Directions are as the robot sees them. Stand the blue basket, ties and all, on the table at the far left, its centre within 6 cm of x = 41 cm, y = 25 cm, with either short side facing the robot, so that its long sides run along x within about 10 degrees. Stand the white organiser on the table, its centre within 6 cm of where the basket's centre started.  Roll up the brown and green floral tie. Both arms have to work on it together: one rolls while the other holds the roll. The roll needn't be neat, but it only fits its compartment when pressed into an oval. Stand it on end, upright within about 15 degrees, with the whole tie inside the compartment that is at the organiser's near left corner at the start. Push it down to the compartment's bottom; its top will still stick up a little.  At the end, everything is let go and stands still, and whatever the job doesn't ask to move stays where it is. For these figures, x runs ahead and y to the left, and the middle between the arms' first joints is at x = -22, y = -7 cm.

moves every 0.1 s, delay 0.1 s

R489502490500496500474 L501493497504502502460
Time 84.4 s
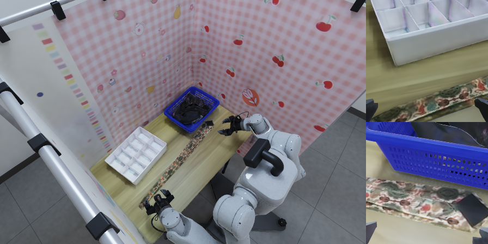C553 R564784450428560534543500590079e649768364 L462781338455559567584501554079e561767262

R478504480500492500474 L502486493509504504460
R471505474500490500485 L501486488510504504460
R479503482501493500500 L500492490506502502471
R480503482501493500500 L500491491507502503483
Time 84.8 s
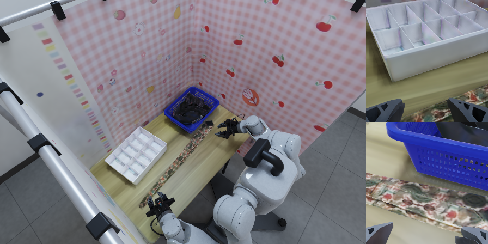C553 R555786442425560527534501594054e649768365 L463776336457548576587500550024e564767262

R476504478501491499500 L502486492509504504493
R471504474500489499500 L501487488510504504500
R479502482500493500500 L500491491507503503500
R480504483500493500500 L500492490507502503500
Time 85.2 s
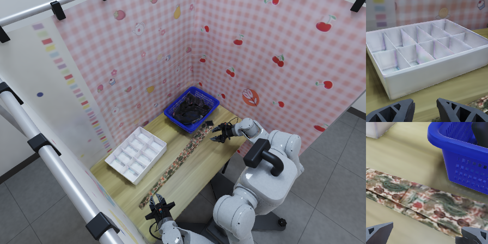C553 R546787434423561518523500597054e648768368 L464770333459535584590499544018e566766262

R477506479500492499500 L501486491509504504500
R472506475500490499500 L501485489510504504500
R480504482500493500500 L499490492507503503500
R480504482501493500500e490505505 L499490492507503503500
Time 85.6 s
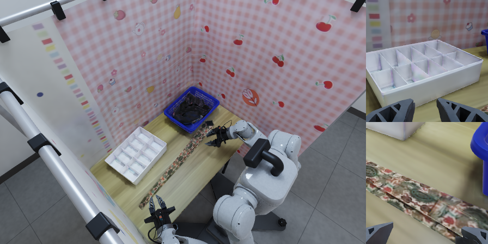C553 R537789425421561509512500599054e646770372 L465765330462522590592499539018e566767263

R476505479501491500500 L501485492509504504500
R471504473499489500500 L500484490510504505500
R480503482500493500500 L499489492507503503500
R480504482500493500500 L498496495508499487500
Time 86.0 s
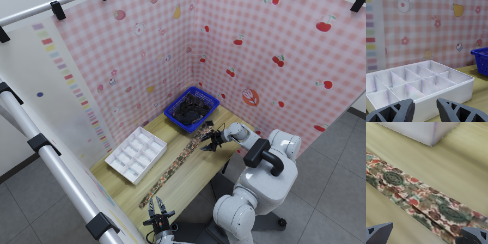C553 R528791417421561500500500600054e641771376 L465760327467509594594500533018e565767264

R476505478500492499500 L499499499510497473500
R472505475501490499500 L499500500511497468500e499501501
R480503482501492500500 L500499500508498478500e499500500
R480504482500492500500e483505503 L499500499507498478500
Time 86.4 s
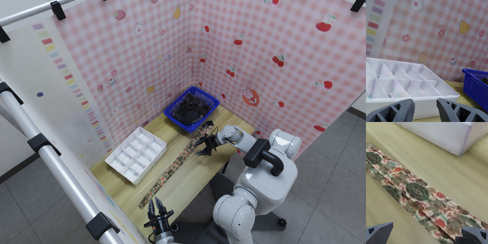C553 R519793409422562492489499599054e636773379 L465759327467509594586461534018e565768265

R476505478500491500500e478505503 L499500499510497471500
R471504473499490500500 L499499500512496468500
R480503482500493500500 L499498500508497479500
R480503482500493500500 L499498500508498479500e502482465
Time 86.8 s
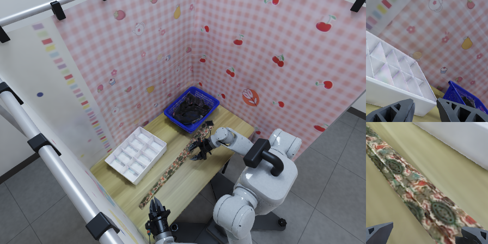C553 R511795401424562483478500598054e628774382 L465759327466508594562427529018e564768265

R476504478500492500500 L501502500509498471500
R471504474500490500500 L503507500510498463500e500465447
R479503482500493500500 L504508500508499469500e498470458
R480503482501493500500 L504509501509499466500e496470462
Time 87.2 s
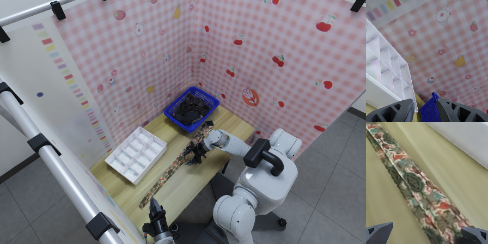C553 R502797393426563475468500595054e620775385 L464757327466506594535408519018e564760253

R476505477501491500500 L504509501510499463500e493464460
R472505473500489500500e468500500 L503507500511498462500e488457457
R480503482500493500500e476500497 L503508500507499472500e489462466
R479502482500493500500 L504510500506499473500
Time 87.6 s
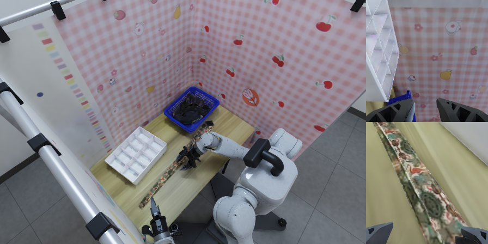C553 R493798384430563467457499590054e611775386 L465758327467507594491400505018e561747239

R476504478500491500500 L502506500509498469500
R472504474500490499500 L503506500510498467500
R480503482500493499500 L503506500506499477500e486470484
R479502482500493500500 L502506499501500491500e491481490
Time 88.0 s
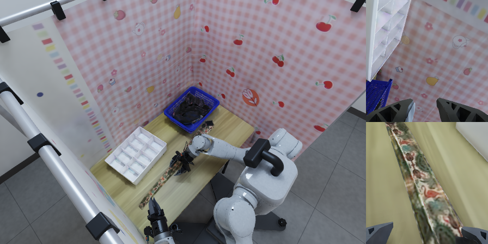C553 R484800376434564459447500585054e601773387 L465758327467508594453412491018e556736232

R476504478500491500500 L501504499
R472504473500490500500
R480503481500493500500
R481503481500493500500
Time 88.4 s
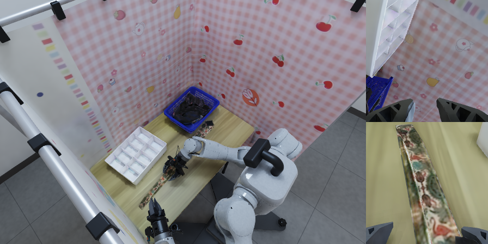C553 R475802368439564452438499578054e590770387 L465759327467509594452413491018e554732230

R477504477500491499500 Le496492496
R474504474500490499500 Le495491496
R480502481500493500500
R484502485500494500500
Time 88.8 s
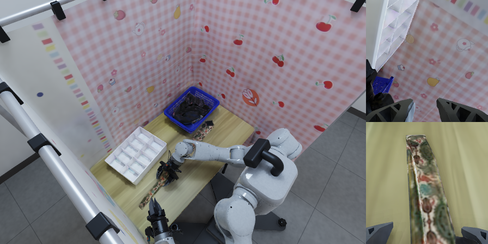C553 R466804360445564446430500571054e580765386 L465759327467509594452413491018e553731229

R485502486500494500500
R486501486500495500500
R488501489500496499500
R490501491500497499500 Le496492497
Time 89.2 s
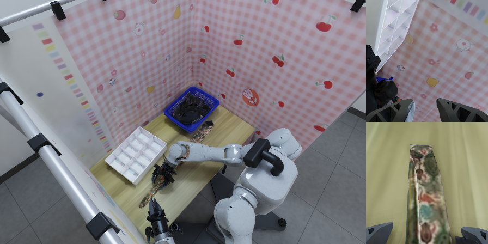C553 R461805355449564442425500566054e572760385 L465759327467509594452413491018e553730229

R492500493500497500500 Le496492497
R494500493
R495501495
R496500495500498500500e494493505
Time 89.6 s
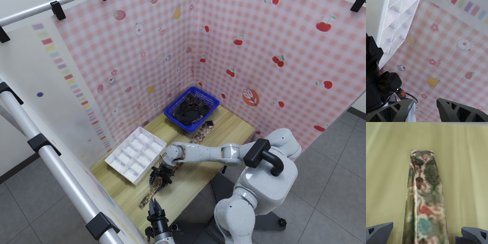C553 R459805353451564441423500564054e568757385 L465760327467509594452413491018e552729228

R496500495e493492506
R496502499
R497502498501498500500
R498500497
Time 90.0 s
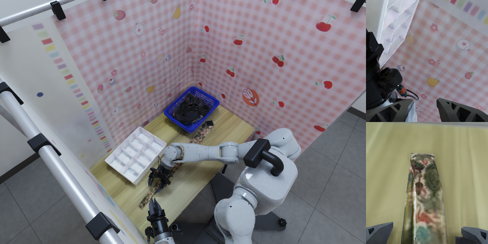C553 R457806352452564440422500562054e566755386 L465759327467509594452413491018e552729228

R499499498
hold
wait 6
R499502499
R498503498
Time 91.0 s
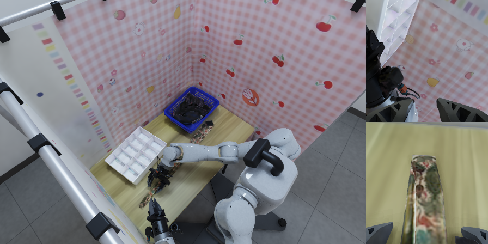C553 R457806351453564440421500561054e565754385 L465759327467509594452413491018e552729228

R498504497
R498503498
R498504498500499500500
R497504498
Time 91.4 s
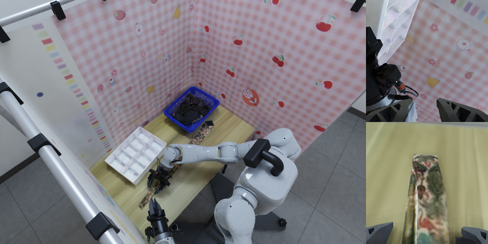C553 R457807350454564439421500561054e564753385 L465759327467509594452413491018e552729228

R497504498
R498502499500499500500e496495505
R498503499e496494505
R498506503
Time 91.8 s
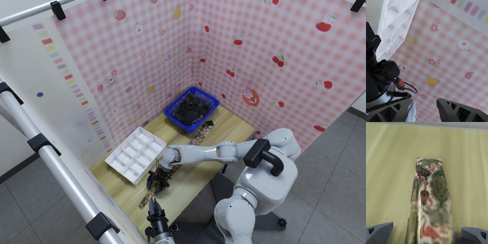C553 R456808348455564438420501559054e562751385 L465759327467509594452413491018e552729228

R498506500
R498503498500499501500
R498503499
R498505500
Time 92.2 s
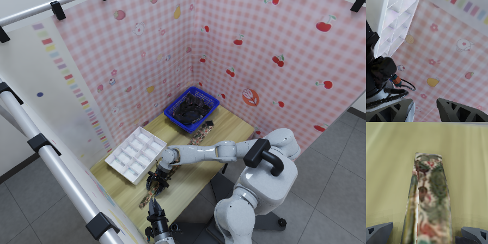C553 R455810348455564438419500558054e560749384 L465759327467509594452413491018e552729228

R498503499
R498503499
R498504500
R498504500
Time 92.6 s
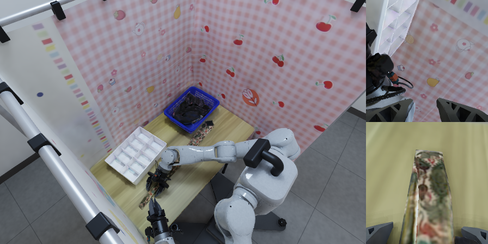C553 R455811347455564437419500558054e559748384 L465759327467509594452413491018e552729228

R499505500
R499506501
R500500500500500500500
R500500500
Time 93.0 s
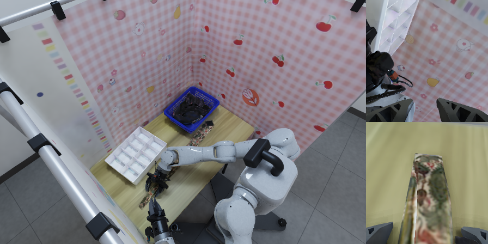C553 R454811346455563437419500558054e558747383 L465759327467509594452413491018e552729228

hold
hold
R500501501500500500460
R500501501500500500460
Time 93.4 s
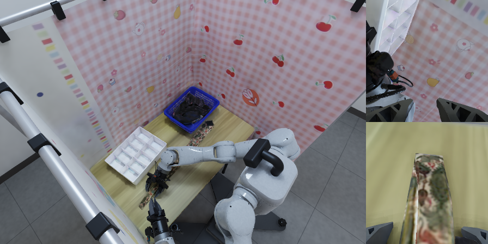C553 R454811346455563437419500558041e558747383 L465759327467509594452413491018e552729228

R500501501500500500460
R500501501500500500460
R500500501500500500460
R500500501500500500460
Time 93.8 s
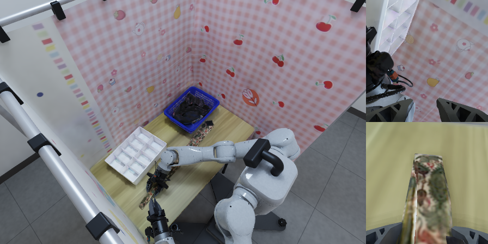C553 R454811346455563437418500558040e558746383 L465759327467509594452413491018e552729228

hold
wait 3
R501496502 L502501505500498498500
R503492503 L504503510500496497500
R508481508500501501490 L509505520501494494500
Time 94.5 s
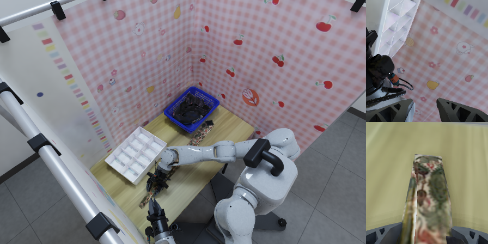C553 R454810348455563437419500558040e560748384 L465760328464510593450414490018e553729228

R513473513499502501490 L512508526501491492500
R511478511 L512505524501494493500
R511479512499501502490 L512504523502494494500
R514474515498502502490 L510506524501492493500e512521510
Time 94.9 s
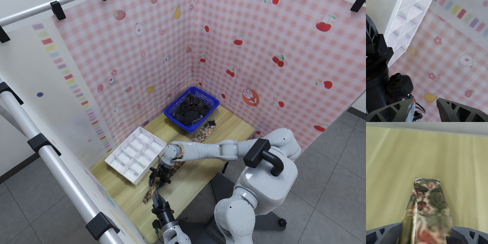C553 R459801353453563438420500560040e568755390 L468764336454514588444419484018e556732230

R516471519498503502490 L513506528502492492500e515526514
R511481511 L508500519503495495500
R510481510498501501490 L509501519502496495500
R514476513498502501490 L508506522501493493500
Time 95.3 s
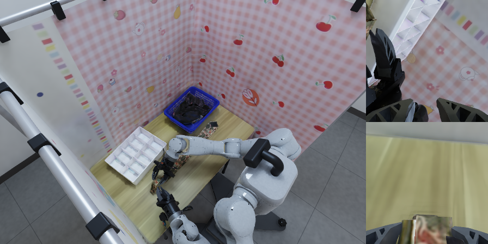C553 R464793358451561438422500562040e574758395 L471766344447518583439424478018e560740234

R516471519498503502490 L512505528502492492500e513530521
R511481511e512502513 L509501520502495495500e516526520
R511482512e511500514 L508500520503495495500
R514478516500502501490 L509505523501492494500
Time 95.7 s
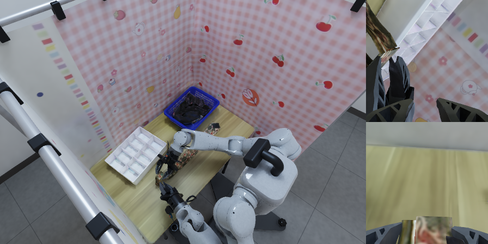C553 R469785365448560438423500564040e580760400 L474769351440523577435429471018e563748240

R516471520499503502490 L513505529502492492500
R511482511 L510500521503496495500e505519518
R513486513 L509500519504496496500e509517520
R519484518 L510505521505494495500
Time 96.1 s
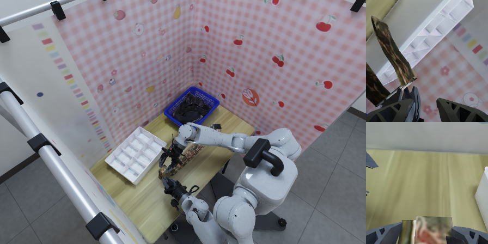C553 R475777371446558439425500566040e585760405 L477771359435526571434435463018e565755247

R518483522 L512505524506494494500
R514488517 L514505522511495495500
R512491513 L516503522516496497500
R507494507 L518508520516496497500
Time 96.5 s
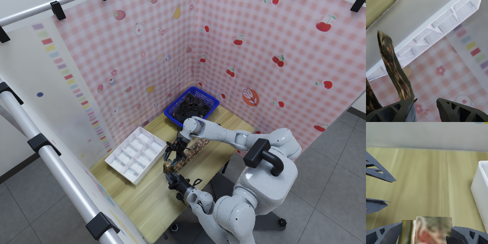C553 R481772379446558440425499566040e589759409 L481772367430519569434445449018e571760255

R502497501 L516507518514496498500
R501498498e504497507 L513505514511498498500
R501498498e504496507 L510504512509499498500
L508503509508498499500
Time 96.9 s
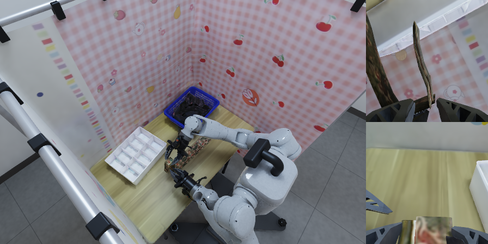C553 R482772380446558439425500567040e590759411 L486774373428509569436456438018e576761261

R500499497 L507502509507498499500
R500499497 L506502508506499499500
L505501506505499499500
L504501505504499499500
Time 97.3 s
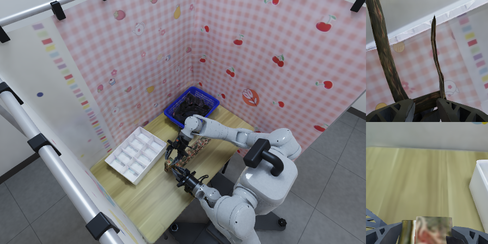C553 R482772379446558439425500566040e590758412 L488775375426504567437461433018e578762264

L504500506504500500500
Re503497506 L504500506504500500500
Re503497506 L504501505504499499500
L503500504503499499500
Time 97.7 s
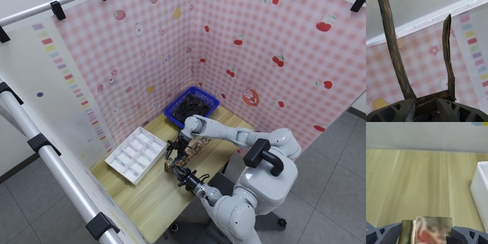C553 R482772379446558439425500566040e590758412 L490776376425501566438465430018e579762265

L501499503
L500499502
hold
hold
L501498501
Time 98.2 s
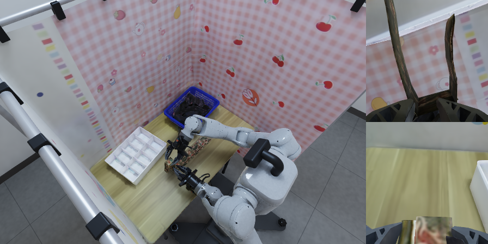C553 R482772379446558439425500566040e591757413 L490776377425500566438465430018e579763266

hold
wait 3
L500500502
L501501504
Re501501499 L500501504e493503499
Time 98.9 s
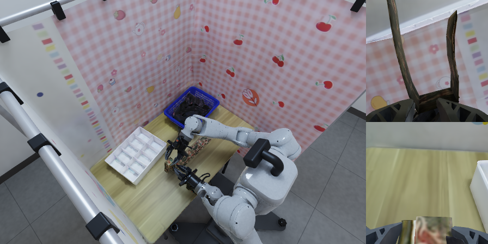C553 R482772379446558439425500566040e591757413 L490775378425500566438466429018e579763266

L499502508
Re501501499 L500502508e489506500
L499502510
L500502508
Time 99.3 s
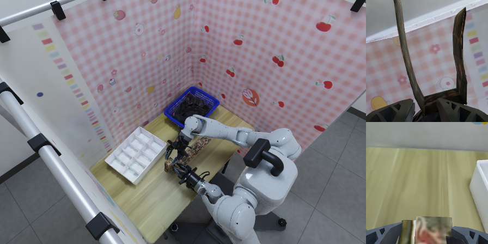C553 R482772379446558439425499566040e591757413 L490776380425500566438466429018e576765267

L497501507
L495501507
L495501507
L495501505
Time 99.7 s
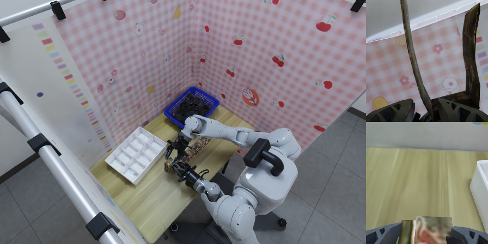C553 R482772379446558439425500566040e591757413 L489776383425500566438466429018e575767269

L496502505
L497502503
L497502502
L496502503
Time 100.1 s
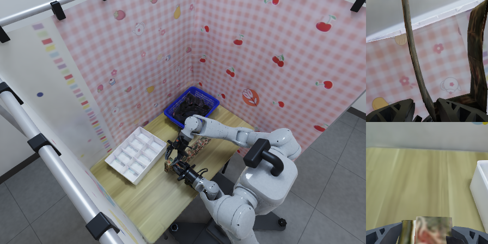C553 R482772379446558439425500566040e591757413 L488776385425500566438466430018e574768271

L495501503
L497501501499500500482
L498501500499500500482
L500501501500501500492
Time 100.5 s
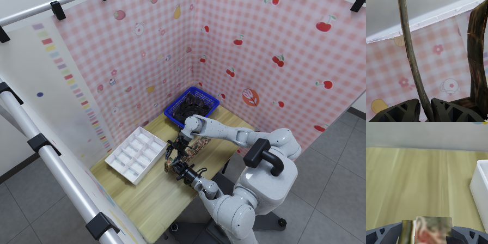C553 R482772379446558439425499566040e591757413 L486776385425500566438466429006e573768272

L501501502500501500494
L502501502500501500495
L502501502499501500495
L502501502
L502501502
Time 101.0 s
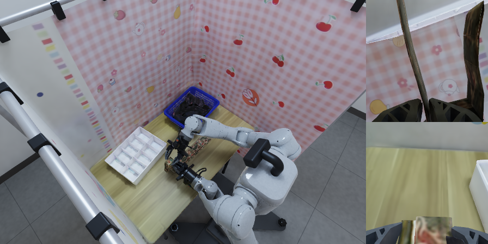C553 R482772379446558439425499566040e591757413 L486776385424500566438466429005e573768272

L502501502
L502501502
L502501502
L502501502
L502501502
L502501502
R500500499499500500514 L502501502
R500500499499500500510 L502501502
R500500499499500500509 L502501502
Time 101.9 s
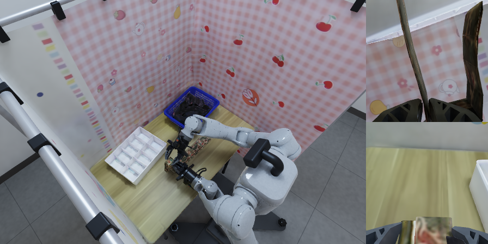C553 R482772379446558439425500566049e591757413 L486776385425501566437466430004e573768272

hold
hold
hold
R502495504499501501500
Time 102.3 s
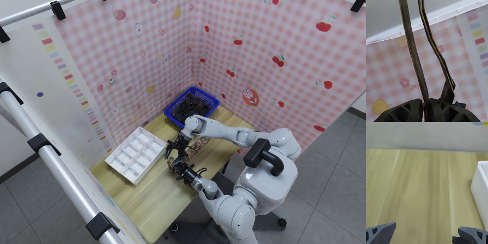C553 R482772379446558439425500566049e591758413 L486776385425501566437466430004e573768272

R505490507499502502500
R512482514497503505500
R517476519496504507500
R512485515497503505500
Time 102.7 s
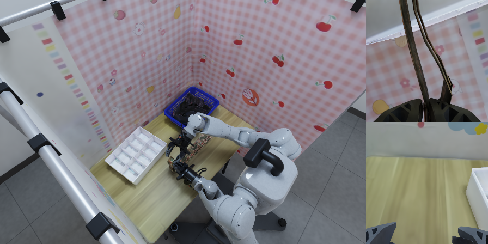C553 R485765384440551438428498569049e596759413 L486776385425501566437466430004e572768271

R510492512495502507500 L500500500484500516497
R512495513491503510500 L500500500467500531497
R514502516488504511500 L500500501460500535497
R513507513487504511500 L501499502460501535497
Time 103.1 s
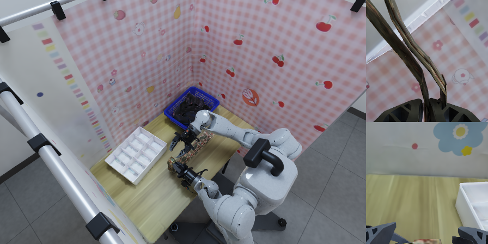C553 R490761388432535435430496571049e604764410 L486777385425501566458422453004e566769268

R511511513487504511500 L501497502461501535497e472501490
R511510512487504511500 L501497502461501535497e471501492
R510510511487503510500 L501498501462500535497
R510509511488503510500 L500497501462501535497
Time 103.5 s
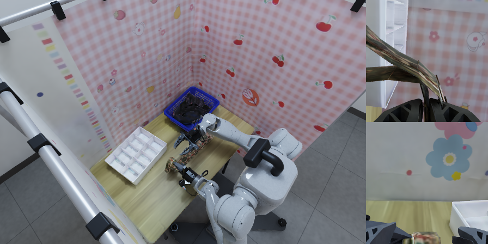C553 R494764393425511434434497575049e611769403 L486777385425500566507401509004e554769264

R508508508491502506500 L501498502461501535497
R505506505494501503500 L501498501461500535497e491500500
R502502501486501492500 L501498501461500536497e501501501
R501501500476500481500 L499501499461499534497
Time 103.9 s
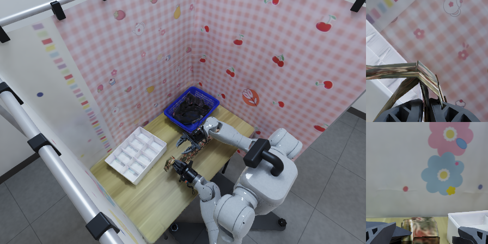C553 R496766395424500436436509576049e613771398 L487776386426499567553438558004e544769263

R500500500473500478500 L499502498460499535497
R499499501474500478500 L500499500461500535497
R500499501473500478500 L500499500461500535497e489499500
R500499501473500478500 L500499501461500535497e488499501
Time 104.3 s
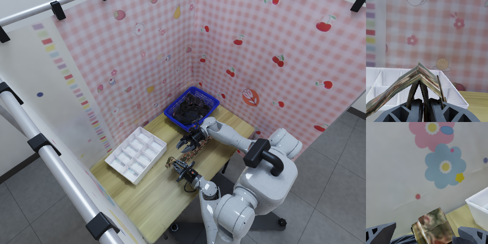C553 R496766395424500435447557562049e611772396 L486776385425500567566513574004e540768263

R499500501473501477500 L500501500461500535497
R499500500473501477500 L500499500461500536497
R500498500473500478500e523485538 L500499501461501535497
R503505498472498474500e528478550 L501499502461501535497
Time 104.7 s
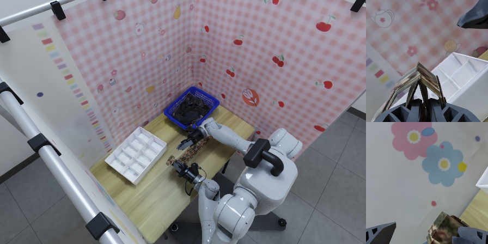C553 R495764396423497437467587537049e611771397 L486777385425501566541579545004e531767263

R503508498468497469500e524475549 L501498502461501536497e463490508
R504509497464497466500e519477540 L502498503461501536497e482495505
R505518497472497472510e514482530 L501500501464500532497
R506524496481497480510e510486522 L499501499466499530497
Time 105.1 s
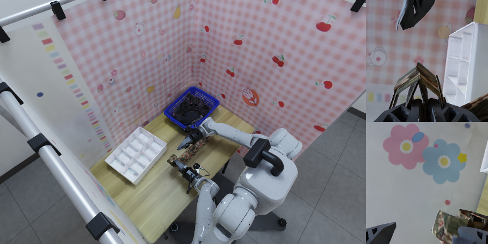C553 R495764396422497437489599508053e617766408 L487776386427499568498600499004e521764265

R505527497491498488506e506489516 L497501496467497528497
R502517499499499495500 L496500496477497521497
R501508500 L496498497481498518497e515505496
R500507500 L499499499485500514497e527509493
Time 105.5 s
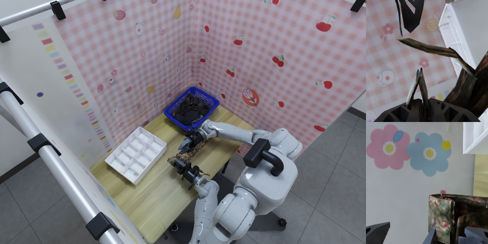C553 R496771395423500436500600500059e619763413 L487775386427498568468589468004e520764265

R501509499e501490513 L498504495488498509497
R500507498e502487516 L498502498490499508497
R502508500 L499500500491499507497
R501506500 L500500500492499507497e513504499
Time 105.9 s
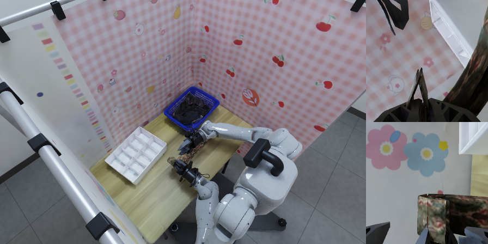C553 R496774395423500436500600500059e619760416 L487776385425500567458578453004e526765264

R501506500 L500499500492500507497e514504498
R500506500e499489512 L499502498492500506497
R500503499e499487515 L499500499479499518497
R501503500 L500499500465500531497
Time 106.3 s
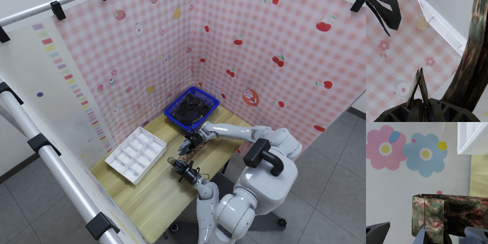C553 R496776395423500436500600500059e619759418 L487776385425500567446559439004e528766263

L500499500461500535497
L499499500461500535497
Re500490510 L500499501461500535497
Re500488512 L500498501461500536497
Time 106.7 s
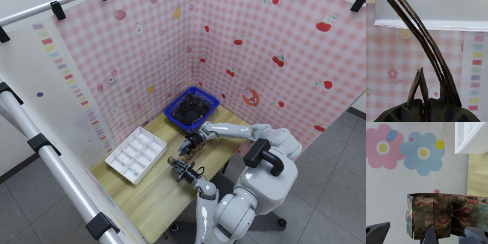C553 R495776395423499436500600499059e619757420 L486777385425501566435483426004e522764264

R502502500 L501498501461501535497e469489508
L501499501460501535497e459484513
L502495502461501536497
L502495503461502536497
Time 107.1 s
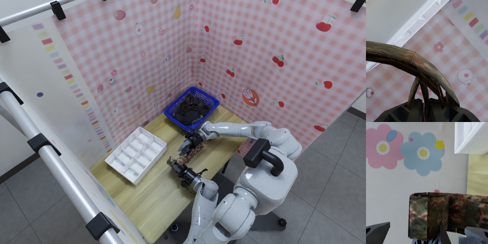C553 R496776395424501435500600500059e619754422 L486777385424501565461418457004e511759268

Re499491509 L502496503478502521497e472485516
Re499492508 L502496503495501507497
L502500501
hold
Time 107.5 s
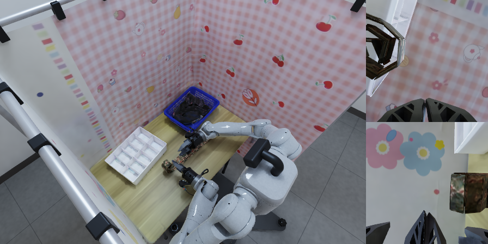C553 R496776395424500436500600500059e618753424 L486776385425499566478406474000e503755272

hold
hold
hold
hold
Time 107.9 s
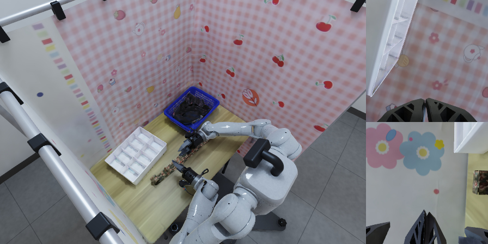C553 R496776395424500435500600500059e618753424 L486776385425500566478406474000e503755272

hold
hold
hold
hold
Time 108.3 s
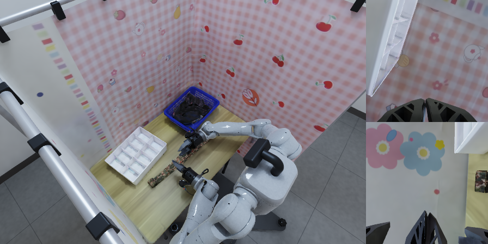C553 R496776395424500436500600500059e618753424 L487776385425500566478406474000e503755272

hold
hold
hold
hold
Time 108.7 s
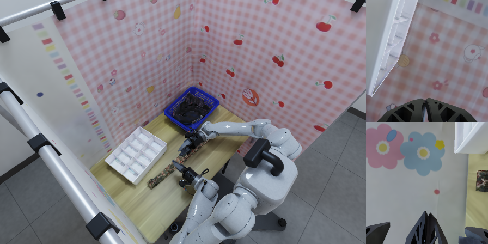C553 R496776395424500436500600500059e619752424 L487776385425500566478406474000e503755272

hold
R499492503 L500500500500500500518
R498485505 L500500500500500500518
R497481506 L500500500517500484514
R497480506 L500500500535500469500e503501497
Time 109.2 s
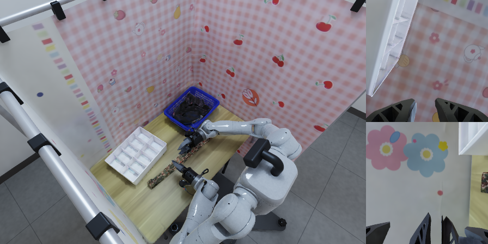C553 R495772396423500436500600500059e619751425 L487776386426500567469411466017e503756272

R498488504518500515500 L498499499541499464500e503502497
R499496502535500530500e500497503 L499497501541500465500
R500499500541499535500e500498502 L499498499541500464500
R502500498542499534500 L498500499541500463500
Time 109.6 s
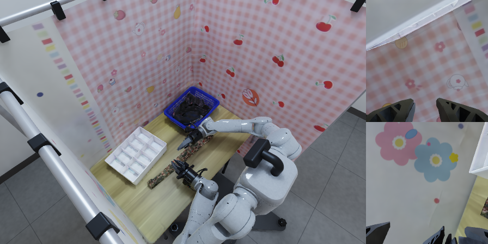C553 R494769398423500436468587538059e619750426 L487776385426500567436473428017e506758270

R501499500540500534500 L498500499540500464500
R501500499540499534500 L498498499540499464500
R501501499541499533500 L499498499541499464500e517509494
R500500499540500533500e503506495 L499497500541499464500e518509494
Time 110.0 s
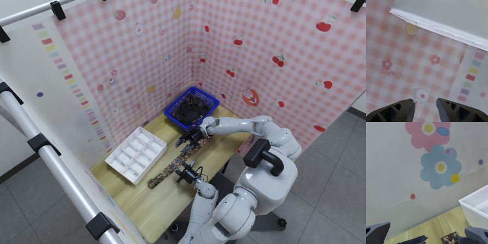C553 R495769398424500435437525574059e619749427 L487776386426500567443552437017e511760268

R497500499524500518500e499506495 L498499498541499464500
R493500499507500502500 L497497498541499465500
R486500498506498494500 L498496499541499465500e545516488
R480500496509497492500 L496498496546497459500e569521486
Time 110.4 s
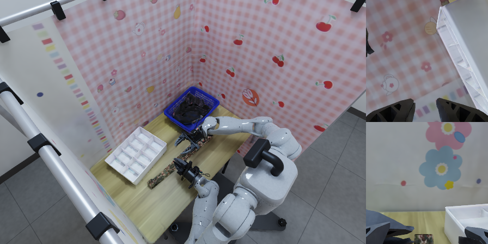C553 R493770397425507434434500575059e617749427 L488777387428501569478594475017e521763266

R476499495511497491500 L493497493551496454500e582520489
R475500495511497491500 L490496489556494450500e585516493
R475499496511497491500 L487496484557492449500e579510498
R475500495511497491500 L486497484554492452500e567505503
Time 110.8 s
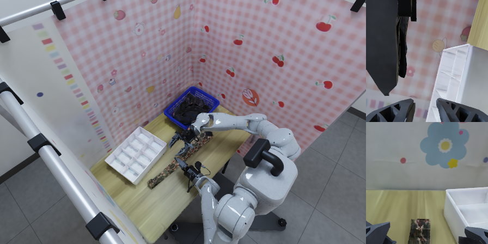C553 R484770395430527434431499572059e607745429 L489776388428501570536586535017e542768264

R478502493509498492500 L494498479534494469500e544497495
R481505491507498493500 L502499476517497485500
R484509489506498495500 L508498476512499490500
R485511487505498496500 L509499477511500490500
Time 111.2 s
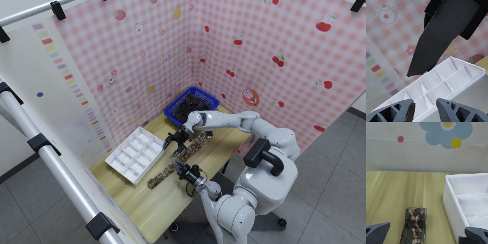C553 R476772391436541435428498570059e596742429 L490776380425500567557551564017e558767260

R487513487504499495500 L509498477511500490500
R487513487504500495500e482504490 L509498477511499490500
R487513487504500496500e482504489 L505499486506499494500
R487512486503499497500 L501499494
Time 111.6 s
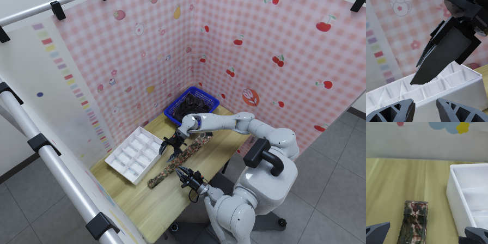C553 R472777386439548437427499568059e589742426 L493776373425501567563534570017e562762254

R487514488504499496500 L498498498
R486513488504499496500 L498498499
R486512487504499496500 L498499499
R487513487504500495500 L499499499
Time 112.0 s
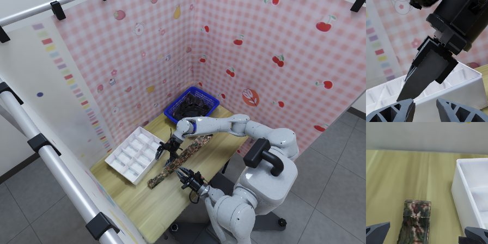C553 R467782381443554438426499567059e582741422 L493776373425501566563534570017e562762254

R488513487504500496500
R489513487503500497500
R491513487502501498500
R492513487502501498500
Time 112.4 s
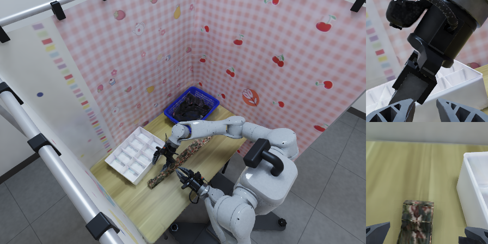C553 R463787375446559440426500567059e576741418 L493775373425500567563534570017e562762254

R494514486502501498500
R494514486502502498500
R494514486
R494512487502501499500
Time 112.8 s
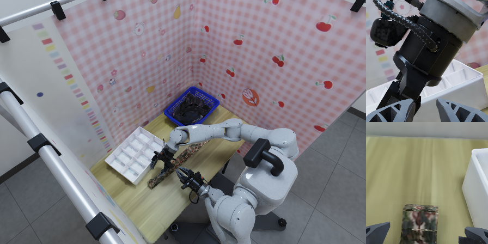C553 R460792370446561442427500568059e573742415 L493775373425500566563534570017e562762254

R496510491
R497507493501501499500
R497508495
R497507495
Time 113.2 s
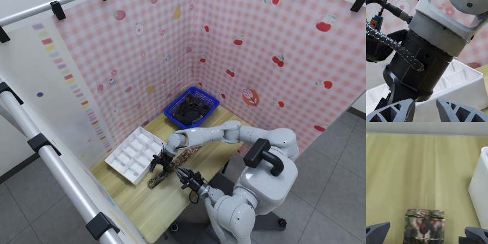C553 R459794367446563444427500569059e571743412 L493775373425500566562534570017e562762254

R498506496501500499500
R498505496
R498503497
R498503498501501499500
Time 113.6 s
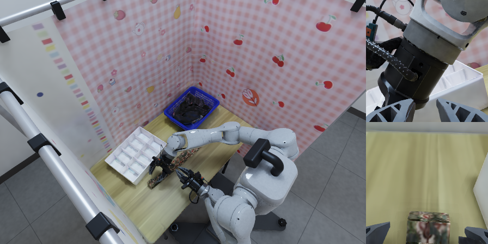C553 R459796365447563443427500568059e570743411 L493775373425500566562534570017e562762254

R497504498
R498504498e499505494
R499503499e500505495
hold
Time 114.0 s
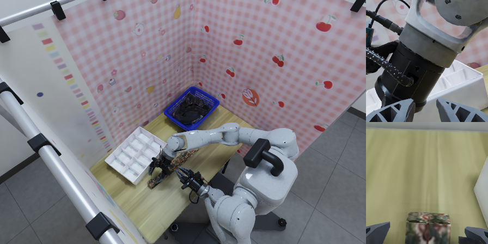C553 R458797364447564444427500569059e569744409 L493775373425500566562534570017e562762254

hold
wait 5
R496505498
R493510495
R493511493500501501500
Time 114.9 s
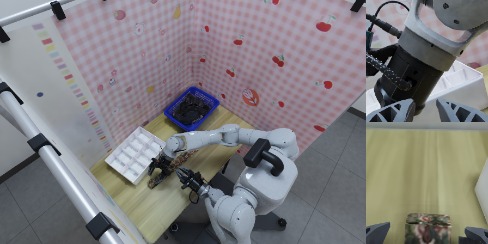C553 R457798363447564445428500569059e568744407 L493775373425500566562534570017e562762254

R494511494
R496509495
R498505497
R498504497
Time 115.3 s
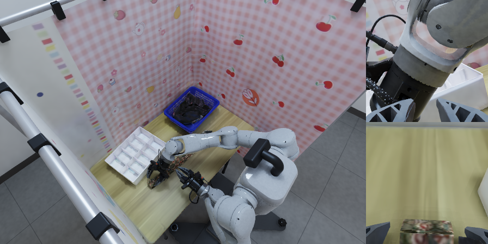C553 R455801361446564445429500570059e566745404 L493775373425500566562534570017e562762254

R497505498
R497506497
R498505498
R498504497499500501500
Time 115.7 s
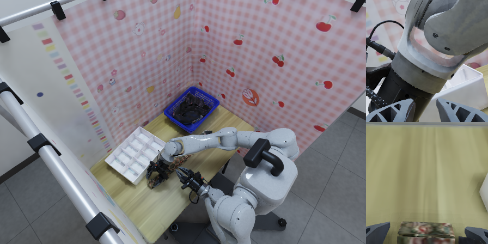C553 R454803360446564445429500570059e565745403 L493775373425500566562534570017e562762254

R498505497
R499504498500500500460
R499501499500500500460
R499500500500500500460
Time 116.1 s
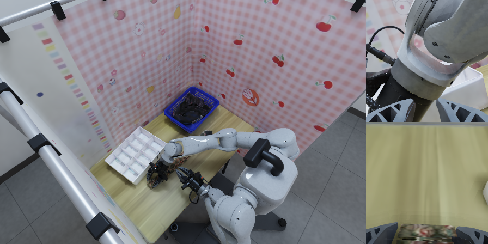C553 R453804360446563444429500570043e564745401 L493775373425500566562534570017e562762254

R500500501500500500460
R500500501500500500460
R500500501500500500460
hold
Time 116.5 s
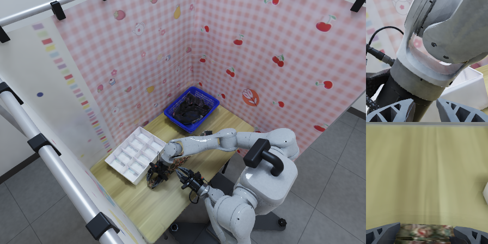C553 R453804360446563445429500570043e565745402 L493775373425500566562534570017e563761254

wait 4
R501496500 L500500500518500484500
R501492501 L500500500536500468500
R502480502 L499499499542499463500
R503471503 L499499499541499463500
R506464505499499502490 L499500500538500466500
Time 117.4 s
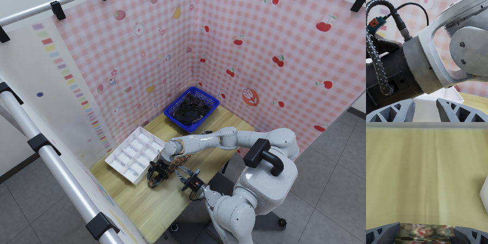C553 R454799361446563445429500570043e566744405 L493776373425501567561459568017e568761255

R509463508498498503490 L499499500535500470500e513499505
R508470508498498502490 L499500499526499477500e514499505
R510472510498499502490 L499501498524499478500
R514470511498498503490 L500500500528500475500
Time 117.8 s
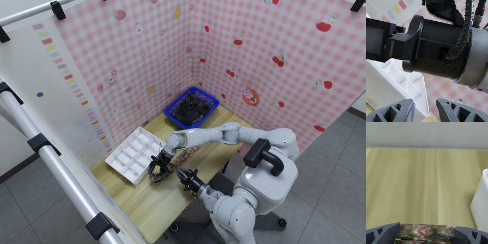C553 R458787364446561442427501568043e571743412 L493775373425500567535415540017e571761256

R515470513498498503490 L500499500527500476500
R520476516 L500500499527499476500
R524480518e525505516 L500500500529500474500e520497510
R525483519499499501490e525506514 L500500500527500476500e522497511
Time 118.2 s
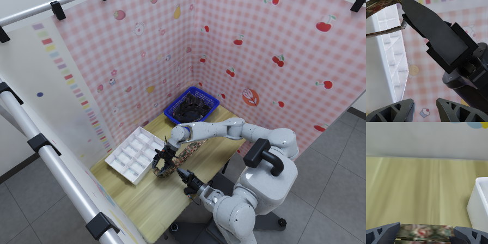C553 R466777370446559440426500567043e578742419 L494775373426500567500400500017e574761258

R522487516 L489501499517499484500
R518492515 L482501500509499492500
R515494511 L481499501506499495500
R513495508 L485499502505500496500
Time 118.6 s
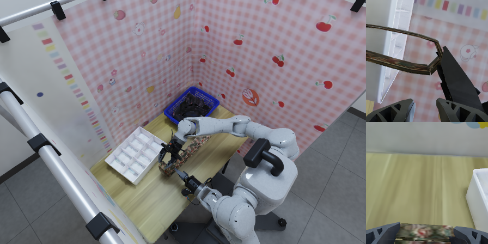C553 R474773376446558439425500566043e586743424 L488776373425501566483403482017e577761261

R511496506 L488499502504500497500
R509497505 L489500501503500498500
R505498503 L494500501
R504498502 L497500501506500495500
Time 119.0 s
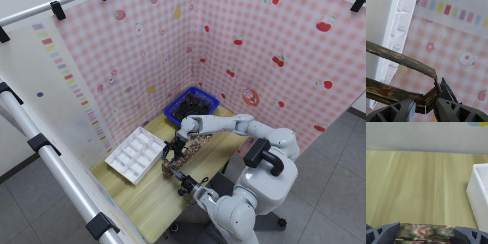C553 R477773379446558439425500566043e590743426 L485775373425500567480405478017e576763263

R504497502 L500501501510500491500
R504497502 L499500500511499491500
R504497502 L500501500510499491500
R504498502 L500501500509500491500
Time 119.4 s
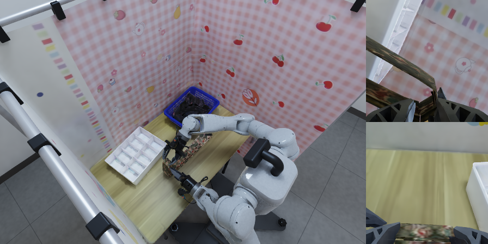C553 R479772380446558439425500566043e591743427 L484775374425500566468412464017e578763265

R504498502 L500501500509500491500
R503498501 L500500500506500495500
R502498500 L500500500515500487500
L500500499527500477500
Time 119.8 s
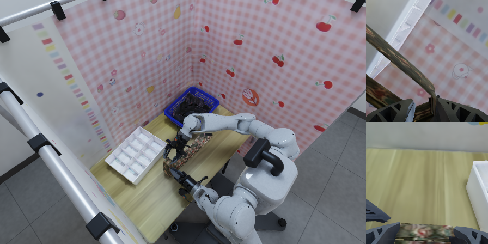C553 R480772381446558439425500566043e592743427 L485775374426500567456424451017e581762267

L499501499530499473500e522496519
L499502499530499473500e522495520
L499501498517499484500
L499502498504500496500
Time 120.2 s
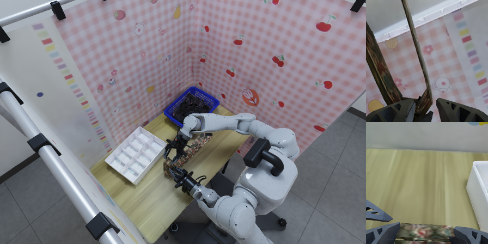C553 R480771380446558439425500566043e592743427 L485775374425500567438465430017e586761272

hold
hold
hold
hold
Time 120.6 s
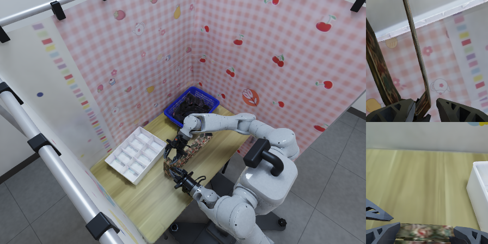C553 R480771380446557439425500566043e592743427 L484775373425500567437465430017e587762273

L499501502
L497500503
L492500505
L489500506
L491500505
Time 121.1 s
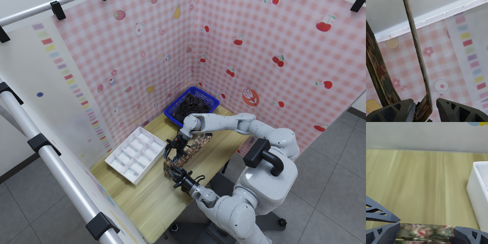C553 R480771380446557439425500566043e592743427 L482776375426500567437465430017e585763274

L493499505
L494500505
L494499505
L494500504
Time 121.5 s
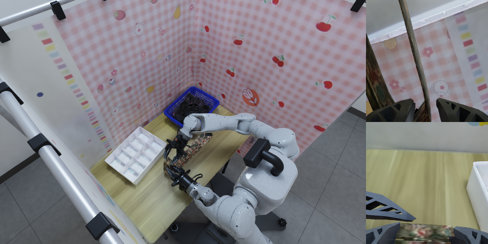C553 R480771380446557439425500566043e592743427 L480776377426500567437465430017e583765276

L495500504
L497500502
L497500502
L496500503
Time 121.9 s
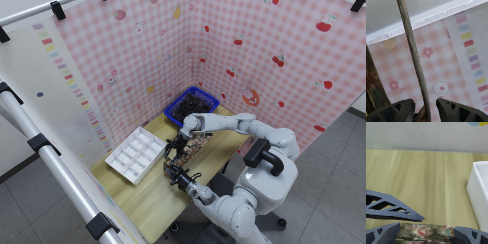C553 R480771380446557439425500566043e592743427 L479776378426500567437465430017e582766277

L496500503
L498500501500499500482
L499500500500499499482
L500500500500500499493
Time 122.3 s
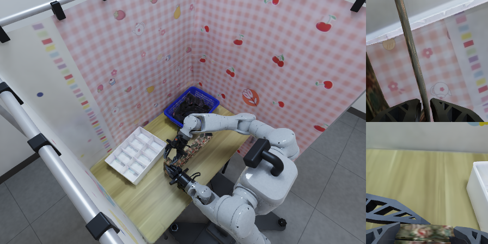C553 R480771380446558439425500566043e592743427 L477776379425500566438465430004e581766278

hold
hold
hold
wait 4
R500500500500500500514
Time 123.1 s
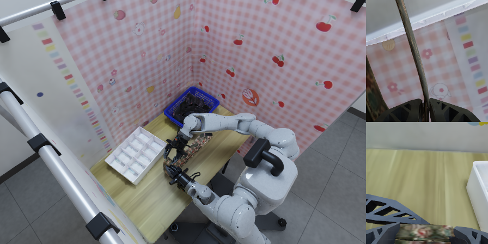C553 R480771380446558439425500566043e592743427 L477776379425500566437466430004e582766278

R500500500500500500513
R500500500500500500512
hold
hold
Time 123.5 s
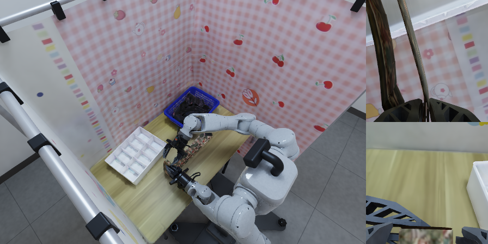C553 R480771380446557439425500566055e592743427 L478776379426501567437466430004e582766278

hold
hold
R502495503500501501500
R505490506499502502500
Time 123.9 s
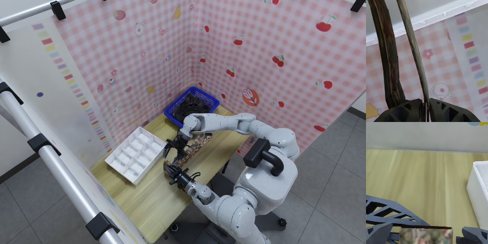C553 R480771380445557439425500566055e594743428 L478776379426501567437466430004e582766278

R511482515497503505500
R516478520495504507500
R512485516497503505500
R510493513495503506500 L500499500483500516497
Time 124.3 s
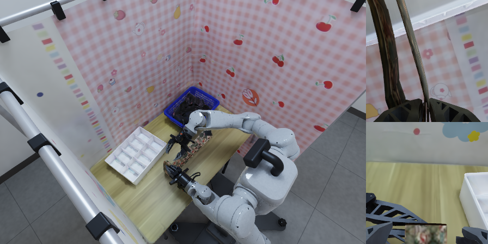C553 R485763386439550438428498569055e602744429 L478776379425501567437466430004e580767277

R512495513491503510500 L500499500465500532497
R513503517488505511500 L500499501459500537497
R512509515487504511500 L500498502460501537497
R511511513487504511500 L500497503460501537497
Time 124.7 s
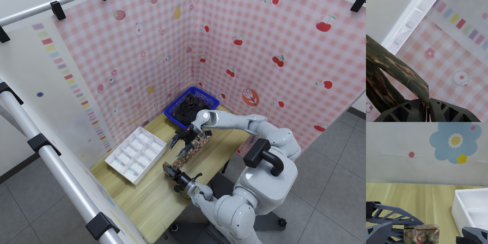C553 R489761390430529434431496572055e611749427 L477776378425500566470411466004e573768271

R511512514487504510500 L501498502459501536497e479502487
R511512513488504509500 L501498502460501536497e481501490
R510512513489503509500e512518482 L500498501460500536497
R508509510492502506500e507514485 L506499509471500527497
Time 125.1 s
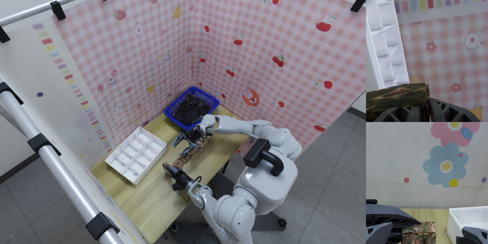C553 R493764394425506434434498575055e618755422 L477776378425501566522406527004e565768266

R504507507494502504500 L514498517483500516497
R502502504486502492500 L517501520487500512497
R500503502476501481500 L517500520487500512497
R500501501473500478500 L510501512475500522497
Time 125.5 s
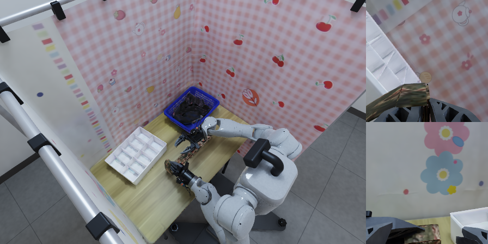C553 R494765395424500435437521575055e619758419 L483776385425500566542422547004e561770267

R500501501473500477500 L503500505464501532497
R499501502473501477500 L499500501460500536497e490501498
R499501502474501477500 L499499501460500536497e491501499
R500502502474500477500 L500500500460499535497
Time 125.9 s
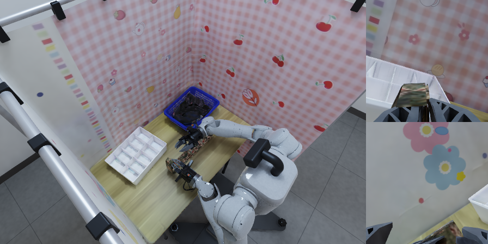C553 R494766395424500435452567556055e618760417 L484776386425500567566487574004e556770267

R500501502473500477500e495512485 L499499500460500536497
R499502502473501477500e495513484 L500498502461501536497
R499500502473501478500 L500498502461501536497
R500501502473501477500 L500498502460500537497
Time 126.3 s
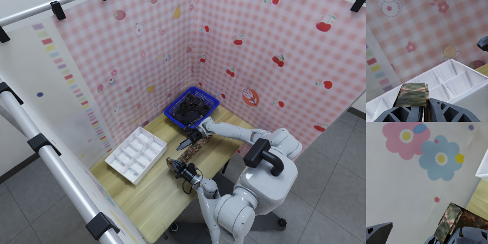C553 R494766395424501435481595524055e617763413 L484776386425501566552562558004e546769265

R500501502473501478500 L500497502460501537497e464495499
R501510500484500487500e503495507 L501497502464501533497e464494500
R501518499496499495500e503493510 L500498501470500527497
R501519501 L501497503476501523497
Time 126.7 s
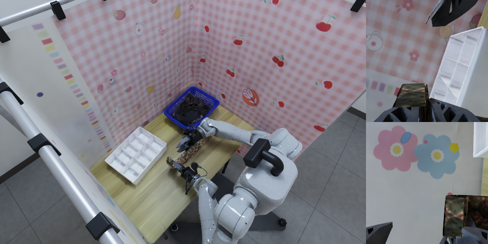C553 R494768395424499435499600500055e616764411 L484777385425501566513598513004e533768264

R500511502 L501496503487501513497e489498502
R500509501 L501498503490501510497e499500501
R500509499e503490513 L499500500488500511497
R501510500e504487517 L499499500488500512497
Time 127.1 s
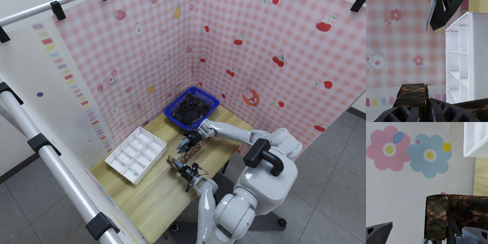C553 R493771395423499436499600499055e616763413 L484776386425501566494600492004e527766265

R502511501 L500498501490500510497e499500501
R501508501 L500498502492501508497e509503499
R500507501 L498501500492500507497
R500507501e500490512 L498499499492499508497
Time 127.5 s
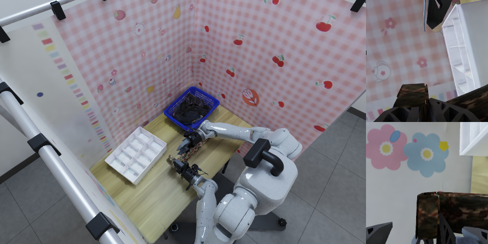C553 R494774396424500435500600500055e617760417 L484776386425500567482596479004e525766265

R500507501e500487515 L499499500492500508497e510503499
R501507502 L500499501478500520497e511503498
R500503502 L498501499465499531497
L497500499458499537497
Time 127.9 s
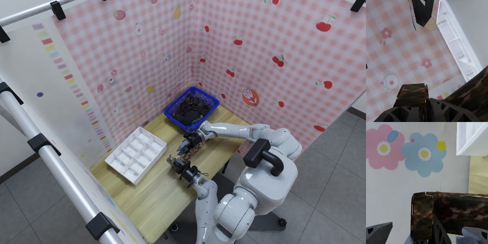C553 R494775395424500435500600500055e616757420 L485776386426500567458578453004e526766264

R501501501e501490510 L498499499457499539497
R501502501e501488512 L499497500460500537497
R502503501 L500498501461501536497
L500497501460500537497
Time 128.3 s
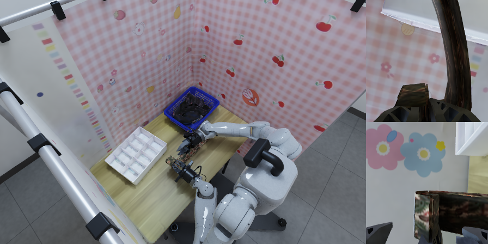C553 R494776395424500435500600501055e616755422 L484776386425501567434506425004e522764265

L500497501460500537497
L500497502461501536497
Re499489510 L500497502460501536497e468486511
Re499488511 L501497502460501536497e459481517
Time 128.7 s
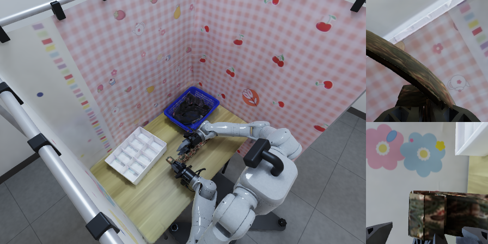C553 R494775396424499436499600500055e616754423 L484777385425502566451432446004e513760267

L501494503461502537497
L501495504478502522497
L501496504494501507497
hold
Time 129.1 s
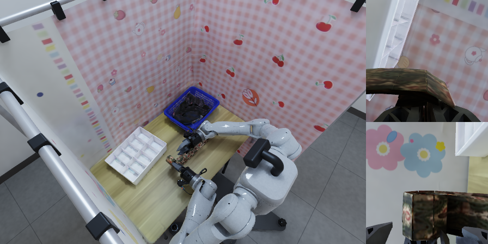C553 R494776396424500435500600501055e616752425 L484776386425500566477406475004e502755272

hold
hold
hold
hold
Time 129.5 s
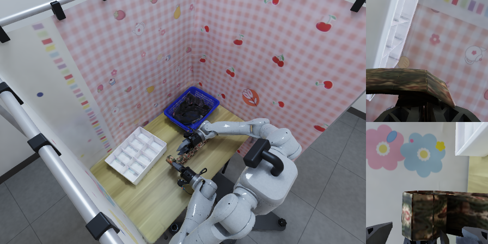C553 R494776396424500435500600501055e616752425 L484776386425500566477406475004e502755272

hold
hold
R490500490500500500512
R480500480500500500512
R475499474499499500507
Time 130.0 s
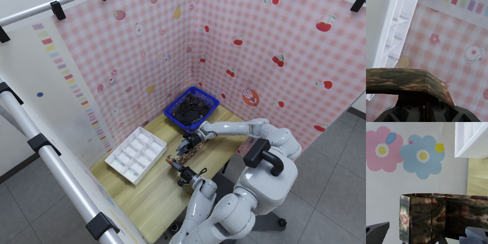C553 R490776393423501436500600501066e614753424 L484776386425500566477406475004e502755272

R477499477
R482499483
R486499486
R488500489
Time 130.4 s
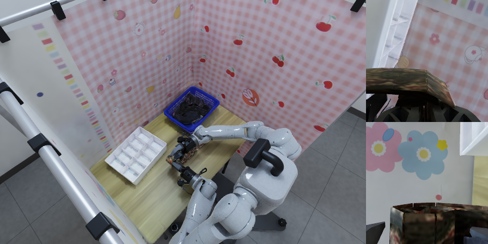C553 R483776386424500435500600500066e607755421 L484776386425500566477406475004e502755272

R489500489
R491500491
R495500494
R496501495
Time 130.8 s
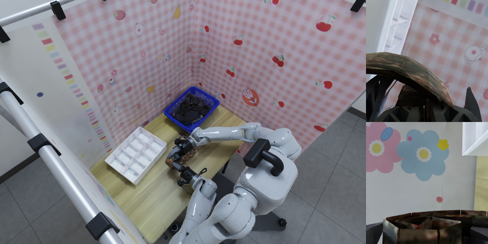C553 R480776383424500435500600500066e604756420 L484776386425500566477406475004e502755272

R495501495
R495500494e495497502
R495500495e495496503
R496500495
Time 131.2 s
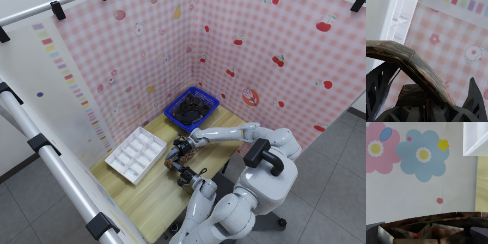C553 R478776381424500435500600500066e603755420 L484776386425500566477406475004e502755272

R496500496
R497500496
R498500497500500500494
R499500498501500500494
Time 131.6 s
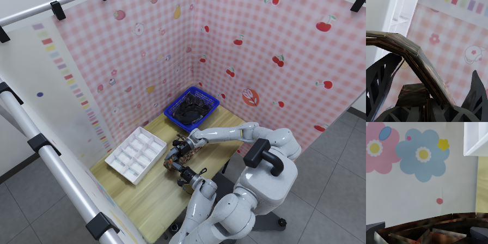C553 R477776381424500436500600500065e601755420 L484776386425500566477406475004e502755272

R500500498500500500488
R500500498500500500488
R500500498500500500488
R501500498500500500488
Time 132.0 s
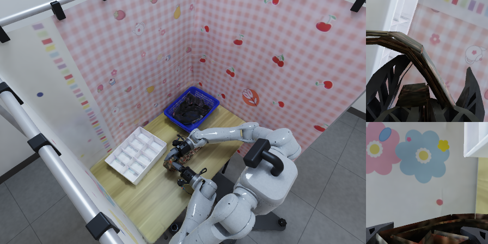C553 R477775381423500436500600500051e601755420 L484776386425501566477406475004e502755272

R501501498500500500488
R501501498500499500494
R501501499500499500494
R500501499500499500494
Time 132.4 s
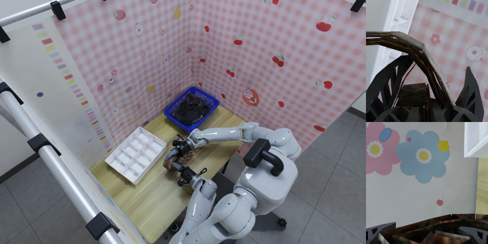C553 R477776381423500436500600500050e601755420 L484776386425501566477406475004e502755272

R500501499500500500504
hold
hold
hold
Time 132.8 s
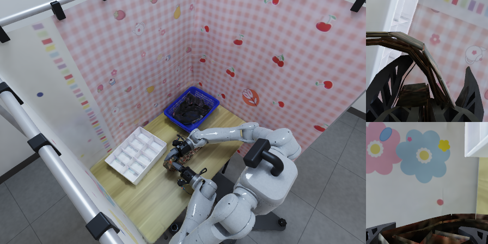C553 R477776381423500436500600500050e601755420 L484776386425501566477406475004e502755272

hold
L500499500501500500514
L500499500501500500505
hold
hold
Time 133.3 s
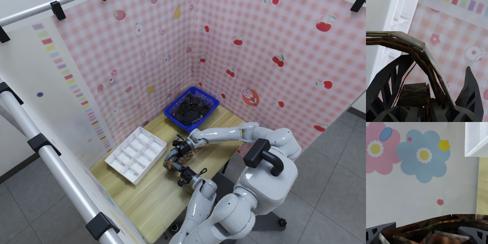C553 R477775380423499436499600500049e601755420 L484776386425500566477406475005e503755272

hold
L502500498
L504500496
L507500494
L509500493e492493501
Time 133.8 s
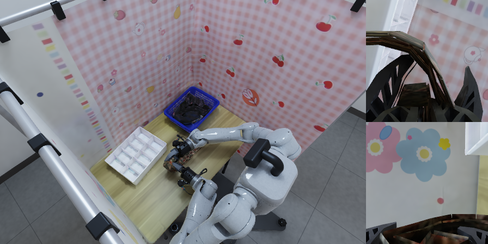C553 R477775379424499435500600499049e601755420 L485776385425500566478406474005e502755272

R499501504 L513500491e491492502
R497500508 L516500492
R496500510 L515500493
R497501509501502500504 L511501493
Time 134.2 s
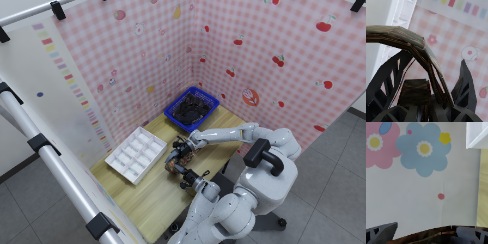C553 R477776378425499434500600499046e601755420 L489775382425499566478406474006e501753272

R497500508 L509502493e494495502
R497500508501502500504 L508502494e492494503
R498499507 L507502496
R498499506500501500504 L506502495
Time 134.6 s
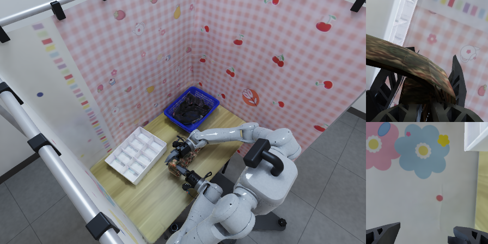C553 R477776379424500435500600500042e601755420 L491775380425499566478406474007e500753273

R498499505 L506502495
R498499505 L507503495
R498499506 L506503496
R498499505500502500504 L505503497
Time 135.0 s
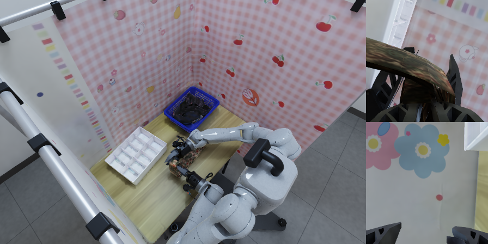C553 R477776379424500435500600500039e601755420 L493775379425499566478406473007e500753272

R499499503500501500504 L502503498
R500497499500500501504 L501505498
R501498498500499501504 L501505498
R500498499500500500504 L501504498
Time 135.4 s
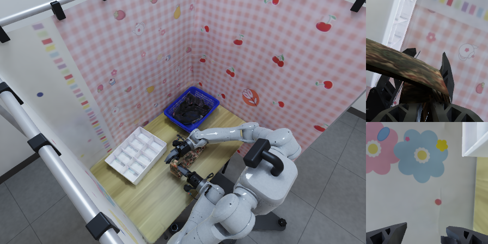C553 R477776380424500436500600500031e601755420 L493775379425499566478406473007e500753272

R500499499500500500504 L500503499
R500499500500500500504
R500500500500500500504
R500501500500500500504
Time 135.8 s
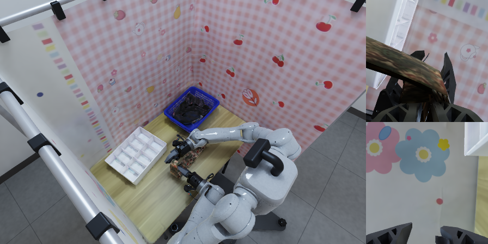C553 R477776380424500436500600500022e601755420 L493776378425500566477406474007e500753272

R500501500500500500504
R500501500500500500504
R500500500500500500504
R500500500500500500504
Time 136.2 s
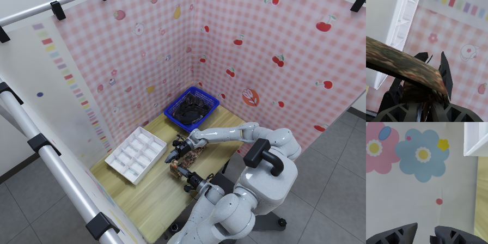C553 R477776380424500436500600500014e601755420 L493776378425500566477406474007e500753272

R500500500500500500504
R500500500500500500504
R500500500500500500504
R500500500500500500504
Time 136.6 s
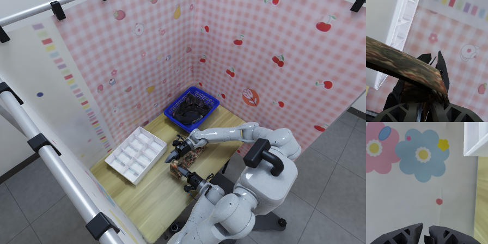C553 R477776380424500436500600500006e601755420 L493776378425500566477406474007e500753272

R500500500500500500504
R500500500500500500504
R500500500500500500504
R500500500500500500504
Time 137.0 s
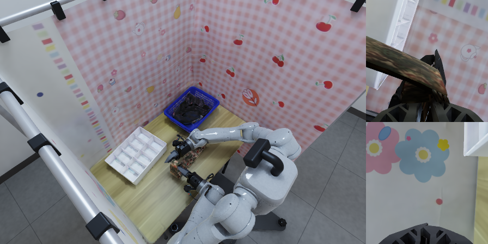C553 R477776380424500436500600500000e602755420 L493776378425500566477406474007e500753272

hold
R505500504500500500540 L500500500500500500493
R510500508500500500540 L500500500500500500493
R516500514500500500540 L500499500500500500495
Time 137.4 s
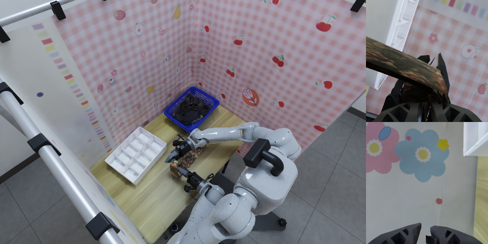C553 R478776382424500436500600500030e603755421 L493776378425500566477406474005e500753272

R519499517500500500535
R521500520500500500522
R522499520500500500509
R520500518
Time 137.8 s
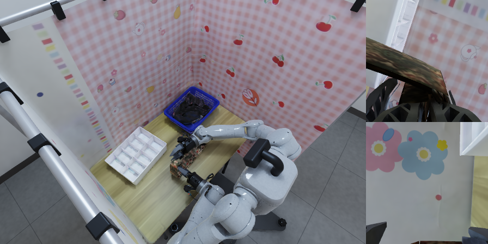C553 R486776389424500435500600500064e609753424 L493776378425500566477406474005e500752272

R517500515
R513500511 L496500504e494497505
R510499508 L492500508e492496508
R505499504 L490498510
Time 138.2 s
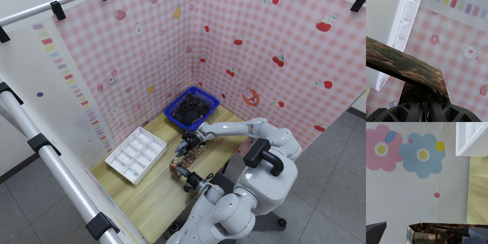C553 R492776394424500436500600500064e614751425 L492776380425500566477406475004e499752273

R502499501 L491499509
L492500507
Re499494505 L494499506
Re499493506 L495499505
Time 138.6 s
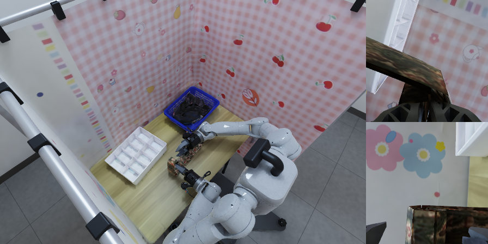C553 R492776394423500436500600500064e615751426 L489776382425500566477406475004e497751275

L495499504
L495500504
L495500504
L496499504
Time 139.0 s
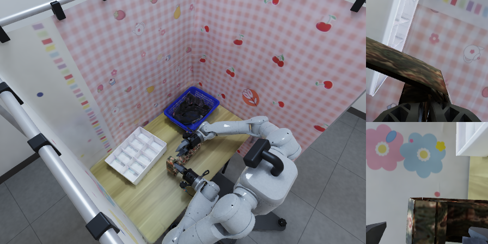C553 R492776394424500435500600501064e615749427 L487776384425500566477406475004e497751276

L497499503
L498499502
Re499495503
Re499496503
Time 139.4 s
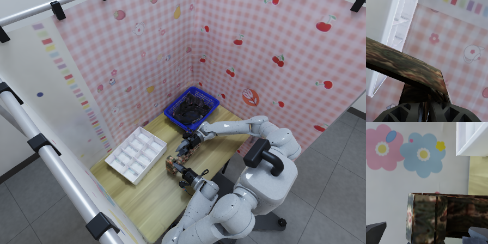C553 R492776394423500436500600500064e615749427 L486776384425500566477406475004e496751276

hold
hold
hold
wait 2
R491500491
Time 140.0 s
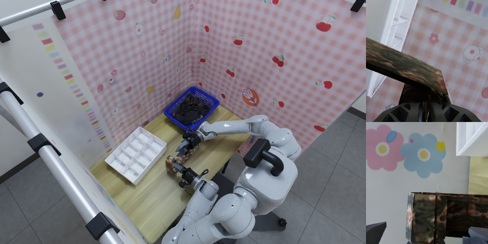C553 R492776394424500435500600500064e613749427 L486776384425500566477406474004e496751276

R482500483
R478499477
R480500481
R485500485
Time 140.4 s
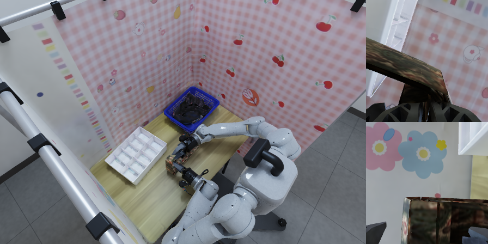C553 R485776387424500435500600501064e609750426 L486776384425500566477406474004e496751276

R488501489
R489501491
R490501492
R492500493
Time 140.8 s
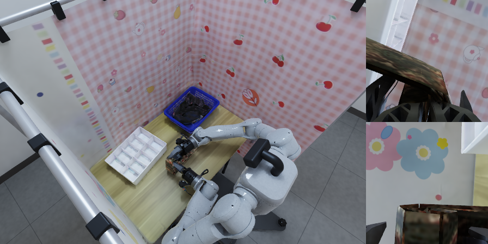C553 R481776383424500435500600501064e605752424 L486776384425500566477406474004e496751276

R495500496
R496501497
R495501497
R495501496
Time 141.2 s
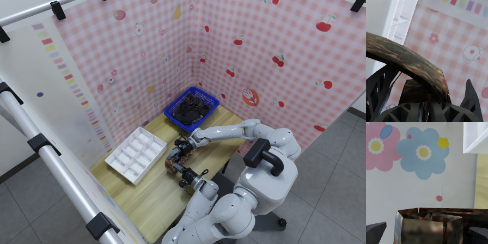C553 R479776381424500435500600500064e603752423 L486776384425500566477406474004e496751276

R495501497
R495501497
R496501497
R497500498500500500494
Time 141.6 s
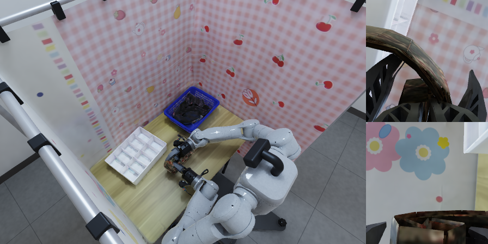C553 R478776380424500435500600500064e602753423 L486776384425500566477406474004e496751276

R499501499500500500494
R499501500500500500488
R499501500500500500488
R499501500500500500488
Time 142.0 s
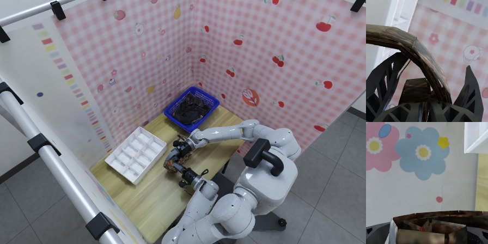C553 R478776380424500435500600501051e602753422 L486776384425500566477406474004e496751276

R500500500500500500488
R500500500500500500488
R500500500500500500488
R500500500500500500488
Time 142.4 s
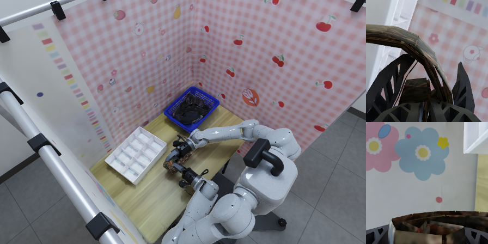C553 R478776380424500435500600501042e602753422 L486776385425500566477406474004e496751276

R500500500500500500494
R500500500500500500494
R500500500500500500494
R500500500500500500504
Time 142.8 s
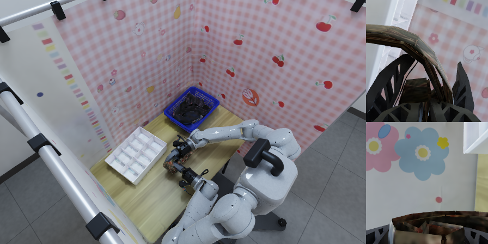C553 R478776380424500435500600501041e602753422 L486776385425500566477406474004e496751276

hold
hold
L500500500500500500514
L500500500500500500505
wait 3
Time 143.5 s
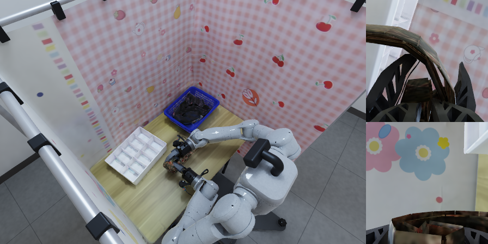C553 R478776379424500435500600501042e602753422 L486776385425500566477406474007e496751276

hold
L501500499
L502500498
L503500497
L504500497
L505500496
R499500502 L506500496
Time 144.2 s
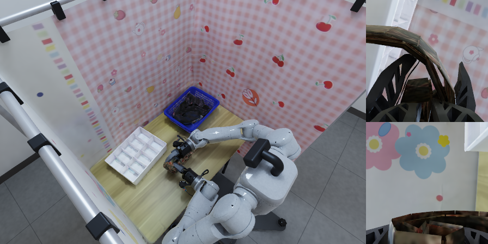C553 R478776378424500435500600500042e602753422 L487776384425500566478406474007e497751276

R499500503 L507500496
R498500505 L508500496
R498501506 L507500497
R497501507 L506501499
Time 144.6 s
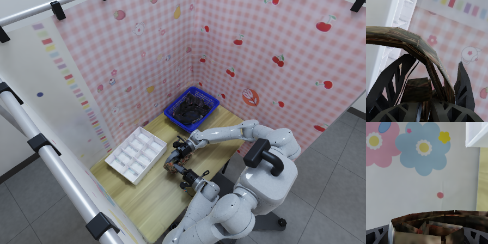C553 R478776378425500434500600500041e602753422 L488776382425499566478406474007e497751275

R497501506 L505501500
R498500505500502500504 L504500500
R498499504 L503500500
R499499503500501500504 L503500500
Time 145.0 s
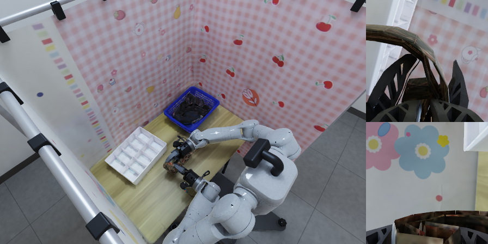C553 R478776379424500435500600500037e602753422 L488776382425500566478406474007e497751275

L502501500
R500499501500500500504 L502501500
hold
R501500499500499500504
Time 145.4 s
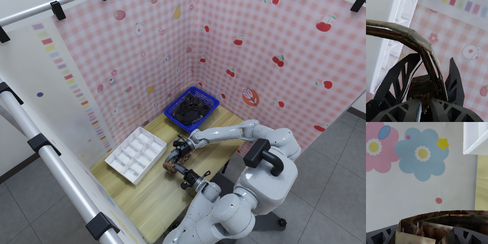C553 R477776380423500436500600501031e602753422 L489776382425500566477406474007e497751275

hold
R500500499500500500504
R500500498500500500504
hold
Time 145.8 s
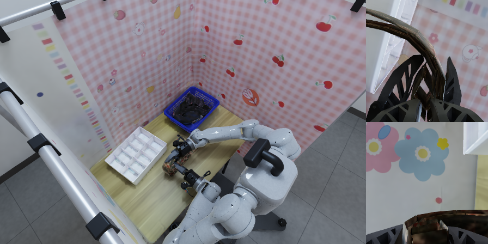C553 R477776380423500436500600501023e602753422 L489776382425500566477406474007e497751275

R501500499500500500504
hold
R500501499500500500504
hold
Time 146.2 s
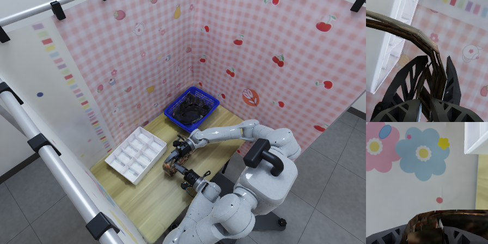C553 R478775379423500436500600501020e602753422 L489776382425500566477406474007e497751275

hold
L503500497
L506499494
L506499494
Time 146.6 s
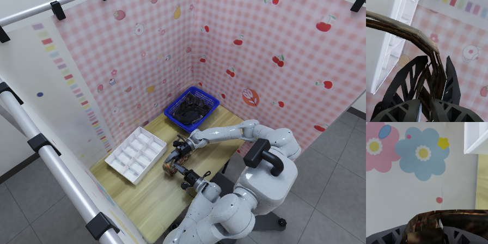C553 R478776379423500436500600500020e602753422 L490776381425500566478406474007e498751275

L506500495
L505501495
L505501495
L505501495
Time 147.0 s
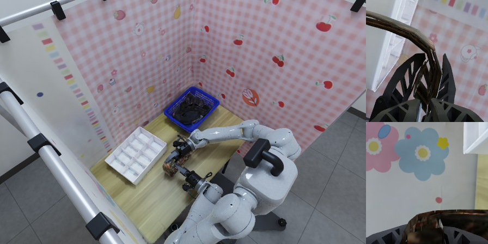C553 R478776379423500436500600501020e602753422 L491776380425500566477406474007e499752273

L505500495
L505500496
L503500498517501484538
L502501499535501468538
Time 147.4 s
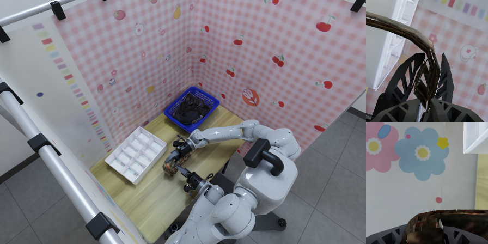C553 R478776379423500436500600501020e602753422 L493776379426500567469412465019e500752272

L499500498541499463526
L499500498541499462507
L499501499542500462500e517509487
L500501499542500463500e521510485
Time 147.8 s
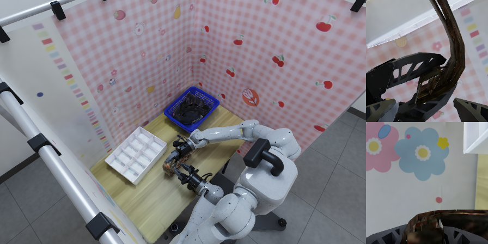C553 R478776379423500436500600500020e602753422 L493775379426500567435476428045e503754269

L499502497541499463500
L499501498541499462500
L499500499541500462500
L500499500542500463500e513506493
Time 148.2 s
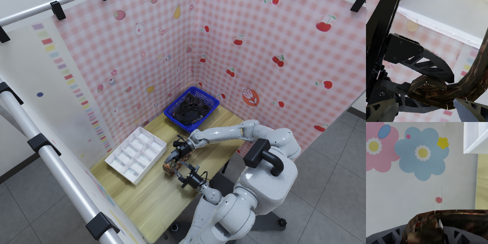C553 R477776379423500436500600501020e602753422 L493776378426501567445556438045e511757265

L500498500542499464500e550518477
L499500497541498463500
L495501493546497457500e577518474
L492499490554496451500e587515479
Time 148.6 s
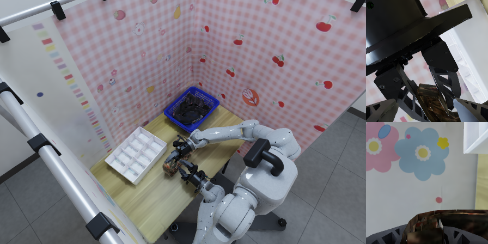C553 R477776379423500436500600501020e602753422 L496777381429502570475593472045e524762261

L489496487562494445500e594512484
L485494482568491439500e595508489
L480492477572488435500e589503495
L477492473571486435500e579499500
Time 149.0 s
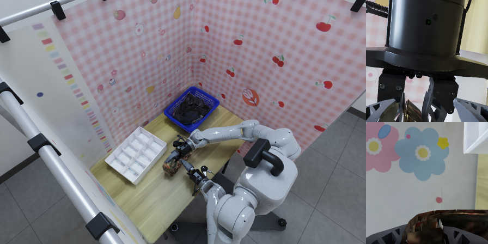C553 R477776379423500436500600501020e602753422 L499777385433503574530593523045e545765258

L477494474567487437500e566497503
L482497478561490443500e552495506
L489498486553493452500e538496507
L495500493544497460500
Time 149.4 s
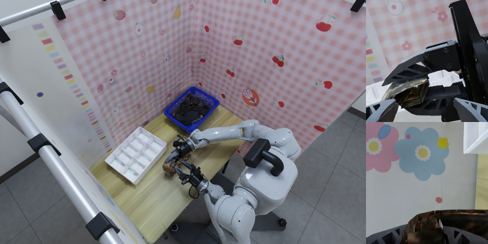C553 R477776379423500436500600501020e602753422 L493776378426500567567503574045e564765259

Re500500500 L498499498524499479500e507499501
L498498498523499480500
Re500500500 L500498500518500484500e496500498
L499497499524499479500
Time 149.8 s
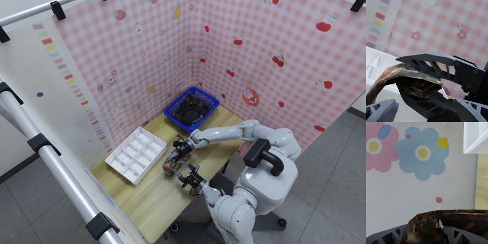C553 R477776379423500436500600501020e602753422 L493776378425501566560456568045e568764260

L500498500536500468500
L500496500542499464500
L499497498542499464500
L499498499542499464500
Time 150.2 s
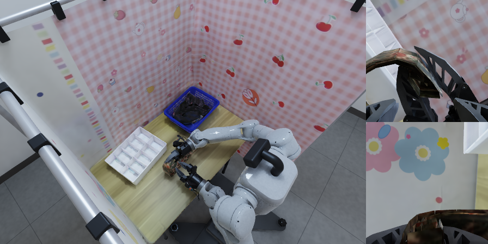C553 R477776379423500436500600501020e602753422 L494776379426500567523406526045e570764261

L498499498542499463500
L498500498542499462500
L498500497524499478500
L498500497506499495500
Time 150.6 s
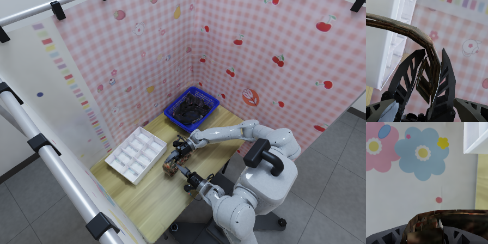C553 R477776379423500436500600501020e602753422 L493776378425500567477406475045e574763263

hold
hold
hold
L493500504
L486500508
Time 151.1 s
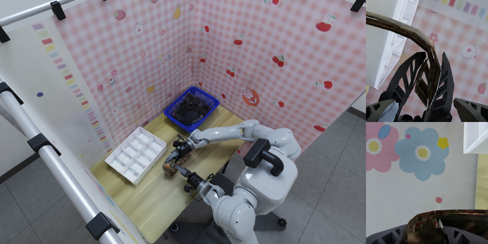C553 R477776379423500436500600501020e602753422 L492776378425500567477406475045e575764264

L482498510
L482499510
L487499507
L491499505
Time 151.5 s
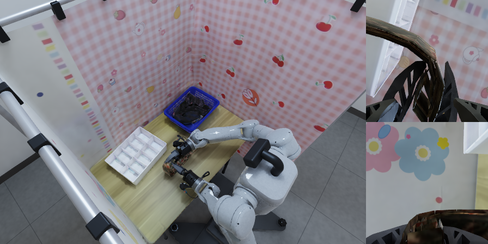C553 R477776379423500436500600501020e602753422 L486776382425500566477406475045e572767268

L495499503500500500460
L498499501500500500460
L499499500500500500468
R501501500500500500504 L500498501500500500486
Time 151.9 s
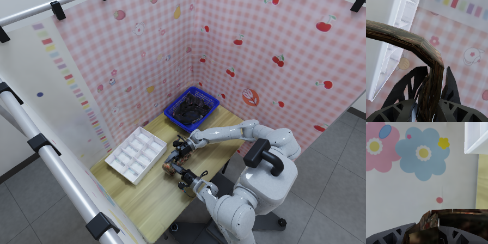C553 R477776379423500436500600500019e602753422 L485776382425501566477406475014e571768269

L500498501500500500486
L500498500500500501486
R500500500500500500526
R500500500500500500526
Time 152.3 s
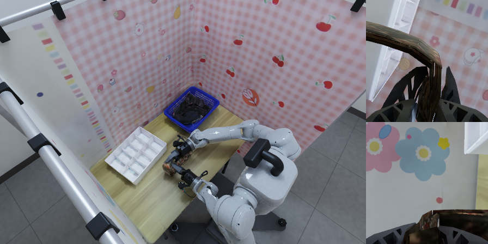C553 R477776379423500436499600500026e602753422 L485776382425500566477406475014e571768269

R500500500500500500517
R500500500
hold
hold
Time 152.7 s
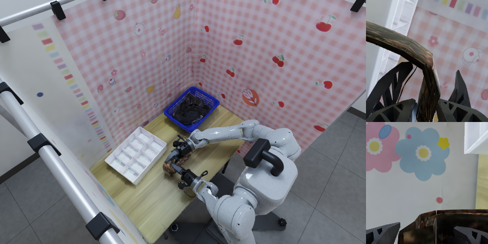C553 R477776379423500436500600500043e602753422 L485776382425500566478406475014e571768269

hold
R509500508500500500528
R517500517500500500528
R523501524500500500517 L501500502
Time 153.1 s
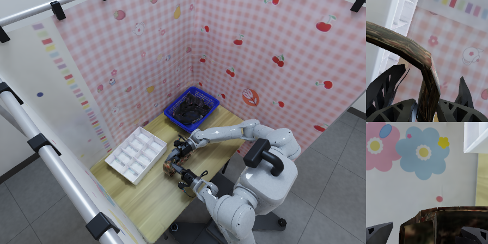C553 R481776382424500436500600500069e604752424 L485776382425500566478406475014e571768269

R523499524 L501500504
R519499520 L501501504
R515499516 L501502504
R512499513 L501502503
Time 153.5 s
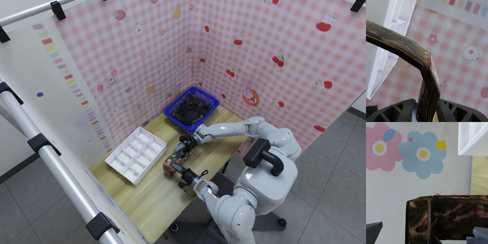C553 R488776390424500435500600500071e611750426 L485775384425500567478406475014e571768270

R510499511 L500502503
R509499509 L500502502
R506499506
R505499505 L500501501493500506490
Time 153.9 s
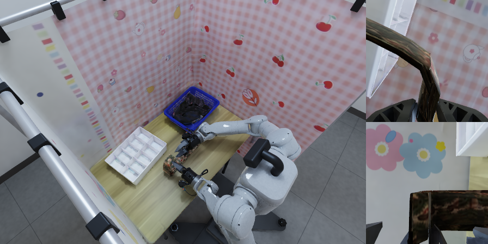C553 R492776394424500436500600501071e614749428 L486775385425500567478406475014e570769270

R504498504 L500501500487500511490
R504498504 L501501500487500511490
R504498504 L501501501488500510490
R504499504 L500500501488500511490
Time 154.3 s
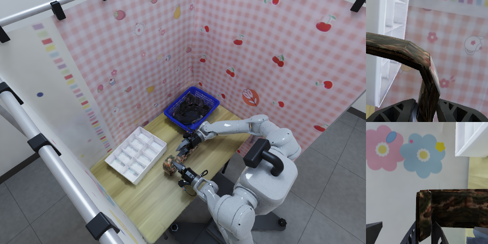C553 R493776395424500435500600500071e615748428 L486776385425500566493400493014e567769269

R504499504 L500500500488500511490
R503499504 L500501500491500508490e498500499
R502499502 L500501500478500519490e491501497
Re499494504 L500501500463500532490
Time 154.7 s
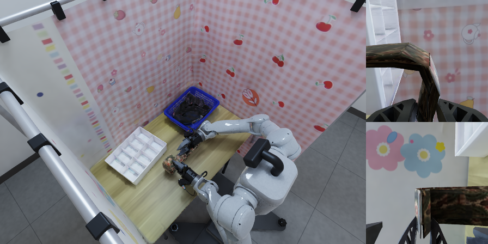C553 R494776396424500435500600500071e616747429 L486776385425500566514402516014e563769267

Re499493505 L500500500459500537490
L501499501459501537490
R500498501 L501501501458500537490e492501499
L500500501459500537490e494501500
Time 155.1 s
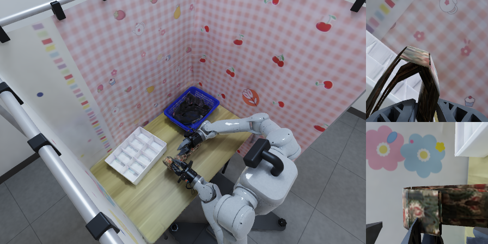C553 R494776396424500435500600500071e615746429 L486775385426499567559452565014e556769265

L500502500459499536490
L500502500458500536490
L500501501458500536490
L500499501459500537490
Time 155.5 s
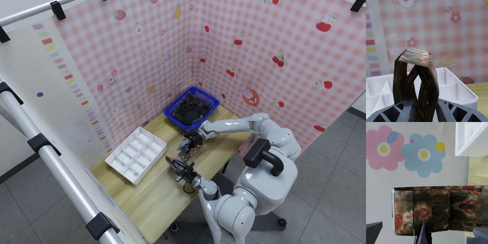C553 R495776397424500435500600500071e615746429 L485776385425501566563531571014e549769264

L501499501459501538490e473497497
L501501501458501537490e468496498
L500502500458500537490
Re498495504 L501499502459501537490
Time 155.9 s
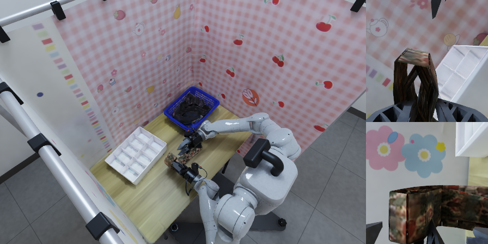C553 R495776397424500435500600500071e615746430 L485776384425500566527592530014e536767263

Re498494504 L501500502459501537490
L501498503459501538490e464489507
L500500501456500539490
L498501498450499545490e493497501
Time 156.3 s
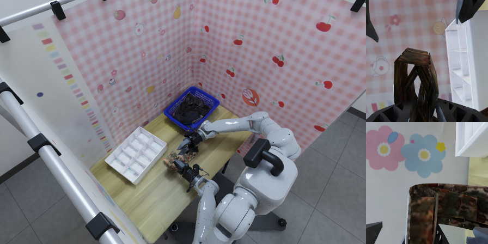C553 R495776397424500436499600500071e615745430 L487776386427501568484597482014e521764265

L495499496444498552490
L491500491439495558490
L487498487436493563490e499499499
L486495485437493564490
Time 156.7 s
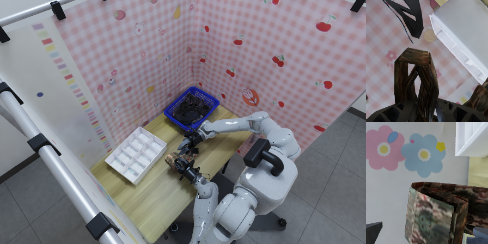C553 R495776396424500435500600500071e615745430 L489777388430503571441553440014e518763265

L487493487441494560490
L492493492447497553490
L497494497451499547490
L499497500455500542490
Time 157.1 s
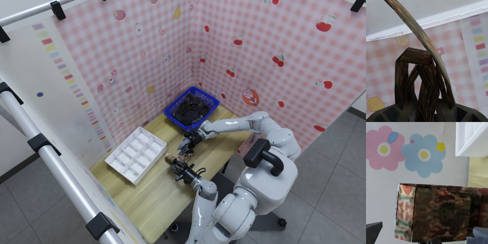C553 R495776397424500435500600500071e615744431 L486776385425501566442450435014e512760267

L500498501458500538490e471486514
L501500501458500537490e464481520
Re498495503 L502497503477502522490
Re498495503 L502497503495502507490
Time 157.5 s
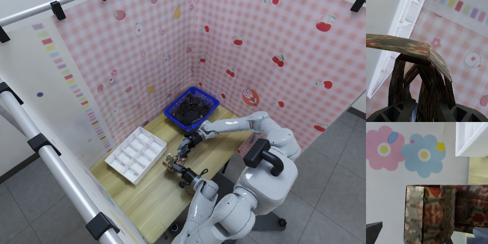C553 R494776397423499436499600500071e615744431 L486776385425500566477406474014e504756271

hold
hold
hold
hold
R489501489500500500506
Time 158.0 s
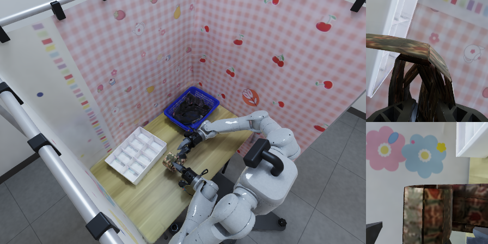C553 R495776397424500435500600500071e613744431 L486776385425500567478406475014e502755272

R478501479500500500506
R483499482
R483500484
R480501484
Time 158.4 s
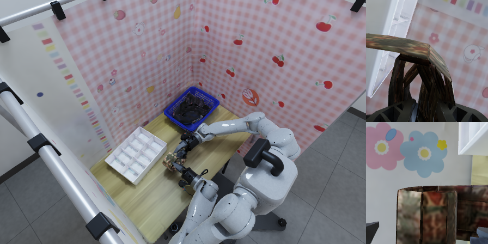C553 R488776391423500436500600501076e609746429 L486776385425500567478406475013e502755272

R481500481
R484500486
R486501489
R488500490e491508492
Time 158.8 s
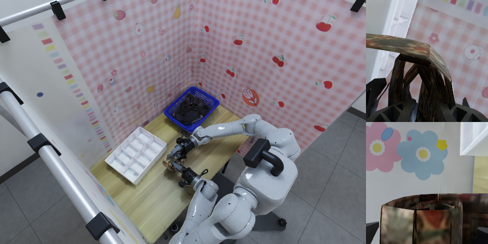C553 R481776384424500435499600500076e604748427 L486776385425500567478406475013e502755272

R490501492e493507493
R494500495
R495501496
R495501497
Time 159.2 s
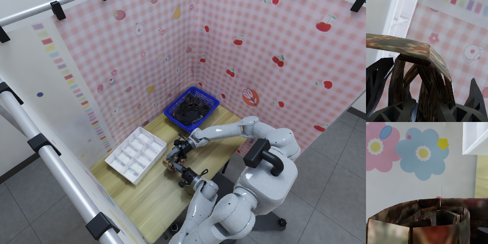C553 R479776381424500435499600500076e601749425 L486776385425500567478406475013e502755272

R495500496
R495501497
R495500497
R495500497
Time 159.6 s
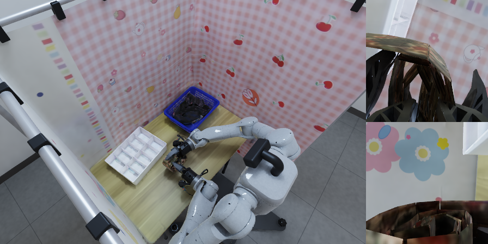C553 R477776380424500435499600500076e600750424 L486776385425500567478406475013e502755272

R495500497
R497501499500500500494
R499501500500500500494
R499500500500500500488
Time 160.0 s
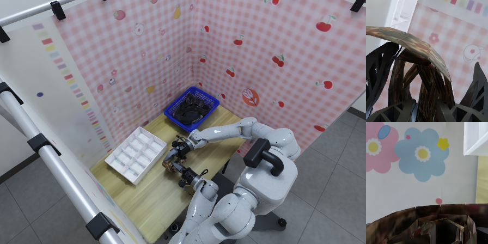C553 R476776379424500435500600500071e599750424 L486776385425500567478406475013e502755272

R500500499500500500488
R500500499500500500488
R500500499500500500488
R500500500500500500488
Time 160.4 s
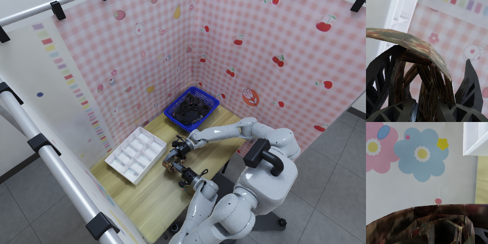C553 R476777379424500435500600501054e599750424 L486776385425500567478406474013e502755272

R500499500500500500488
R500500500500500500488
R500500500500500500488
R500501500500500499488
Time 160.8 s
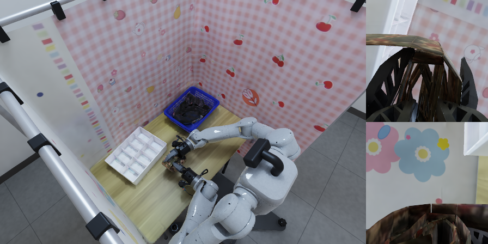C553 R476776379424500435499600500045e599750424 L486776385425500566478406475013e502755272

R500501500500500499494
R500501500500500500494
R500500500500500500494
R500500500500500500504
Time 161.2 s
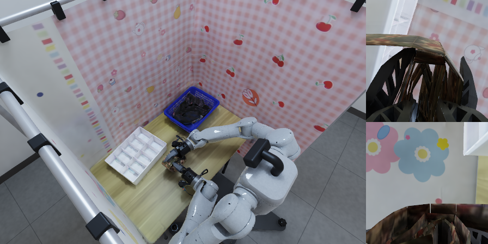C553 R476776379424500435500600500044e599750424 L486776385425500566478406475013e502755272

hold
hold
L500499500500500499514
hold
hold
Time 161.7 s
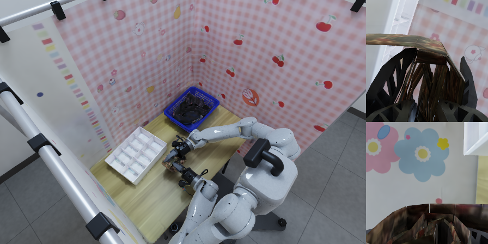C553 R476776379424500435500600500043e599750424 L486776385425501567477406475018e502755272

L499499500500500500496
hold
hold
R500501500500500500504
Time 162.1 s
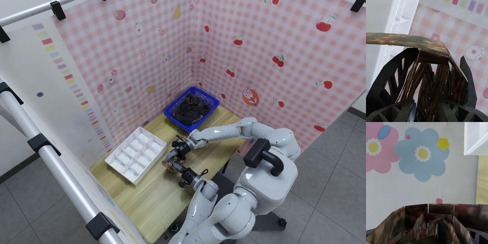C553 R476776379424500435500600500041e599750424 L486776385425501567477406475016e502754272

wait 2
L500499499
L501500499
L503500498
L504500497e492495505
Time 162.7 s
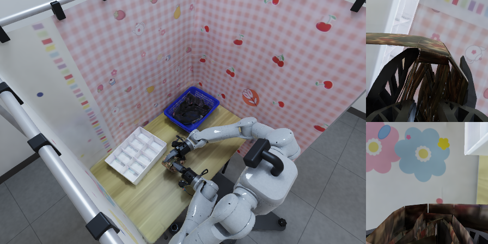C553 R476776379424500435499600500041e599750424 L486776385425501567477406475015e501754272

L505500496e490493506
R499500503 L506499496
R499500504 L508499495
R499501505 L509500495
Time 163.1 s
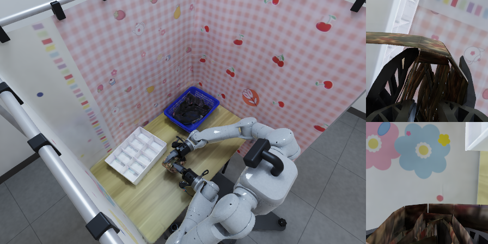C553 R476776377425499434499600500040e599750424 L487776383425500566477406475015e499752273

R498501507 L512500493e496497503
R497501508 L513501492e495496503
R497501509 L511500496
R499500504500501500504 L507502496
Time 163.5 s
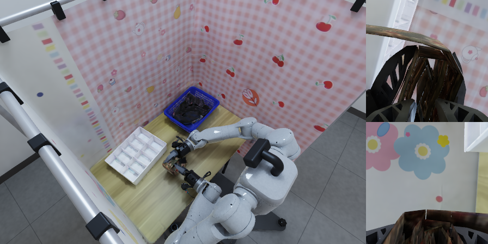C553 R476777379424500435500600500038e599750424 L490775381425500566477406474015e498752273

L506502495
L506503495
R500499500500500500504 L506503495
L506505495
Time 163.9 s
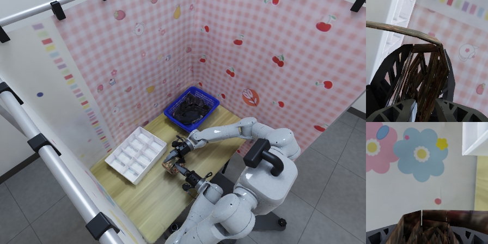C553 R476777379424500435500600501034e599750424 L492774380425499566478406473014e499752273

R500498499500500500504 L506506494
R500498499 L504506496
R500498499 L503507497
L502506498
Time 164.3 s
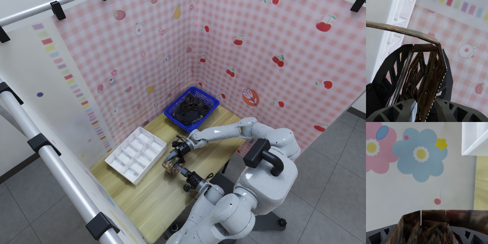C553 R476777379424500435500600500034e599750424 L492774379425499566478406473014e499752272

L502506498
L502506499
L502506499
L501505499
L501503499
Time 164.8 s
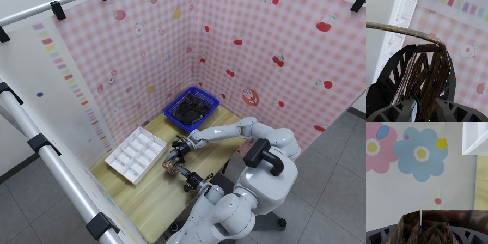C553 R476776379424500435500600501034e599750424 L493775378425500567477406474014e499752272

L501502500
hold
hold
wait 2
L500500500518500484540
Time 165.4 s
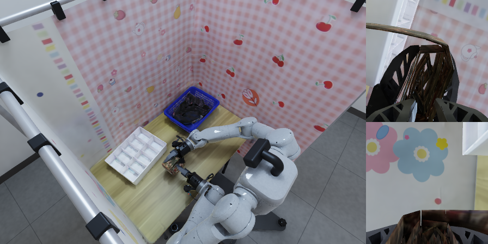C553 R476776379424501435500600501034e599750424 L493776378425500567477406475014e500752271

L500500500536500468540
L498499499542499463530
L498499498542499463511
L498499499542499463500
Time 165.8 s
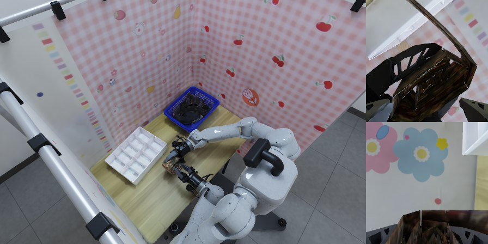C553 R476776379424500435500600501034e599750424 L494776378426500567440456433056e503754269

L498500499541499463500e519510487
L498499500542499463500e523511486
L497500497542498462500
L498499498542499462500
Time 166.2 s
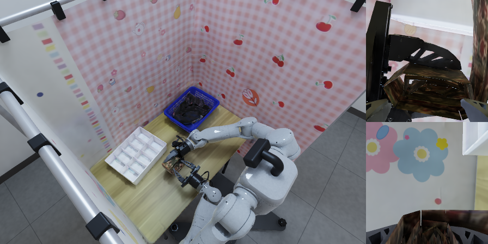C553 R476776379424500435500600501034e599750424 L493776378426500567438538431057e509757266

L498498499542499463500
L498497499542499464500e543515480
L499497501542500464500e571521472
L495500493548497457500e584521470
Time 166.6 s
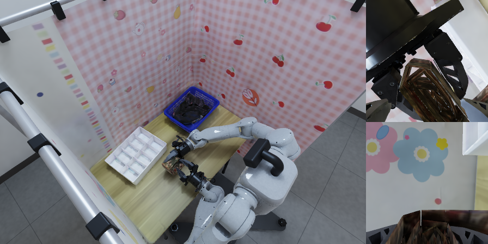C553 R476776379424500435500600501034e599750424 L496776381428501570466587463057e517760263

L489498488557495449500e594517475
L486495484565492442500e601514481
L480493479571489436500e602509487
L475491473575486432500e596504493
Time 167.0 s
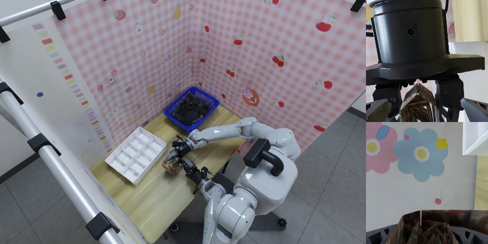C553 R476776379424500435500600501034e599750424 L500778386435505575510599503057e537765259

L471491469574484431500e585499498
L471493468571484433500e571496502
L476496473565486439500e557495506
L483498481557490446500e544495507
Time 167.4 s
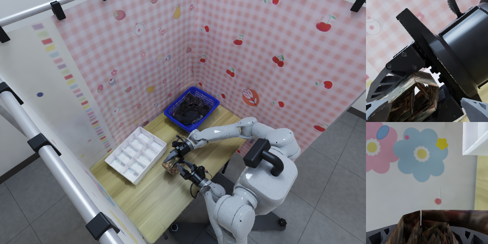C553 R476776379424500435500600501034e599750424 L495776381428500570566533568057e559765259

L491499489549495455500
Re500500500 L496498495525498478500e508498501
L497498498523499480500
Re500500500 L499498500518500485500e495501498
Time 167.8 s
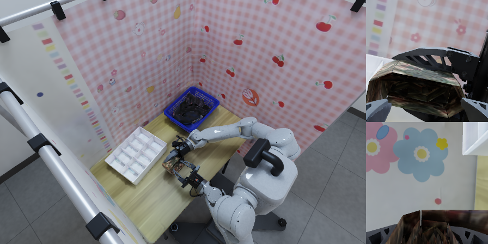C553 R476776379424500435500600501034e599750424 L493777378426501567561462569057e568764260

L498497499524499480500
L499498501536500469500
L499496500542500464500
L498497498541499464500
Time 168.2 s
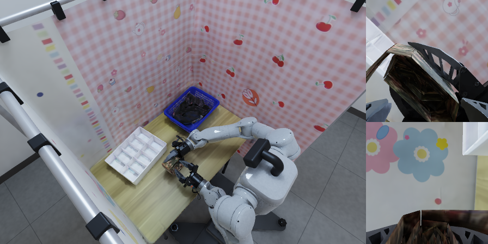C553 R476776379424500435500600501034e599750424 L494776378426501567535415540057e569764260

L498497498542499464500
L498497499543499463500
L498499498543499463500
L497499497524499479500
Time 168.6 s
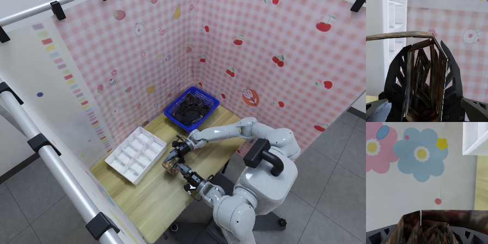C553 R476776379424500435500600501034e599750424 L494776379426500567481404479057e572764262

L497500497505499495500
L498499499
L499498499
L499498499
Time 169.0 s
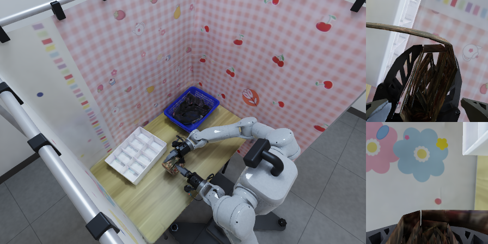C553 R476776379424500435500600501034e599750424 L493776378425501567477406475057e575764264

L499498500
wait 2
L494500503
L488500507
L486501508
L486500508
L490501506
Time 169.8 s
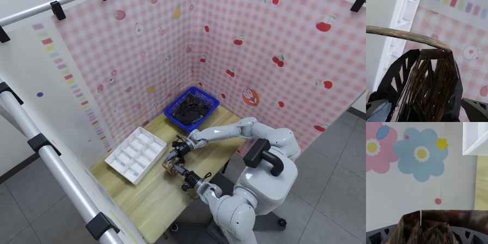C553 R476776379424500435500600501034e599750424 L489776381425501567477406475057e573766266

L493500504
L497501502500500500460
L499501501500500500460
L500501501500500500460
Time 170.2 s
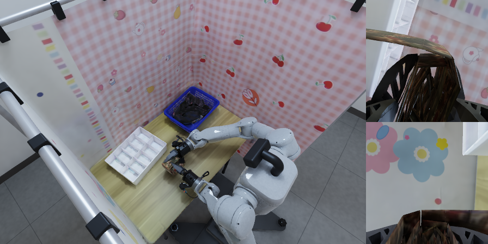C553 R476776379424500435500600500034e599750424 L487777382425501567477406475035e572767267

L500499500501500500466
L500499500501500500466
L500499500500500500466
R500501500500500500524
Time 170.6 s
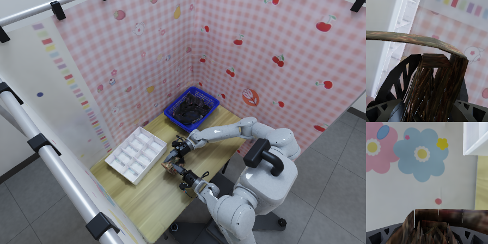C553 R476776379424500435500600501034e599750424 L487777382426501567477406475035e572767267

R500501500500500500524
R500501500500500500515 L500499500500500500468
L500500500500500500470
L500501500500500500470
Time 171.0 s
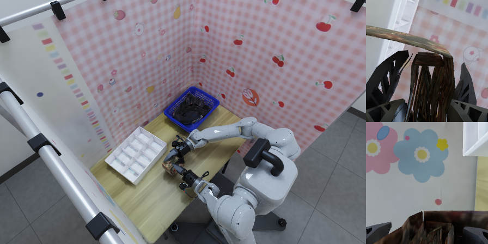C553 R476776379424500436500600501057e599750424 L487776382425500567477406475030e572767267

L500501500500500500470
hold
R510497508500500500521
R521495518501500499521
R527493526503500497513 L500500502
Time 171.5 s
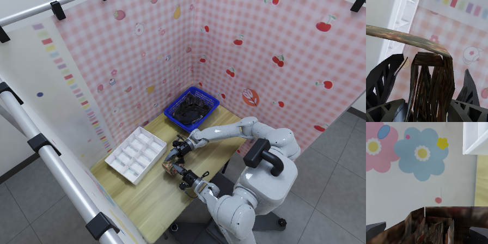C553 R480776382424501435501600501076e602748426 L487776382425500567477406475030e572767268

R526492526505500496500 L500499503
R522491522505500497500 L501499504
R518492519505501496500e522490508 L502500503
R515493515505500496500e518492506 L501500503
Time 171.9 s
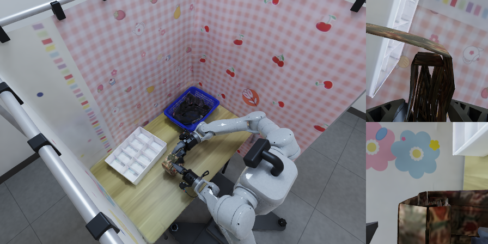C553 R489774391424511436507599508077e612743431 L487776383425500567477406475030e572767268

R513493512503500497500 L501500503
R510495510503500497500 L501499503
R506496507 L501500502
R505495506502500499500 L501500501493500507490
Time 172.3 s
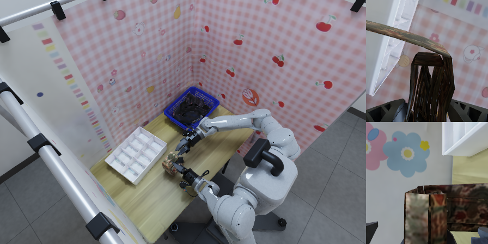C553 R493773395425516436511599512077e617741433 L487776383425500567477406475030e571768269

R505497505502500498500 L501500500487500512490
R505497505 L501500501487500511490
R504496505502500499500 L501500501489500510490
R504497505 L501498501490501510490
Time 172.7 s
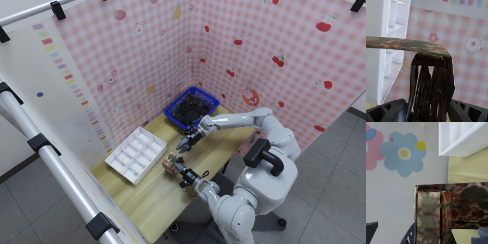C553 R495772396425520437513598515077e618739434 L487776383425500566493401492030e568768267

R504496504502500499500 L501500501489501509490
R504497504502500498500 L500500500489500509490
R502497503 L500498501494500506490
R501497501 L501498501480500518490
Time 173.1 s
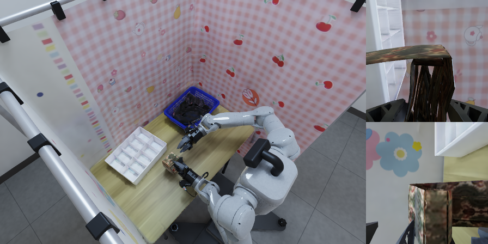C553 R496772398425522437515597517077e620738434 L487776383425500566504400505030e565768266

L501499500464500533490
L501498501459501538490e487501495
L501499502458501537490e494500498
L500501500458500536490
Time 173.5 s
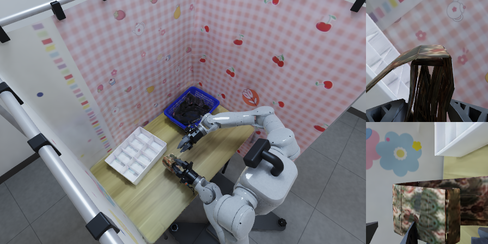C553 R496772398425523437515597517077e620737434 L487776384425500566549434556030e559769264

L500499500459500537490
L501499500459500538490
L501500501458501537490e486500497
L501500501458501537490e484499497
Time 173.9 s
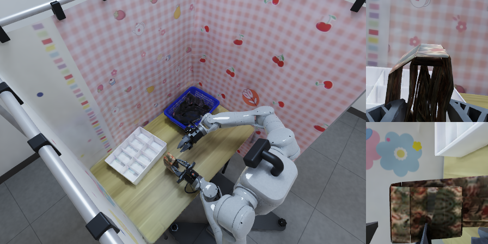C553 R496771398425522437515597517077e620737435 L487776383425500566566511574030e553769263

L500499500459500537490
L501498501459500538490
L501499502458501538490
L502499502458501537490
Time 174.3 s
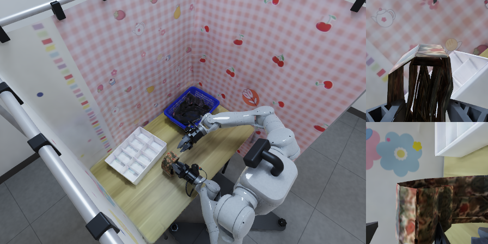C553 R496771398425522437515597517077e620737435 L487776383425501566539581544030e541768262

Re499495503 L502498502459501537490
Re499495503 L502498503459502538490e448488506
L502498503458502538490e462489506
L500499500455500540490
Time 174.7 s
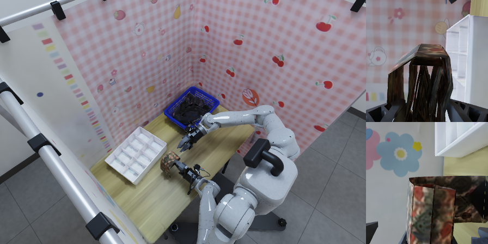C553 R496771398425523437515597517077e620736435 L488776384426501567493599492030e525765263

L498499497450499546490e493497500
L496497495444498553490
L492498490439496559490
L488497486436494563490e500499497
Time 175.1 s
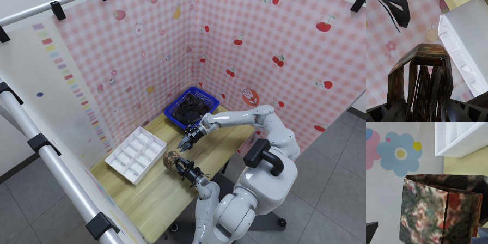C553 R496771398425523437515597517077e620736435 L491777387431502572452574452030e521763264

L485495485436493565490
L487493486441494561490
L492492492447497554490
L498494497451499547490
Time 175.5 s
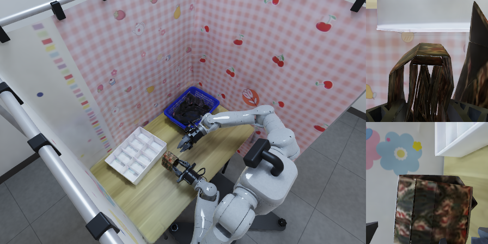C553 R496771398425523437515597517077e620736435 L487777384426501567436473428030e517761265

L500496500455500542490
L501497501458501538490e465484515
L501499501459501537490e456478523
L502496503477502523490
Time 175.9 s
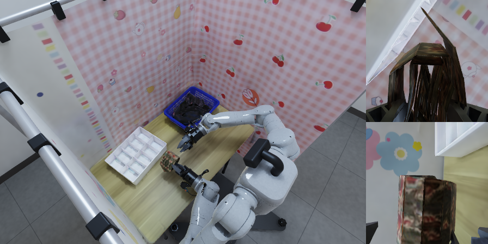C553 R496771398425523437515597517077e620736435 L487777383424501565472409469030e508757268

L502497503494502507490
hold
hold
hold
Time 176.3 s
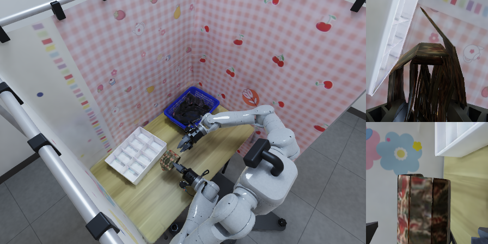C553 R496771398425523437515597517077e618737435 L487776384425500567477406475030e502755271

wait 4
R492502493
R483504487
R476507479
R474508478
R477508479
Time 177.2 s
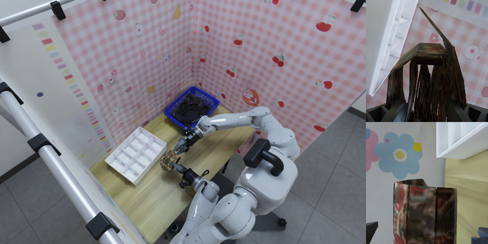C553 R488773391425522437515597516077e613739434 L487776384425500567477406475029e502755271

R481507484
R485506487
R488505489e489510492
R490505491e491509493
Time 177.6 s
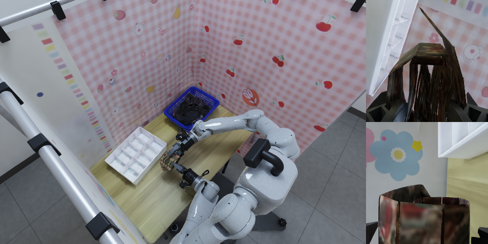C553 R482775386425522437515597517077e606742431 L487776384425500567477406475029e502754271

R492503494
R493503495
R494503496
R495503496
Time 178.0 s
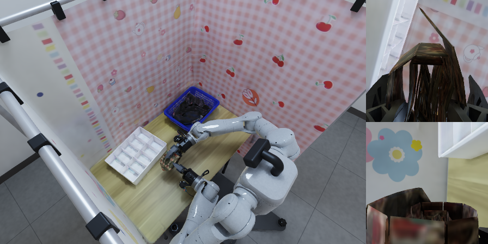C553 R479776383425522437515598516077e604744430 L487776384425500567477406475029e502754271

R496503497
R496503497
R496503497
R497503497
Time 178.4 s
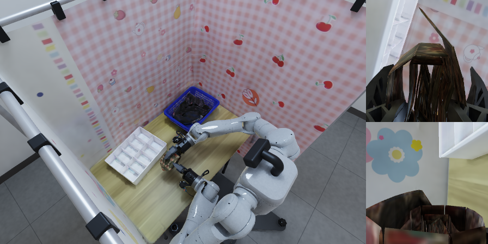C553 R478776382425522437515598516077e602745429 L487776384425500567477406475029e502754271

R498502499501500500494
R499502500501500500494
R499502500501500500488
R499501500500500500488
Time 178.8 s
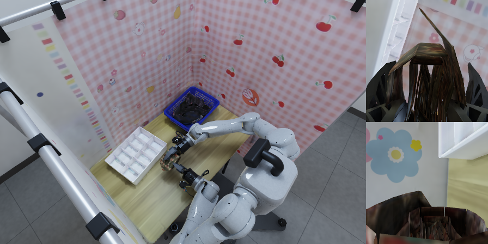C553 R477776382425522437515597517069e602745429 L487776384425500567477406475029e502754271

R500501500500500500488
R500501500500500500488
R500500499500500500488
R500500499500500500488
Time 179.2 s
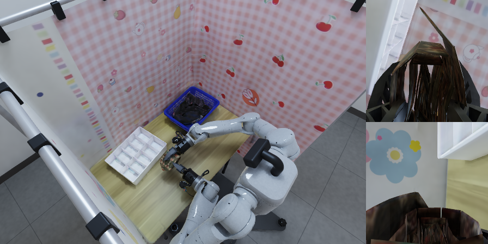C553 R477777382425522438515597517053e601745429 L487776384425500567478406475029e502754271

R500499499500500500488
R500499499500500500488
R500499499500500500494
R500499499500500500494
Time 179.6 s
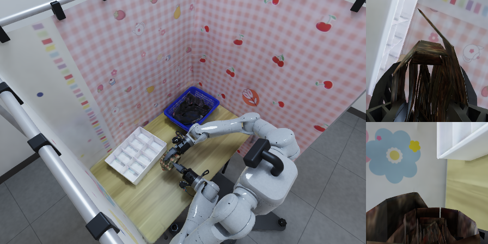C553 R477777382425523438515597517052e602745429 L487776384425500567478406475029e502754271

R500499499500500500494
R500499499500500500504
hold
hold
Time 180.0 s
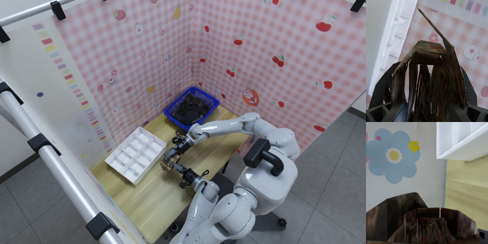C553 R477777382425523438515597518052e602745429 L487776384425500567478406475029e502754271

L501500500500500500514
hold
hold
hold
hold
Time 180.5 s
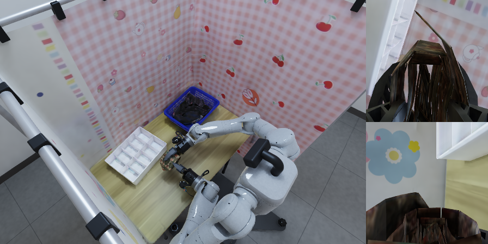C553 R477777382425523438515597518053e602745429 L487776383425500567478406475030e502754271

hold
L501500499
L502500498
L503501497
L504501497e492495505
L506501496e490493506
R499500504 L507501497
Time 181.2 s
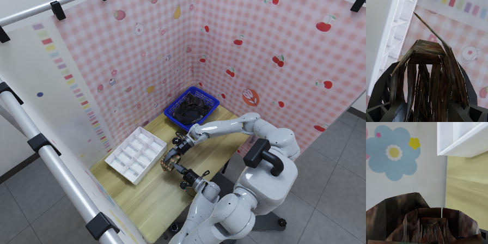C553 R478777381426523437515597517054e602745429 L488775382425499566478406474031e501754272

R498500505 L508501495
R498501506 L509502494
R497501506 L512502492e496497501
R497501506 L511502492e495496502
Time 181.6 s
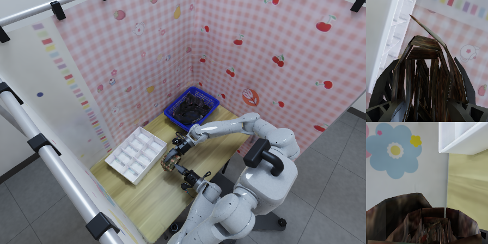C553 R478777380426522436515597517053e602745429 L490775380425499566478406474034e500753272

R498502506 L508502495499501500496
R498502506 L506502495
R499501503500500500504 L504500495
R501503501500500500504 L503499495
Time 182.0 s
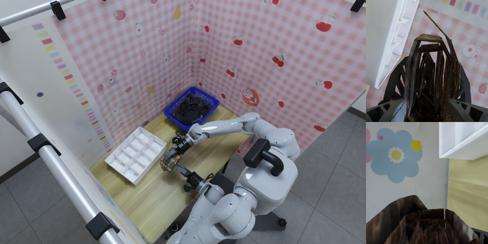C553 R477776382425522438515598517047e602745429 L493776378426500567477406475031e500752272

R501502499 L503499495
R501502499 L504500495
R501501499500499500504 L504499495
L502499496
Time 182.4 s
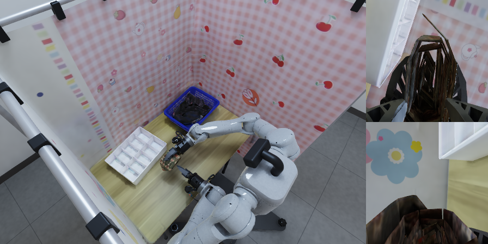C553 R477777382425522437515598517045e602745429 L495776377426500567477406475031e500752271

L500499497
R500500500500500500504 L499499498
hold
hold
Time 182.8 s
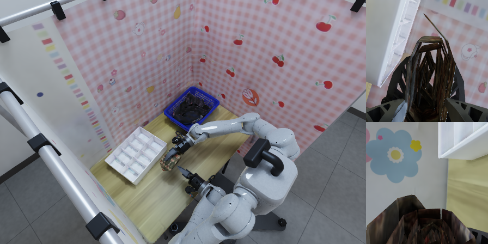C553 R477777382425522437515598517043e602745429 L495776376426500567477406475031e500752271

hold
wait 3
L500500500500500500540
L500500500500500500540
L500500500500500500528
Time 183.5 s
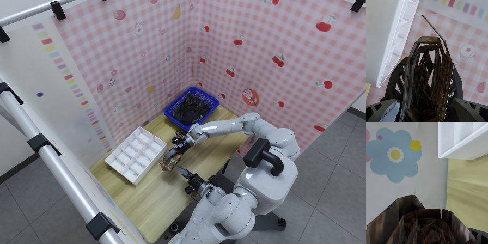C553 R477777382425522437515597517043e602745429 L495776376425500567477406475063e500752270

L500500500500500500509
hold
hold
hold
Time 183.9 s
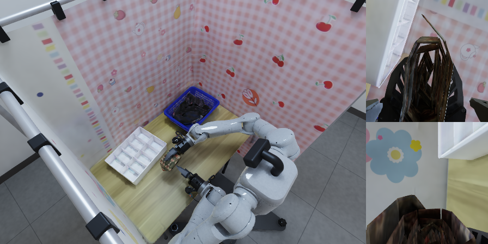C553 R477777382425522437515597517043e602745429 L495776376425500567477406475071e500752271

hold
L495500504
L489500508
L485499510
L485498510
L488499508
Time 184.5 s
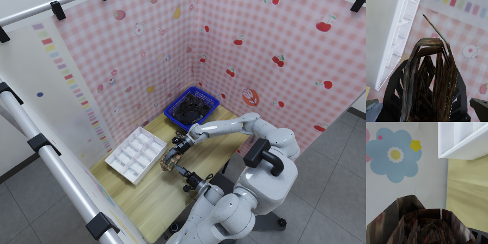C553 R477777382425522437515597517043e602745429 L491776379426500567477406475071e499751272

L492499506
L495499504500499500494
L497499502500500500494
L498499501500500500488e496498503
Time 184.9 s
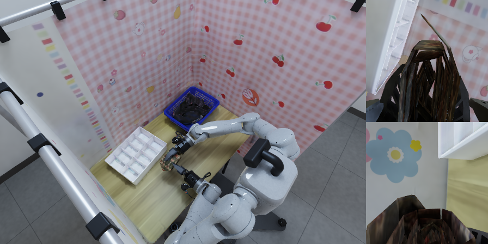C553 R477777382425522437515597517043e602745429 L489776381425500567477406475066e498751273

L499499501500500500488
L500499501501500500488
L500499501501500500488
L500500500500500500488
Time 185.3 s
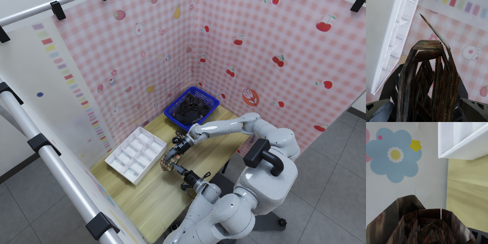C553 R477777382425522437515597517043e601745429 L489776381425500567477406475049e497750273

L500500500500500500488
L499500500500500500488
L499500500500500500488
L500500500500500500488
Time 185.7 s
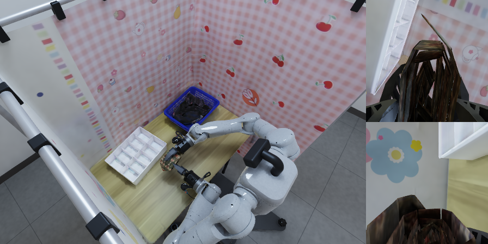C553 R477777382425522437514598517043e601745429 L489776381426500567477406475043e497750273

L500500500500500500494
L500500500500500500494
R500501500500500499533 L500500500500500500494
R500501500500500500533 L500500500500500500504
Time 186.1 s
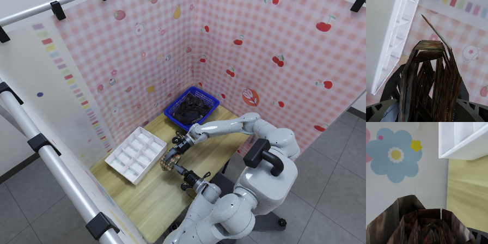C553 R477777382425522437515597517053e601745429 L489776381425500567477406475040e497750274

R500500499500500500522 L500500500500500500504
L500500500500500500504
hold
hold
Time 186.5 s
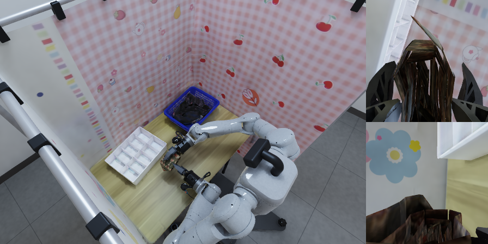C553 R477777382425522437515597517074e602745429 L489776381425500567477406475038e497750274

hold
R511496509
R523493518
R518495518
R517494517
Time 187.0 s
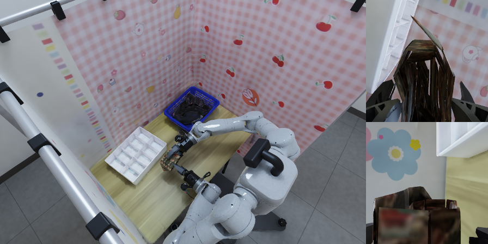C553 R483776387425523438515597517074e607743431 L489776381425500567477406475038e497750274

R520492517
R521492521
R516494515
R513495512e514499501
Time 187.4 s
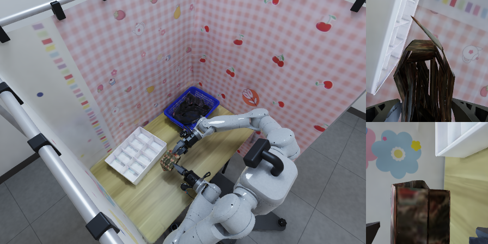C553 R490773393425523437515597517074e614740433 L489776381425500567477406475038e497750274

R511495510
R509497510
R508498508
R506497506
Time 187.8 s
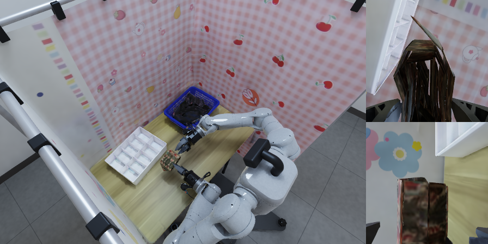C553 R494772396425522437515597517074e618740433 L489776381425500567477406475038e497750274

R505497505
R504497505
R504497505
R505497505
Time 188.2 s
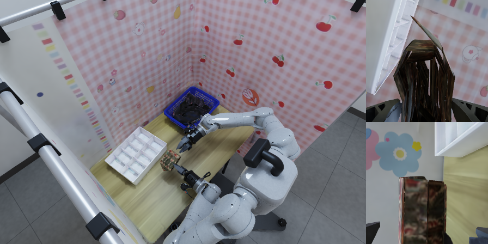C553 R495772397425523437515597517074e619739434 L489776381425500567477406475038e497750274

R504497504
R502498503
R501498502
R501498502
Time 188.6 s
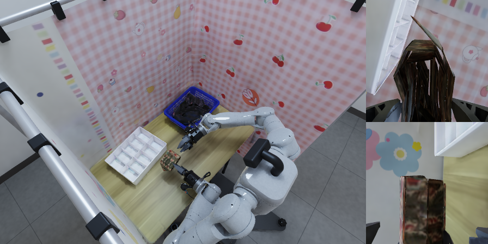C553 R496771398425523437515597517074e620738434 L489776381425500567477406475038e497750274

R501498502
R500498501
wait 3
R501497503503501500500
R503495505505502499500
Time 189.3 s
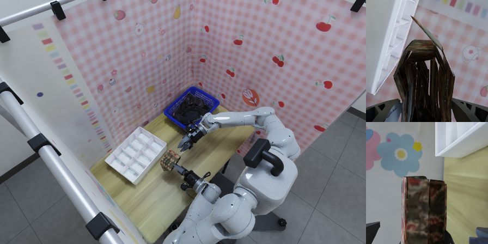C553 R497771398425523438515597518074e622737434 L489776381425500567477406475038e497750274

R505490512510504498500 L499499502500500498500
R507486517515505498500 L497497505500499495500
R507481520518506498500 L494492510500499489500
R508481520518506498500 L492488515500499485500
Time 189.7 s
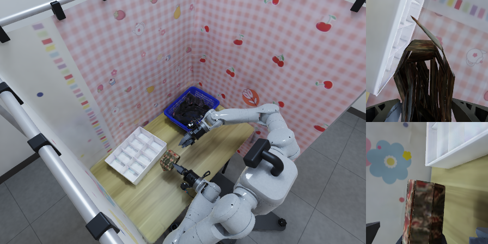C553 R499767404422537449521592534074e626732436 L488776382425508566469408476038e497750274

R504484520518506498500 L490484518501498483500
R499489520519507497500 L490484518501498482500
R493493520519507497500 L491482519502498482500
R490495519519506498500 L490482519502498482500
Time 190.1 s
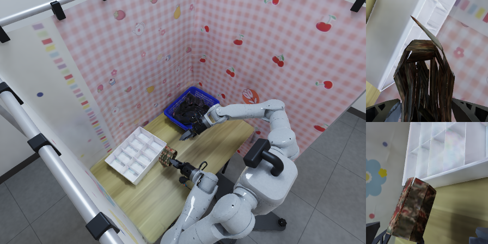C553 R499763413420551468529579554074e629726438 L484773389428528564447419476038e494748277

R489496519518506498500 L490483518501497482500e486488518
R489497517518506497500 L490482516501497483500e482483519
R488498518518506497500 L491479511502496485500
R488498517518506497500e482505501 L493482505502494484500
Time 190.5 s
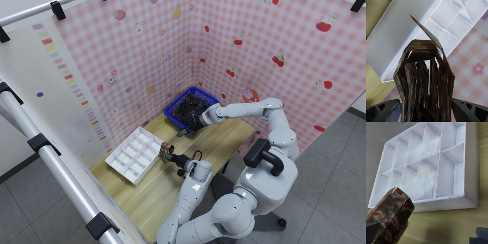C553 R495762421421560490538561570074e624726439 L481769394436547560428436473038e490745283

R488500516517506497494e481507500 L496485502501493483500
R487500513515505498494 L496484501501492484500e491490514
R485505509512504499488 L495484501501492485500e489486513
R484510507509503499488 L494485500500492485500
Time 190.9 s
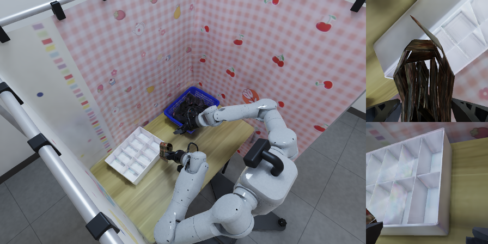C553 R490763427423563510545543578066e617727439 L481765394444563553417456465038e487741288

R483514504507503498488 L494486499500491485500
R483515504506503498488 L494486498501490485500e483467507
R483515502506502499488 L493488492500488489500
R483516503506502499488 L492491487499485492500
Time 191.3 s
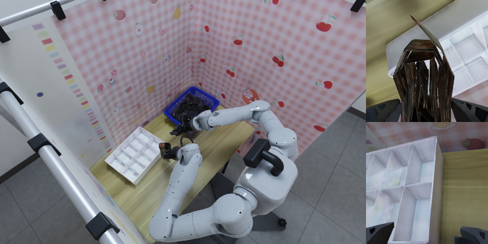C553 R484768429424562518548535580048e608730437 L480762392452575545415475453038e482729291

R483516503506503498488 L494493483498484494500e484438504
R483515503506503498488 L493492481497483496500e489438505
R482514503506502499488 L492492481497483496500
R483515504506502499492e480511490 L493493481497483496500
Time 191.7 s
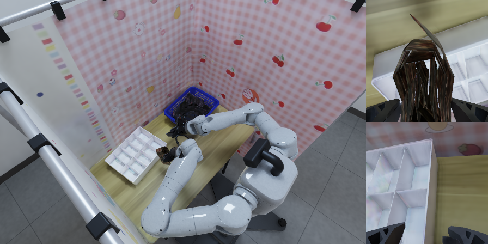C553 R477774430426562526551528581031e600733435 L479760384451582531427482434038e477708292

R483516504506503499500e480511489 L495494481498482495500e501456505
R483517502506503498500 L495493482498482496500
R483516502506503498500 L494493482498482496500
R483515503506502499500 L495495481497483495500
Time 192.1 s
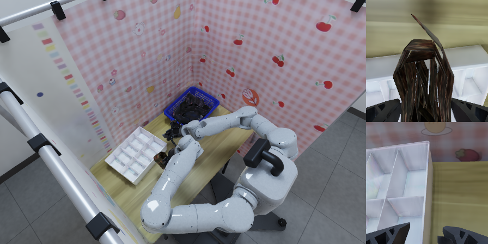C553 R470779431428561534555520581028e592736431 L478758376453587515446485418038e478694294

R484514504506502499500 L495495483498484495500
R486513503506502499500 L496495486498486496500
R489509501504502499500 L497496490499490497500e505481500
R492508502503502499500 L497497494499494499500
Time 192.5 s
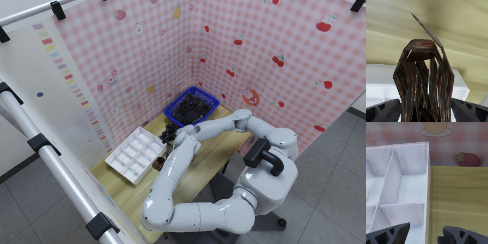C553 R465784432430559539557514581028e586737428 L477757370457590504461486409038e479687294

R492506503504501500500 L497498496499497500500
R494505502503501500500 L499500497499498499500
R495504501502501499500 L500500498e506481501
R495503502 L499499498500498500500e508476501
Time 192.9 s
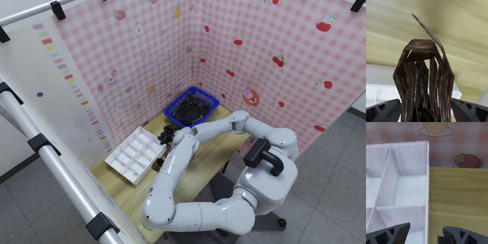C553 R462786432430558542558511581028e583738426 L477757369459591502464486408038e480683294

R496503502502501500500 L496497497
R496503502 L499499498
R496504500502500500500 Le506485502
R496504501 Le508481503
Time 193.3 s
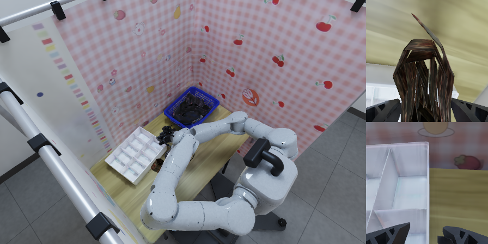C553 R461787433431557544559509581028e581738424 L477757369458591502466486407038e482678294

R498502500 L498499499
hold
hold
hold
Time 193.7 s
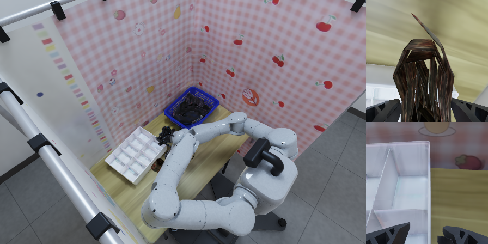C553 R460788433431557544558509581028e580738424 L476757369457590501466485407038e483675295

hold
hold
hold
hold
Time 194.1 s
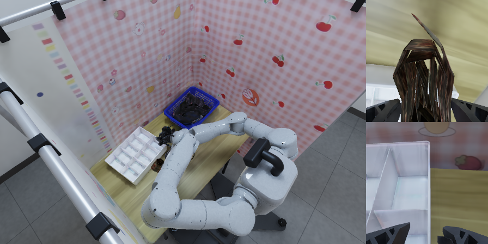C553 R460788433431557544558509581028e580738424 L476757369457590501466485407038e484674295

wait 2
R499504501
R498508502
R496514503500499499500
R495516503500498499500
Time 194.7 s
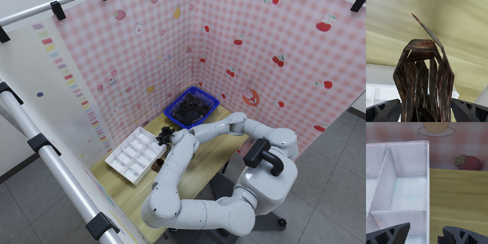C553 R459790434431557544558508581028e579738423 L476757369457590501466485407038e484674295

R495515503
R496512503
R496509502
R496507502
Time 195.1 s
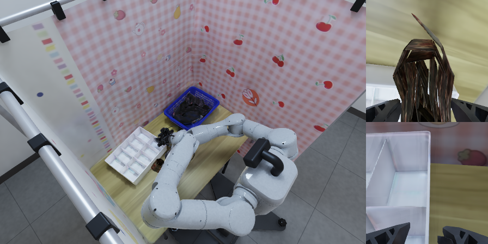C553 R457795435430557543557508582028e578739421 L476757369457590501466485407038e484674295

R497506502
R497506502
R498505501
R498505500
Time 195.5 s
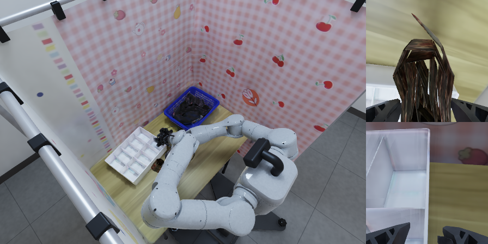C553 R456796436430557543557508582028e576739420 L476757369457590501466485407038e484674295

R498505501
R498504501
R499503500500500500472
R500502499500499500472
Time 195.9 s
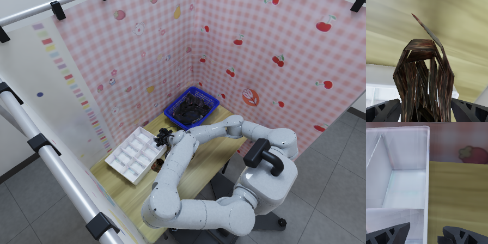C553 R455797437430557544557508581015e576739419 L476757369457590501466485407038e484674295

R500501499500499500485
R501501500
hold
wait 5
R501499499
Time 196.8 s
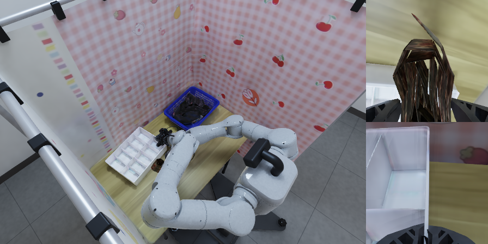C553 R455797436430557543557508582003e576740420 L476757369457590501466485407038e484674295

R501497499
R507493497 Le507486502
R512489495 Le510482503
R522490492500501501498 L497498499
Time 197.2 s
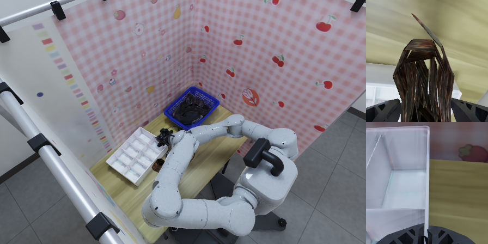C553 R458796435431558543557507582003e579740422 L476757369457590501465485407038e485672296

R529492490500502501498
R525494491
R525495491499501502498 Le511482504
R529495491e527510506 Le512480505
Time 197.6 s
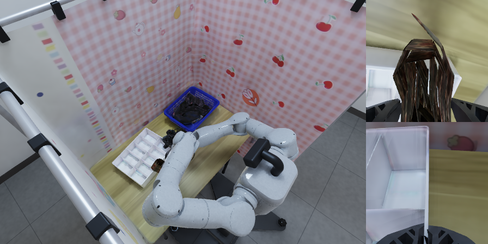C553 R470795432431558544558507581003e588742426 L477757369458591502465486407038e486669296

R530496491500501501498e527511504 L497498499
R530496490499502501498
R531495490
R529495491500502502498 Le509487503
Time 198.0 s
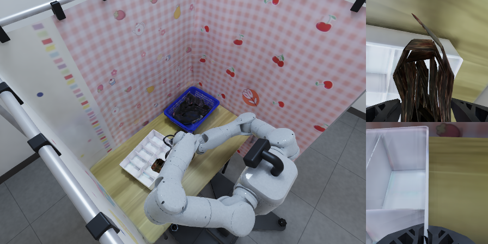C553 R483795428432558545560507580003e598744428 L476757369457590501465485407038e488666297

R530496491 Le510485504
R532496489 L498498499
R530496490500501501498
R530496491500502501498e524506498
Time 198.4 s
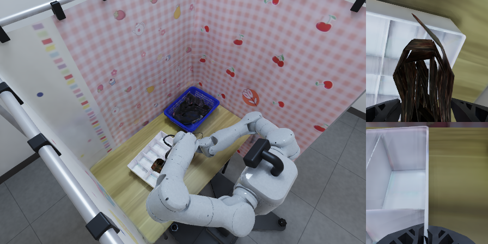C553 R496795424433558547561507579003e608745430 L476757369457590501466485407038e490663298

R532496490e527507497
R530497491499502501498
R530497491 Le506492503
R531495491500502501498 Le507491503
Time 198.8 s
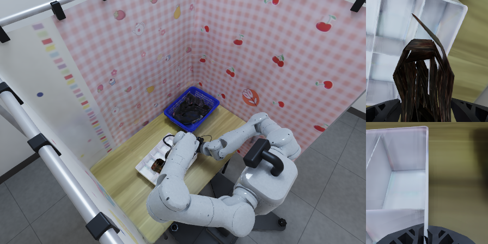C553 R509795421434557548563508577003e618746430 L477757369458591502466485407038e491662298

R530497490
R530497490
R533497490500502501498e528500494
R531497491e526502493
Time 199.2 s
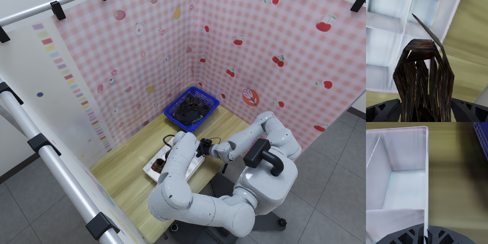C553 R522795417435557549564507576003e628744429 L476756369457590501466485407038e492661298

R531498490 L505502501501500499500
R533497492500502501498 L510502502501501499500
R530498492 L512502503501502499500
R528498498 L522504506502504499500
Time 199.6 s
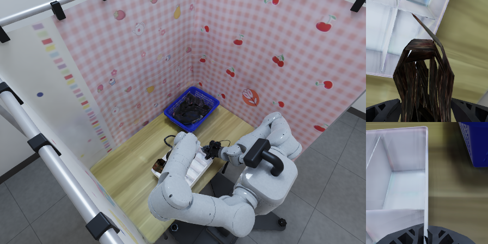C553 R535795413436558550566507575003e638741428 L479757369458591503464486408038e492661299

R529498505e529483497 L532506507503506499500
R527498508500501501498e528481497 L535507507502507499500
R525498514 L535507507502506499500
R523497519 L536507508503506499500
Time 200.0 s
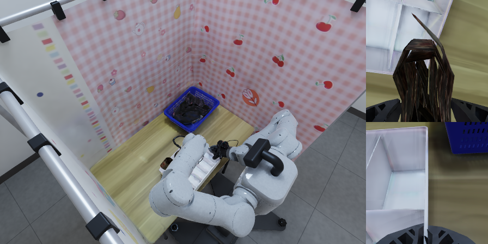C553 R546795416436558550566508575003e648734427 L491759372459591509458490410038e493660302

R524497523 L538508508503507498500
R515497515 L525506505502505499500
R515497516 L524505505501505499500
R518497518 L531506507502506499500
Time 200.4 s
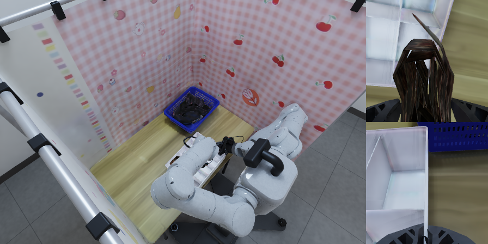C553 R553795422436558550566508575003e656722427 L502762375462591515451494413038e494660307

R524498524 L538508508503507499500e499507519
R515498515 L525506504502505499500e497507512
R515499516 L525506504501505498500
R515499516 L527506506502505499500
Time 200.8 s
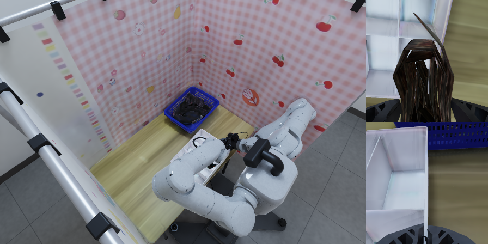C553 R561795429435558550566509575003e660711426 L514764377464591521445497416038e494661313

R518500519 L529507505502505499500
R514499515 L524506504502504499500
R507499509 L515503503
R504500507 L511505502500502499500
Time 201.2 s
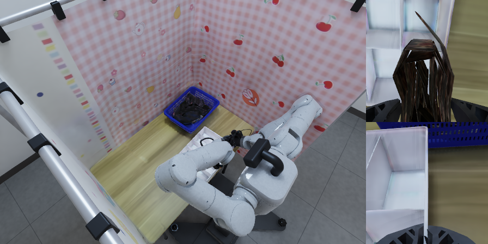C553 R567796434436558551566508575003e662705425 L523766379466591525441500419038e496662319

R504502506 L510506502501502499500
R504502506 L510507502
R504502505 L509505501
R503501505 L507504501500502500500
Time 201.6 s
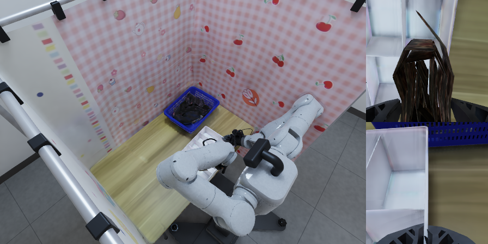C553 R568797435435558550566508575003e662704425 L526768379467591526440501420038e496663322

R503501505 L506504502e498506505
R502501504 L505503501e498506505
R501501503 L504504500
R500502502 L502505501
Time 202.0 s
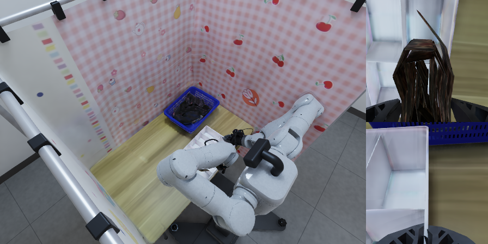C553 R569797436436558550566508575003e662703425 L528769380467591526438501421038e496665324

R499502502 L501506501
R499501502 L500504501
hold
hold
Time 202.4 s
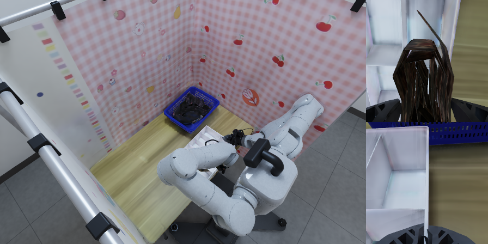C553 R569797436435557551566508575003e662703425 L528771380467591526438501421038e496666326

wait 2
L500504500501501500500
L500507500
L501517497499502500500
L502522497499504500500
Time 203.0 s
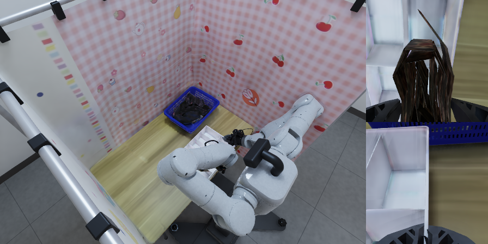C553 R569797436435557551566508575003e662704425 L528774380468590528437502423038e496667327

L501517497
L501514496499501499500
L503513497499502499500
L503514496
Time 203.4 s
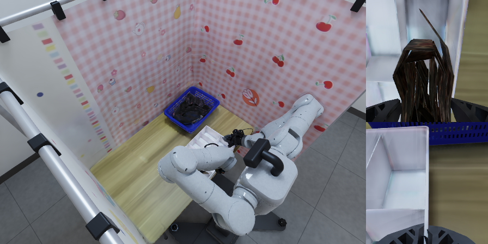C553 R569797436435557551566508575003e662704425 L529780379470591528434501425038e496670330

L502508498
L503504496497501497500e493507496
L505502496496501495500e491507492
L504501497498499496500
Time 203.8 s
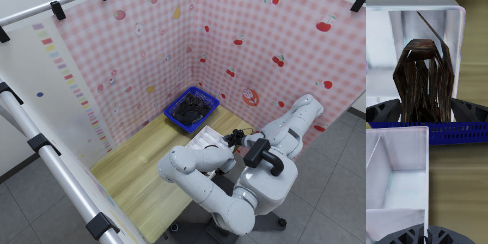C553 R569797436435557551566508575003e662704425 L530783378473593526433501426038e495672330

L504499498496499495500
L505498497493500492500
L504496498493500491500
L503496498494499492500
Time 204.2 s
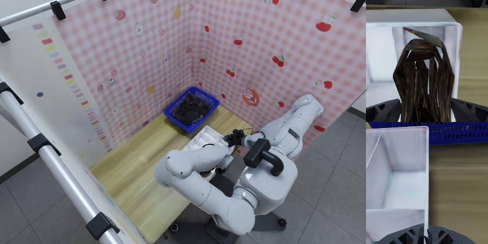C553 R569797436435557551566508575003e662704425 L532782376482597517433501426038e492673327

L502497499495499494500
L502498500497500496500
L502499500
hold
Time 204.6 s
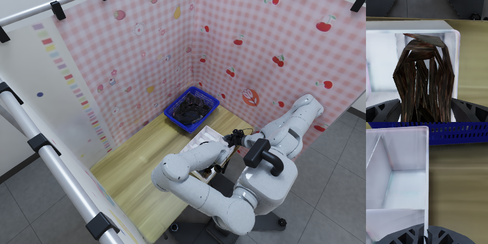C553 R569797436435557551566508575003e662704425 L532782376488598513433501425038e490674324

hold
hold
L501499500499500499500
L500500500498500498500
L499501501497500496500
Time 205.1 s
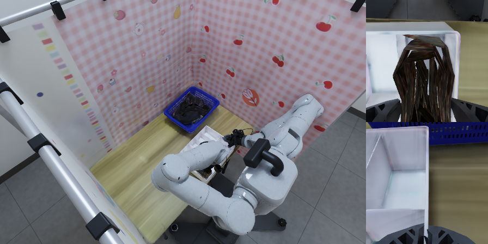C553 R569797436435557551566508575003e662704425 L532781376489599512433501426038e489675324

L499502502495500495500
L498504502495500495500
L498505502497500496500
L498505501498500497500
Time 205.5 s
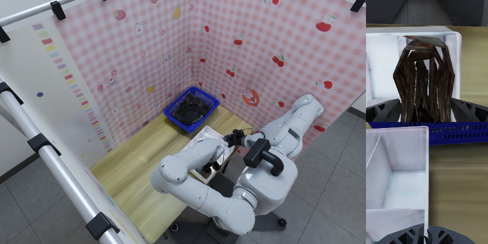C553 R569797436435557551566508575003e662704425 L532783377495600507433502426038e488677323

L498505501498500498500
L498506501498499498500
L499506501498499498500
L499505500
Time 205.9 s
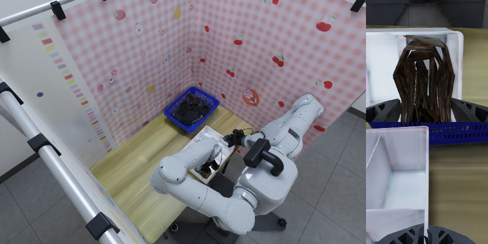C553 R569797436435557551566508575003e662704425 L532785377498600505434502425038e488678324

L499505500498500499500
L499506500
L498506501498500498500
L498504500
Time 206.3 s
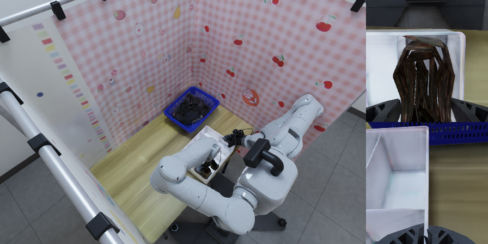C553 R569797436435557551566508575003e662704425 L532786377499600503434501425038e488680324

L498505500
L499505501
L498506501499500499500
L498505501
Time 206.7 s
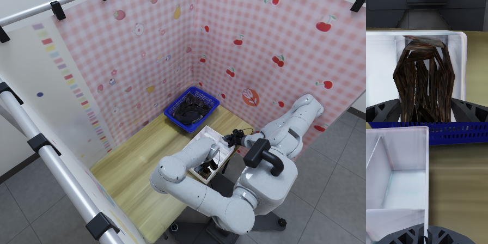C553 R569797436435557551566508575003e662704425 L531788378501600502434502425038e487681325

L498505500
L499505500
L499506500
L498504501e498507500
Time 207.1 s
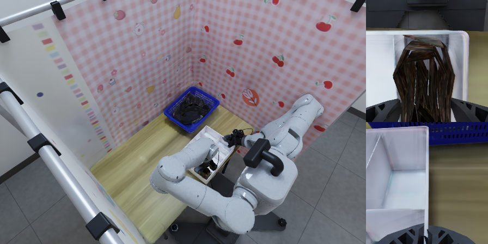C553 R569797436435557551566508575003e662704425 L531790378501600502434502425038e487682325

L498505501e498507500
L499505501
L500505501
L499504500
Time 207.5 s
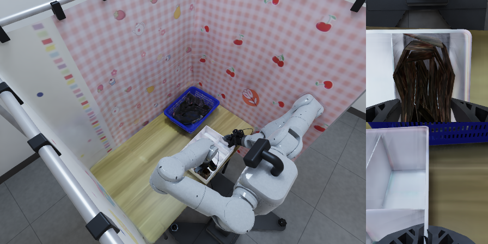C553 R569797436435557551566508575003e662704425 L531792378501600502434502425038e486684326

L499505500
L498506500
L499506500
L499504500
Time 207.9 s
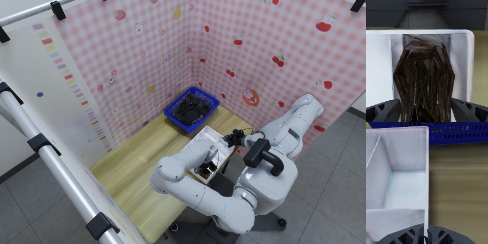C553 R569797436435557551566508575003e662704425 L531794378501600502434502425038e486685326

L499504500
L499506500
L499507499
L499507498
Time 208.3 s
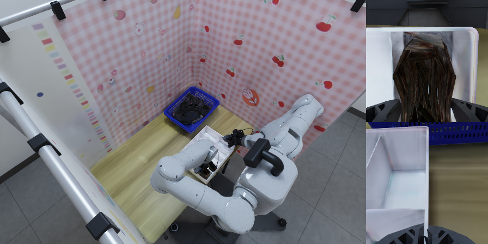C553 R569797436435557551566508575003e662704425 L531794379501600503434503425038e486686327

L500500500500500500500
L500500500
hold
hold
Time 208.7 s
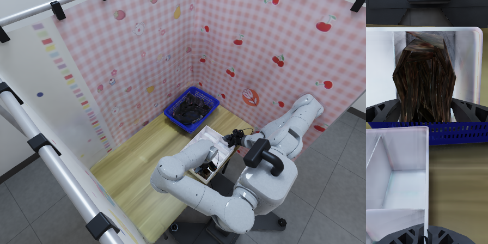C553 R569797436435557551566508575003e662704425 L531795379501600503434503425038e487686327

L500501500500500500514
L500500500500500500505
L500500499
hold
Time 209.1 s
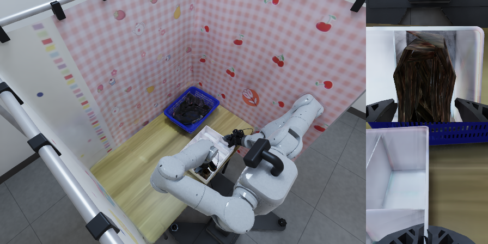C553 R569797436435557551566508575003e662704425 L531795379501600503434503425044e487686327

hold
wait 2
R500501501501501500520 L499498500
R500501501501501500520 L499495500
R500498501500500500515 L499486501
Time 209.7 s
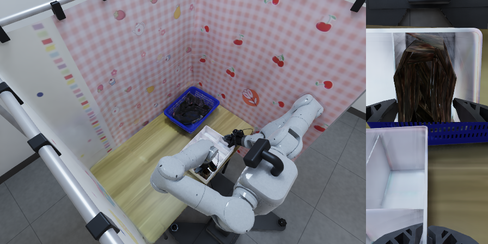C553 R569798436436557551566508574020e662704425 L531794378501600503434503425043e487685326

R499493501 L499479502
R495486503500500500514 L496470505501500500526
R489481504501500501514 L493465506501500500526
R489482505501500501509 L493469508501500500516
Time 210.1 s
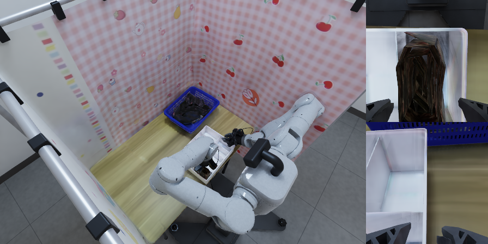C553 R568794437436558551566508574034e663702425 L530784379501600502434502425067e486681323

R478478509 L492464508e497492486
R465471514 L489456509e497492483
R459468515502500503500 L492464510
R462472513502500503500 L495479508
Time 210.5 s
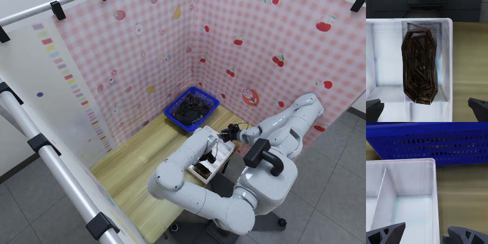C553 R558786441437558551567508574035e662703425 L527770381501600502434502425069e486677318

R466476512 L497487504
R478483510 L498492504
R476487510501500500500 L499496503
R470491510501500497500 L499498501
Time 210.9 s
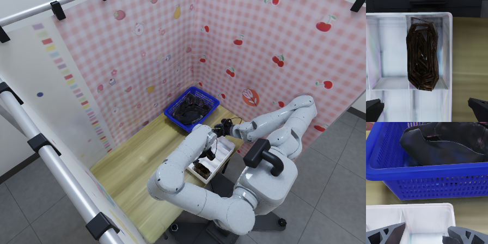C553 R548781444437559550567507574035e658710428 L526767382501600502434502425069e486675316

R462485512501499499500 L499499501
R461489511501499498500
R462493512501500497500
R460495510501500496500
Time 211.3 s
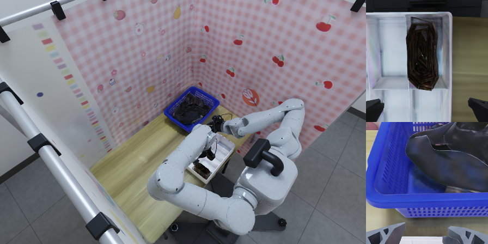C553 R534779448440563550566503575035e649721432 L526767382501600502434503425069e486675316

R474495507e476525503 Le503495500
R473495507501500499500e475524502 Le503494500
R470499509500500496500
R462498510500499495500
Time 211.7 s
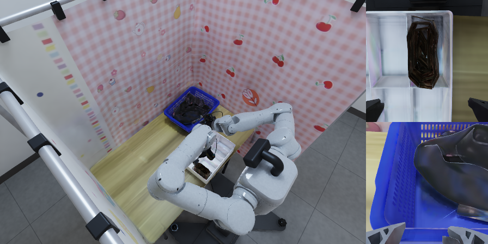C553 R523779451443566549565499576035e637730434 L526766382501600503434503425069e487674316

R474495507
R475496507501500498500
R470499508500500496500
R462497509500500495500
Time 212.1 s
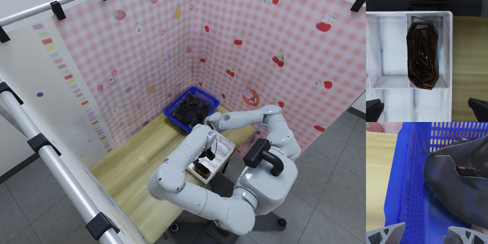C553 R512779454446569549564496577035e625735435 L526767382501600502434503425069e487674316

R475497507
R478497505501500498500e475508496
R479499506501500497500e475507496
R478498506500500498500
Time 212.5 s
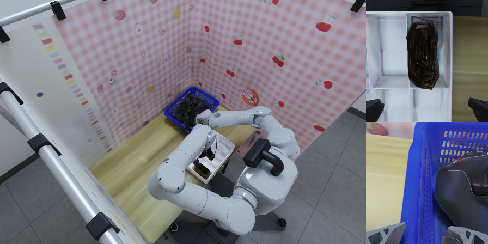C553 R502779456450572548563493577035e613738434 L526767382501600502434503425069e487674316

R483497506501500498500
R486498504
R488498503501500498500
R493498502
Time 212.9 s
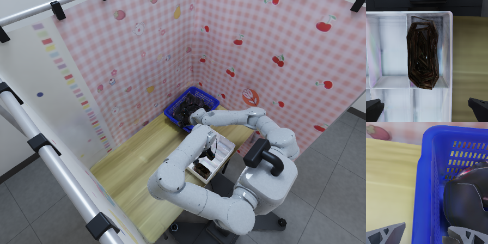C553 R496779458451573548563491577035e606738433 L526767382501600503434503425069e487674316

R494498501
R495499502
R494499502
R494498502501500499500
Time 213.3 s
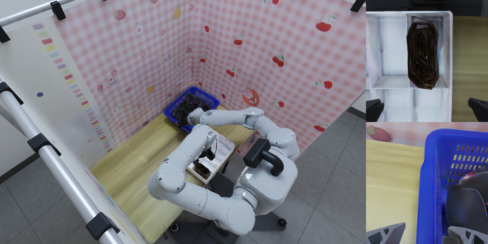C553 R494779458452573548563491577035e603738433 L526767382501600503434503425069e487674316

R494498502e493493502
R494498502e493492503
R496498502
R498498501
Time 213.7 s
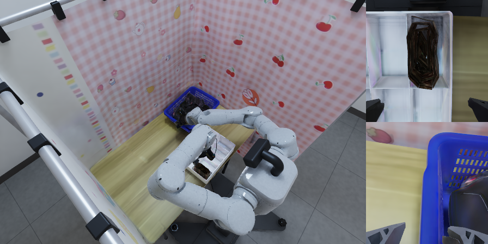C553 R493779459453574548563490577035e601736434 L526767382501600503434503425069e487674316

R498498500
hold
hold
hold
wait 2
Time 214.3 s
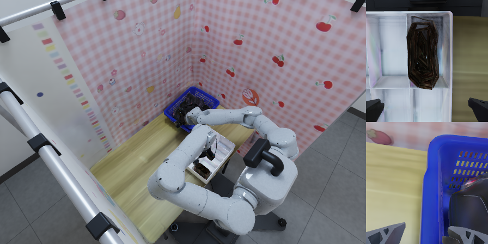C553 R492778459453573549563490577035e600736434 L526767382501600503434503425069e487674316

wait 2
R502504501500499499500
R503509501
R504516502
R504519503
R504517503500499500500
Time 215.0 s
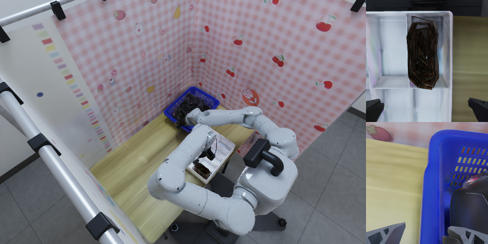C553 R493783459452574548562489578035e601737433 L526767382501600503434503425069e487674316

R502513504
R500511505
R499509504
R498508501
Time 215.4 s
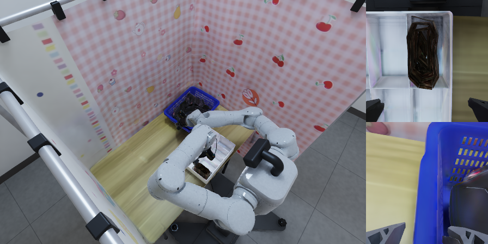C553 R493787461452573548561489578035e602738433 L526767382501600503434503425069e487674316

R498507501
R499505501
R499505501
R498505501
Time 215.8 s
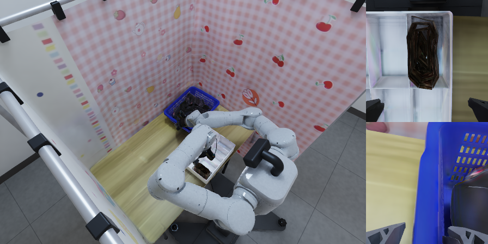C553 R492788462452573548561489578035e601738433 L526767382501600503434503425069e487674316

R499505501
R499503500499500500464
R500502500499500500464
R500501499499500500478
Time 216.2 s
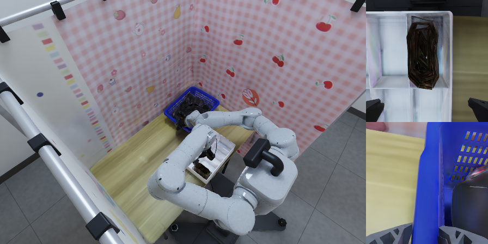C553 R492790462452573548562489578017e601738433 L526767382501600503434503425069e487674316

R500501498499500500484
R500501499499500500484
R500501499500500500484
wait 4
R495500495 L499493499
R490500490 L497486497
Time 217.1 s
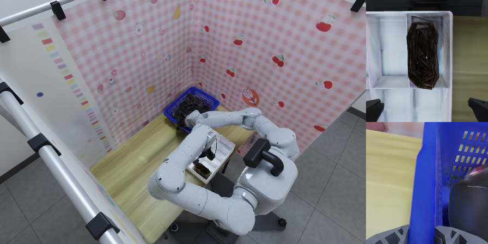C553 R491790462452573549562489578017e599738432 L526766382502600502434502425069e487673315

R482499483 L493474495
R478499479 L492467492
R478498479 L492467493
R477498480 L489470489500500502500
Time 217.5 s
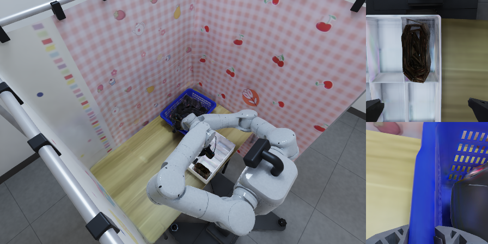C553 R484789455452574548562489578017e592740429 L523755379502600502434502425069e487670309

R476498480500501500490 L485471485499500502500
R476497478 L484472484499501502500
R476498478e475506482 L482476481498500503500e510481477
R476498480e476505481 L480479478497500504500e513479477
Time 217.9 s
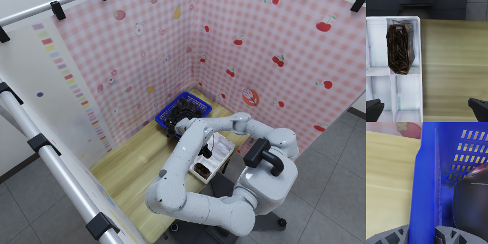C553 R475789446453574548562489577017e583741424 L518745372499600499433499426069e488666300

R476498480 L476481476496500505500
R485498487 L485489485497500503500
R486498486 L486489485497499503500
R483498484 L482485478496500503500e512487481
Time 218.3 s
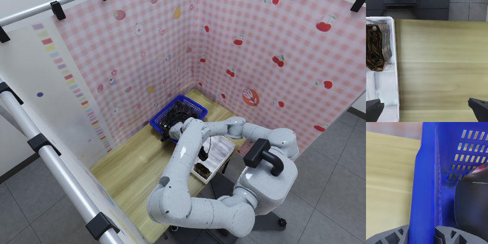C553 R468789440453574548563489577017e575741418 L510739364494600493433491426069e492661293

R478498478 L478482475496500504500e515485476
R485498486 L484488484498499504500
R487498486500499500490 L485489484498499503500
R484498482500498500490 L482485478496500503500e515488483
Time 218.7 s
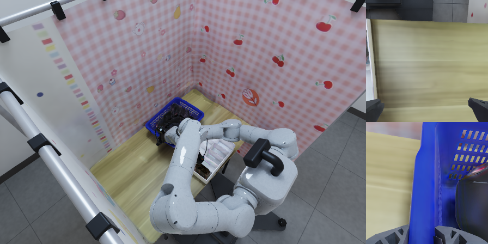C553 R462789433453574548562489577017e569740412 L503733356489599489434485426069e496657286

R480498475 L478482476496500504500e526478481
R487498483e489502485 L484487485497499504500
R489498483501497500490e492503487 L484488484497498503500
R488499479500496500490 L481485478496499503500e526483488
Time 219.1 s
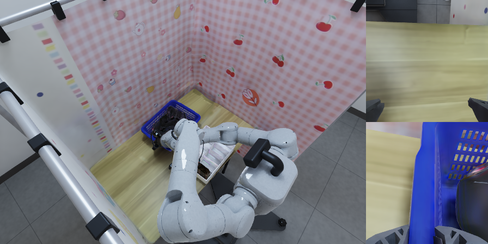C553 R456789425452574547560489579017e564740407 L497728349486598484434479428069e504651281

R485499472500495501490 L476481475496499505500e534479486
R490499482500497500490 L484487484498499504500
R491499481501496500490 L485488484498499503500
R489499475501494500490 L482485478496500503500e526487494
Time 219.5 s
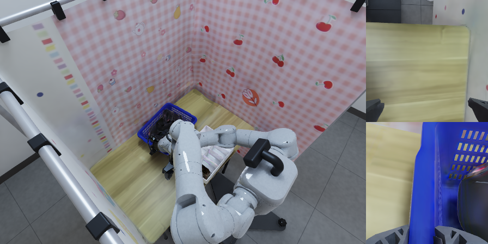C553 R452789417449574544556489582017e561740403 L490722341482596479435472429069e513646277

R488499469500493500490 L479483477496499504500e530485495
R489499468500493500490 L484487483497498503500
R490499466500492500490 L489491488498499502500
R491499469500492500490 L493494492
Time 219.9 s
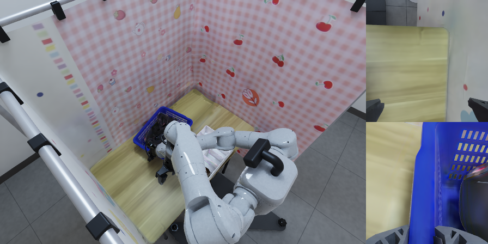C553 R448789404445574539548490587017e559739399 L484717334478594475437467430069e521642276

R493499470501492500490 L496497496e519491505
R494499467501490500490 L499499498e520489508
R494499469500490500490 L498498497
R497499467500489500490
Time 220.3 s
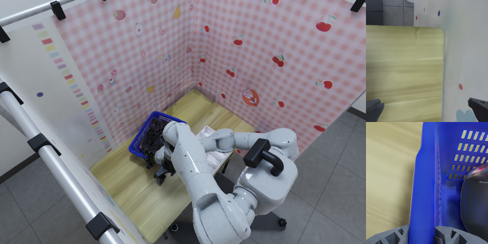C553 R445789391441574532537490592017e558739396 L483716333478594475437466430069e525640277

R499499465501488500490
R499500469500489501490
R501500470500488501490
R503500467501486500490
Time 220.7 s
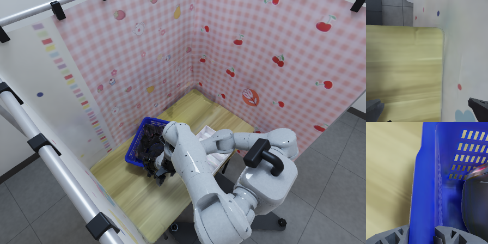C553 R445789379436574522522490597017e558739396 L483716333478594475437466430069e526640277

R503500476501489500490
R503500477501489500490
R504500475501486500490
R505500470501483500490
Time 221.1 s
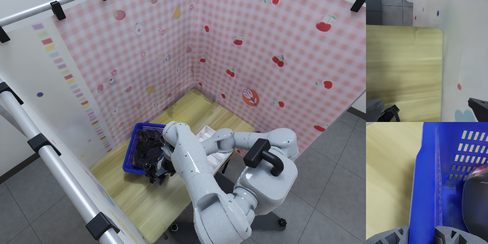C553 R446789367433574511504490599017e558739397 L483716333478594475437466430069e526640277

R505500475501483500490
R503500487501490500490
R503500491501490500490e498486511
R503500489501486500490e497482513
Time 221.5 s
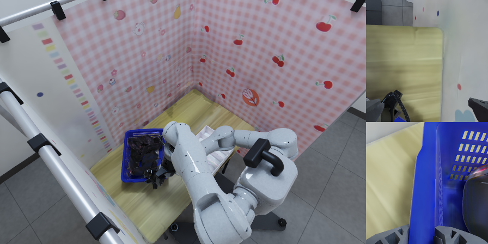C553 R447789359432573498487490599017e558737400 L483716333478594475437466430069e526640277

R503500493502490499490
R502500495502490500490
R502500493501487500490
R501500497501490500490
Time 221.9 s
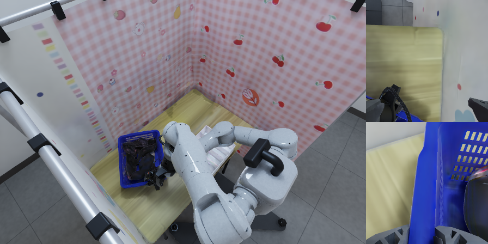C553 R449789354434574486469490595017e557731404 L483716333478594475437466430069e526640277

R500500500501490500490
R500500499501486500490
R500500502502491500490
R499500504502491501490
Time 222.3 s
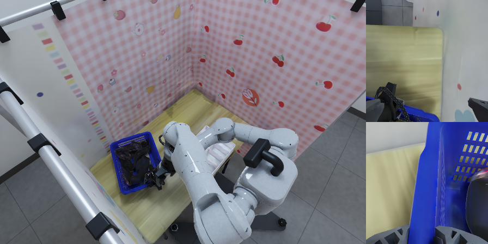C553 R449789352437574476455491589017e556727406 L483716333478594475437466430069e526640277

R498500502501487501490
R497500504502484500490
R496500506502484500490
R496500506502485500490
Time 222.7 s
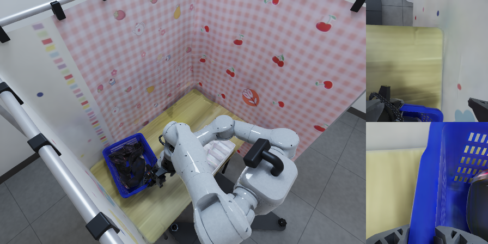C553 R449789351444574462436491577017e555722405 L483716333478594475437466430069e526640277

R496500507502486501490
R496500505502490501490
R497500505502493500490
R498500504502497500490
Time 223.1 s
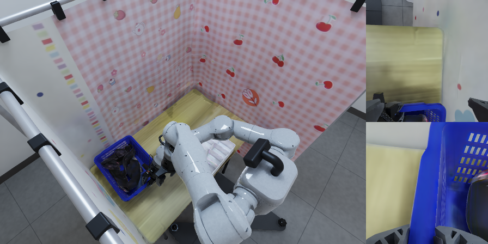C553 R448789352450574454425490566017e553719403 L483716333478594475437466430069e526640277

R499500503
R499500502
R499500502
R499500502
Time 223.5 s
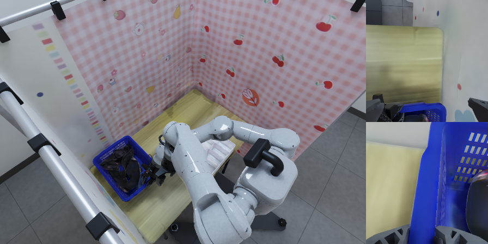C553 R448789352450574455425489565017e552718402 L483716333478594475437466430069e526640277

R499500502
R499500502
R500500502
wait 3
R500500501500500500517
R500500501499500500517
R500500500499500500515
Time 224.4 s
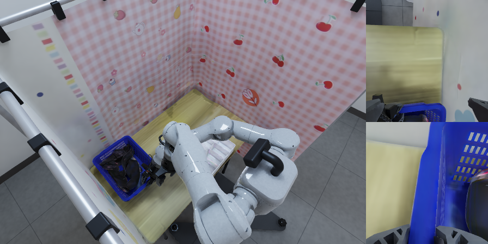C553 R448789353450574455425489565031e552718402 L483716333478594475437466430069e526640277

hold
hold
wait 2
R501495500
R502491502
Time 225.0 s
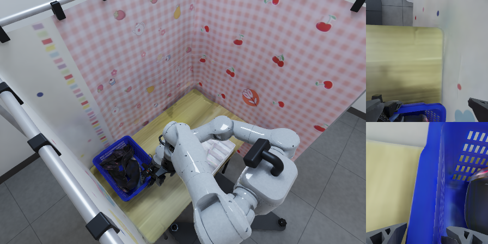C553 R448789353450574455425490565033e553717403 L483716333478594475437466430069e526640277

R505480506
R508472508
R511472510501504501500
R514476511501507500500
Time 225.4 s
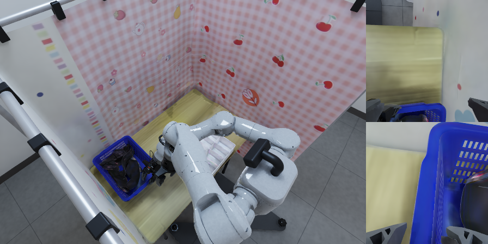C553 R451780356449574456427489567033e556715409 L483716333478594475437466430069e526640277

R520486510500511499500
R521493511499516499500e524517525
R526500510499517499500e525526522
R526501507498517499500
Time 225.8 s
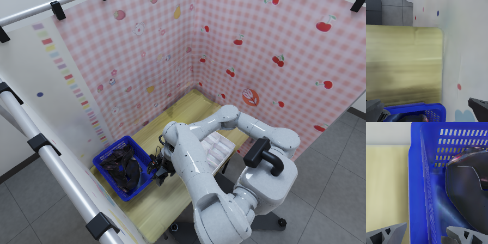C553 R458777362442575469443490581033e564718418 L483716333478594475437466430069e526640277

R527501508498518498500
R526501508498518498500
R526501508499518498500e516516507
R526502508499517499500e513509507
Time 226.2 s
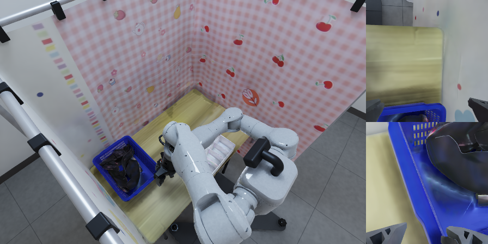C553 R468778366438577484467493594033e571728422 L483716333478594475437466430069e526640277

R525501510500517499500
R526502511500518498500
R525501509499518499500
R525501509499518499500e506505502
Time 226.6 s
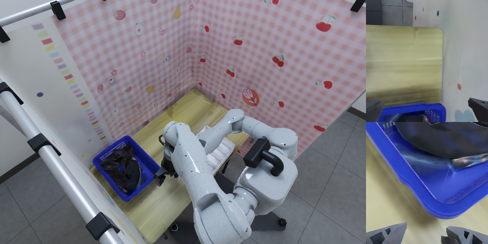C553 R478778371437577502493492599033e575732424 L483716333478594475437466430069e526640277

R525501509499518498500e504501502
R525501511501517498500
R525503511500517498500
R526506510500518498500
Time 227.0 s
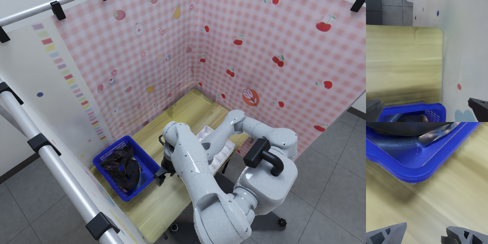C553 R488779376441579518520493598033e576732424 L483716333478594475437466430069e526640277

R525508510500518499500e495484505
R525511508499518499500e486456511
R522508514502516499500
R518506515503514499500
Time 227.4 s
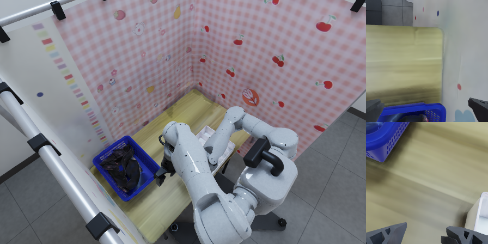C553 R498783381450581531546494589033e574725425 L483716333478594475437466430069e526640277

R515505509502510499500e487466499
R511504508502508499500e489471498
R509503506502507499500
R508503505501506499500
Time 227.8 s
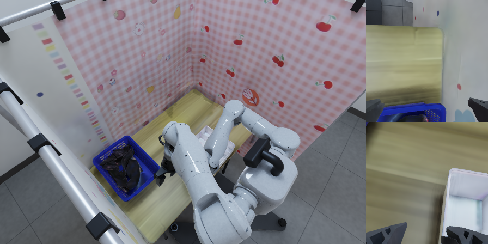C553 R503785383456581538558493581033e570714425 L483716333478594475437466430069e526640277

R507503505501505499500
R506503504501504500500e494483497
R505502504501503500500e493481496
R504500504501503500500
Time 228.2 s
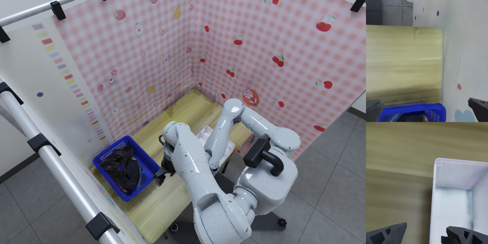C553 R506787385459582541563492577033e568709424 L483716333478594475437466430069e526640277

R504501503
R505502502501503499500e494485495
R505502502501503499500e492480493
R500499502
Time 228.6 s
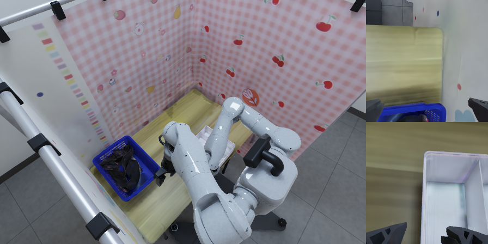C553 R508788385462582543566492574033e566705423 L483716333478594475437466430069e526640277

R500499502
hold
hold
R500505500
R500509499500499500500
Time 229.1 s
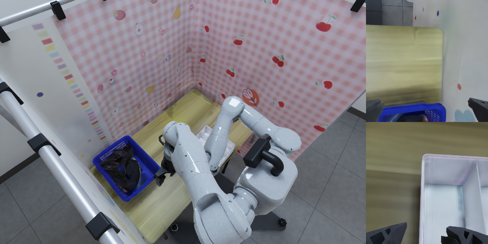C553 R508788386462581544566491574033e565703422 L483716333478594475437466430069e526640277

R499515499500498500500e494494494
R498517500e492490492
R497513503501498500500
R497511504
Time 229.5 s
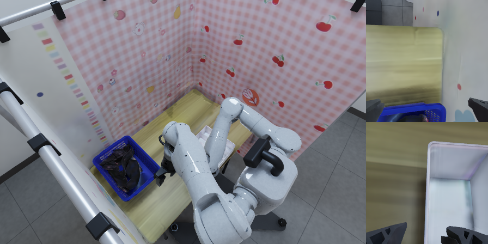C553 R507794385461582542565492576033e563701420 L483716333478594475437466430069e526640277

R498509504e495493494
R499508503e493490492
R497504504
R498504503
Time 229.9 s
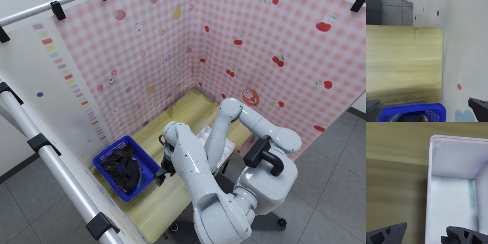C553 R506797386460582542564492576033e562700418 L483716333478594475437466430069e526640277

R499504502
R499505501e495494494
R498505502e494492492
R498502504
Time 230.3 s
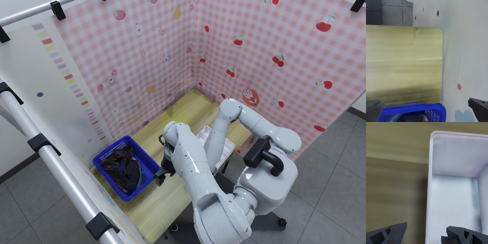C553 R506799387460582542564492576033e561699417 L483716333478594475437466430069e526640277

R499501503501500500466
R500501500501500500466
R500500500500500500479
hold
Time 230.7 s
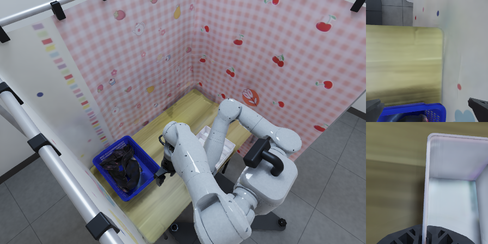C553 R505799387460581542564492576002e560698416 L483716333478594475437466430069e526640277

hold
hold
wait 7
R500498502
R499496504
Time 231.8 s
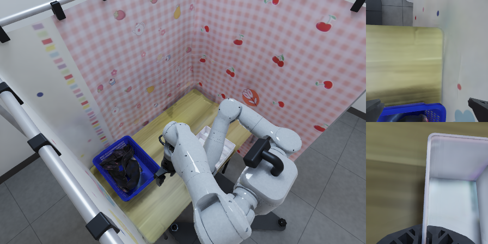C553 R506799387461582542564492576002e561698417 L483716333478594475437466430069e526640277

R496493511
R493489517
R490491526
R489494533e514492513
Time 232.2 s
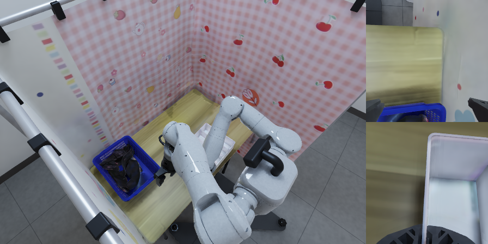C553 R504796393461582542564491577002e564696420 L483716333478594475437466430069e526640277

R490496531
R490497532
R489498534501501501498
R489498537
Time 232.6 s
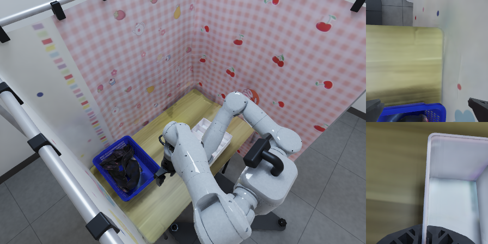C553 R501796406461582542564491576002e569694424 L483716333478594475437466430069e526640277

R488498537e514504512
R488498538e515506513
R489498536500502501498
R489498535
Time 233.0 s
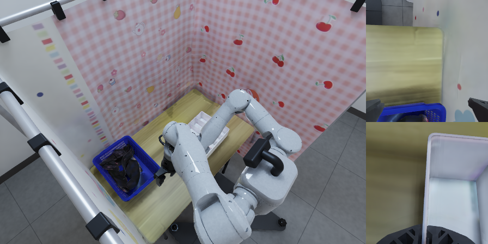C553 R498796419462582543565491576002e574695428 L483716333478594475437466430069e526640277

R488498537
R489498538
R489498538
R489498538e509508507
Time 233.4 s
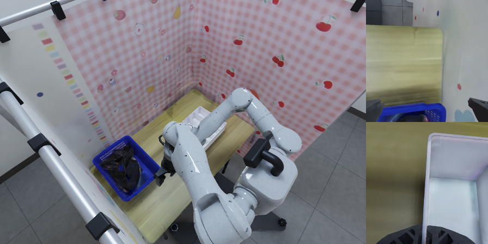C553 R494796432462582542565491576002e577696430 L483716333478594475437466430069e526640277

R490498537501502501498e508510507
R489498536
R488498536
R489497537
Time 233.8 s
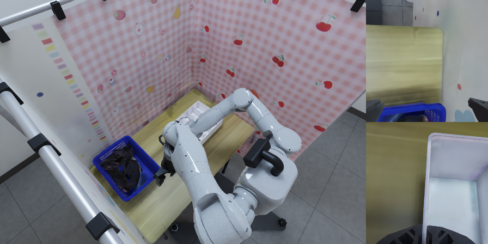C553 R490796446462582543565491575002e578698432 L483716333478594475437466430069e526640277

R490498538
R490498538
R490498535e499511500
R493499521e500510501
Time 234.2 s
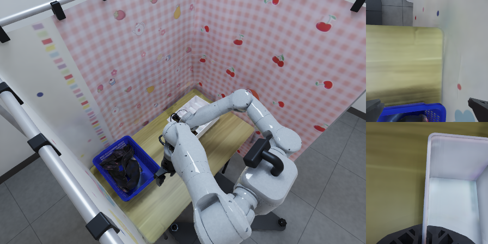C553 R487796460462582543566490575002e578700432 L483716333478594475437466430069e526640277

R494500516
R493501517
R493500519
R494501514
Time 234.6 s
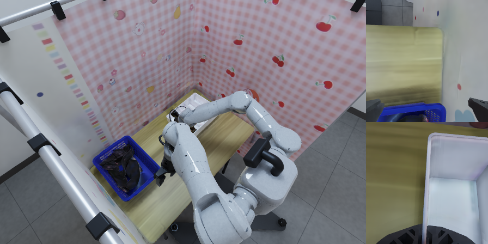C553 R485796466462582543566492575002e578703432 L483716333478594475437466430069e526640277

R496502511
R496502509
R497502508
R497502507
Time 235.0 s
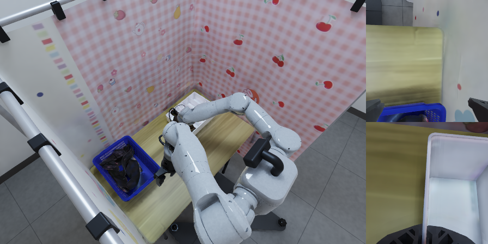C553 R485798469462582543566492574002e576705431 L483716333478594475437466430069e526640277

R497502506
R497500504
R497500504
R497501506
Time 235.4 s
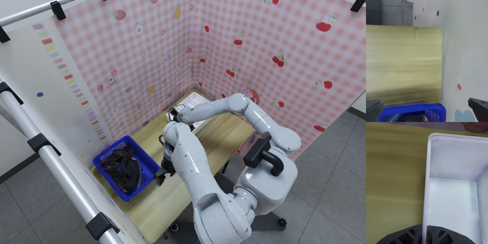C553 R484799470462582543566492574002e576706431 L483716333478594475437466430069e526640277

R497501505
R498499503
R498499501
R499499501
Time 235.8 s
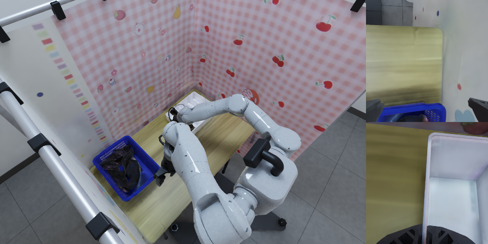C553 R484799471462582543566491574003e575707430 L483716333478594475437466430069e526640277

R499499501
R498499501
R499499501
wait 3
R499499501500501501524
R500500501500501501524
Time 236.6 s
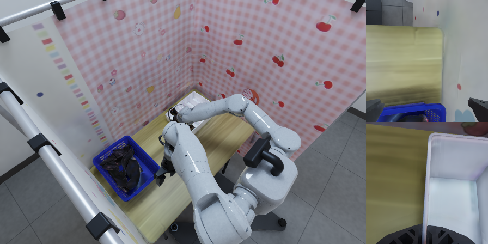C553 R483799472461581544566491574008e575707430 L483716333478594475437466430069e526640277

R500501500499500500517
hold
hold
R500501498
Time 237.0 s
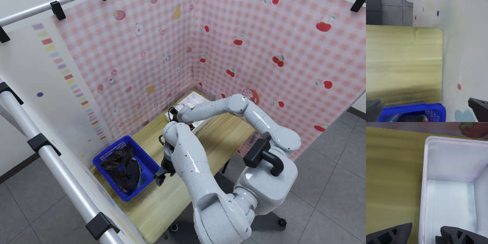C553 R484799472462581544566491574025e575707430 L483716333478594475437466430069e526640277

hold
R501496497
R503492496
R506480493
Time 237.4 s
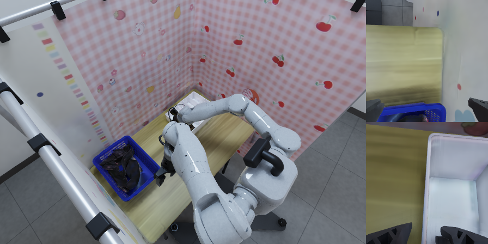C553 R484798471462582543566492575025e577705431 L483716333478594475437466430069e526640277

R509472490
R514464486
R518461482
R524458477e535479513
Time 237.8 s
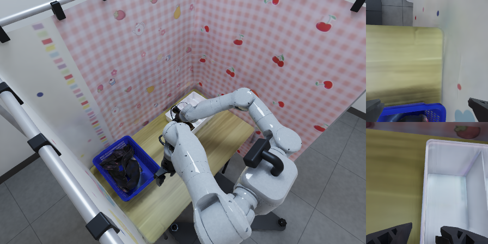C553 R490786465462582543566491574025e585697435 L483716333478594475437466430069e526640277

R527457474e538481512
R527459473
R525460474
R518470482
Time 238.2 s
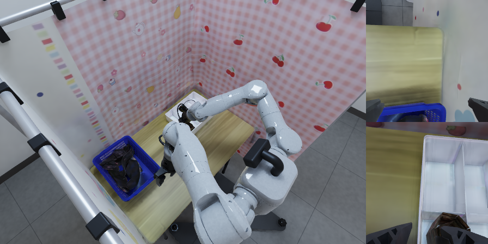C553 R501771455462582543566492574025e597689438 L483716333478594475437466430069e526640277

R511479489
R506490495
R502496499e503503502
Re501505502
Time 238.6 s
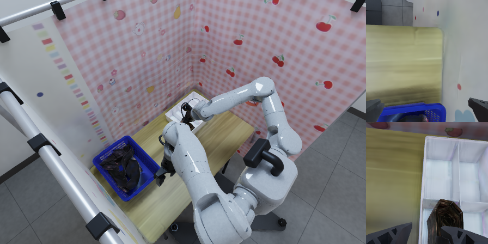C553 R504765452461581543566492574025e602686439 L483716333478594475437466430069e526640277

hold
hold
hold
hold
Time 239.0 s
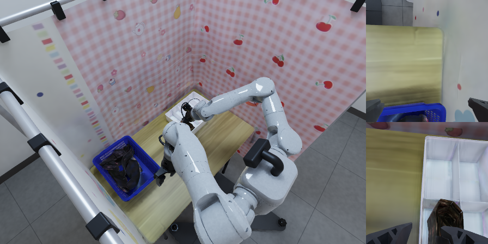C553 R504765452461582543566492574025e602687439 L483716333478594475437466430069e526640277

hold
hold
hold
hold
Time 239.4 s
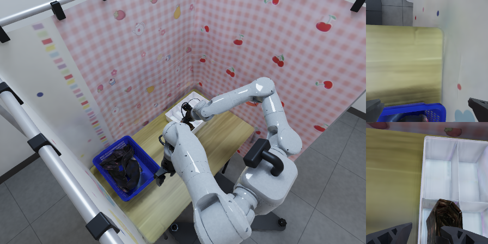C553 R504765452461582543566492574025e602687439 L483716333478594475437466430069e526640277

hold
hold
hold
hold
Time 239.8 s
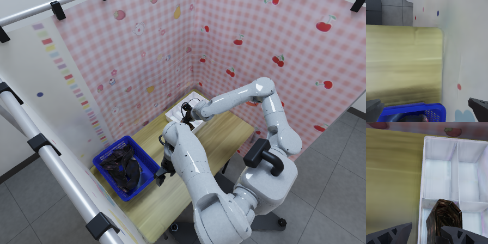C553 R504765452461582543566492574025e602687439 L483716333478594475437466430069e526640277

hold
hold
hold
hold
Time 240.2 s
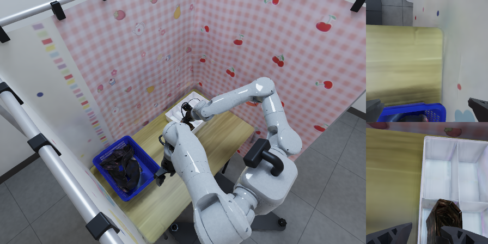C553 R504765452461582543566492574025e602687439 L483716333478594475437466430069e526640277

done
